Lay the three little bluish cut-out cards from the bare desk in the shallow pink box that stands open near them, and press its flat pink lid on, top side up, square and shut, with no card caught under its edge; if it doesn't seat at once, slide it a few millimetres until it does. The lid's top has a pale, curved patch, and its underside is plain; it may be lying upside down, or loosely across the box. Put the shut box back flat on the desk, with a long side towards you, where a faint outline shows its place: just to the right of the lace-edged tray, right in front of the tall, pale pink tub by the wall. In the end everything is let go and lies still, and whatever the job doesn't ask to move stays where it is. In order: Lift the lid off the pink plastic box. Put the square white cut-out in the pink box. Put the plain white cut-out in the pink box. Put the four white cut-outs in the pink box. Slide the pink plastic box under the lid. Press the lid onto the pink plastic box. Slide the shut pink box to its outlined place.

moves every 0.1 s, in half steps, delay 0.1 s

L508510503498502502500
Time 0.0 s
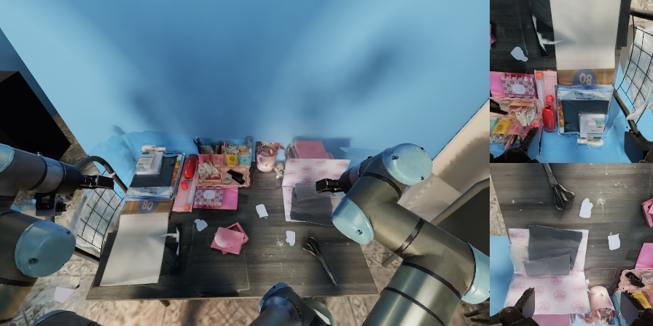C545 R571637358497588547400496501088 L392631357502586551400503500088

L515518506497504504500
L519526509495506505500
L519526509495506505500
L519526509495506503500
L521526507495504503500
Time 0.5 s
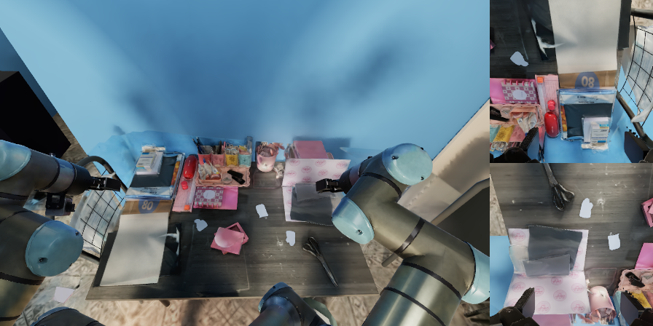C545 R571637358497588547400496501088 L396635359501587549400500503088

L519524509495504503500
L517522508495504505500
L515522506495506505500
L520524505497506506500
L522526505495504505500
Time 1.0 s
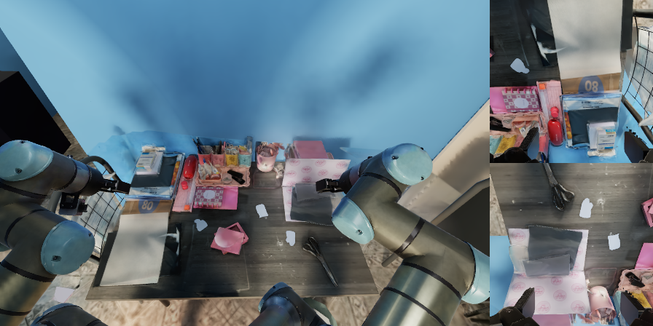C545 R571637358497588547400496501088 L400640360500589546400497507088

L521526507495504507500
L520524505495504507500
L520524505497506506500
L522526505497504506500
L517522506497504506500
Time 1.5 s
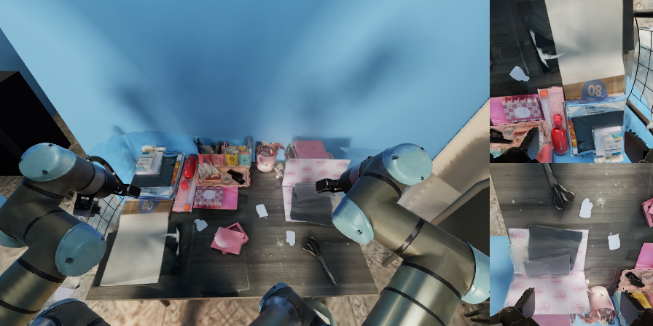C545 R571637358497588547400496501088 L405646361498590543401492511088

L520522505497504506500
L518522503495504507500
L522526501495506507500
L522524503497506508500
L522524503497506506500
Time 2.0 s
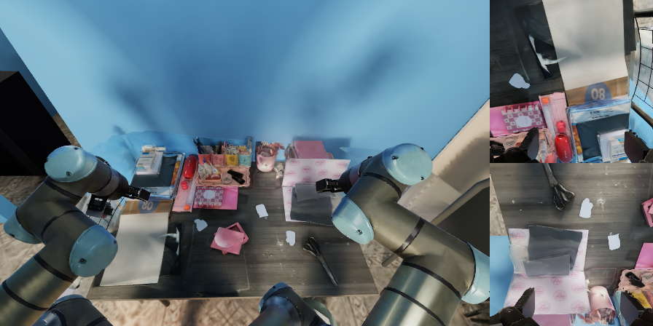C545 R571637358497588547400496501088 L409651362494591540402487515088

L522524503497504508500
L522524503497504508500
L520522503497504508500
L518522501497506506500
L520522501497506508500
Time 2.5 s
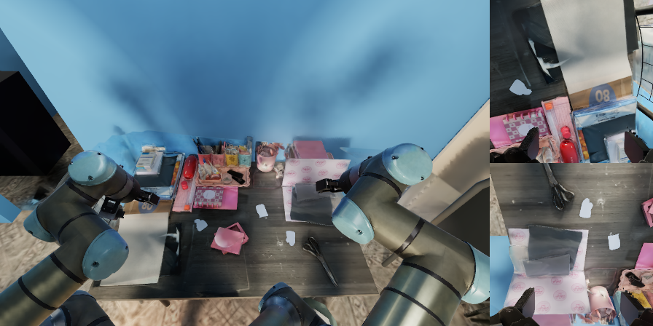C545 R571637358497588547400496501088 L414656363491592539403483519088

L522524499499506508500
L522524501499506508500
L520524499499506508500
L522522501497506508500
L524524499497506510500
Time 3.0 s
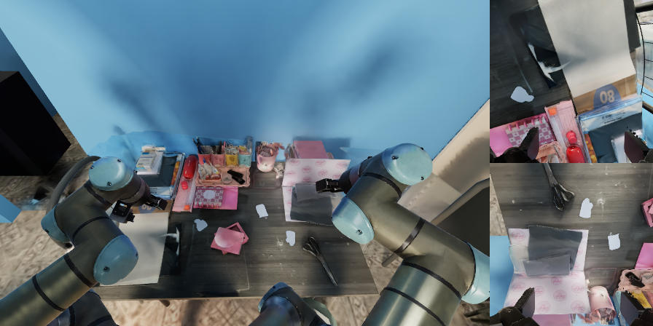C545 R571637358497588547400496501088 L419661363488592538406477524088

L520522499497506508500
L518520499499506508500
L518520499501506508500
L522522499501506508500
L525524497501506510500
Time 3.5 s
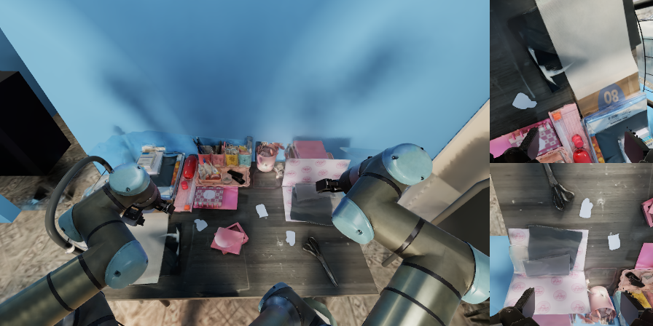C545 R571637358497588547400496501088 L424666363484591538409472529088

L523524497499508510500
L523524497499508510500
L523522497499508508500
L520518499499506506500
L519518497501506508500
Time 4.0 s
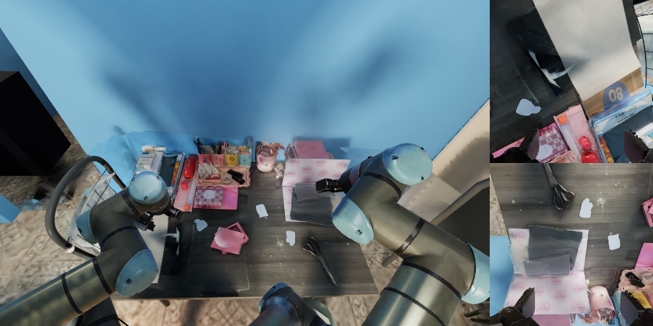C545 R571637358497588547400496501088 L430671362479590538413466534088

L521520497501506508500
L525522495503508510500
L523522495501508508500
L523520495501508510500
L523522495501508510500
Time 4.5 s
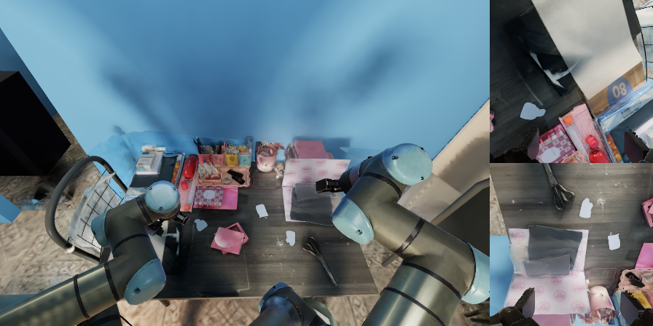C545 R571637358497588547400496501088 L435675361476588540417460539088

L523520495503508510500
L523520495503508508500
L525520495503510508500
L525522493503510508500
L525520493503510508500
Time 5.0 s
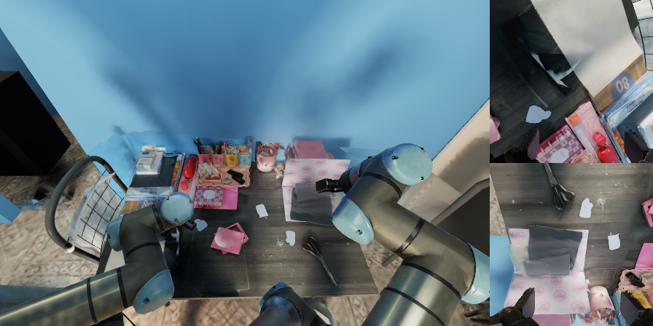C545 R571637358497588547400496501088 L440680360472586544423453543088

L523518493503508508500
L525520495503510510500
L519516497503508508500
L519516495503508508500
L519514493503508506500
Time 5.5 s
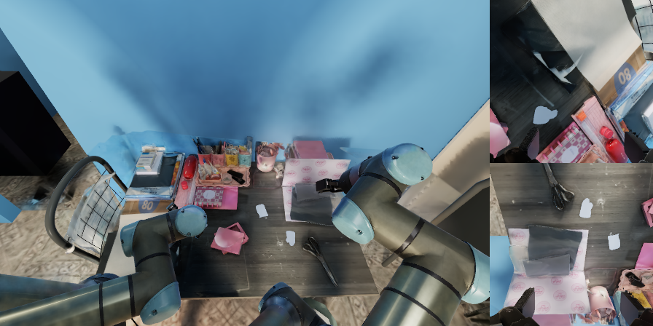C545 R571637358497588547400496501088 L445684359470583548430447548088

L525518491505510509500
L525518493505510509500
L525518493505510509500
L523518493505510509500
L525518491505510509500
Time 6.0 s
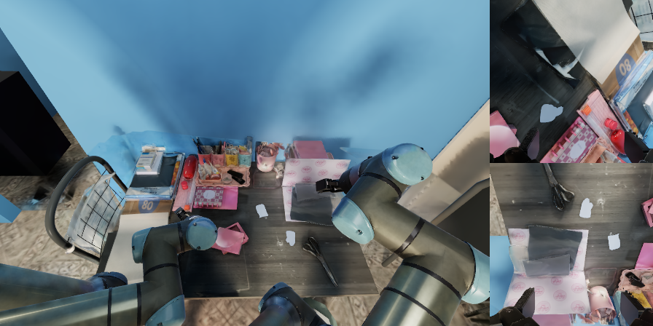C545 R571637358497588547400496501088 L451688357468579553437441551088

L525518491505512509500
L526518489505512509500
L525516491507512509500
L527516492507512507500
L521514493505510507500
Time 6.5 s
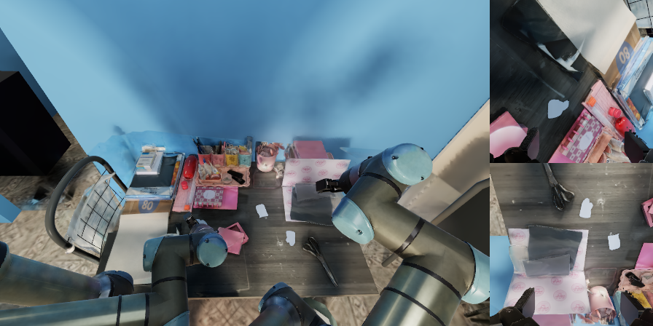C545 R571637358497588547400496501088 L457692355468574559446434553088

L523516491505510507500
L523516491505510507500
L526516489507512507500
L526514489507512507500
L526516489507512507500
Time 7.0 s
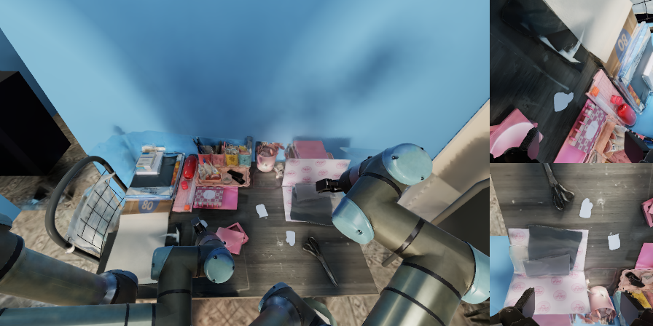C545 R571637358497588547400496501088 L462695353470570565455429554088

L521514491505510507500
L521512491505510505500
L523512491505512507500
L526516489507514507500
L526516489507514507500
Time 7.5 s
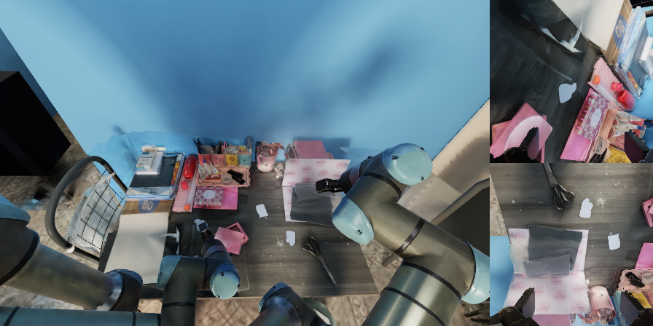C545 R571637358497588547400496501088 L468698350472565571463425555088

L526516487507512505500
L519512491505510505500
L521512491505510505500
L521512491507512505500
L526514489507514505500
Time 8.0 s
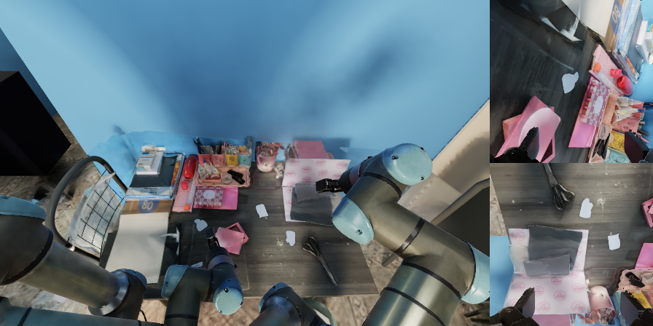C545 R571637358497588547400496501088 L473701348477560576472421554088

L526516487507514505500
L526516487507512505500
L519512491505510505500
L519510493506510503495
L521512491506512503495
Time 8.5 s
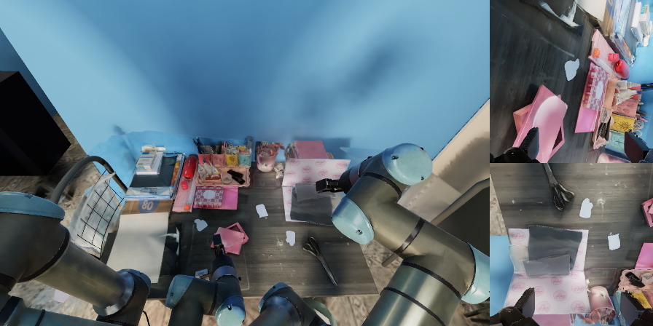C545 R571637358497588547400496501088 L478704345482555582480417552088

L526516487509514505495
L526518487509514505500
L526518489507514505500
L519512493506510503500
L517512494506510503500
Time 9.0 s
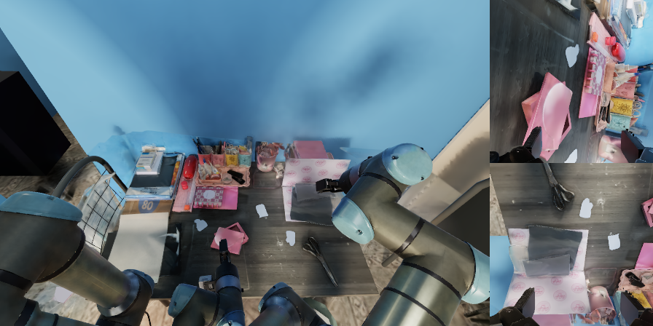C545 R571637358497588547400496501088 L484708343489550586488413548083

L519516495508512503500
L523520493507514505500
L521518493507512505500
L519516495506512503500
L517516494506510503500
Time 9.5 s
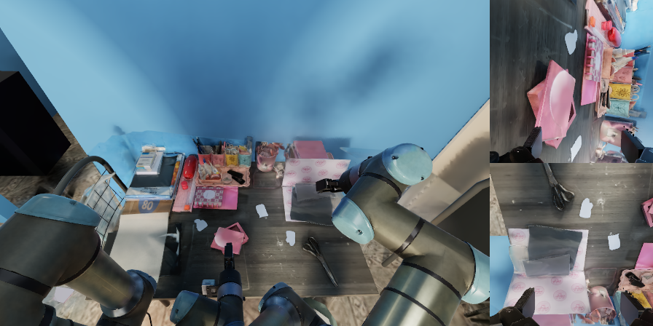C545 R571637358497588547400496501088 L489712342496545589495411545083

L510514501506508503500
L505514507504506503500
L500512512
L500512512502504500500
L501510510504502501500
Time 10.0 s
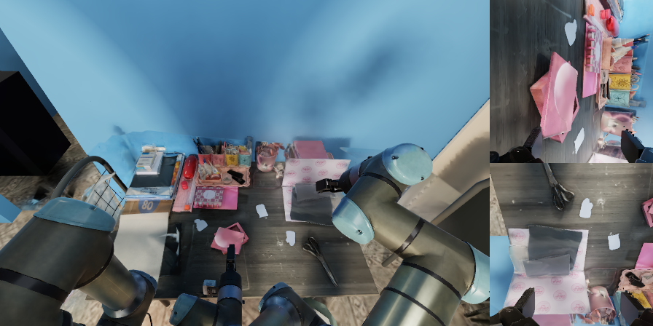C545 R571637358497588547400496501088 L490715342500542591498409542083

L501510510
L501508508504502503500
L501506508
L499506506
L499506506502502500500
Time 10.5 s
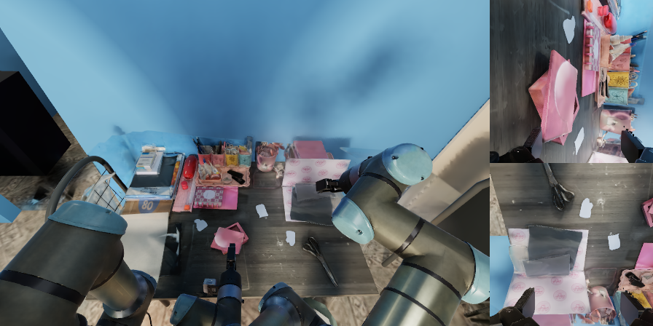C545 R571637358497588547400496501088 L491717344502540592500408540083

L499506506
L501506506
L501504504
L499504504502502500500
L499502504
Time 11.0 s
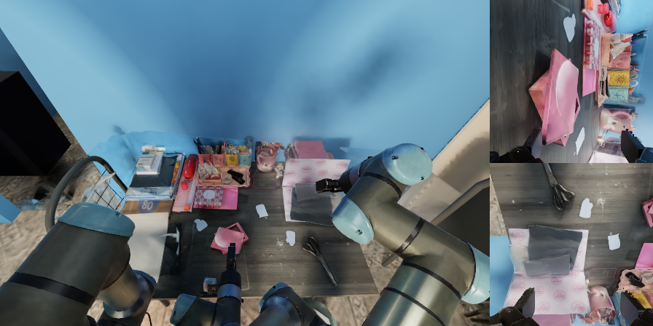C545 R571637358497588547400496501088 L491718345503539592500408539083

L499504504
L501504504
L501504504502502500500
L499504506
L499504504
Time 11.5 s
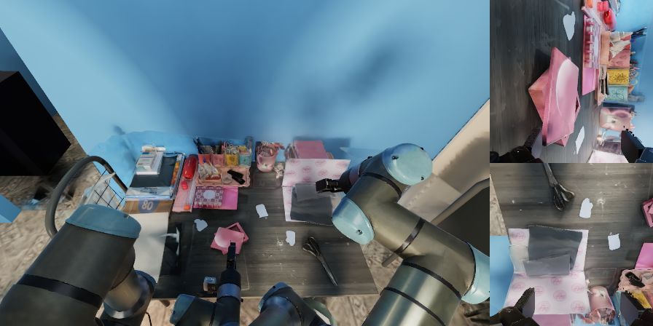C545 R571637358497588547400496501088 L491719346504538592501408538083

L499504504
L499504504502502502500
L499502504
hold
hold
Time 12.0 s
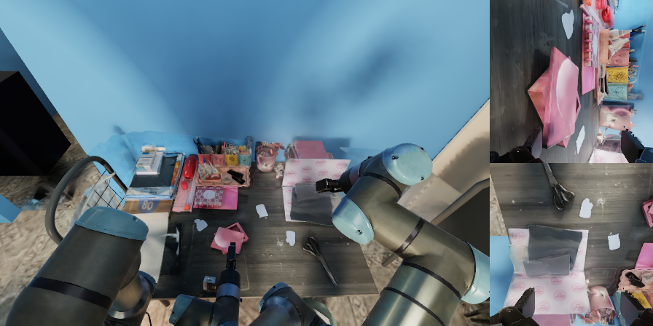C545 R571637358497588547400496501088 L491720347505537593502407537083

hold
L501512504
L503522508
L503524508
L500520512
L500520516
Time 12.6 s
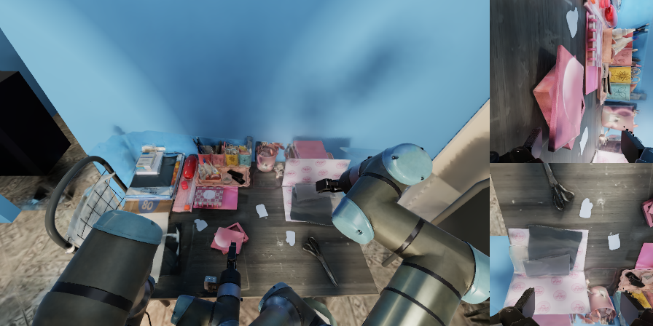C545 R571637358497588547400496501088 L491723348505537593502407537083

L500516516
L501510518
L501504520
L501504524
L502502516
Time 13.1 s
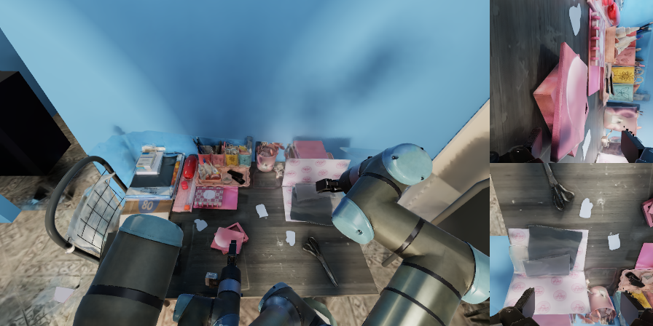C545 R571637358497588547400496501088 L491726352505537593502407537083

L502502516
L502500514
L501500518
L502500514
L500500514
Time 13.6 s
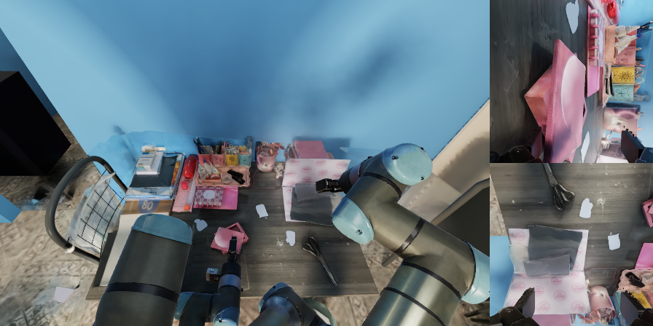C545 R571637358497588547400496501088 L492726356505537593502407537083

L500500512
L501500508
hold
L500494500
L500486500
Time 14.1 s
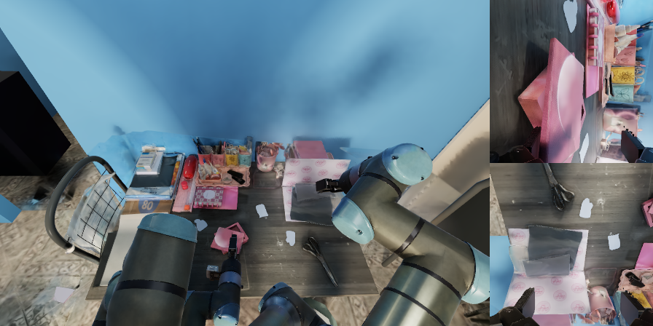C545 R571637358497588547400496501088 L492726358504537593502407537083

L502482500500500498490
L500482500500500498490
L500488500500500500474
L500492500500500500483
L500500500500500500468
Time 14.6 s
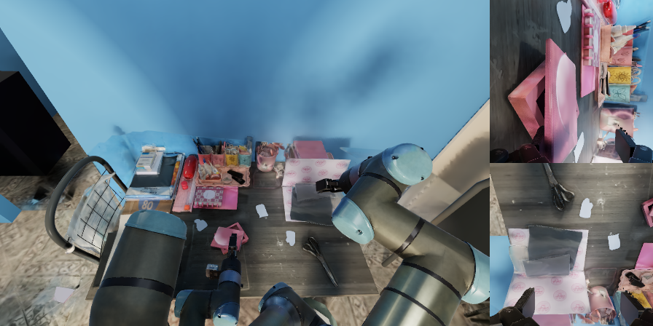C545 R571637358497588547400496501088 L492723358505537593502407537066

L500502500498500500481
L500506500500500500468
L500506500500500500481
L500504500500500500484
L502502498500500500481
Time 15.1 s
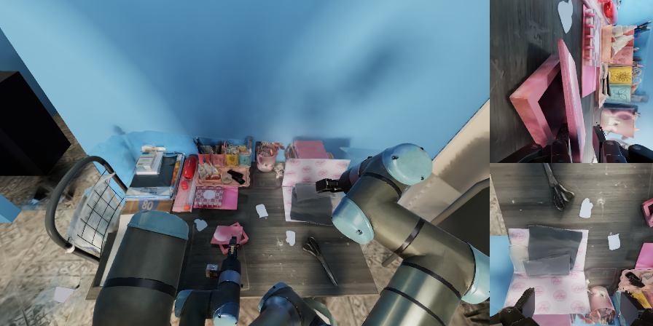C545 R571637358497588547400496501088 L492723358505537593502407537026

L502502498500500500484
L502502500500500500476
L500500500500500500489
L500500500500500500492
hold
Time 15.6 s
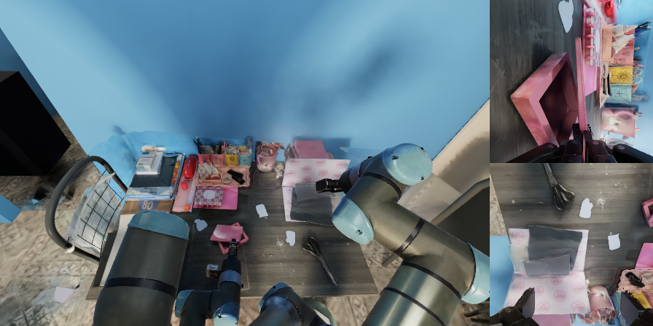C545 R571637358497588547400496501088 L492724358505537593502407537004

hold
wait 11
L500488500
L500474500
L499472490
L499480478
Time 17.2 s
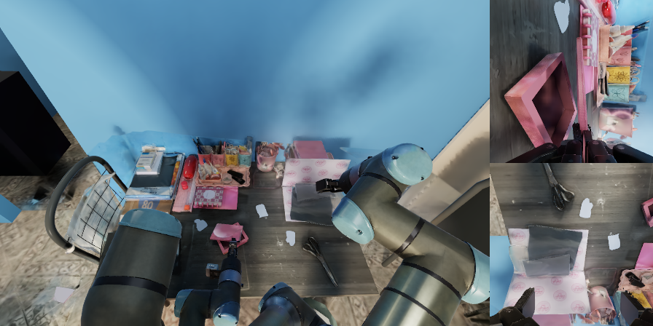C545 R571637358497588547400496501088 L492721358505537593502407537004

L498486469
L499490478
L499494478
L498498473
L499498467
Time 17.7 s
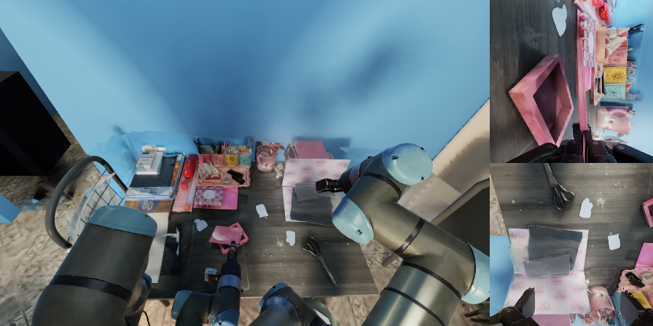C545 R571637358497588547400496501088 L492718352505537593502407537004

L499498467
L499498467
L499498467
L498500471
L500500472
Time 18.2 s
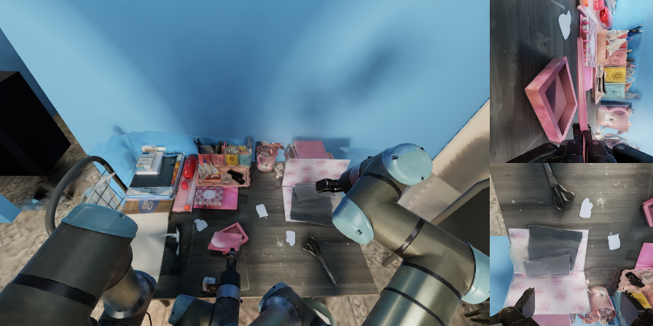C545 R571637358497588547400496501088 L491717345505537593502407537004

L498498469
L499498467
L499498467
L500500468
L501498466
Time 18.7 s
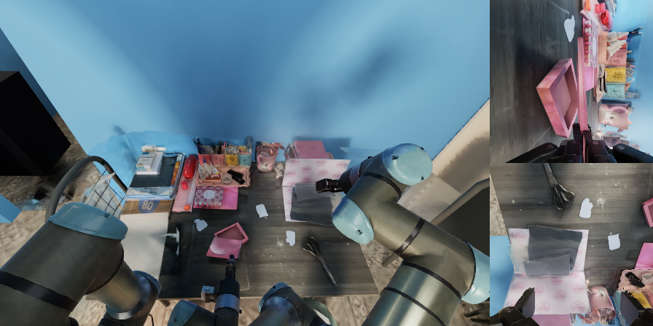C545 R571637358497588547400496501088 L491717338505537593502407537004

L499498467
L499498478
L499500480
L499500478
L500500472
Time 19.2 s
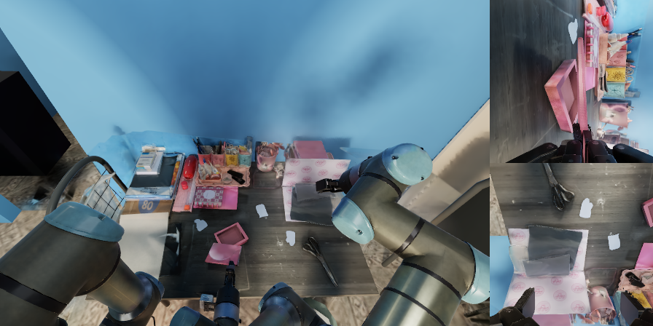C545 R571637358497588547400496501088 L490717332505537593502407537004

L500498474
L499498476
L499498480
L501500482
L500500484
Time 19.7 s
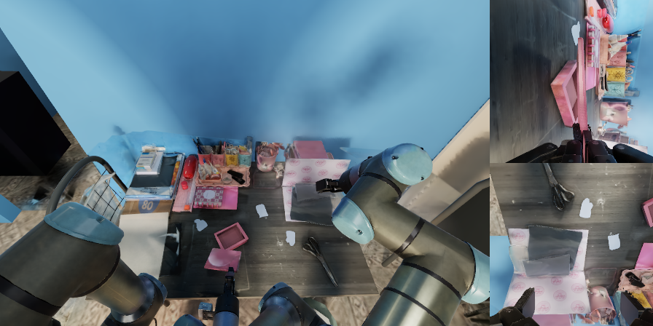C545 R571637358497588547400496501088 L490716327505537593502407537004

L500500484
L500500486
L499500490
L499500492
L499500492
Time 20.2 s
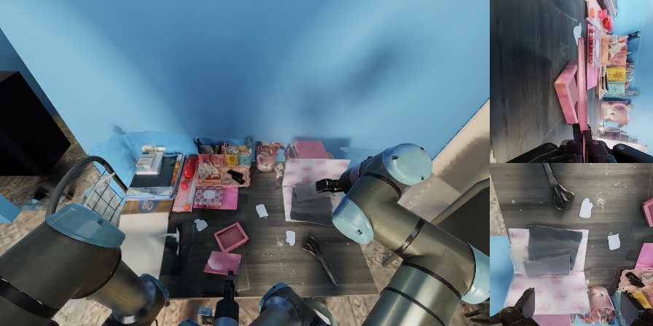C545 R571637358497588547400496501088 L490716324505537593502407537004

L499500490
L501498490
L501498492
L501500494
L499500494
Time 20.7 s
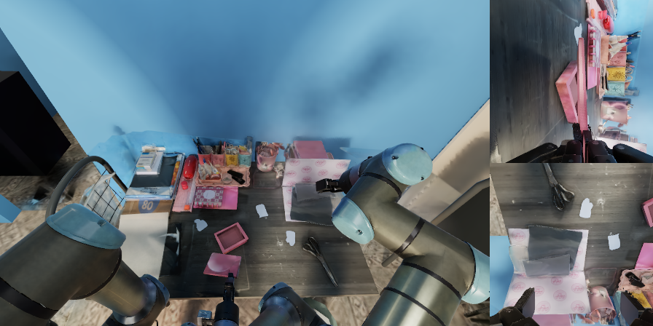C545 R571637358497588547400496501088 L490716322505537593502407537004

L499500494
L499500494
L501500494
L501500494
L501500494
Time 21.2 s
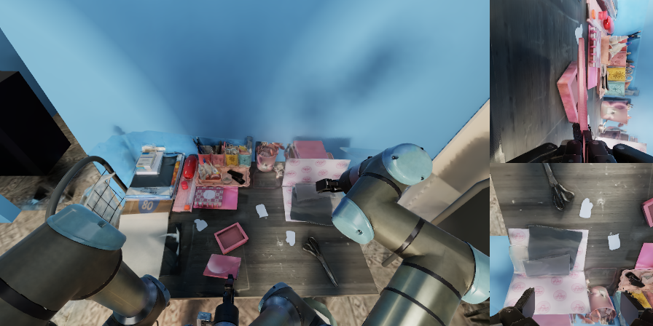C545 R571637358497588547400496501088 L490716320505537593502407537004

L499500494
L499500494
L499498494
L501498494
L501500494
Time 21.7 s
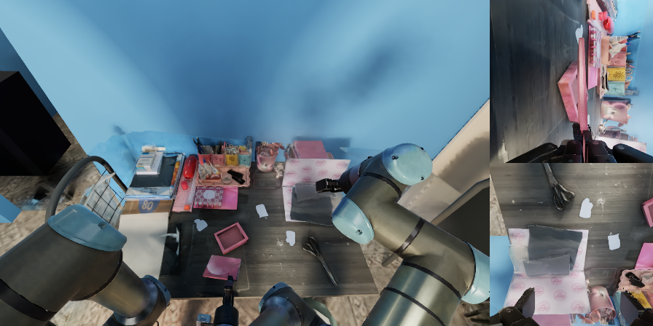C545 R571637358497588547400496501088 L490716319505537593502407537004

hold
hold
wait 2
R501504506
R503516523496498501500
R504538547489494505500
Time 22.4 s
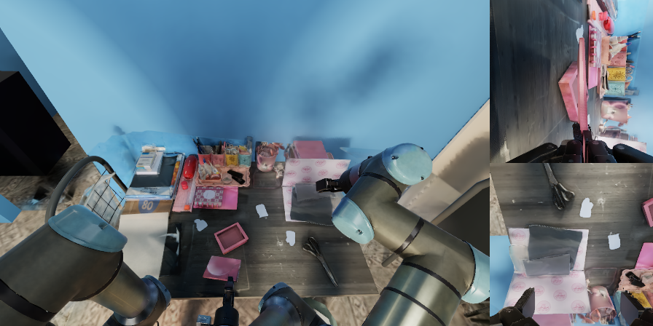C545 R571637359497588547400496501088 L490716319505537593502407537004

R500562573483490506500
R491586596479488505500
R476612616475486503500
R454638627471484502500
R427662629472484500500
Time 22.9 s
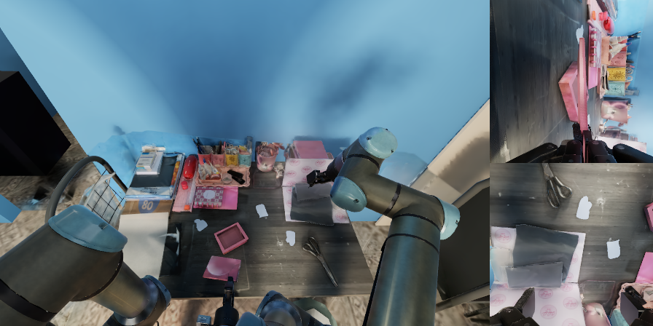C545 R569656379491594533400492494088 L490716319505537593502407537004

R402682622470484496500
R380698606473482492500
R367704586473482488500
R362702561477482489500
R367686540482486487500
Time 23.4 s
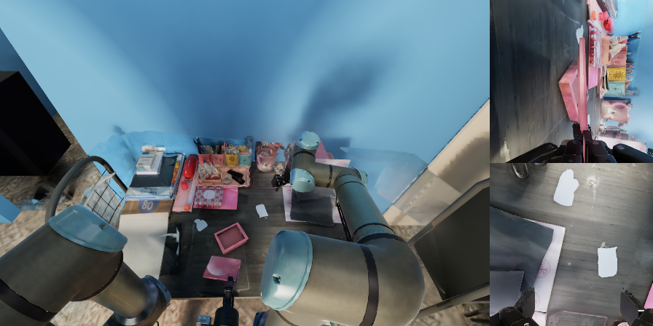C545 R544699403493599510402495482088 L490716319505537593502407537004

R384660518486488488500
R410624506489490490500
R443578500493492493500
R476534501
R494506501
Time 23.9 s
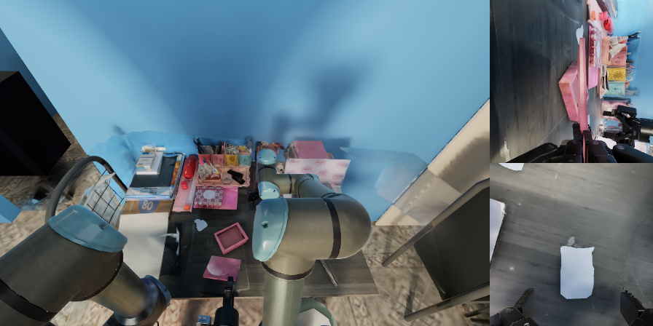C545 R523728407500600500404500474088 L490716319505537593502407537004

hold
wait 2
R503520494
R507554481
R508568473
R507544481
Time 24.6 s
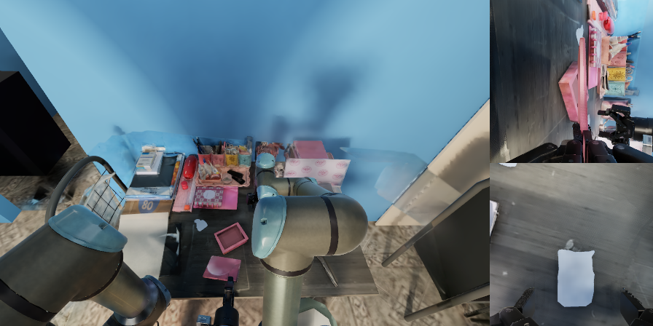C545 R523734405500600500404500473088 L490716319505537593502407537004

R503514494
hold
hold
hold
R500502500500500500469
R500504500500500500469
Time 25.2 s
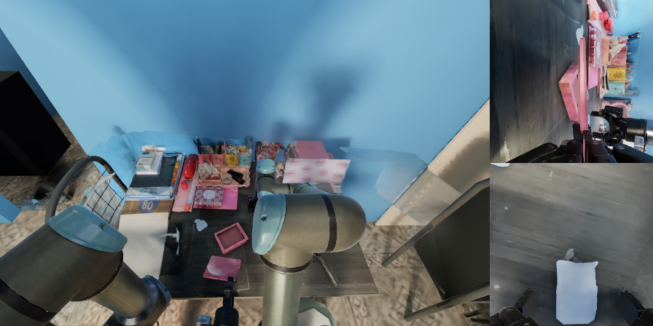C545 R524738403500600500404500473087 L490716319505537593502407537004

R500504500500500500469
R500506500500500500486
R500506498
R500504498
R500502498
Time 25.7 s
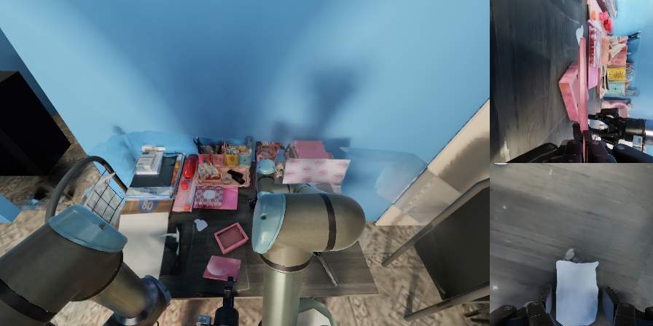C545 R524739403500600500404500473057 L490716319505537593502407537004

R500502500
R500504500
R500504500
hold
R500502500
R500504500
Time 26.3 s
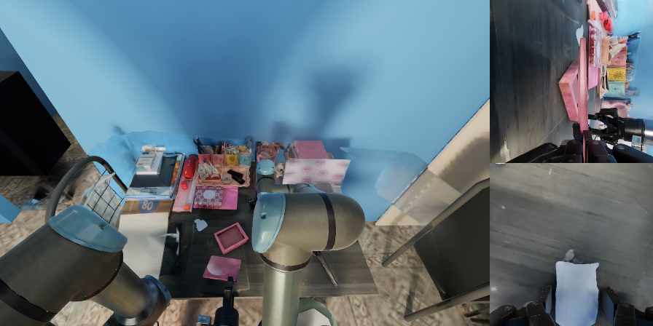C545 R524739403500600500404500473057 L490716319505537593502407537004

R500504500
hold
R500502500
R500504500
R500504500
R500504500
R500500500
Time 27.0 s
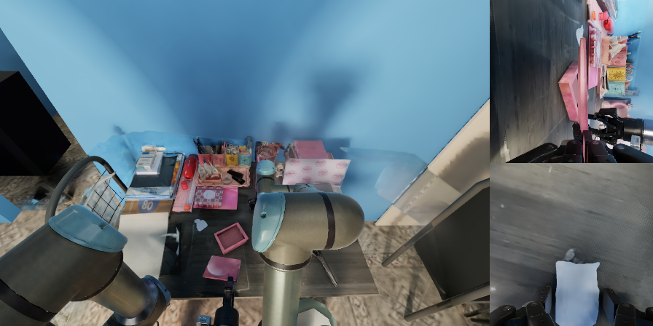C545 R524740404500600500404500473057 L490716319505537593502407537004

hold
hold
hold
hold
R500498500
R500494500
R500496500
R500496502
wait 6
R500500500502502500484
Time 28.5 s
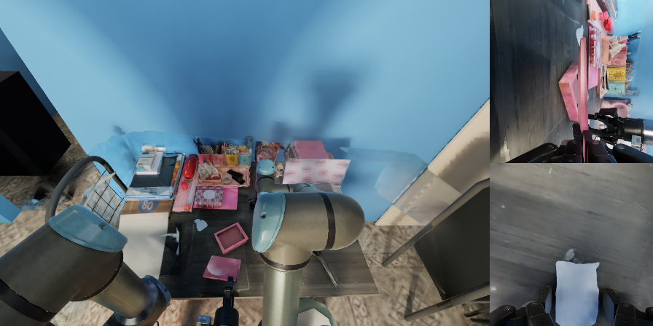C545 R524739404500600500404500473057 L490716319505537593502407537004

R500500500500500500484
R500502498500500500485
hold
hold
hold
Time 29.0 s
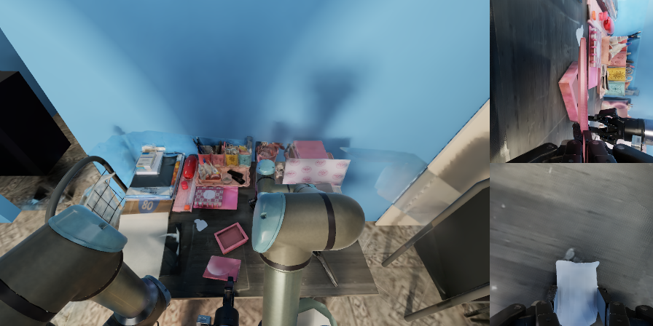C545 R524739404500600500404500474044 L490716319505537593502407537004

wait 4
R500494500
R500488500
R497468495
R493454493
R480438481
R468432471
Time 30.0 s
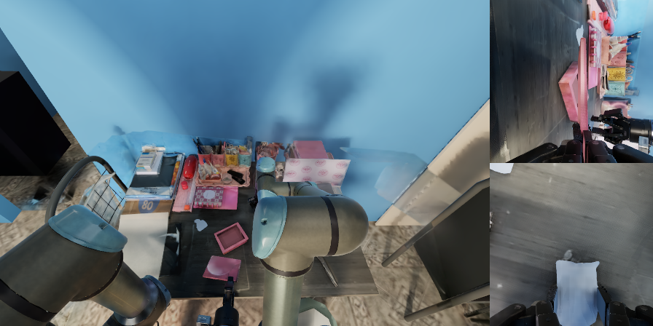C545 R523734402500600500403500474044 L490716319505537593502407537004

R475452476
R488480488
hold
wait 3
R494500497500506500500
R487500492500512500500
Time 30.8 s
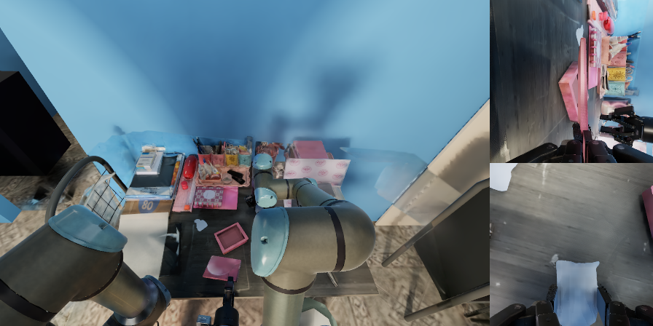C545 R520727399500600500403500474044 L490716319505537593502407537004

R480500485500520500500
R474500480500524500500
R471500478500530500500
R467500473500534500500
R464502471500538500500
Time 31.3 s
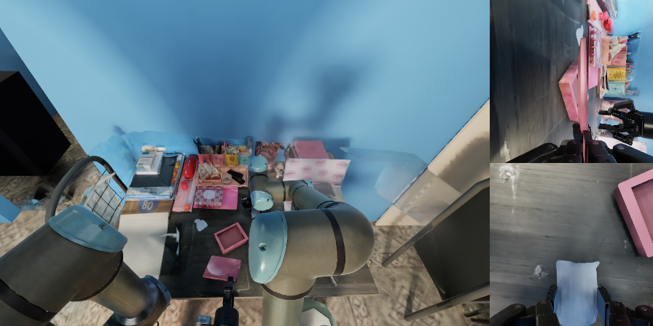C545 R514727395500600500400500492044 L490716319505537593502407537004

R460502466500540500500
R457502464500544500500
R457500462502546500500
R457502460502548500500
R457502458500548500500
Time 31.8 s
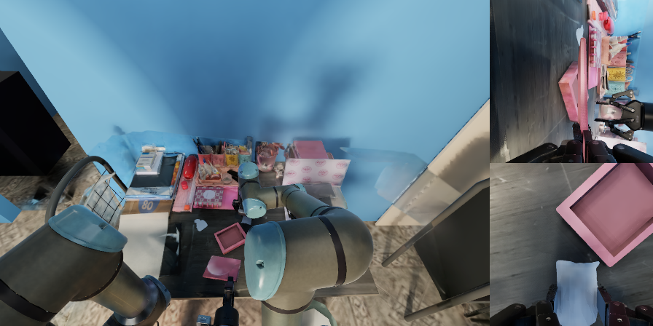C545 R505728387500600500403500526044 L490716319505537593502407537004

R458502456500548502500
R460502456500548502500
R462502456500548500500
R463502459500546500500
R467502459500542500500
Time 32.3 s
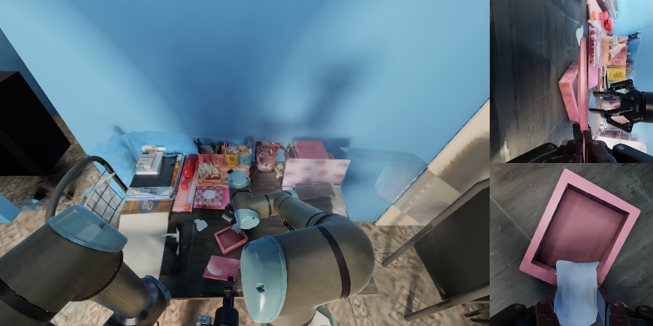C545 R496728377500600500420500561044 L490716319505537593502407537004

R469502461500540500500
R473502464500536500500
R476502468500534500500
R482502473500528500500
R483502477500524500500
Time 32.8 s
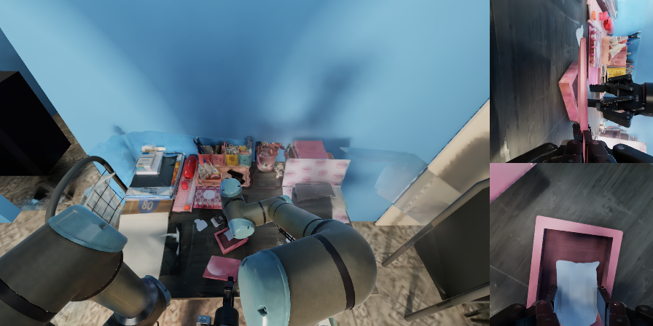C545 R490729369500600500442500581044 L490716319505537593502407537004

R488500482500516500500
R493500491500510500500
R497498495
hold
hold
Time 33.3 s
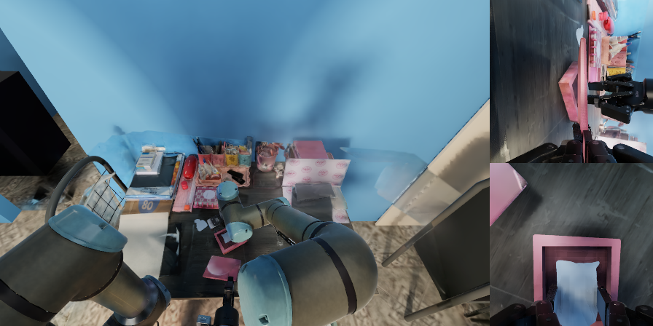C545 R488729366500600500451500587044 L490716319505537593502407537004

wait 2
R500508500500504500500
R502516498500506500500
R502520498500508500500
R502512498500504500510
R502506500500502500510
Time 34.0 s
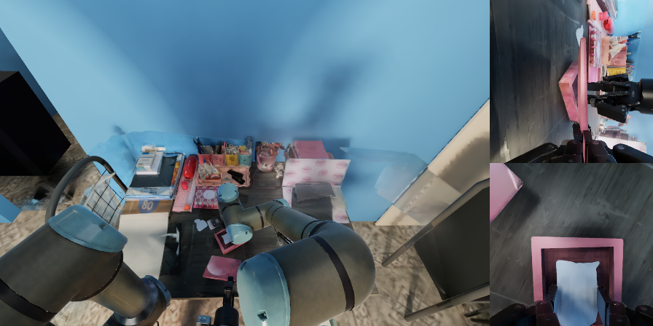C545 R488731366500600500453500589044 L490716319505537593502407537004

R502502500500500500510
hold
hold
hold
hold
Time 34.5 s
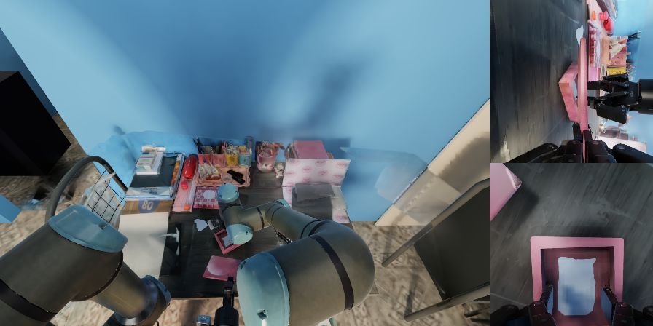C545 R488732366500600500454500589054 L490716319505537593502407537004

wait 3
R500490500
R500480500
R514466502
R528458504
R524468503
R510486499
hold
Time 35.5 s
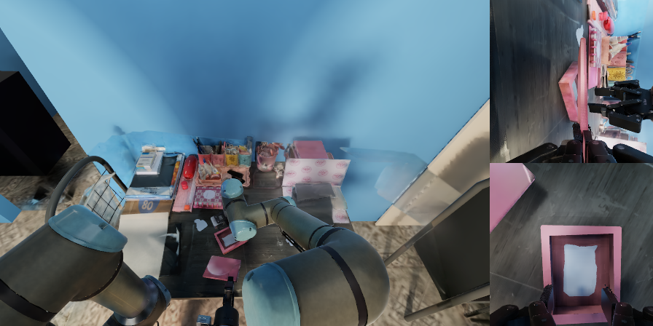C545 R492725366500600500454500589054 L490716319505537593502407537004

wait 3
R502498502
R509500505500496500500
R521502509500492500500
R535502513500486500500
R546502515500482500500
R556504516500476500500
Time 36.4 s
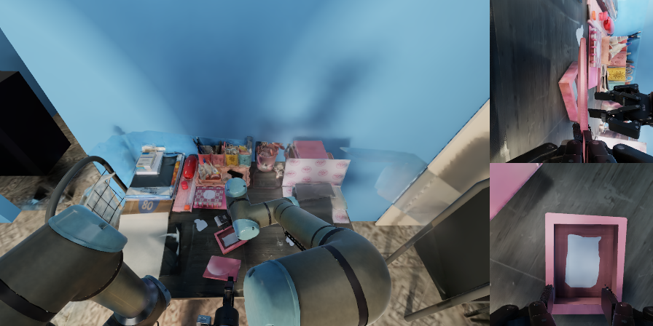C545 R496726367500600500449500586054 L490716319505537593502407537004

R564506517500474500500
R570506518500470500500
R576506517500468500500
R583506516500466500500
R587506512500466500500
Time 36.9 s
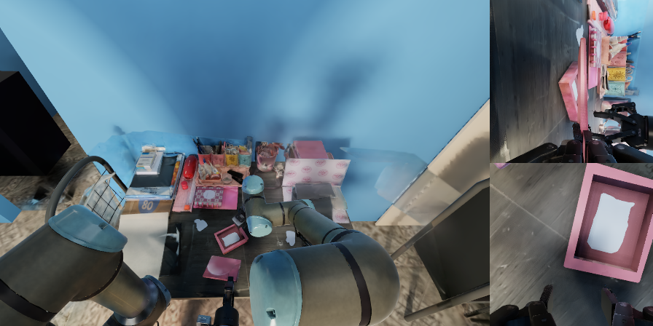C545 R512727371500600500430500572054 L490716319505537593502407537004

R587506510500464500500
R588508506500462500500
R587508502500462500500
R585506500502464500500
R581506497502466500500
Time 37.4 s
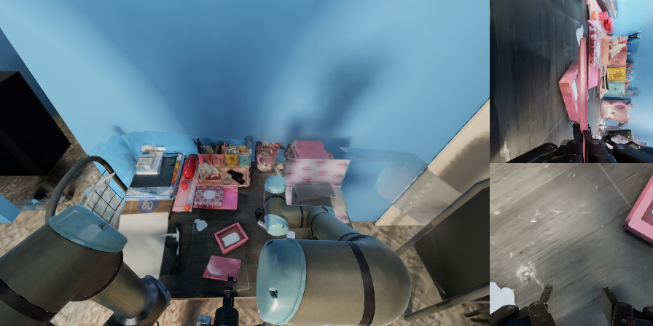C545 R532729373500600500413500548054 L490716319505537593502407537004

R577506495500468500500
R572506492500468500500
R566506491500470500500
R558506490500474500500
R548504491500478500500
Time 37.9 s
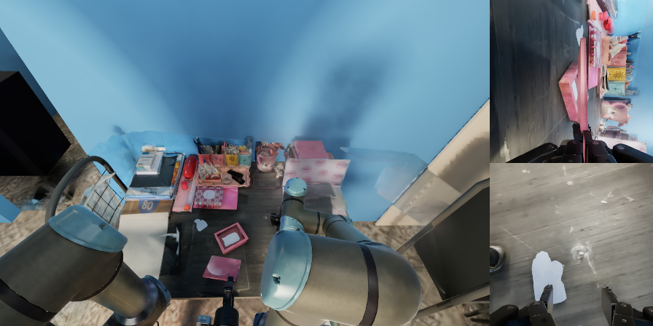C545 R548730371500600500403500525054 L490716319505537593502407537004

R538502491500484500500
R529502494500488500500
R519502497500492500500
R508500499
hold
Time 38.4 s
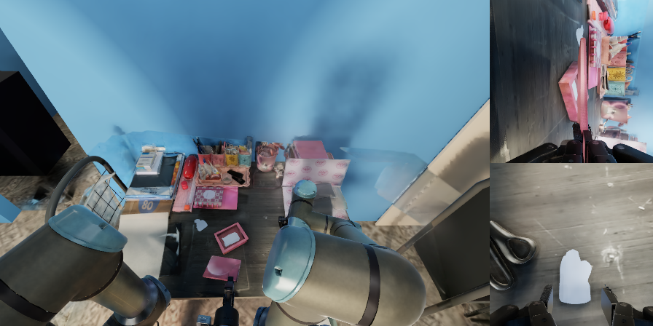C545 R555731370500600500401500514054 L490716319505537593502407537004

hold
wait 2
R499516496
R499542490500504500500
R498554486
R499536490
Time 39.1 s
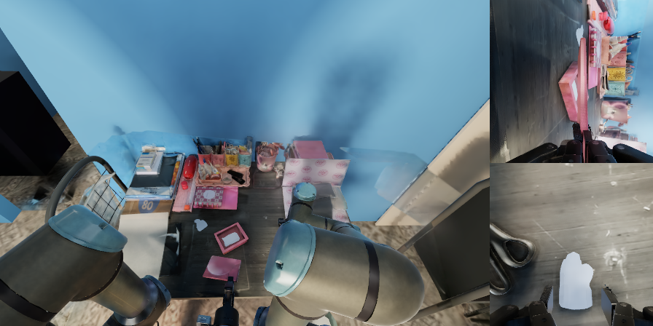C545 R555735369500600500401500514054 L490716319505537593502407537004

R499512496
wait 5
R500502498
R500504498
R500504500
R500506500
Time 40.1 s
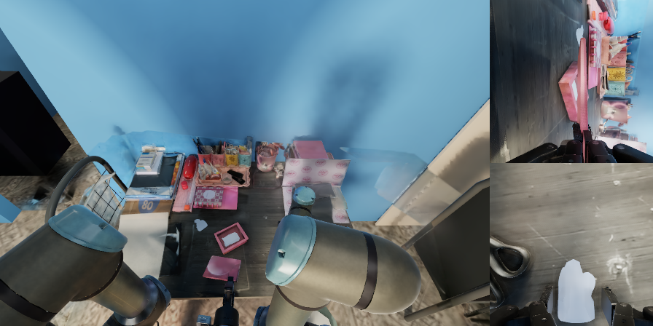C545 R555738368500600500401500515054 L490716319505537593502407537004

R500506500
R500504500
R502502502
R502502502
R502502502
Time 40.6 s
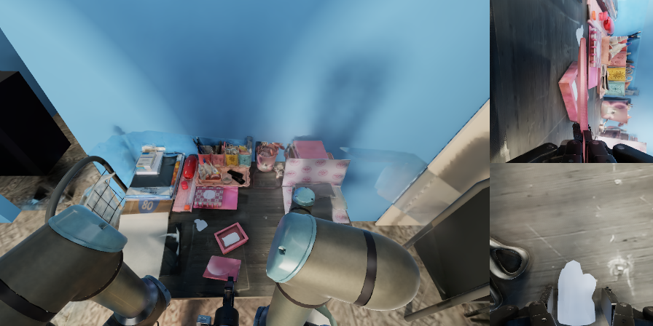C545 R555739368500600500401500515054 L490716319505537593502407537004

hold
hold
hold
hold
hold
hold
R500502500
hold
hold
hold
hold
hold
hold
hold
R500502500
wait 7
R500498500
R500494498
R500494498
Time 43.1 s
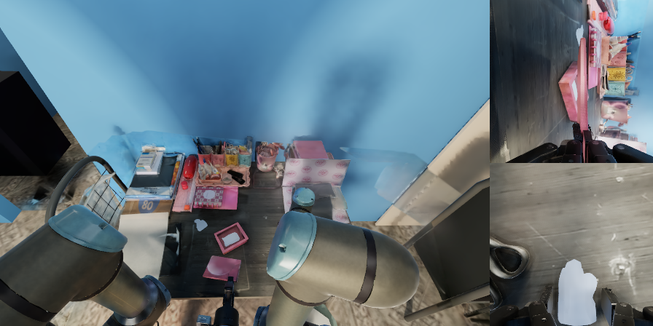C545 R555740368500600500401500515054 L490716319505537593502407537004

R500496502
hold
R500500502
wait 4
R500500500500500500482
R500500500500500500482
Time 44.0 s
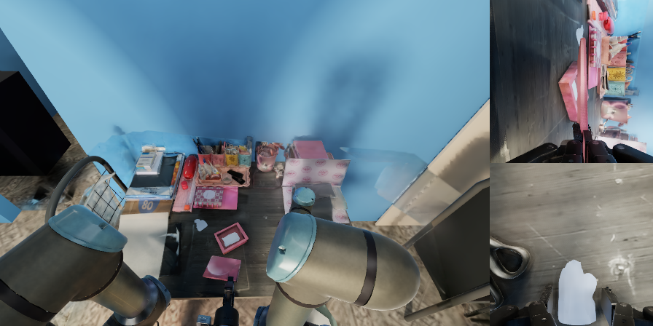C545 R555739368500600500401500515053 L490716319505537593502407537004

R500500500500500500483
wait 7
R500494500
R500486500
R496468501
R490456501
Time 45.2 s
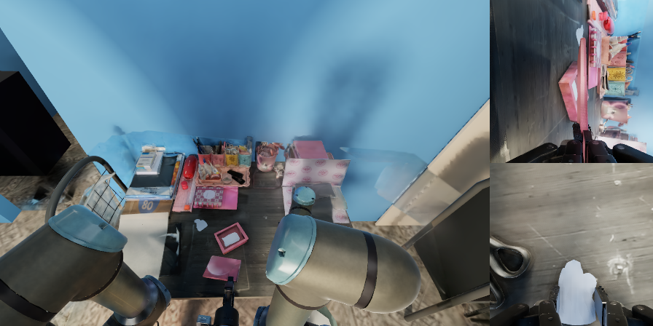C545 R555738368500600500401500515039 L490716319505537593502407537004

R472440500
R456434498
R466454499
R486480500
hold
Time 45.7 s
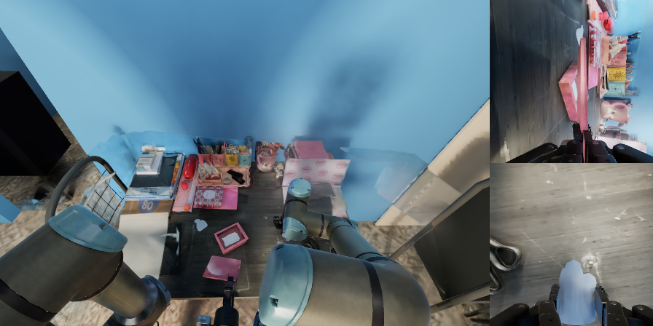C545 R549726368500600500401500515039 L490716319505537593502407537004

hold
R498500500500502500490
R492500503500506500490
R479500505500512500490
R466500509500516500490
R454502510500522500490
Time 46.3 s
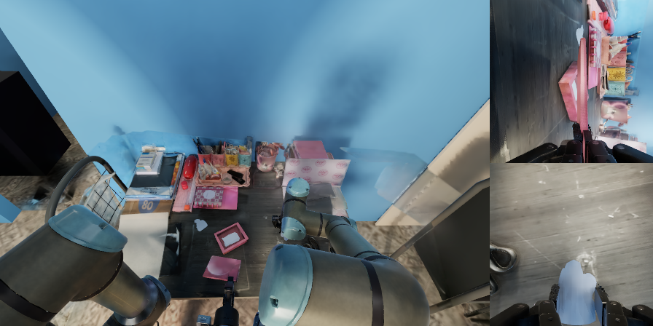C545 R547726368500600500402500520039 L490716319505537593502407537004

R446502511500526500490
R436502509500530500490
R430502510500532500490
R422504507500536500490
R416504506500538500490
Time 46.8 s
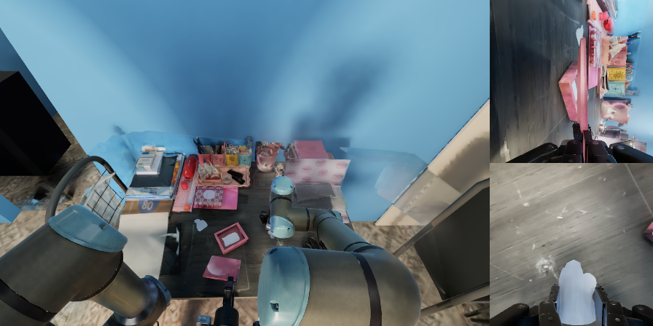C545 R533727371500600500409500541039 L490716319505537593502407537004

R413504502500538500490
R411504500500538500490
R410506495498538500490
R410506493500540500490
R413506490500538500490
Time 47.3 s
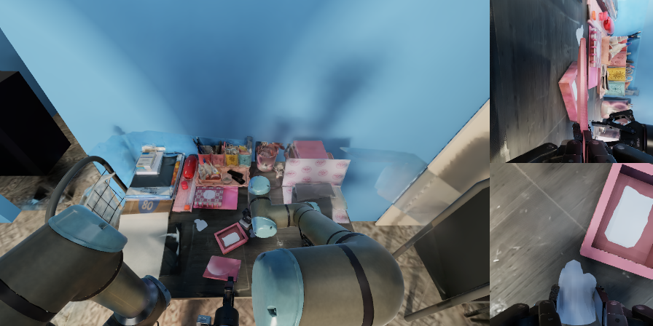C545 R513728371500600500426500567039 L490716319505537593502407537004

R417504486500536500490
R423504485500532500490
R430504484500528500490
R439506485500524500490
R451504487500520500490
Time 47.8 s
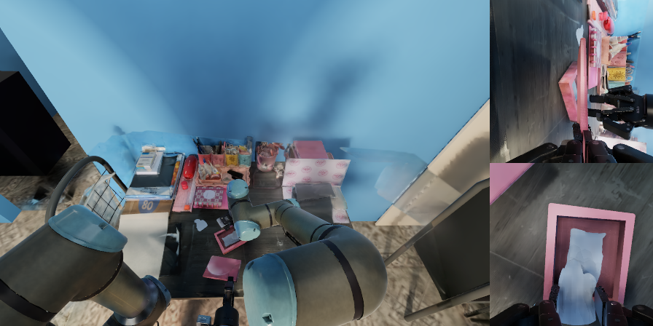C545 R495729368500600500446500584039 L490716319505537593502407537004

R465504489500516500490
R477502493500510500490
R490502497
R496500499
hold
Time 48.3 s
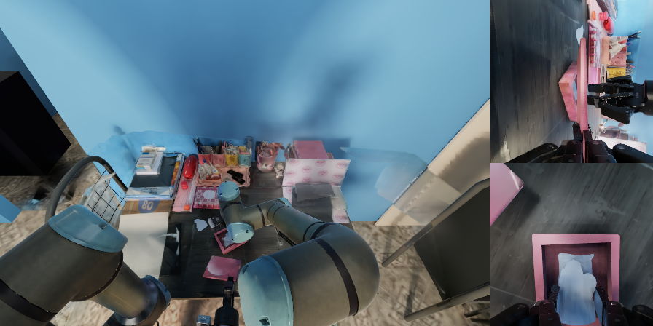C545 R489729366500600500454500589039 L490716319505537593502407537004

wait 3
R500510498
R500516498
R500520498
R500512500500500500519
R500506500500500500519
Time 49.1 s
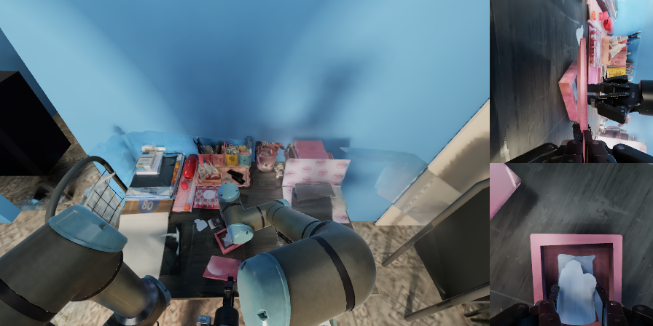C545 R489731366500600500454500589039 L490716319505537593502407537004

R500500500500500500519
R500500500500500500509
hold
hold
hold
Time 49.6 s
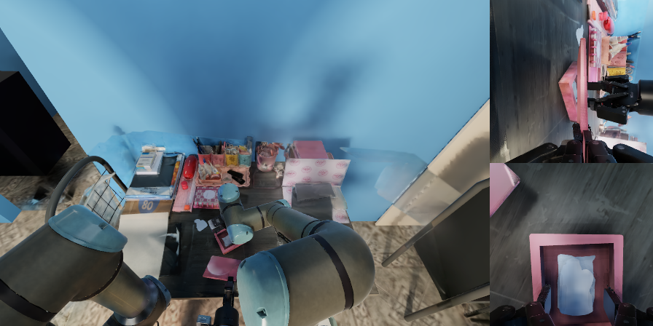C545 R489732366500600500454500589058 L490716319505537593502407537004

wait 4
R500490500
R500480500
R487464506
R474458514
R478470513
R491488505
hold
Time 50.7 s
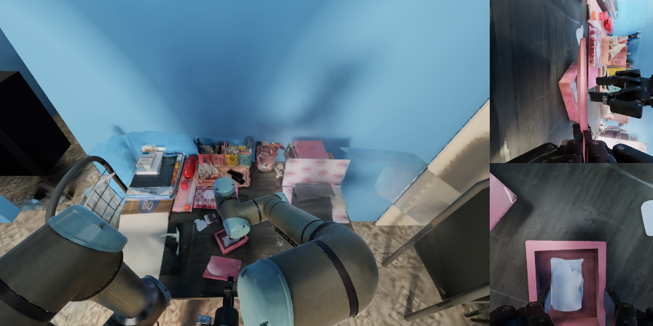C545 R485725368500600500454500589058 L490716319505537593502407537004

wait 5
R500500502500498500500
R495500505500490500500
R489500509500482500500
R480502513500472500500
R473502516498464500500
R469504520498456500500
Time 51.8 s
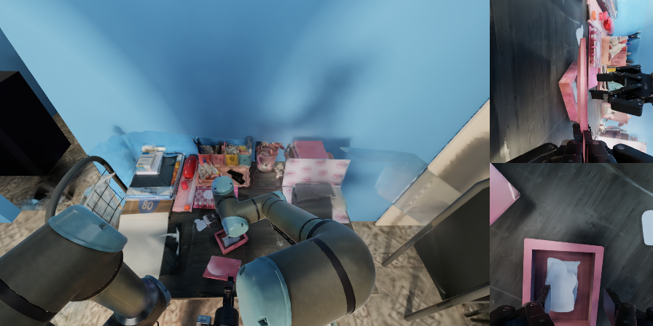C545 R483725369500600500443500582058 L490716319505537593502407537004

R465504521500450500500
R460506525500444500500
R456506526500440500500
R452508526500436500500
R450508523500434500500
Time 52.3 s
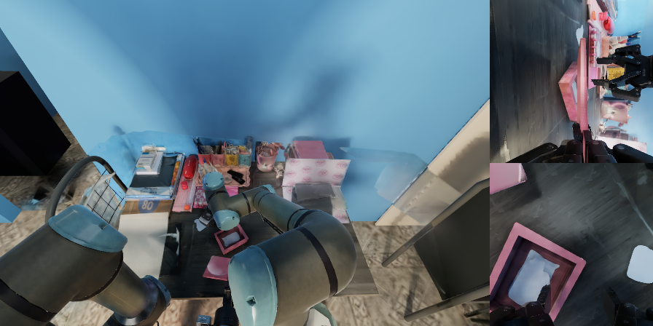C545 R474726375500600500414500552058 L490716319505537593502407537004

R450510525500434500500
R450510523500434500500
R451512521500434500500
R449512519500436500500
R451512517500442500500
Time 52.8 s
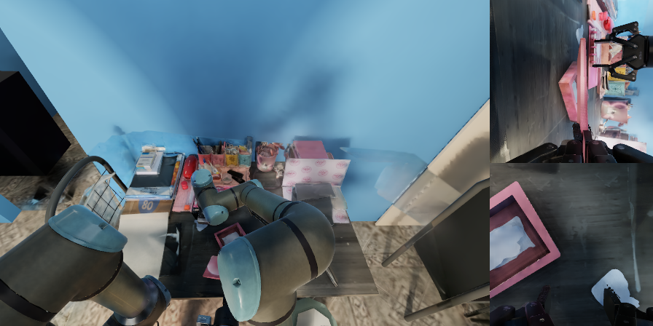C545 R463728380500600500400500501058 L490716319505537593502407537004

R456512514500446500500
R462512513500452498500
R466512509498458498500
R473510508498466498500
R479506505500474500500
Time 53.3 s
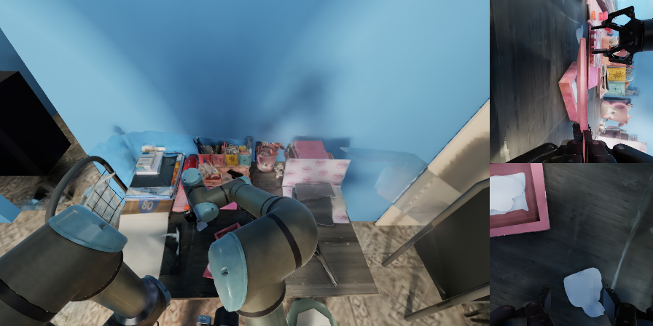C545 R454730383500600500407500462058 L490716319505537593502407537004

R486504502500484500500
R494502501500492500500
R498504500
hold
hold
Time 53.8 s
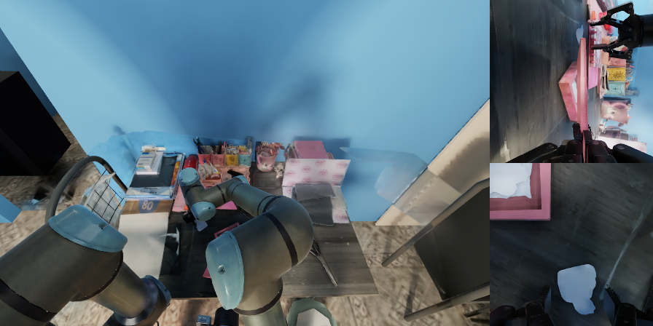C545 R452731384500600500412500453058 L490716319505537593502407537004

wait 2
R500516498
R503544490
R504556486
R503538490
R500512498
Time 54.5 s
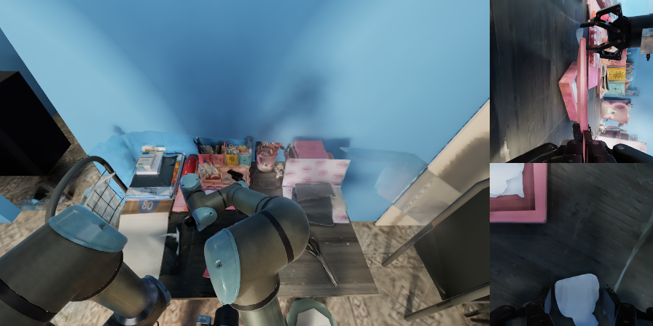C545 R452738382500600500412500453058 L490716319505537593502407537004

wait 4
R500502500
R500504500
R500506500
R500506500
R500506498
R500504498
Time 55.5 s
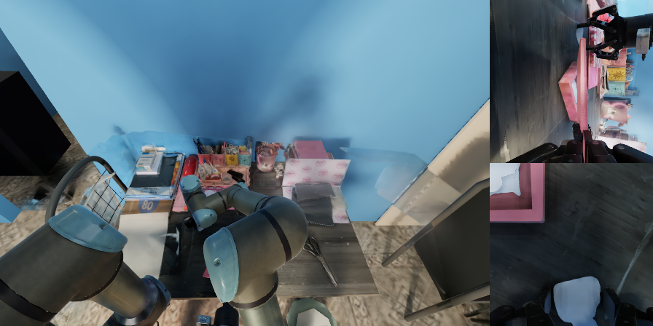C545 R452739382500600500412500453058 L490716319505537593502407537004

R500504498
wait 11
R502500498
R502494498
R502496498
hold
hold
R500500500
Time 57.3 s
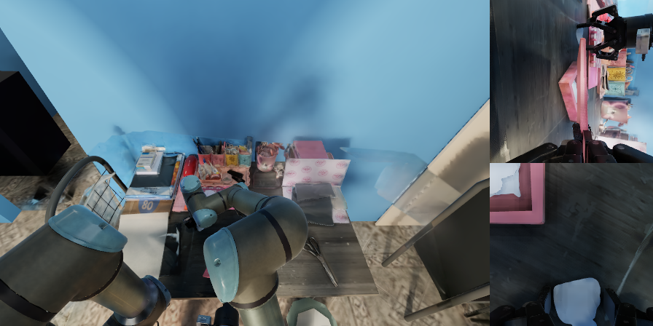C545 R452739382500600500412500453058 L490716319505537593502407537004

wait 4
R500500500500498500487
R500500502500498500487
R500500502500500500487
hold
hold
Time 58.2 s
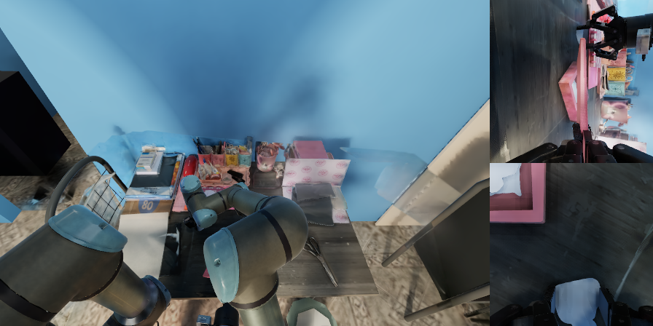C545 R452739382500600500412500453048 L490716319505537593502407537004

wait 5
R500494500
R500486500
R504468499
R508454497
R526438489
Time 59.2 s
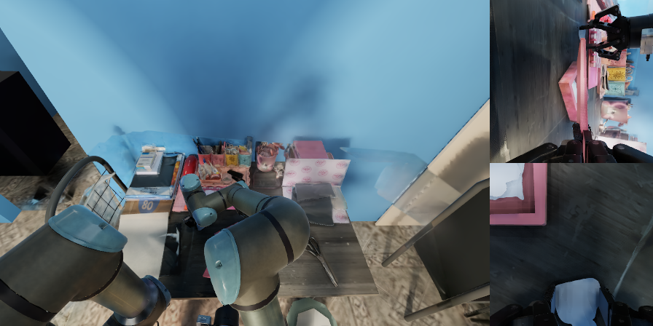C545 R453736382500600500412500453048 L490716319505537593502407537004

R541432482
R532452486
R513480494
hold
hold
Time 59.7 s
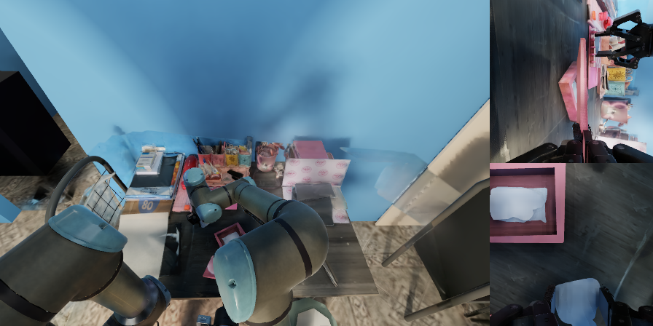C545 R458726380500600500412500453048 L490716319505537593502407537004

R500500500500498500490
R504500499500494500490
R508500497500488500490
R514500498500482500490
R521500497500474500490
R525500495500470500490
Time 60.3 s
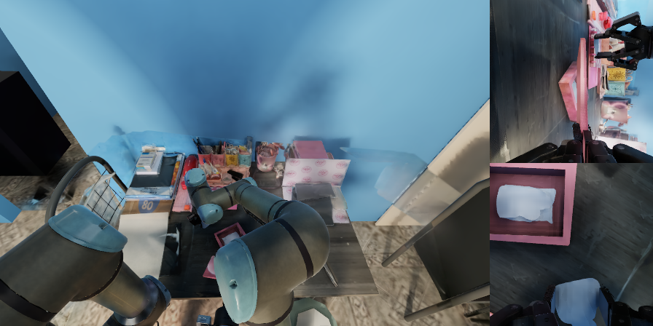C545 R460727379500600500416500446048 L490716319505537593502407537004

R529500494500464502490
R531498494500462502490
R533500493500456500490
R536500491502454500490
R538500489502450500490
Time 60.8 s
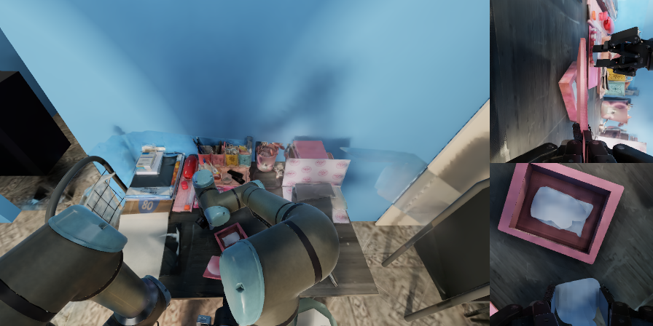C545 R467727377500600499436500423048 L490716319505537593502407537004

R540500489500450502490
R538500487500448500490
R540502485500448500490
R538502485500446500490
R538502485500446500490
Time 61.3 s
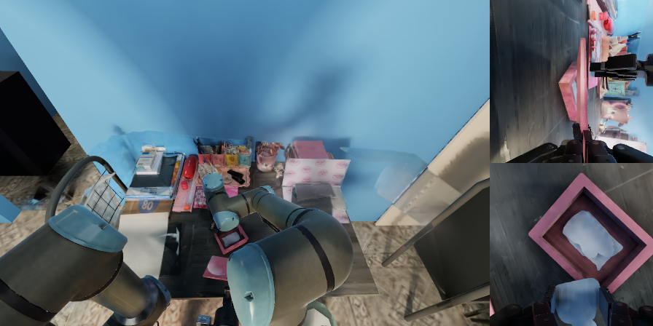C545 R476728374500600500473500404048 L490716319505537593502407537004

R536502485500448500490
R537502483500450500490
R534502485500452500490
R532502484502454502490
R528502486502458502490
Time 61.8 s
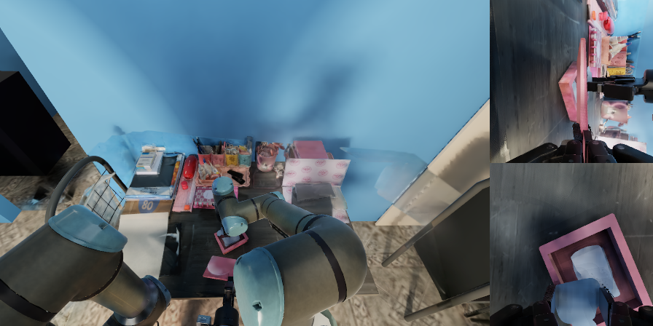C545 R484729371501600499513499401048 L490716319505537593502407537004

R526502486500462500490
R522502489500466500490
R520502489500472500490
R515502492500476500490
R511500493500482500490
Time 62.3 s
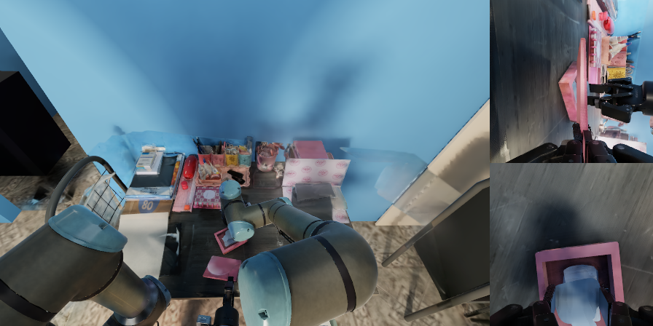C545 R489729368500600500540500408048 L490716319505537593502407537004

R508500497500490500490
R504498499
hold
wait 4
R498508500500494500490
R496516497500490500490
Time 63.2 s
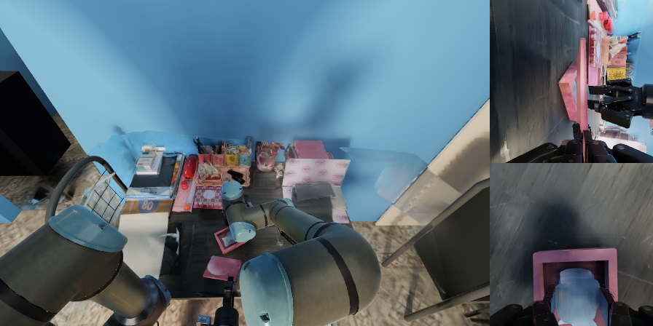C545 R491729367500600500546500411048 L490716319505537593502407537004

R496520497500486500490
R496512497500492500514
R498506498500496500513
R498502498500500500513
hold
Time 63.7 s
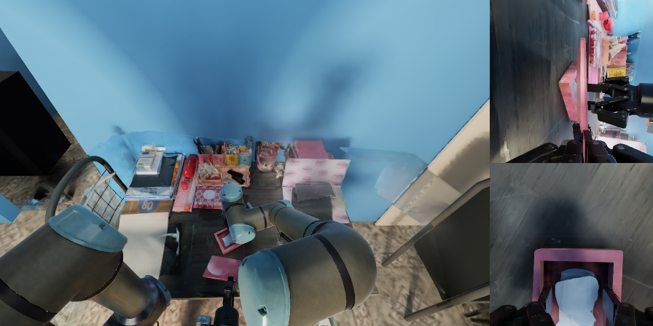C545 R490732367500600500551500414059 L490716319505537593502407537004

hold
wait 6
R500492500
R500482500
R490466511
R481456524
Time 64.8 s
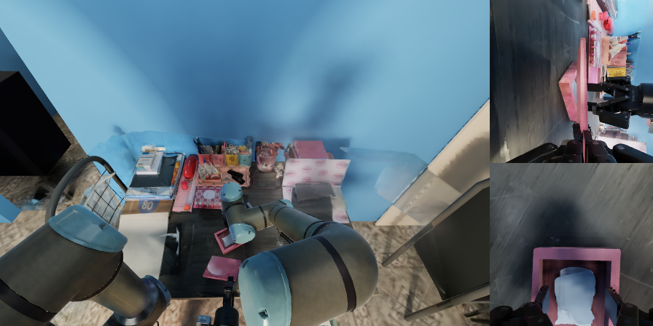C545 R490730367500600500551500414061 L490716319505537593502407537004

R483468520
R495486509
hold
hold
R493500505500500500475
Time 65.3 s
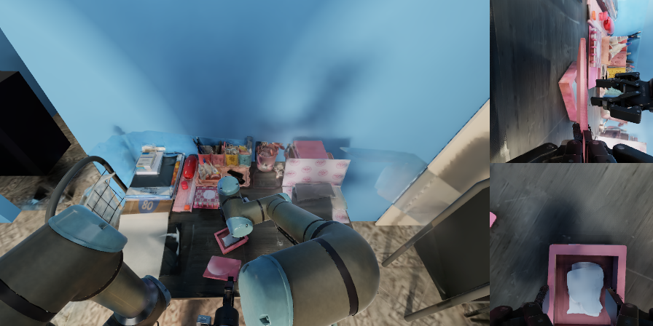C545 R488726369500600500551500414061 L490716319505537593502407537004

R486500510500500500475
R482502514500500500476
R482504512500500500492
R482506512
R482504512
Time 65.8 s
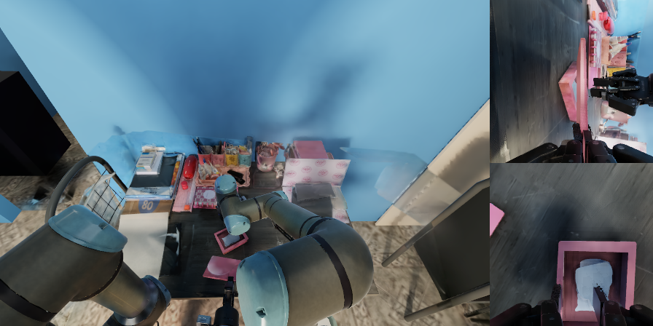C545 R485726371500600500551500414036 L490716319505537593502407537004

R486502510
R491506509
R493510509
R494512511
R494510511
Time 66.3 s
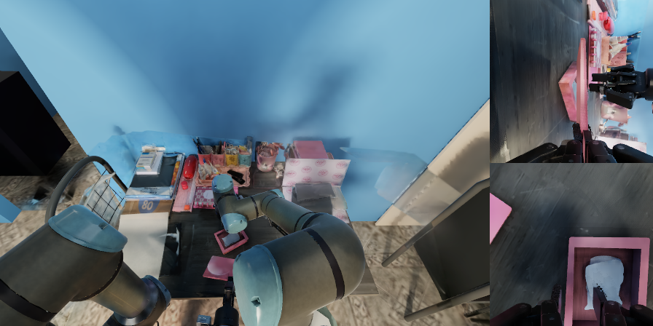C545 R482728373500600500551500414036 L490716319505537593502407537004

R495508509
R495510505
R497510504
R500510502
R500510500
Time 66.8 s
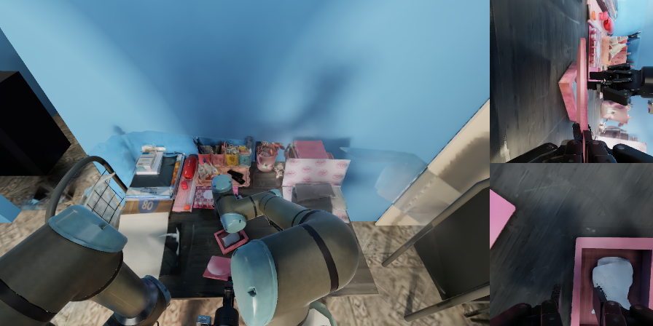C545 R482730375500600500551500414036 L490716319505537593502407537004

R500510498
R500508500
R500508500
R500506500
R500504500
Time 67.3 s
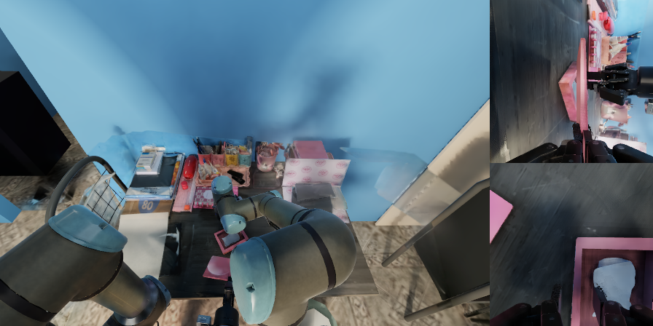C545 R482732375500600500551500414036 L490716319505537593502407537004

R500504500
R500506500
R500506500
R500506500
R500506500
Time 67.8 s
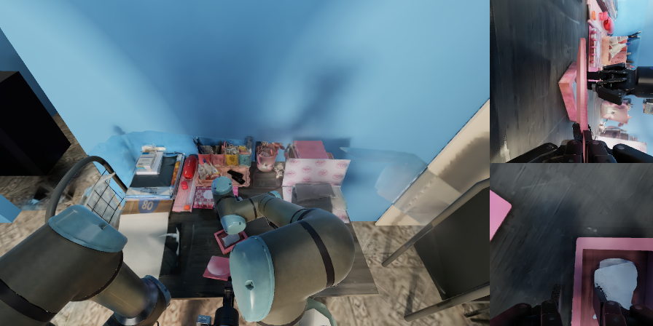C545 R482733375500600500551500414036 L490716319505537593502407537004

R500506500
R500506500
R500506500
R500506500
hold
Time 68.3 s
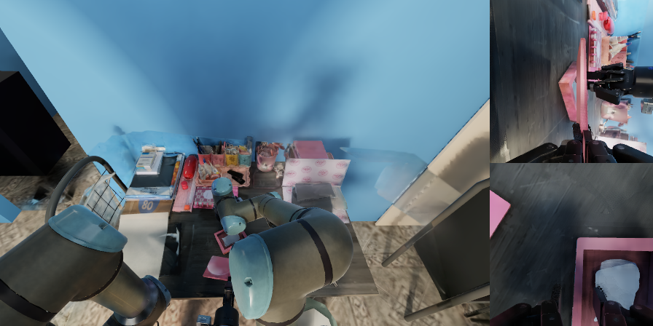C545 R482734375500600500551500414036 L490716319505537593502407537004

R500502500500502500464
R500500498500502500464
R500500498500500500465
R500500500500500500481
R500498500500500500492
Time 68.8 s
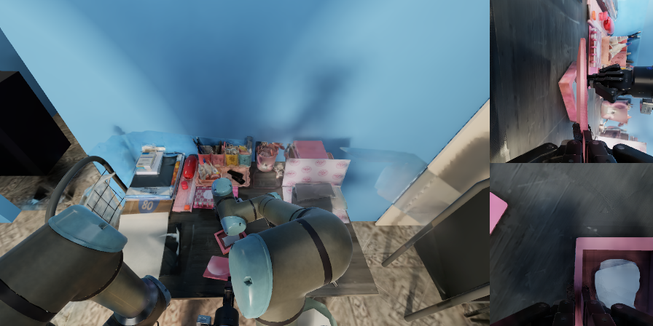C545 R482735375500600500551500414008 L490716319505537593502407537004

R500498500500500500492
R500498500500500500492
hold
hold
hold
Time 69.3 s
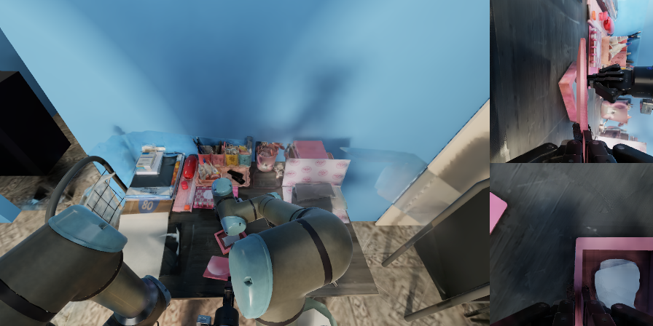C545 R482735375500600500551500414008 L490716319505537593502407537004

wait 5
R500496500
R500492500
R504494513500512500492
R509498523500524500492
R511502524500524500492
R511504520500524500492
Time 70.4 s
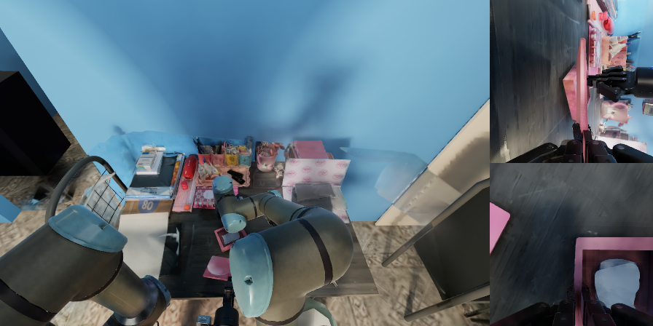C545 R482733377500600500543500410008 L490716319505537593502407537004

R513504524500528500492
R511502522500526500492
R511502524500524500492
R513502524500526500492
R513504522500524500492
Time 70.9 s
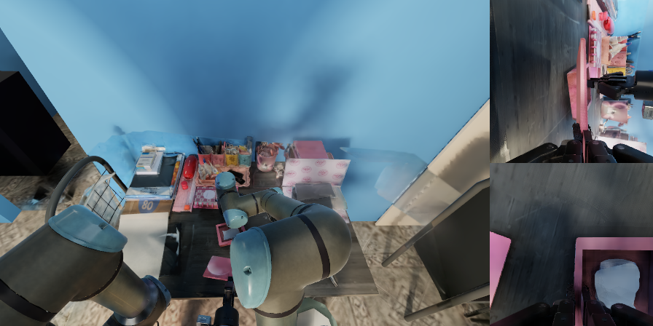C545 R484733382500600500525500403008 L490716319505537593502407537004

R513504520498524500492
R513504524498526500492
R511502524500526500492
R509502521500524500492
R511502522500524500492
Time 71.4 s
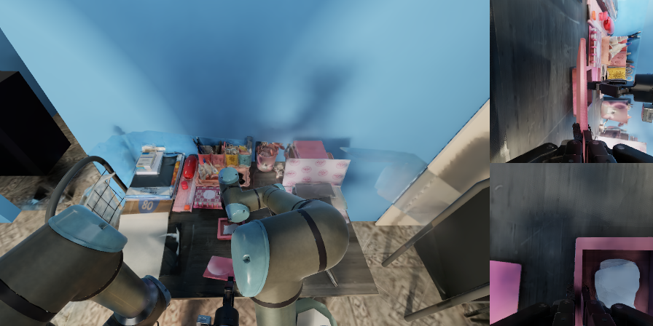C545 R487733387500600500505500400008 L490716319505537593502407537004

R513504522498524500492
R509506511500514500492
R504508503
R502508500
R502508498
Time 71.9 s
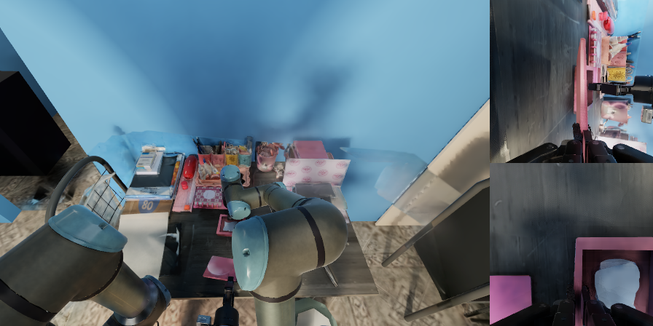C545 R488734391500600501494501400008 L490716319505537593502407537004

R502506498498500500514
R502506498498500500514
R502504498498500500514
R500504500500500500505
hold
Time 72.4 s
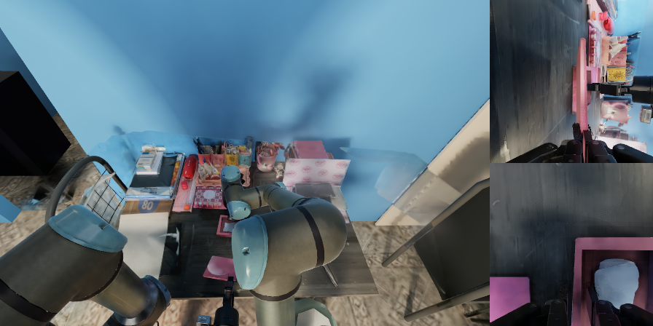C545 R488734390500600500494500400022 L490716319505537593502407537004

hold
hold
hold
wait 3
R500500500500500500514
R500500500500500500514
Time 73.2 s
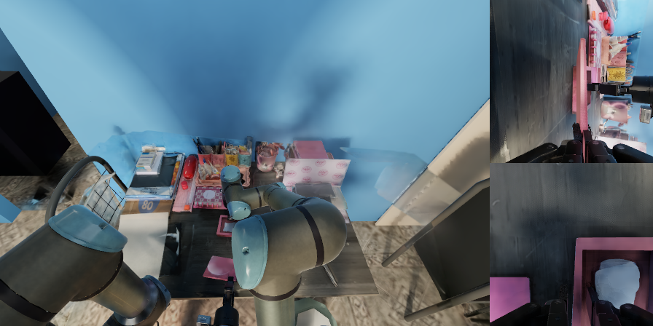C545 R488734391500600500494500400022 L490716319505537593502407537004

R500500500500500500514
hold
hold
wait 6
R500488500
R500478500
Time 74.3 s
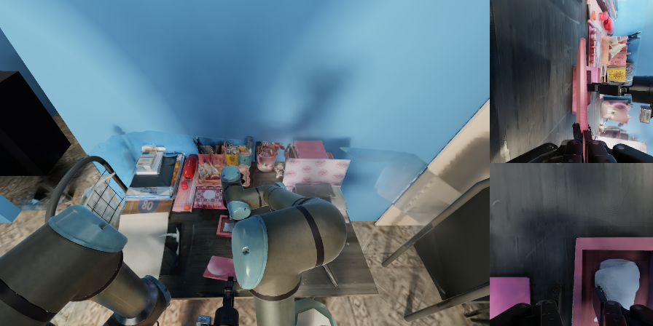C545 R488734390500600500494500400036 L490716319505537593502407537004

R500450502500500500514
R500432502500500500514
R499446504502500500513
R500476502
R500496502
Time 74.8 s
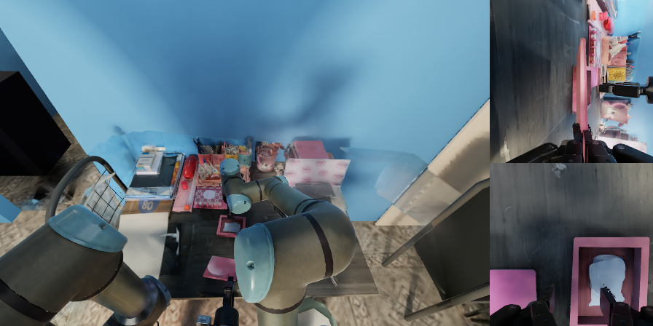C545 R488725390500600500494500400051 L490716319505537593502407537004

hold
R500496502
hold
R490478499
R467430487
R443372472
R430334454
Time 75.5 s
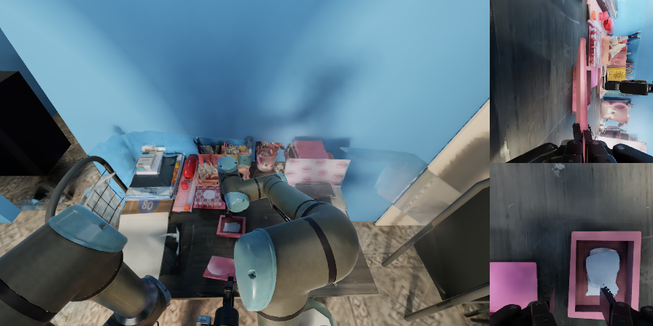C545 R485717389500600500494500400050 L490716319505537593502407537004

R437338447
R456382455
R481444477
R495486493
hold
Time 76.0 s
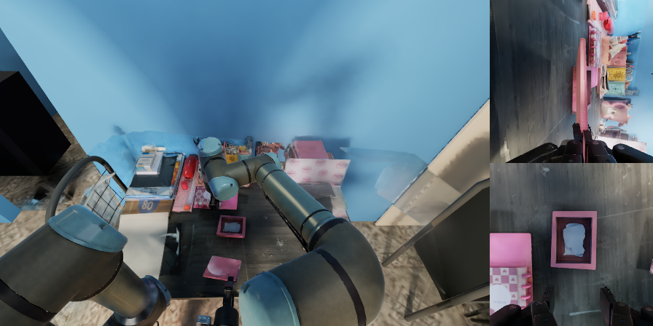C545 R475691380500600500494500400050 L490716319505537593502407537004

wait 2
L500500512
L503500525
L503502533500498500497
L503502533
L503502533
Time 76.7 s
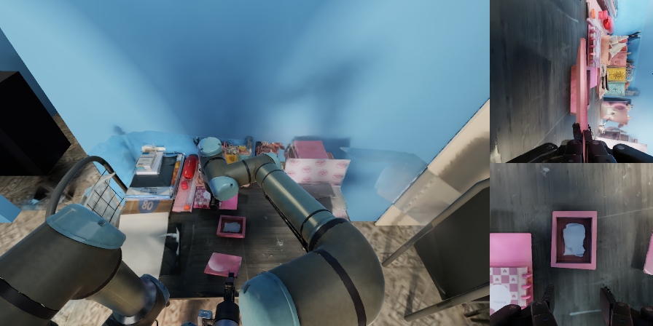C545 R475691380500600500494500400050 L490716323504537593502407537004

L505502533500498502497
L504502531
L504502529
L504500529
L503502533500498502497
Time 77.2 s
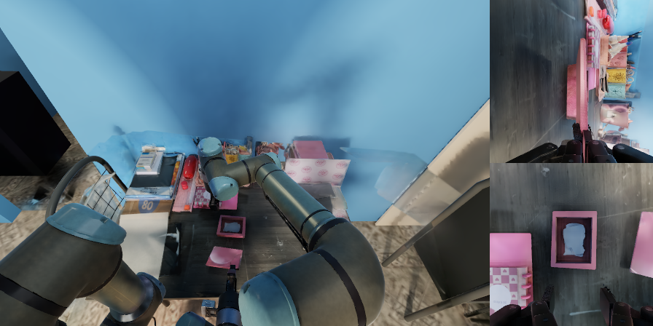C545 R475691380500600500494500400050 L491717330503538593502407538004

L503502535
L503502533
L503502533
L502502531502498500497
L504502531
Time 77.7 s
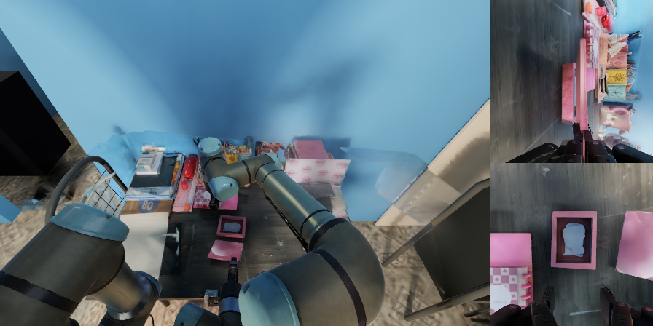C545 R475691380500600500494500400050 L492717337502538593502407538004

L504502529
L506502531500498502497
L503502533
L505502533
L503502533
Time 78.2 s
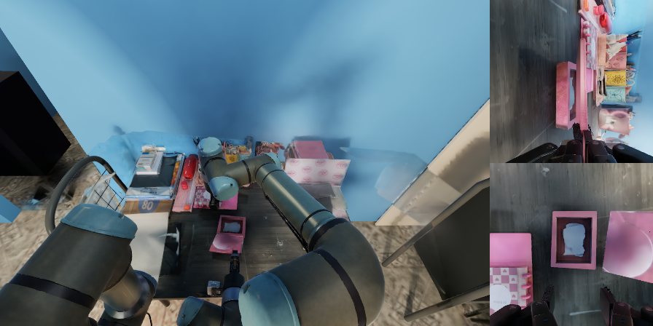C545 R475691380500600500494500400050 L493718344500537593502407537004

L502502531500498502497
L502502531
L504502531
L505502533
L505502533500498500497
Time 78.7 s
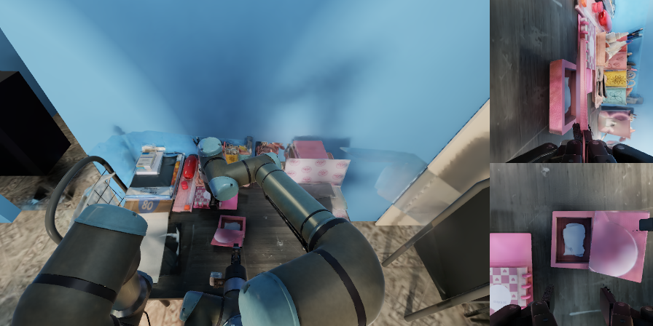C545 R475691380500600500494500400050 L494718351499538593503407538004

L506502531
L504502531500498502497
L502500529
L501500520
L502500516502498500497
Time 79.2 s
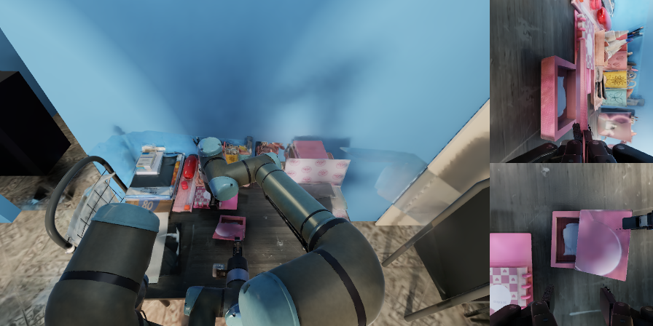C545 R475691380500600500494500400050 L495718358497538593503407538004

L504502517
L503502521
L503502519
L502500516
L502500514
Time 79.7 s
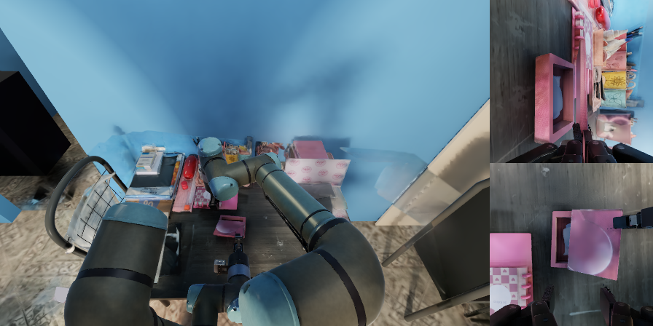C545 R475691380500600500494500400050 L495719362497537593503407537004

L502500512
L502500512500498500497
L503500510
L501500510
L501502508
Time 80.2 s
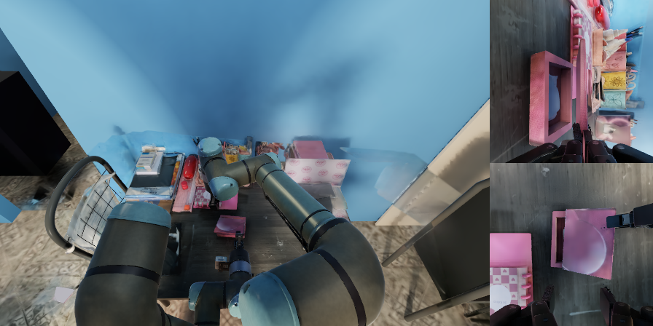C545 R475691380500600500494500400050 L496719365496537593503407537004

L501502508
L501502506
L501500506
L501500506
L501500506
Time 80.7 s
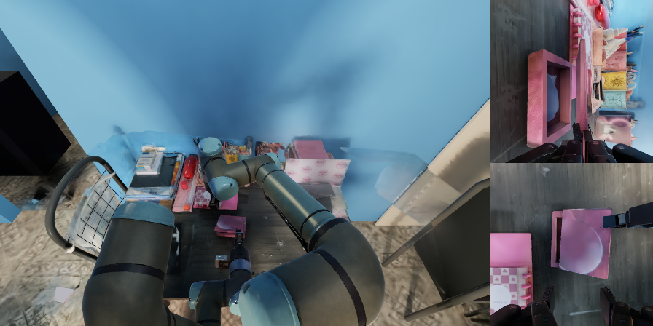C545 R475691380500600500494500400050 L496719366496537593503407537004

L501500506
L501500506
L501500506
L501502506
L501502506500498502497
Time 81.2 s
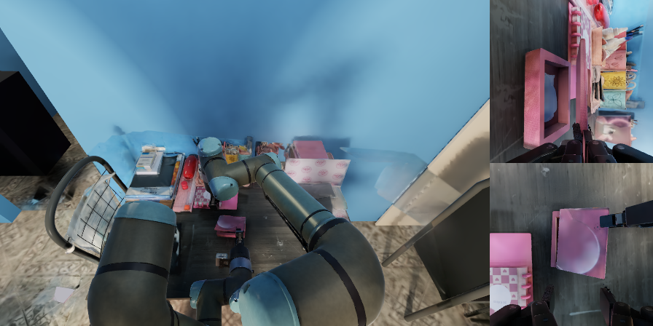C545 R475691380500600500494500400050 L496719368496537593503407537004

L501502506
L501500506
L501498504
hold
hold
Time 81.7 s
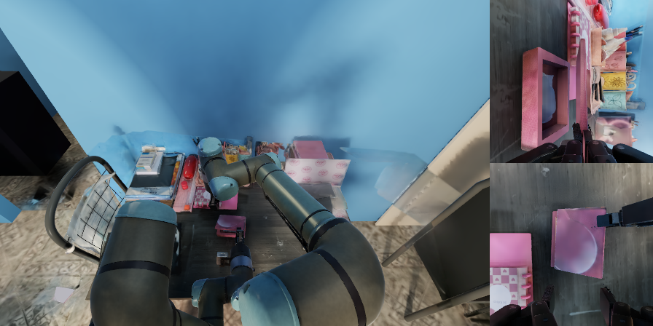C545 R475691380500600500494500400050 L496719369495537593503407537004

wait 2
L501508510
L503514519500496502497
L504520527
L504512517
L499512508
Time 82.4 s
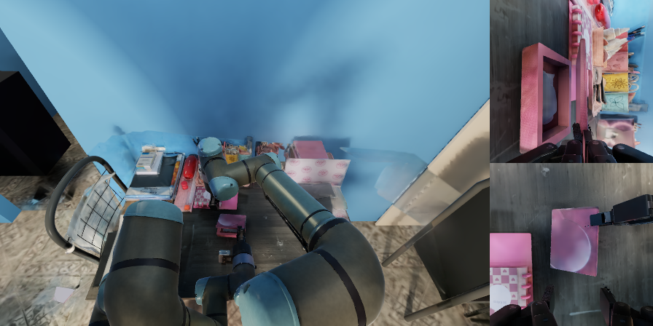C545 R475691380500600500494500400050 L497721372493537593503407537004

L500510500
L500508500
hold
L500500500500498500514
L500500500500498500511
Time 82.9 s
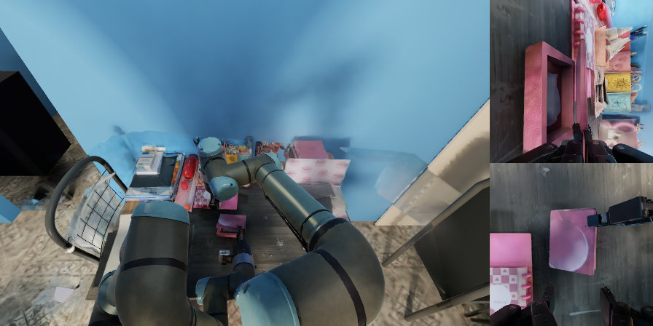C545 R475691380500600500494500400050 L497723373493537593504407537004

L500498500500498500511
hold
hold
hold
hold
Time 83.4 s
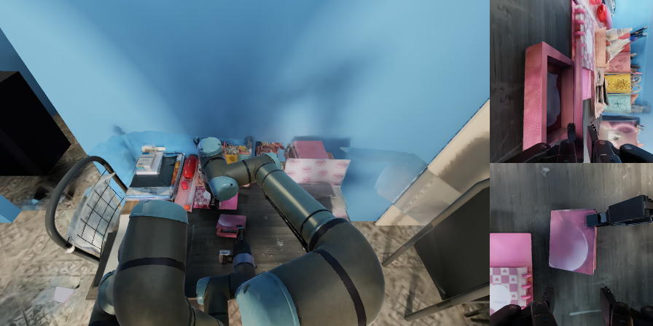C545 R475691380500600500494500400050 L497723373492537592503407537015

hold
hold
hold
hold
L501500496500500500511
L499500492500500500511
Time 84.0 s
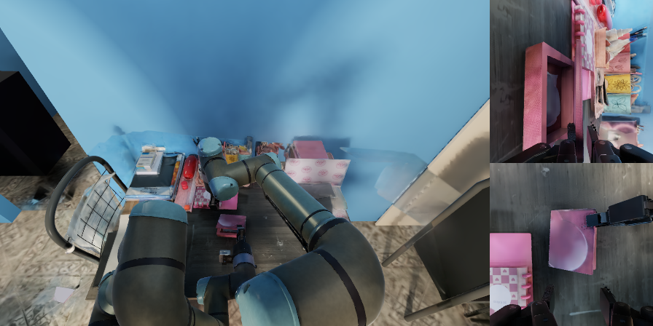C545 R475691380500600500494500400050 L497723373492537592503407537015

L500500488500500500523
L498502488500500500514
L499502490500500500524
L499500492500502500514
L499500496500502500524
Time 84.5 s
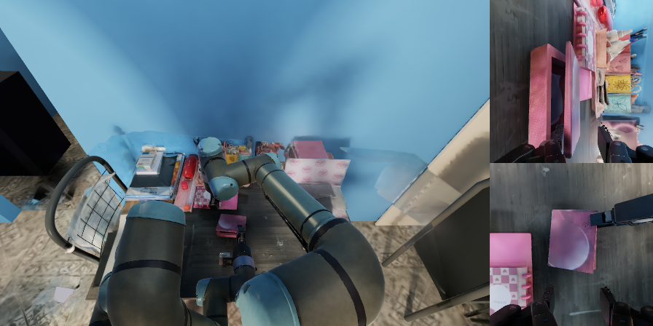C545 R475691380500600500494500400050 L497723370492537593503407537044

L498500498500500500514
L498502500500500500512
L500500498
L500500498
hold
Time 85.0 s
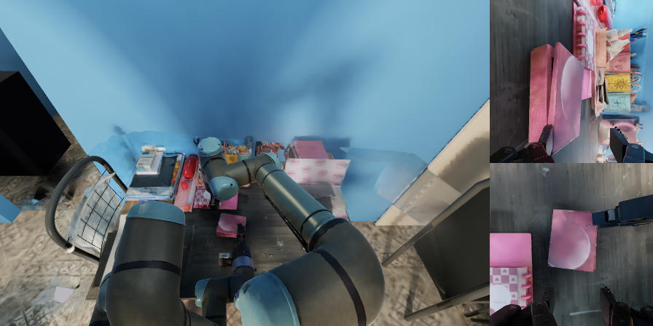C545 R475691380500600500494500400050 L497723370492537593503407537063

hold
hold
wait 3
L500500500500500500512
L500500500500500500512
L500500500500500500512
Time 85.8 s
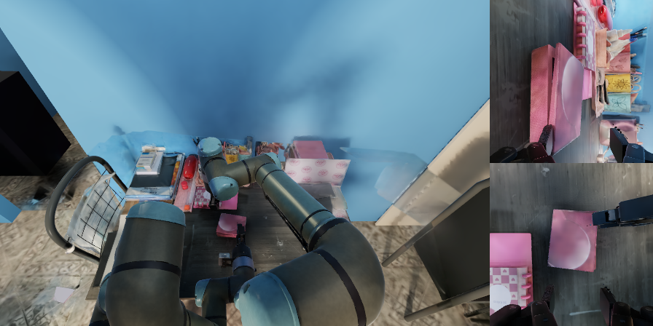C545 R475691380500600500494500400050 L497723370492537593503407537068

hold
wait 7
L500500498
L499500496
L498496484
L497490475
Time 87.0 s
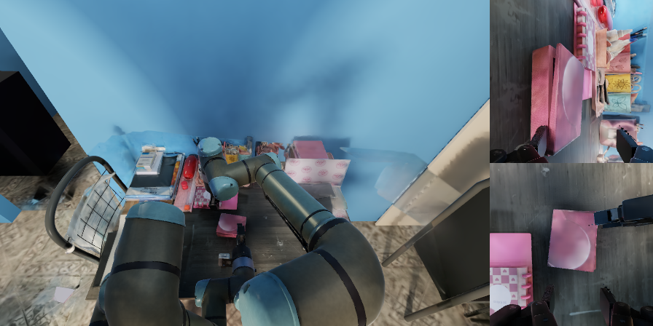C545 R475691380500600500494500400050 L497723369492537593503407537075

L499490480
L501472462488504498500
L504456440478510495500
L507438418471514494500
L507440418471514494500
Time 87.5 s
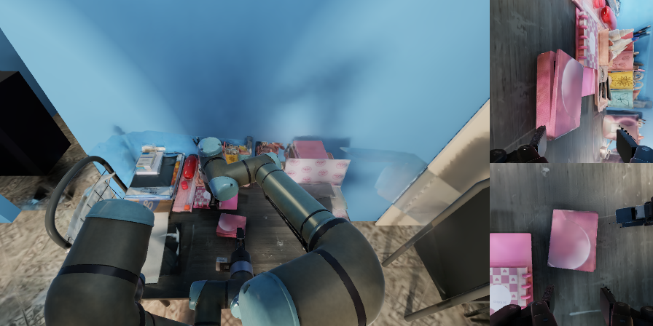C545 R475691380500600500494500400050 L497717360496545589503411545075

L507438418471514494500
L505438418471514494500
L503462450482508496500
L503484480492504499500
hold
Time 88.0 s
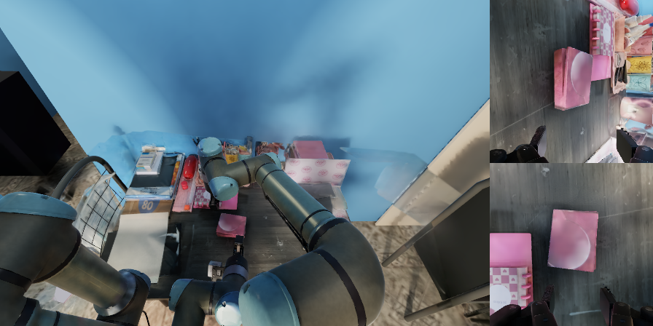C545 R475691380500600500494500400050 L498705344506561579505421561075

hold
hold
hold
R506518503500502500500
R519564511500504500500
R537624513498508500500
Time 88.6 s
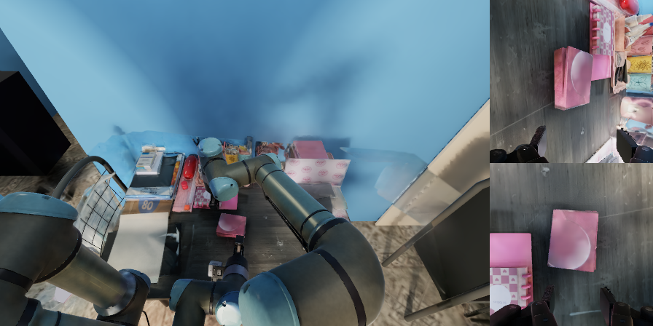C545 R475693380500600500493500400050 L498705344506562579505421561075

R553664509498510500500
R559668496498510500500
R557646486500510500500
R540598485500506500500
R519546493
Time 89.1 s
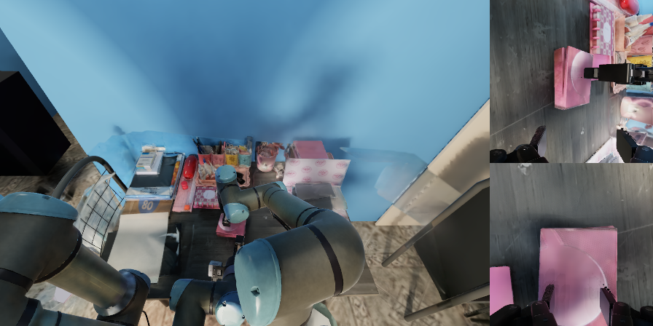C545 R486726380500600500486500401050 L498705344506562578505421561075

R506512499
hold
hold
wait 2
R500504500500500500514
R500506500500500500514
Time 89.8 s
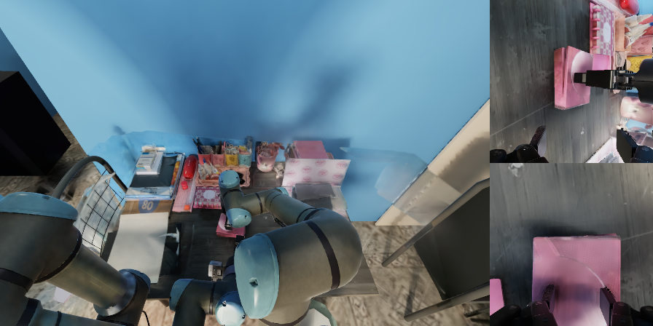C545 R488729380500600500486500401050 L498705344506562578505421561075

R500506500500500500513
R500506500
R500506500
R500506500
R500504500
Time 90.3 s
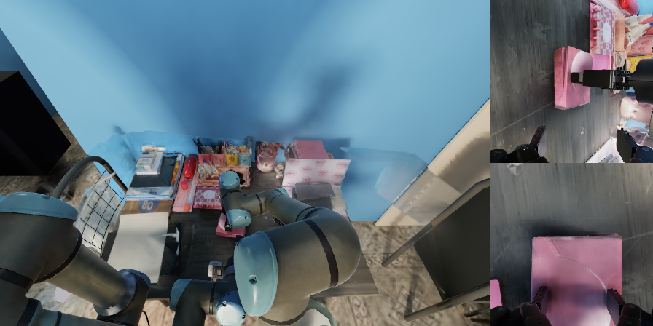C545 R488731380500600500486500401064 L498705344506562578505421561075

R500506500
R500506500
R500506500
hold
R500500500
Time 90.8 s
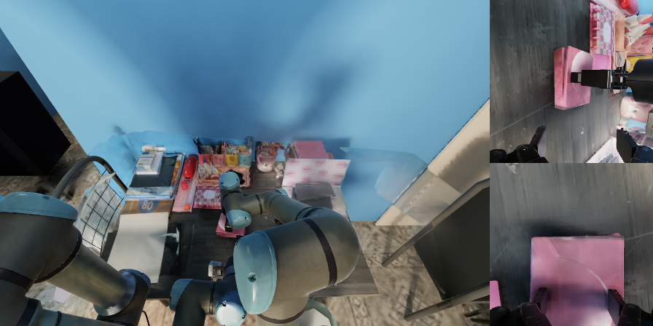C545 R488731380500600500486500401064 L498705344506562578505421561075

hold
R500498500
R500496500
hold
hold
hold
R500498502
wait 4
R500502500
hold
hold
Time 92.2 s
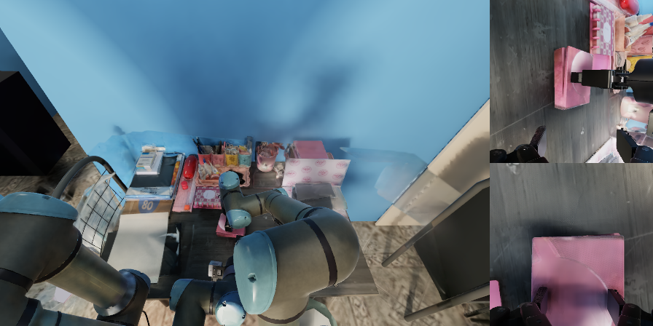C545 R488731380500600500486500401064 L498705344506562578505421561075

hold
hold
hold
hold
R500504500
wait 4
R500502498500496500500
R501502496500494500500
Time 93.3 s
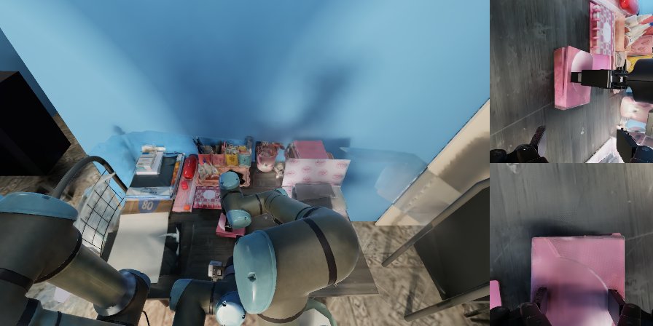C545 R488731380500600500486500401064 L498705344506562578505421561075

R501502494500492500500
R501502494500492498500
R501502494500490498500
R501500496500490500500
hold
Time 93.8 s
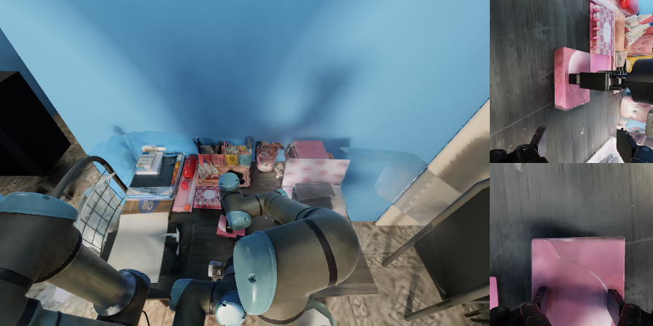C545 R488732379500600501492501400064 L498705344506562578505421561075

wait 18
R500502500
hold
hold
hold
hold
hold
R500502500
R500504500
hold
hold
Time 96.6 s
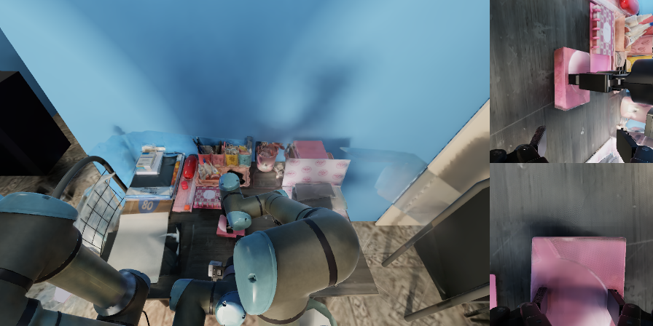C545 R488732379499600501494500400064 L498705344506562578505421561075

hold
hold
hold
hold
hold
hold
hold
hold
R500502500
hold
hold
hold
hold
hold
R500502500
R500504500
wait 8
R494490499498502500500
R486478500498506500500
R473478502
R467484505
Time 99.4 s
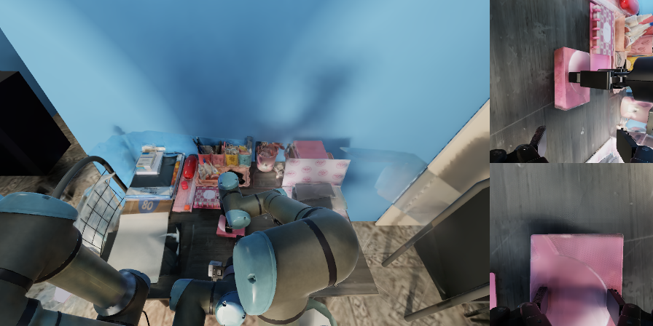C545 R486731379500600499492499400064 L498705344506562578505421561075

R465494505
R467496503
R467496503
R467496505
R475496505
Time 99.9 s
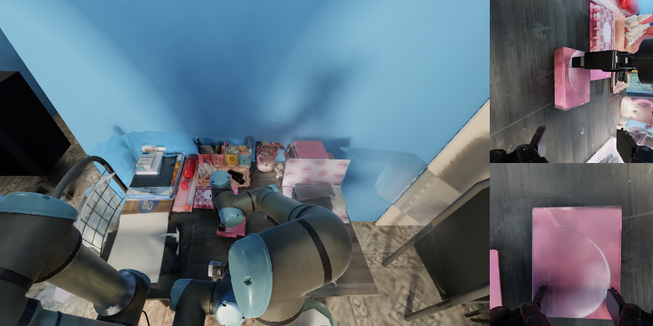C545 R479729380500600500491500400064 L498705344506562578505421561075

R475498505
R473500502
R467500503
R467500503
R467500505
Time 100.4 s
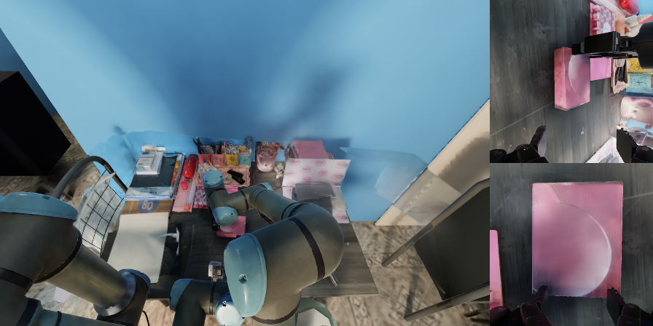C545 R473730380500600500491500400064 L498705344506562578505421561075

R471500504
R479510503
R486520502
R490522503
R496524501
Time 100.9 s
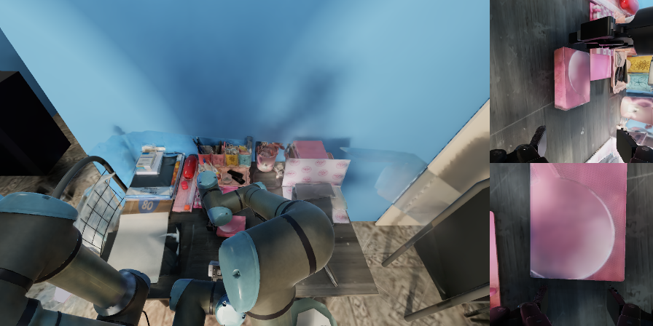C545 R467732381500600500491500400064 L498705344506562578505421561075

R502526500
R504520501
R510510501
R516504500
R526502500502498498500
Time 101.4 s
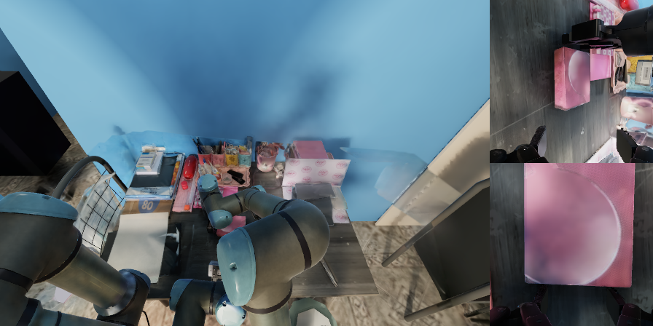C545 R468737381500600500492500400064 L498705344506562578505421561075

R530496500
R532494500
R533496499500498500500
R531496498
R531496498
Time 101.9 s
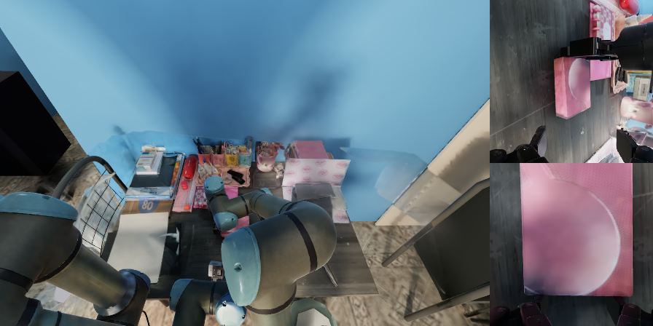C545 R475737380500600500493500400064 L498705344506562578505421561075

R530496500502498502500
R532496500
R535496499500496500500
R531496498
R533498499
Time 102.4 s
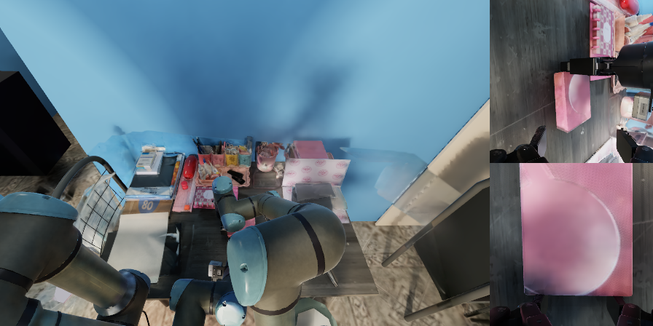C545 R482737379500600500495500400064 L498705344506562578505421561075

R532498500502498500500
R534496501
R532496500
R530496500500498500500
R530496500
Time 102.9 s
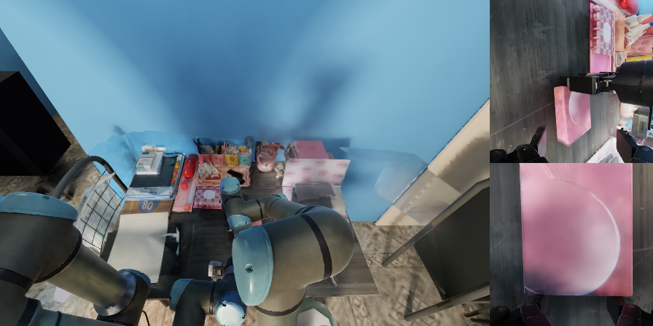C545 R489737379500600500497500400064 L498705344506562578505421561075

R532496500
R532496500
R532496500502498500500
R530496502
R532496502
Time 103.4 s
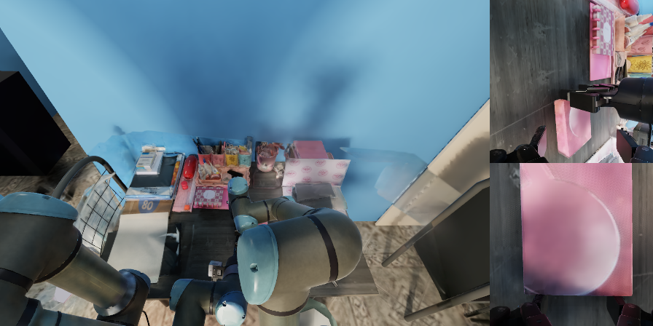C545 R496737378500600500498500400064 L498705344506562578505421561075

R532496502
R532496500
R532498500
R530498502
R532496502
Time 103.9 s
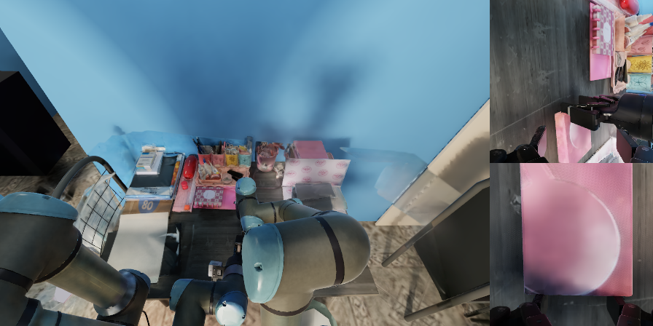C545 R504737378500600500498500400064 L498705344506562578505421561075

R532496502
R534496503
R532498502
R530496502
R520496501
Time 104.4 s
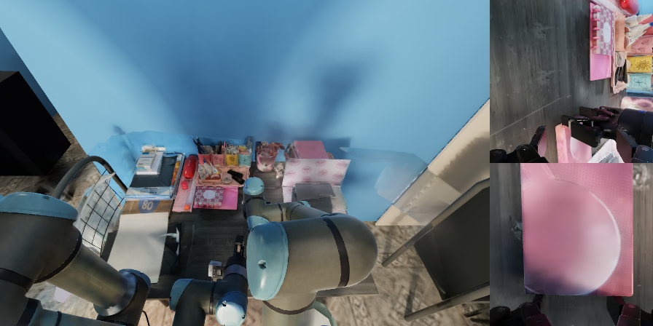C545 R511737378500600500498500400064 L498705344506562578505421561075

R508496501
hold
R495490503
R492482503
R490450503
R494426503
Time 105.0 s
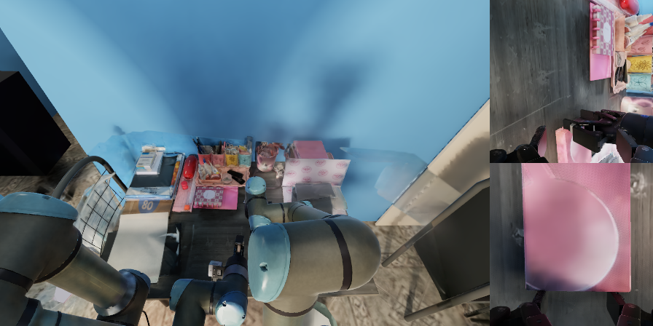C545 R512735378500600500498500400064 L498705344506562578505421561075

R497440504
R500474502
hold
hold
R500496502
R500496502
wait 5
R500500500500502500500
R505500497500508500500
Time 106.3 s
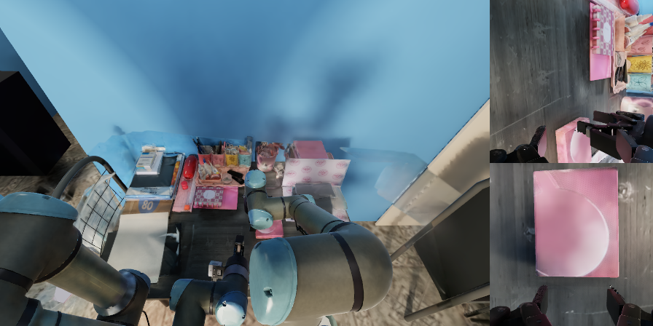C545 R511727378500600500498500400064 L498705344506562578505421561075

R509500493500518500500
R516502488500530500500
R522502487500540500500
R527502484500548500500
R529502480498554500500
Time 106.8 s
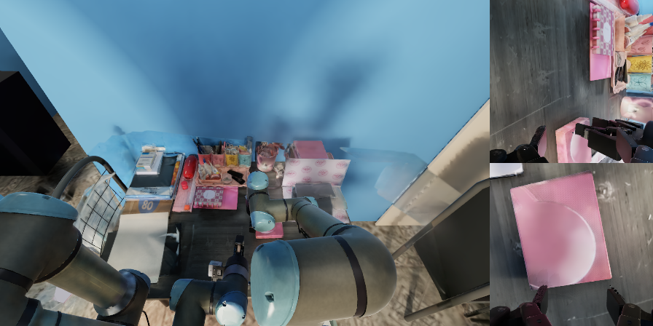C545 R514727376500600501478501402064 L498705344506562578505421561075

R529502478498558500500
R532502474500562500500
R534502474500566500500
R534504472500570500500
R532504472500570500500
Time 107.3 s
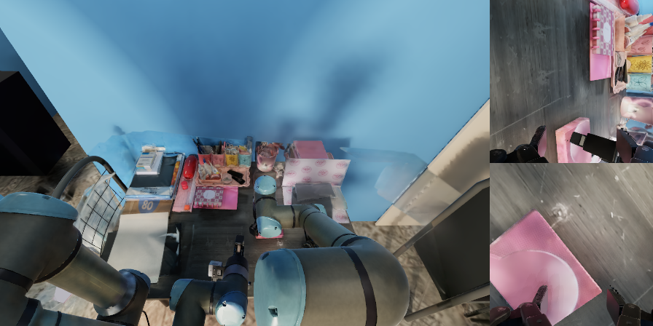C545 R521727371500600500435500424064 L498705344506562578505421561075

R530506470500568500500
R530504474500564500500
R528504474500562500500
R524504475500558500500
R521506477500552500500
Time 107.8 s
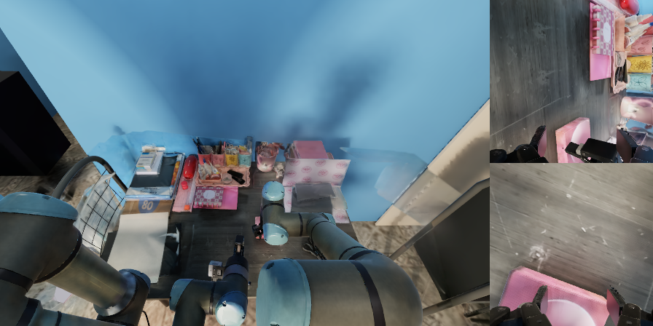C545 R527728365500600500406500467064 L498705344506562578505421561075

R519506480500546500500
R516504484500538500500
R512502488500528500500
R507502491500516500500
R503502494500506500500
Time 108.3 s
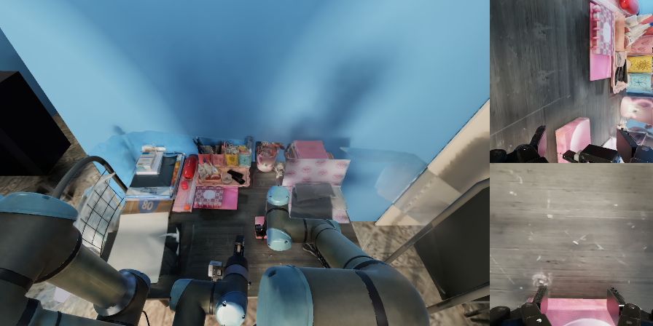C545 R531728361500600500400500498064 L498705344506562578505421561075

hold
hold
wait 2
R500514500
R500524500
R500534500
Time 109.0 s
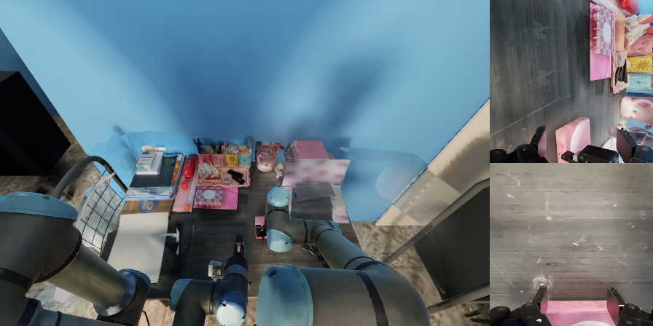C545 R531729361500600500400500499064 L498705344506562578505421561075

R500530498
R500528502
R501526504
R500520512
R500514516
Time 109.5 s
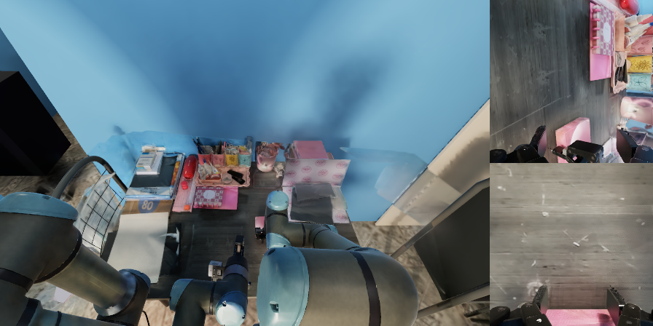C545 R531736361500600500400500499064 L498705344506562578505421561075

R498504526
R498502530
R498500532
R498502532
R500500532
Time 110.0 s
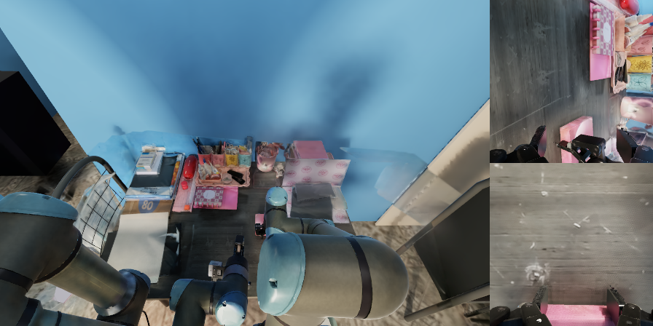C545 R531737367500600500400500499064 L498705344506562578505421561075

R500500532
R499500522
R497502524
R498502526
R497500534500502500500
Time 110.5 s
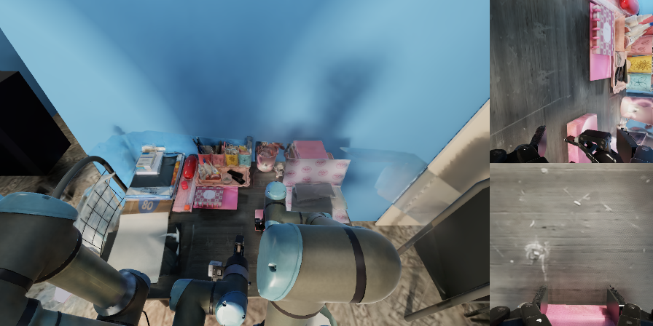C545 R531737374500600500400500499064 L498705344506562578505421561075

R500500532
R498500532
R498502532
R499500522
R499502522
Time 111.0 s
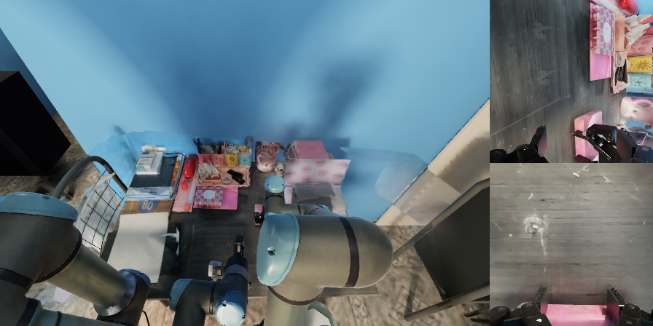C545 R531737381500600500400500500064 L498705344506562578505421561075

R499500524
R499502534
R497500534
R497502534
R498500532
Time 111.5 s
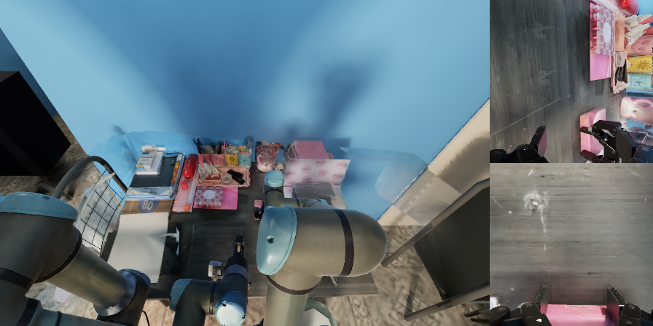C545 R531737388500600500400500500064 L498705344506562578505421561075

R499502522
R499500522
R499502524
R498500532
R498502532500502500500
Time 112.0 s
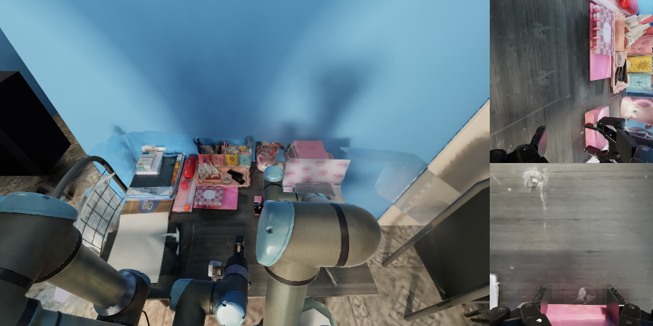C545 R531737394500600500400500500064 L498705344506562578505421561075

R497500534
R500502532
R499502522
R499502522
R498500526
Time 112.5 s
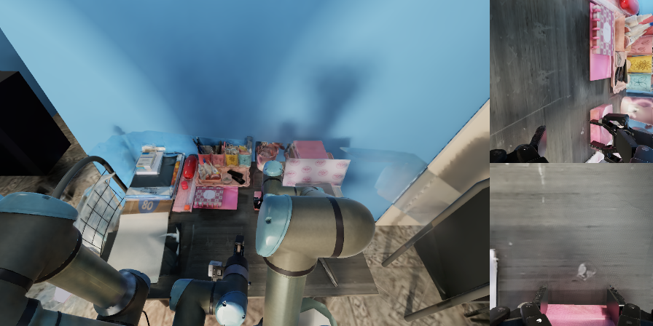C545 R530737400500600500400500501064 L498705344506562578505421561075

R497500534
R498502532
R498502532
R500502532
R499502522
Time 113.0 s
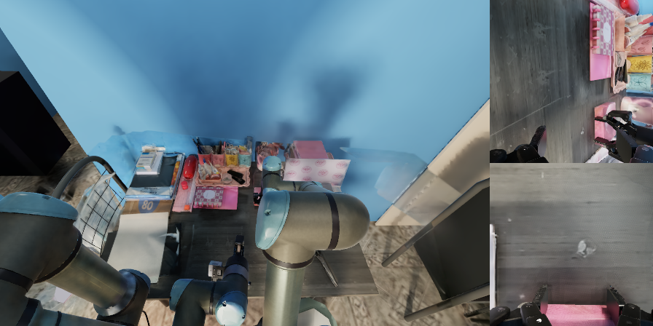C545 R530737407500600500400500501064 L498705344506562578505421561075

R499502522
R498502526
R497500534
R498502532
R498502532
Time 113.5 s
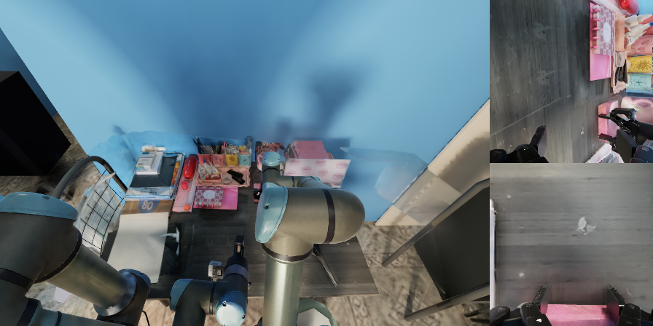C545 R530737414500600501400500501064 L498705344506562578505421561075

R500502532
R499500522
R499502522
R498502526
R499502534
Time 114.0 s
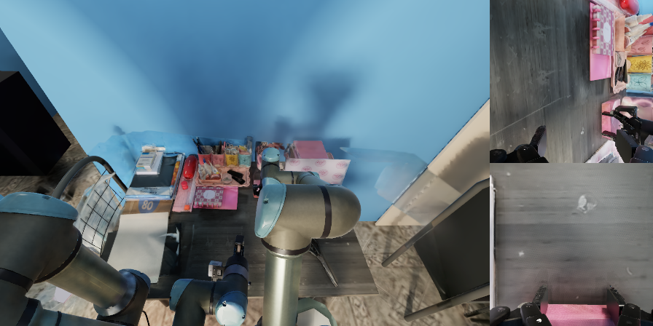C545 R530737420500600500400500501064 L498705344506562578505421561075

R500502532
R500502532
R500502532
R499502522
R499502522
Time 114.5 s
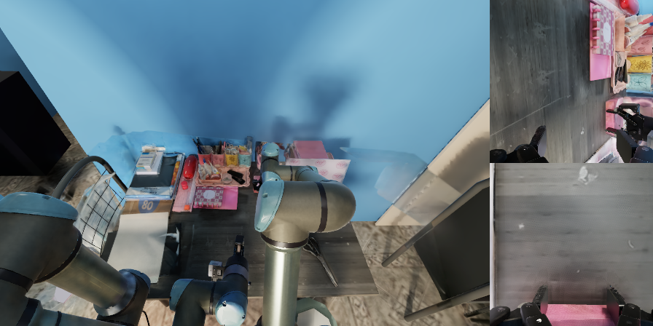C545 R531737427500600501400500501064 L498705344506562578505421561075

R499502524
R498502532
R498502532
R498502532
R500502532
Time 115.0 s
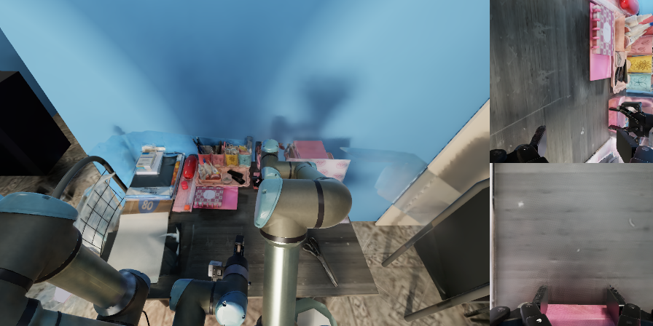C545 R531737434500600501400500501064 L498705344506562578505421561075

R499502522
R498502512
hold
R499494492
R498486486
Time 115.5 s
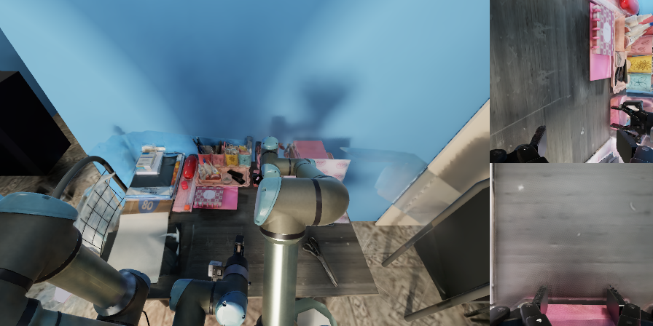C545 R531737437500600500400500501064 L498705344506562578505421561075

R499446467
R500412460
R500428470
R500470488
hold
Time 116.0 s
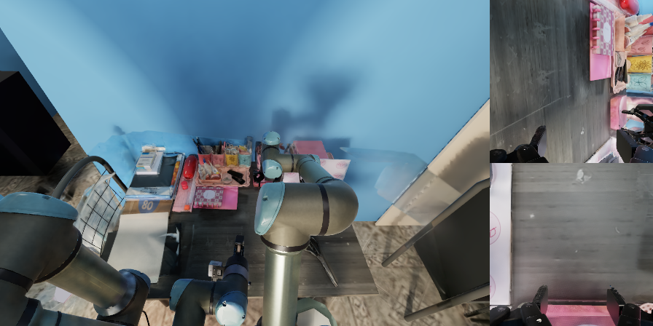C545 R530725431500600500400500501064 L498705344506562578505421561075

hold
R506470473
R513438447
R518412428
R518412430
R518412428
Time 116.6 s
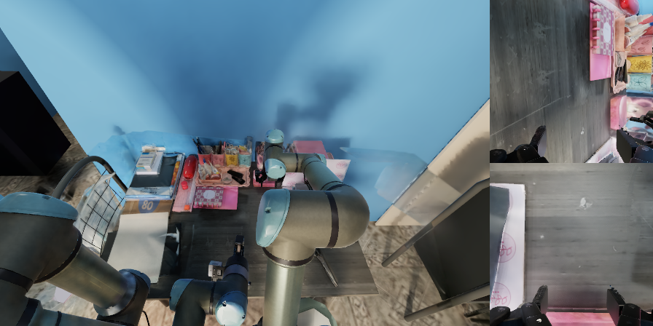C545 R533714422500600500400500501064 L498705344506562578505421561075

R518412428
R518412428
R518412430
R512444455
R504476482
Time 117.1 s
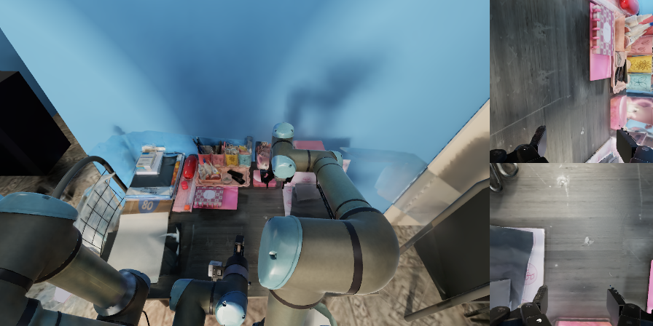C545 R537695406500600500400500501064 L498705344506562578505421561075

hold
hold
hold
hold
hold
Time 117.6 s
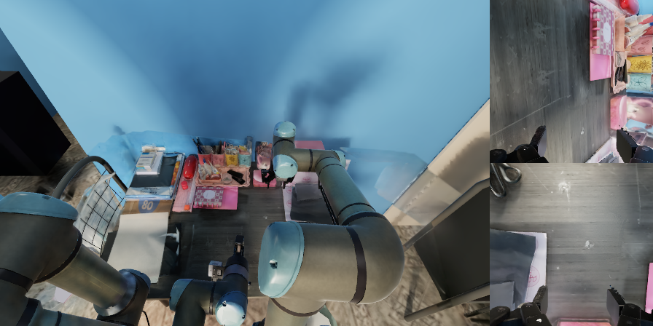C545 R537693405500600500400500501064 L498705344506562578505421561075

hold
hold
hold
hold
hold
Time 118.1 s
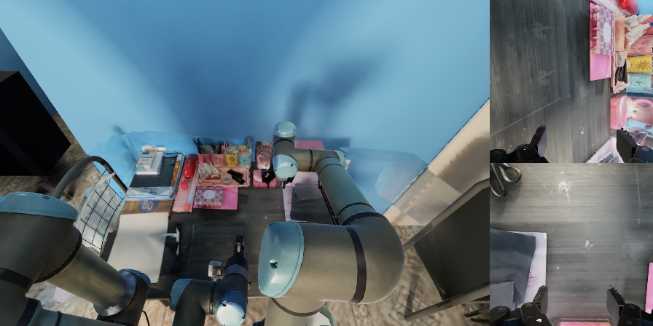C545 R537693405500600500400500501064 L498705344506562578505421561075

hold
hold
hold
hold
hold
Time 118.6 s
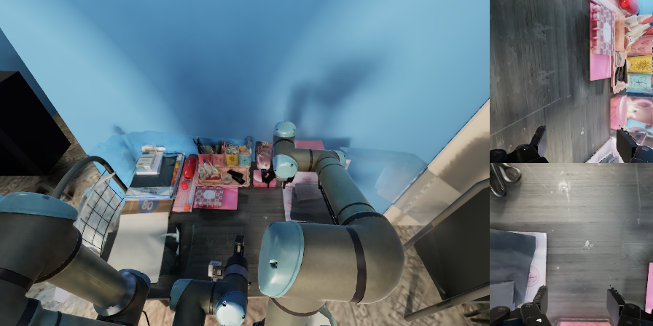C545 R537693405500600500400500501064 L498705344506562578505421561075

done
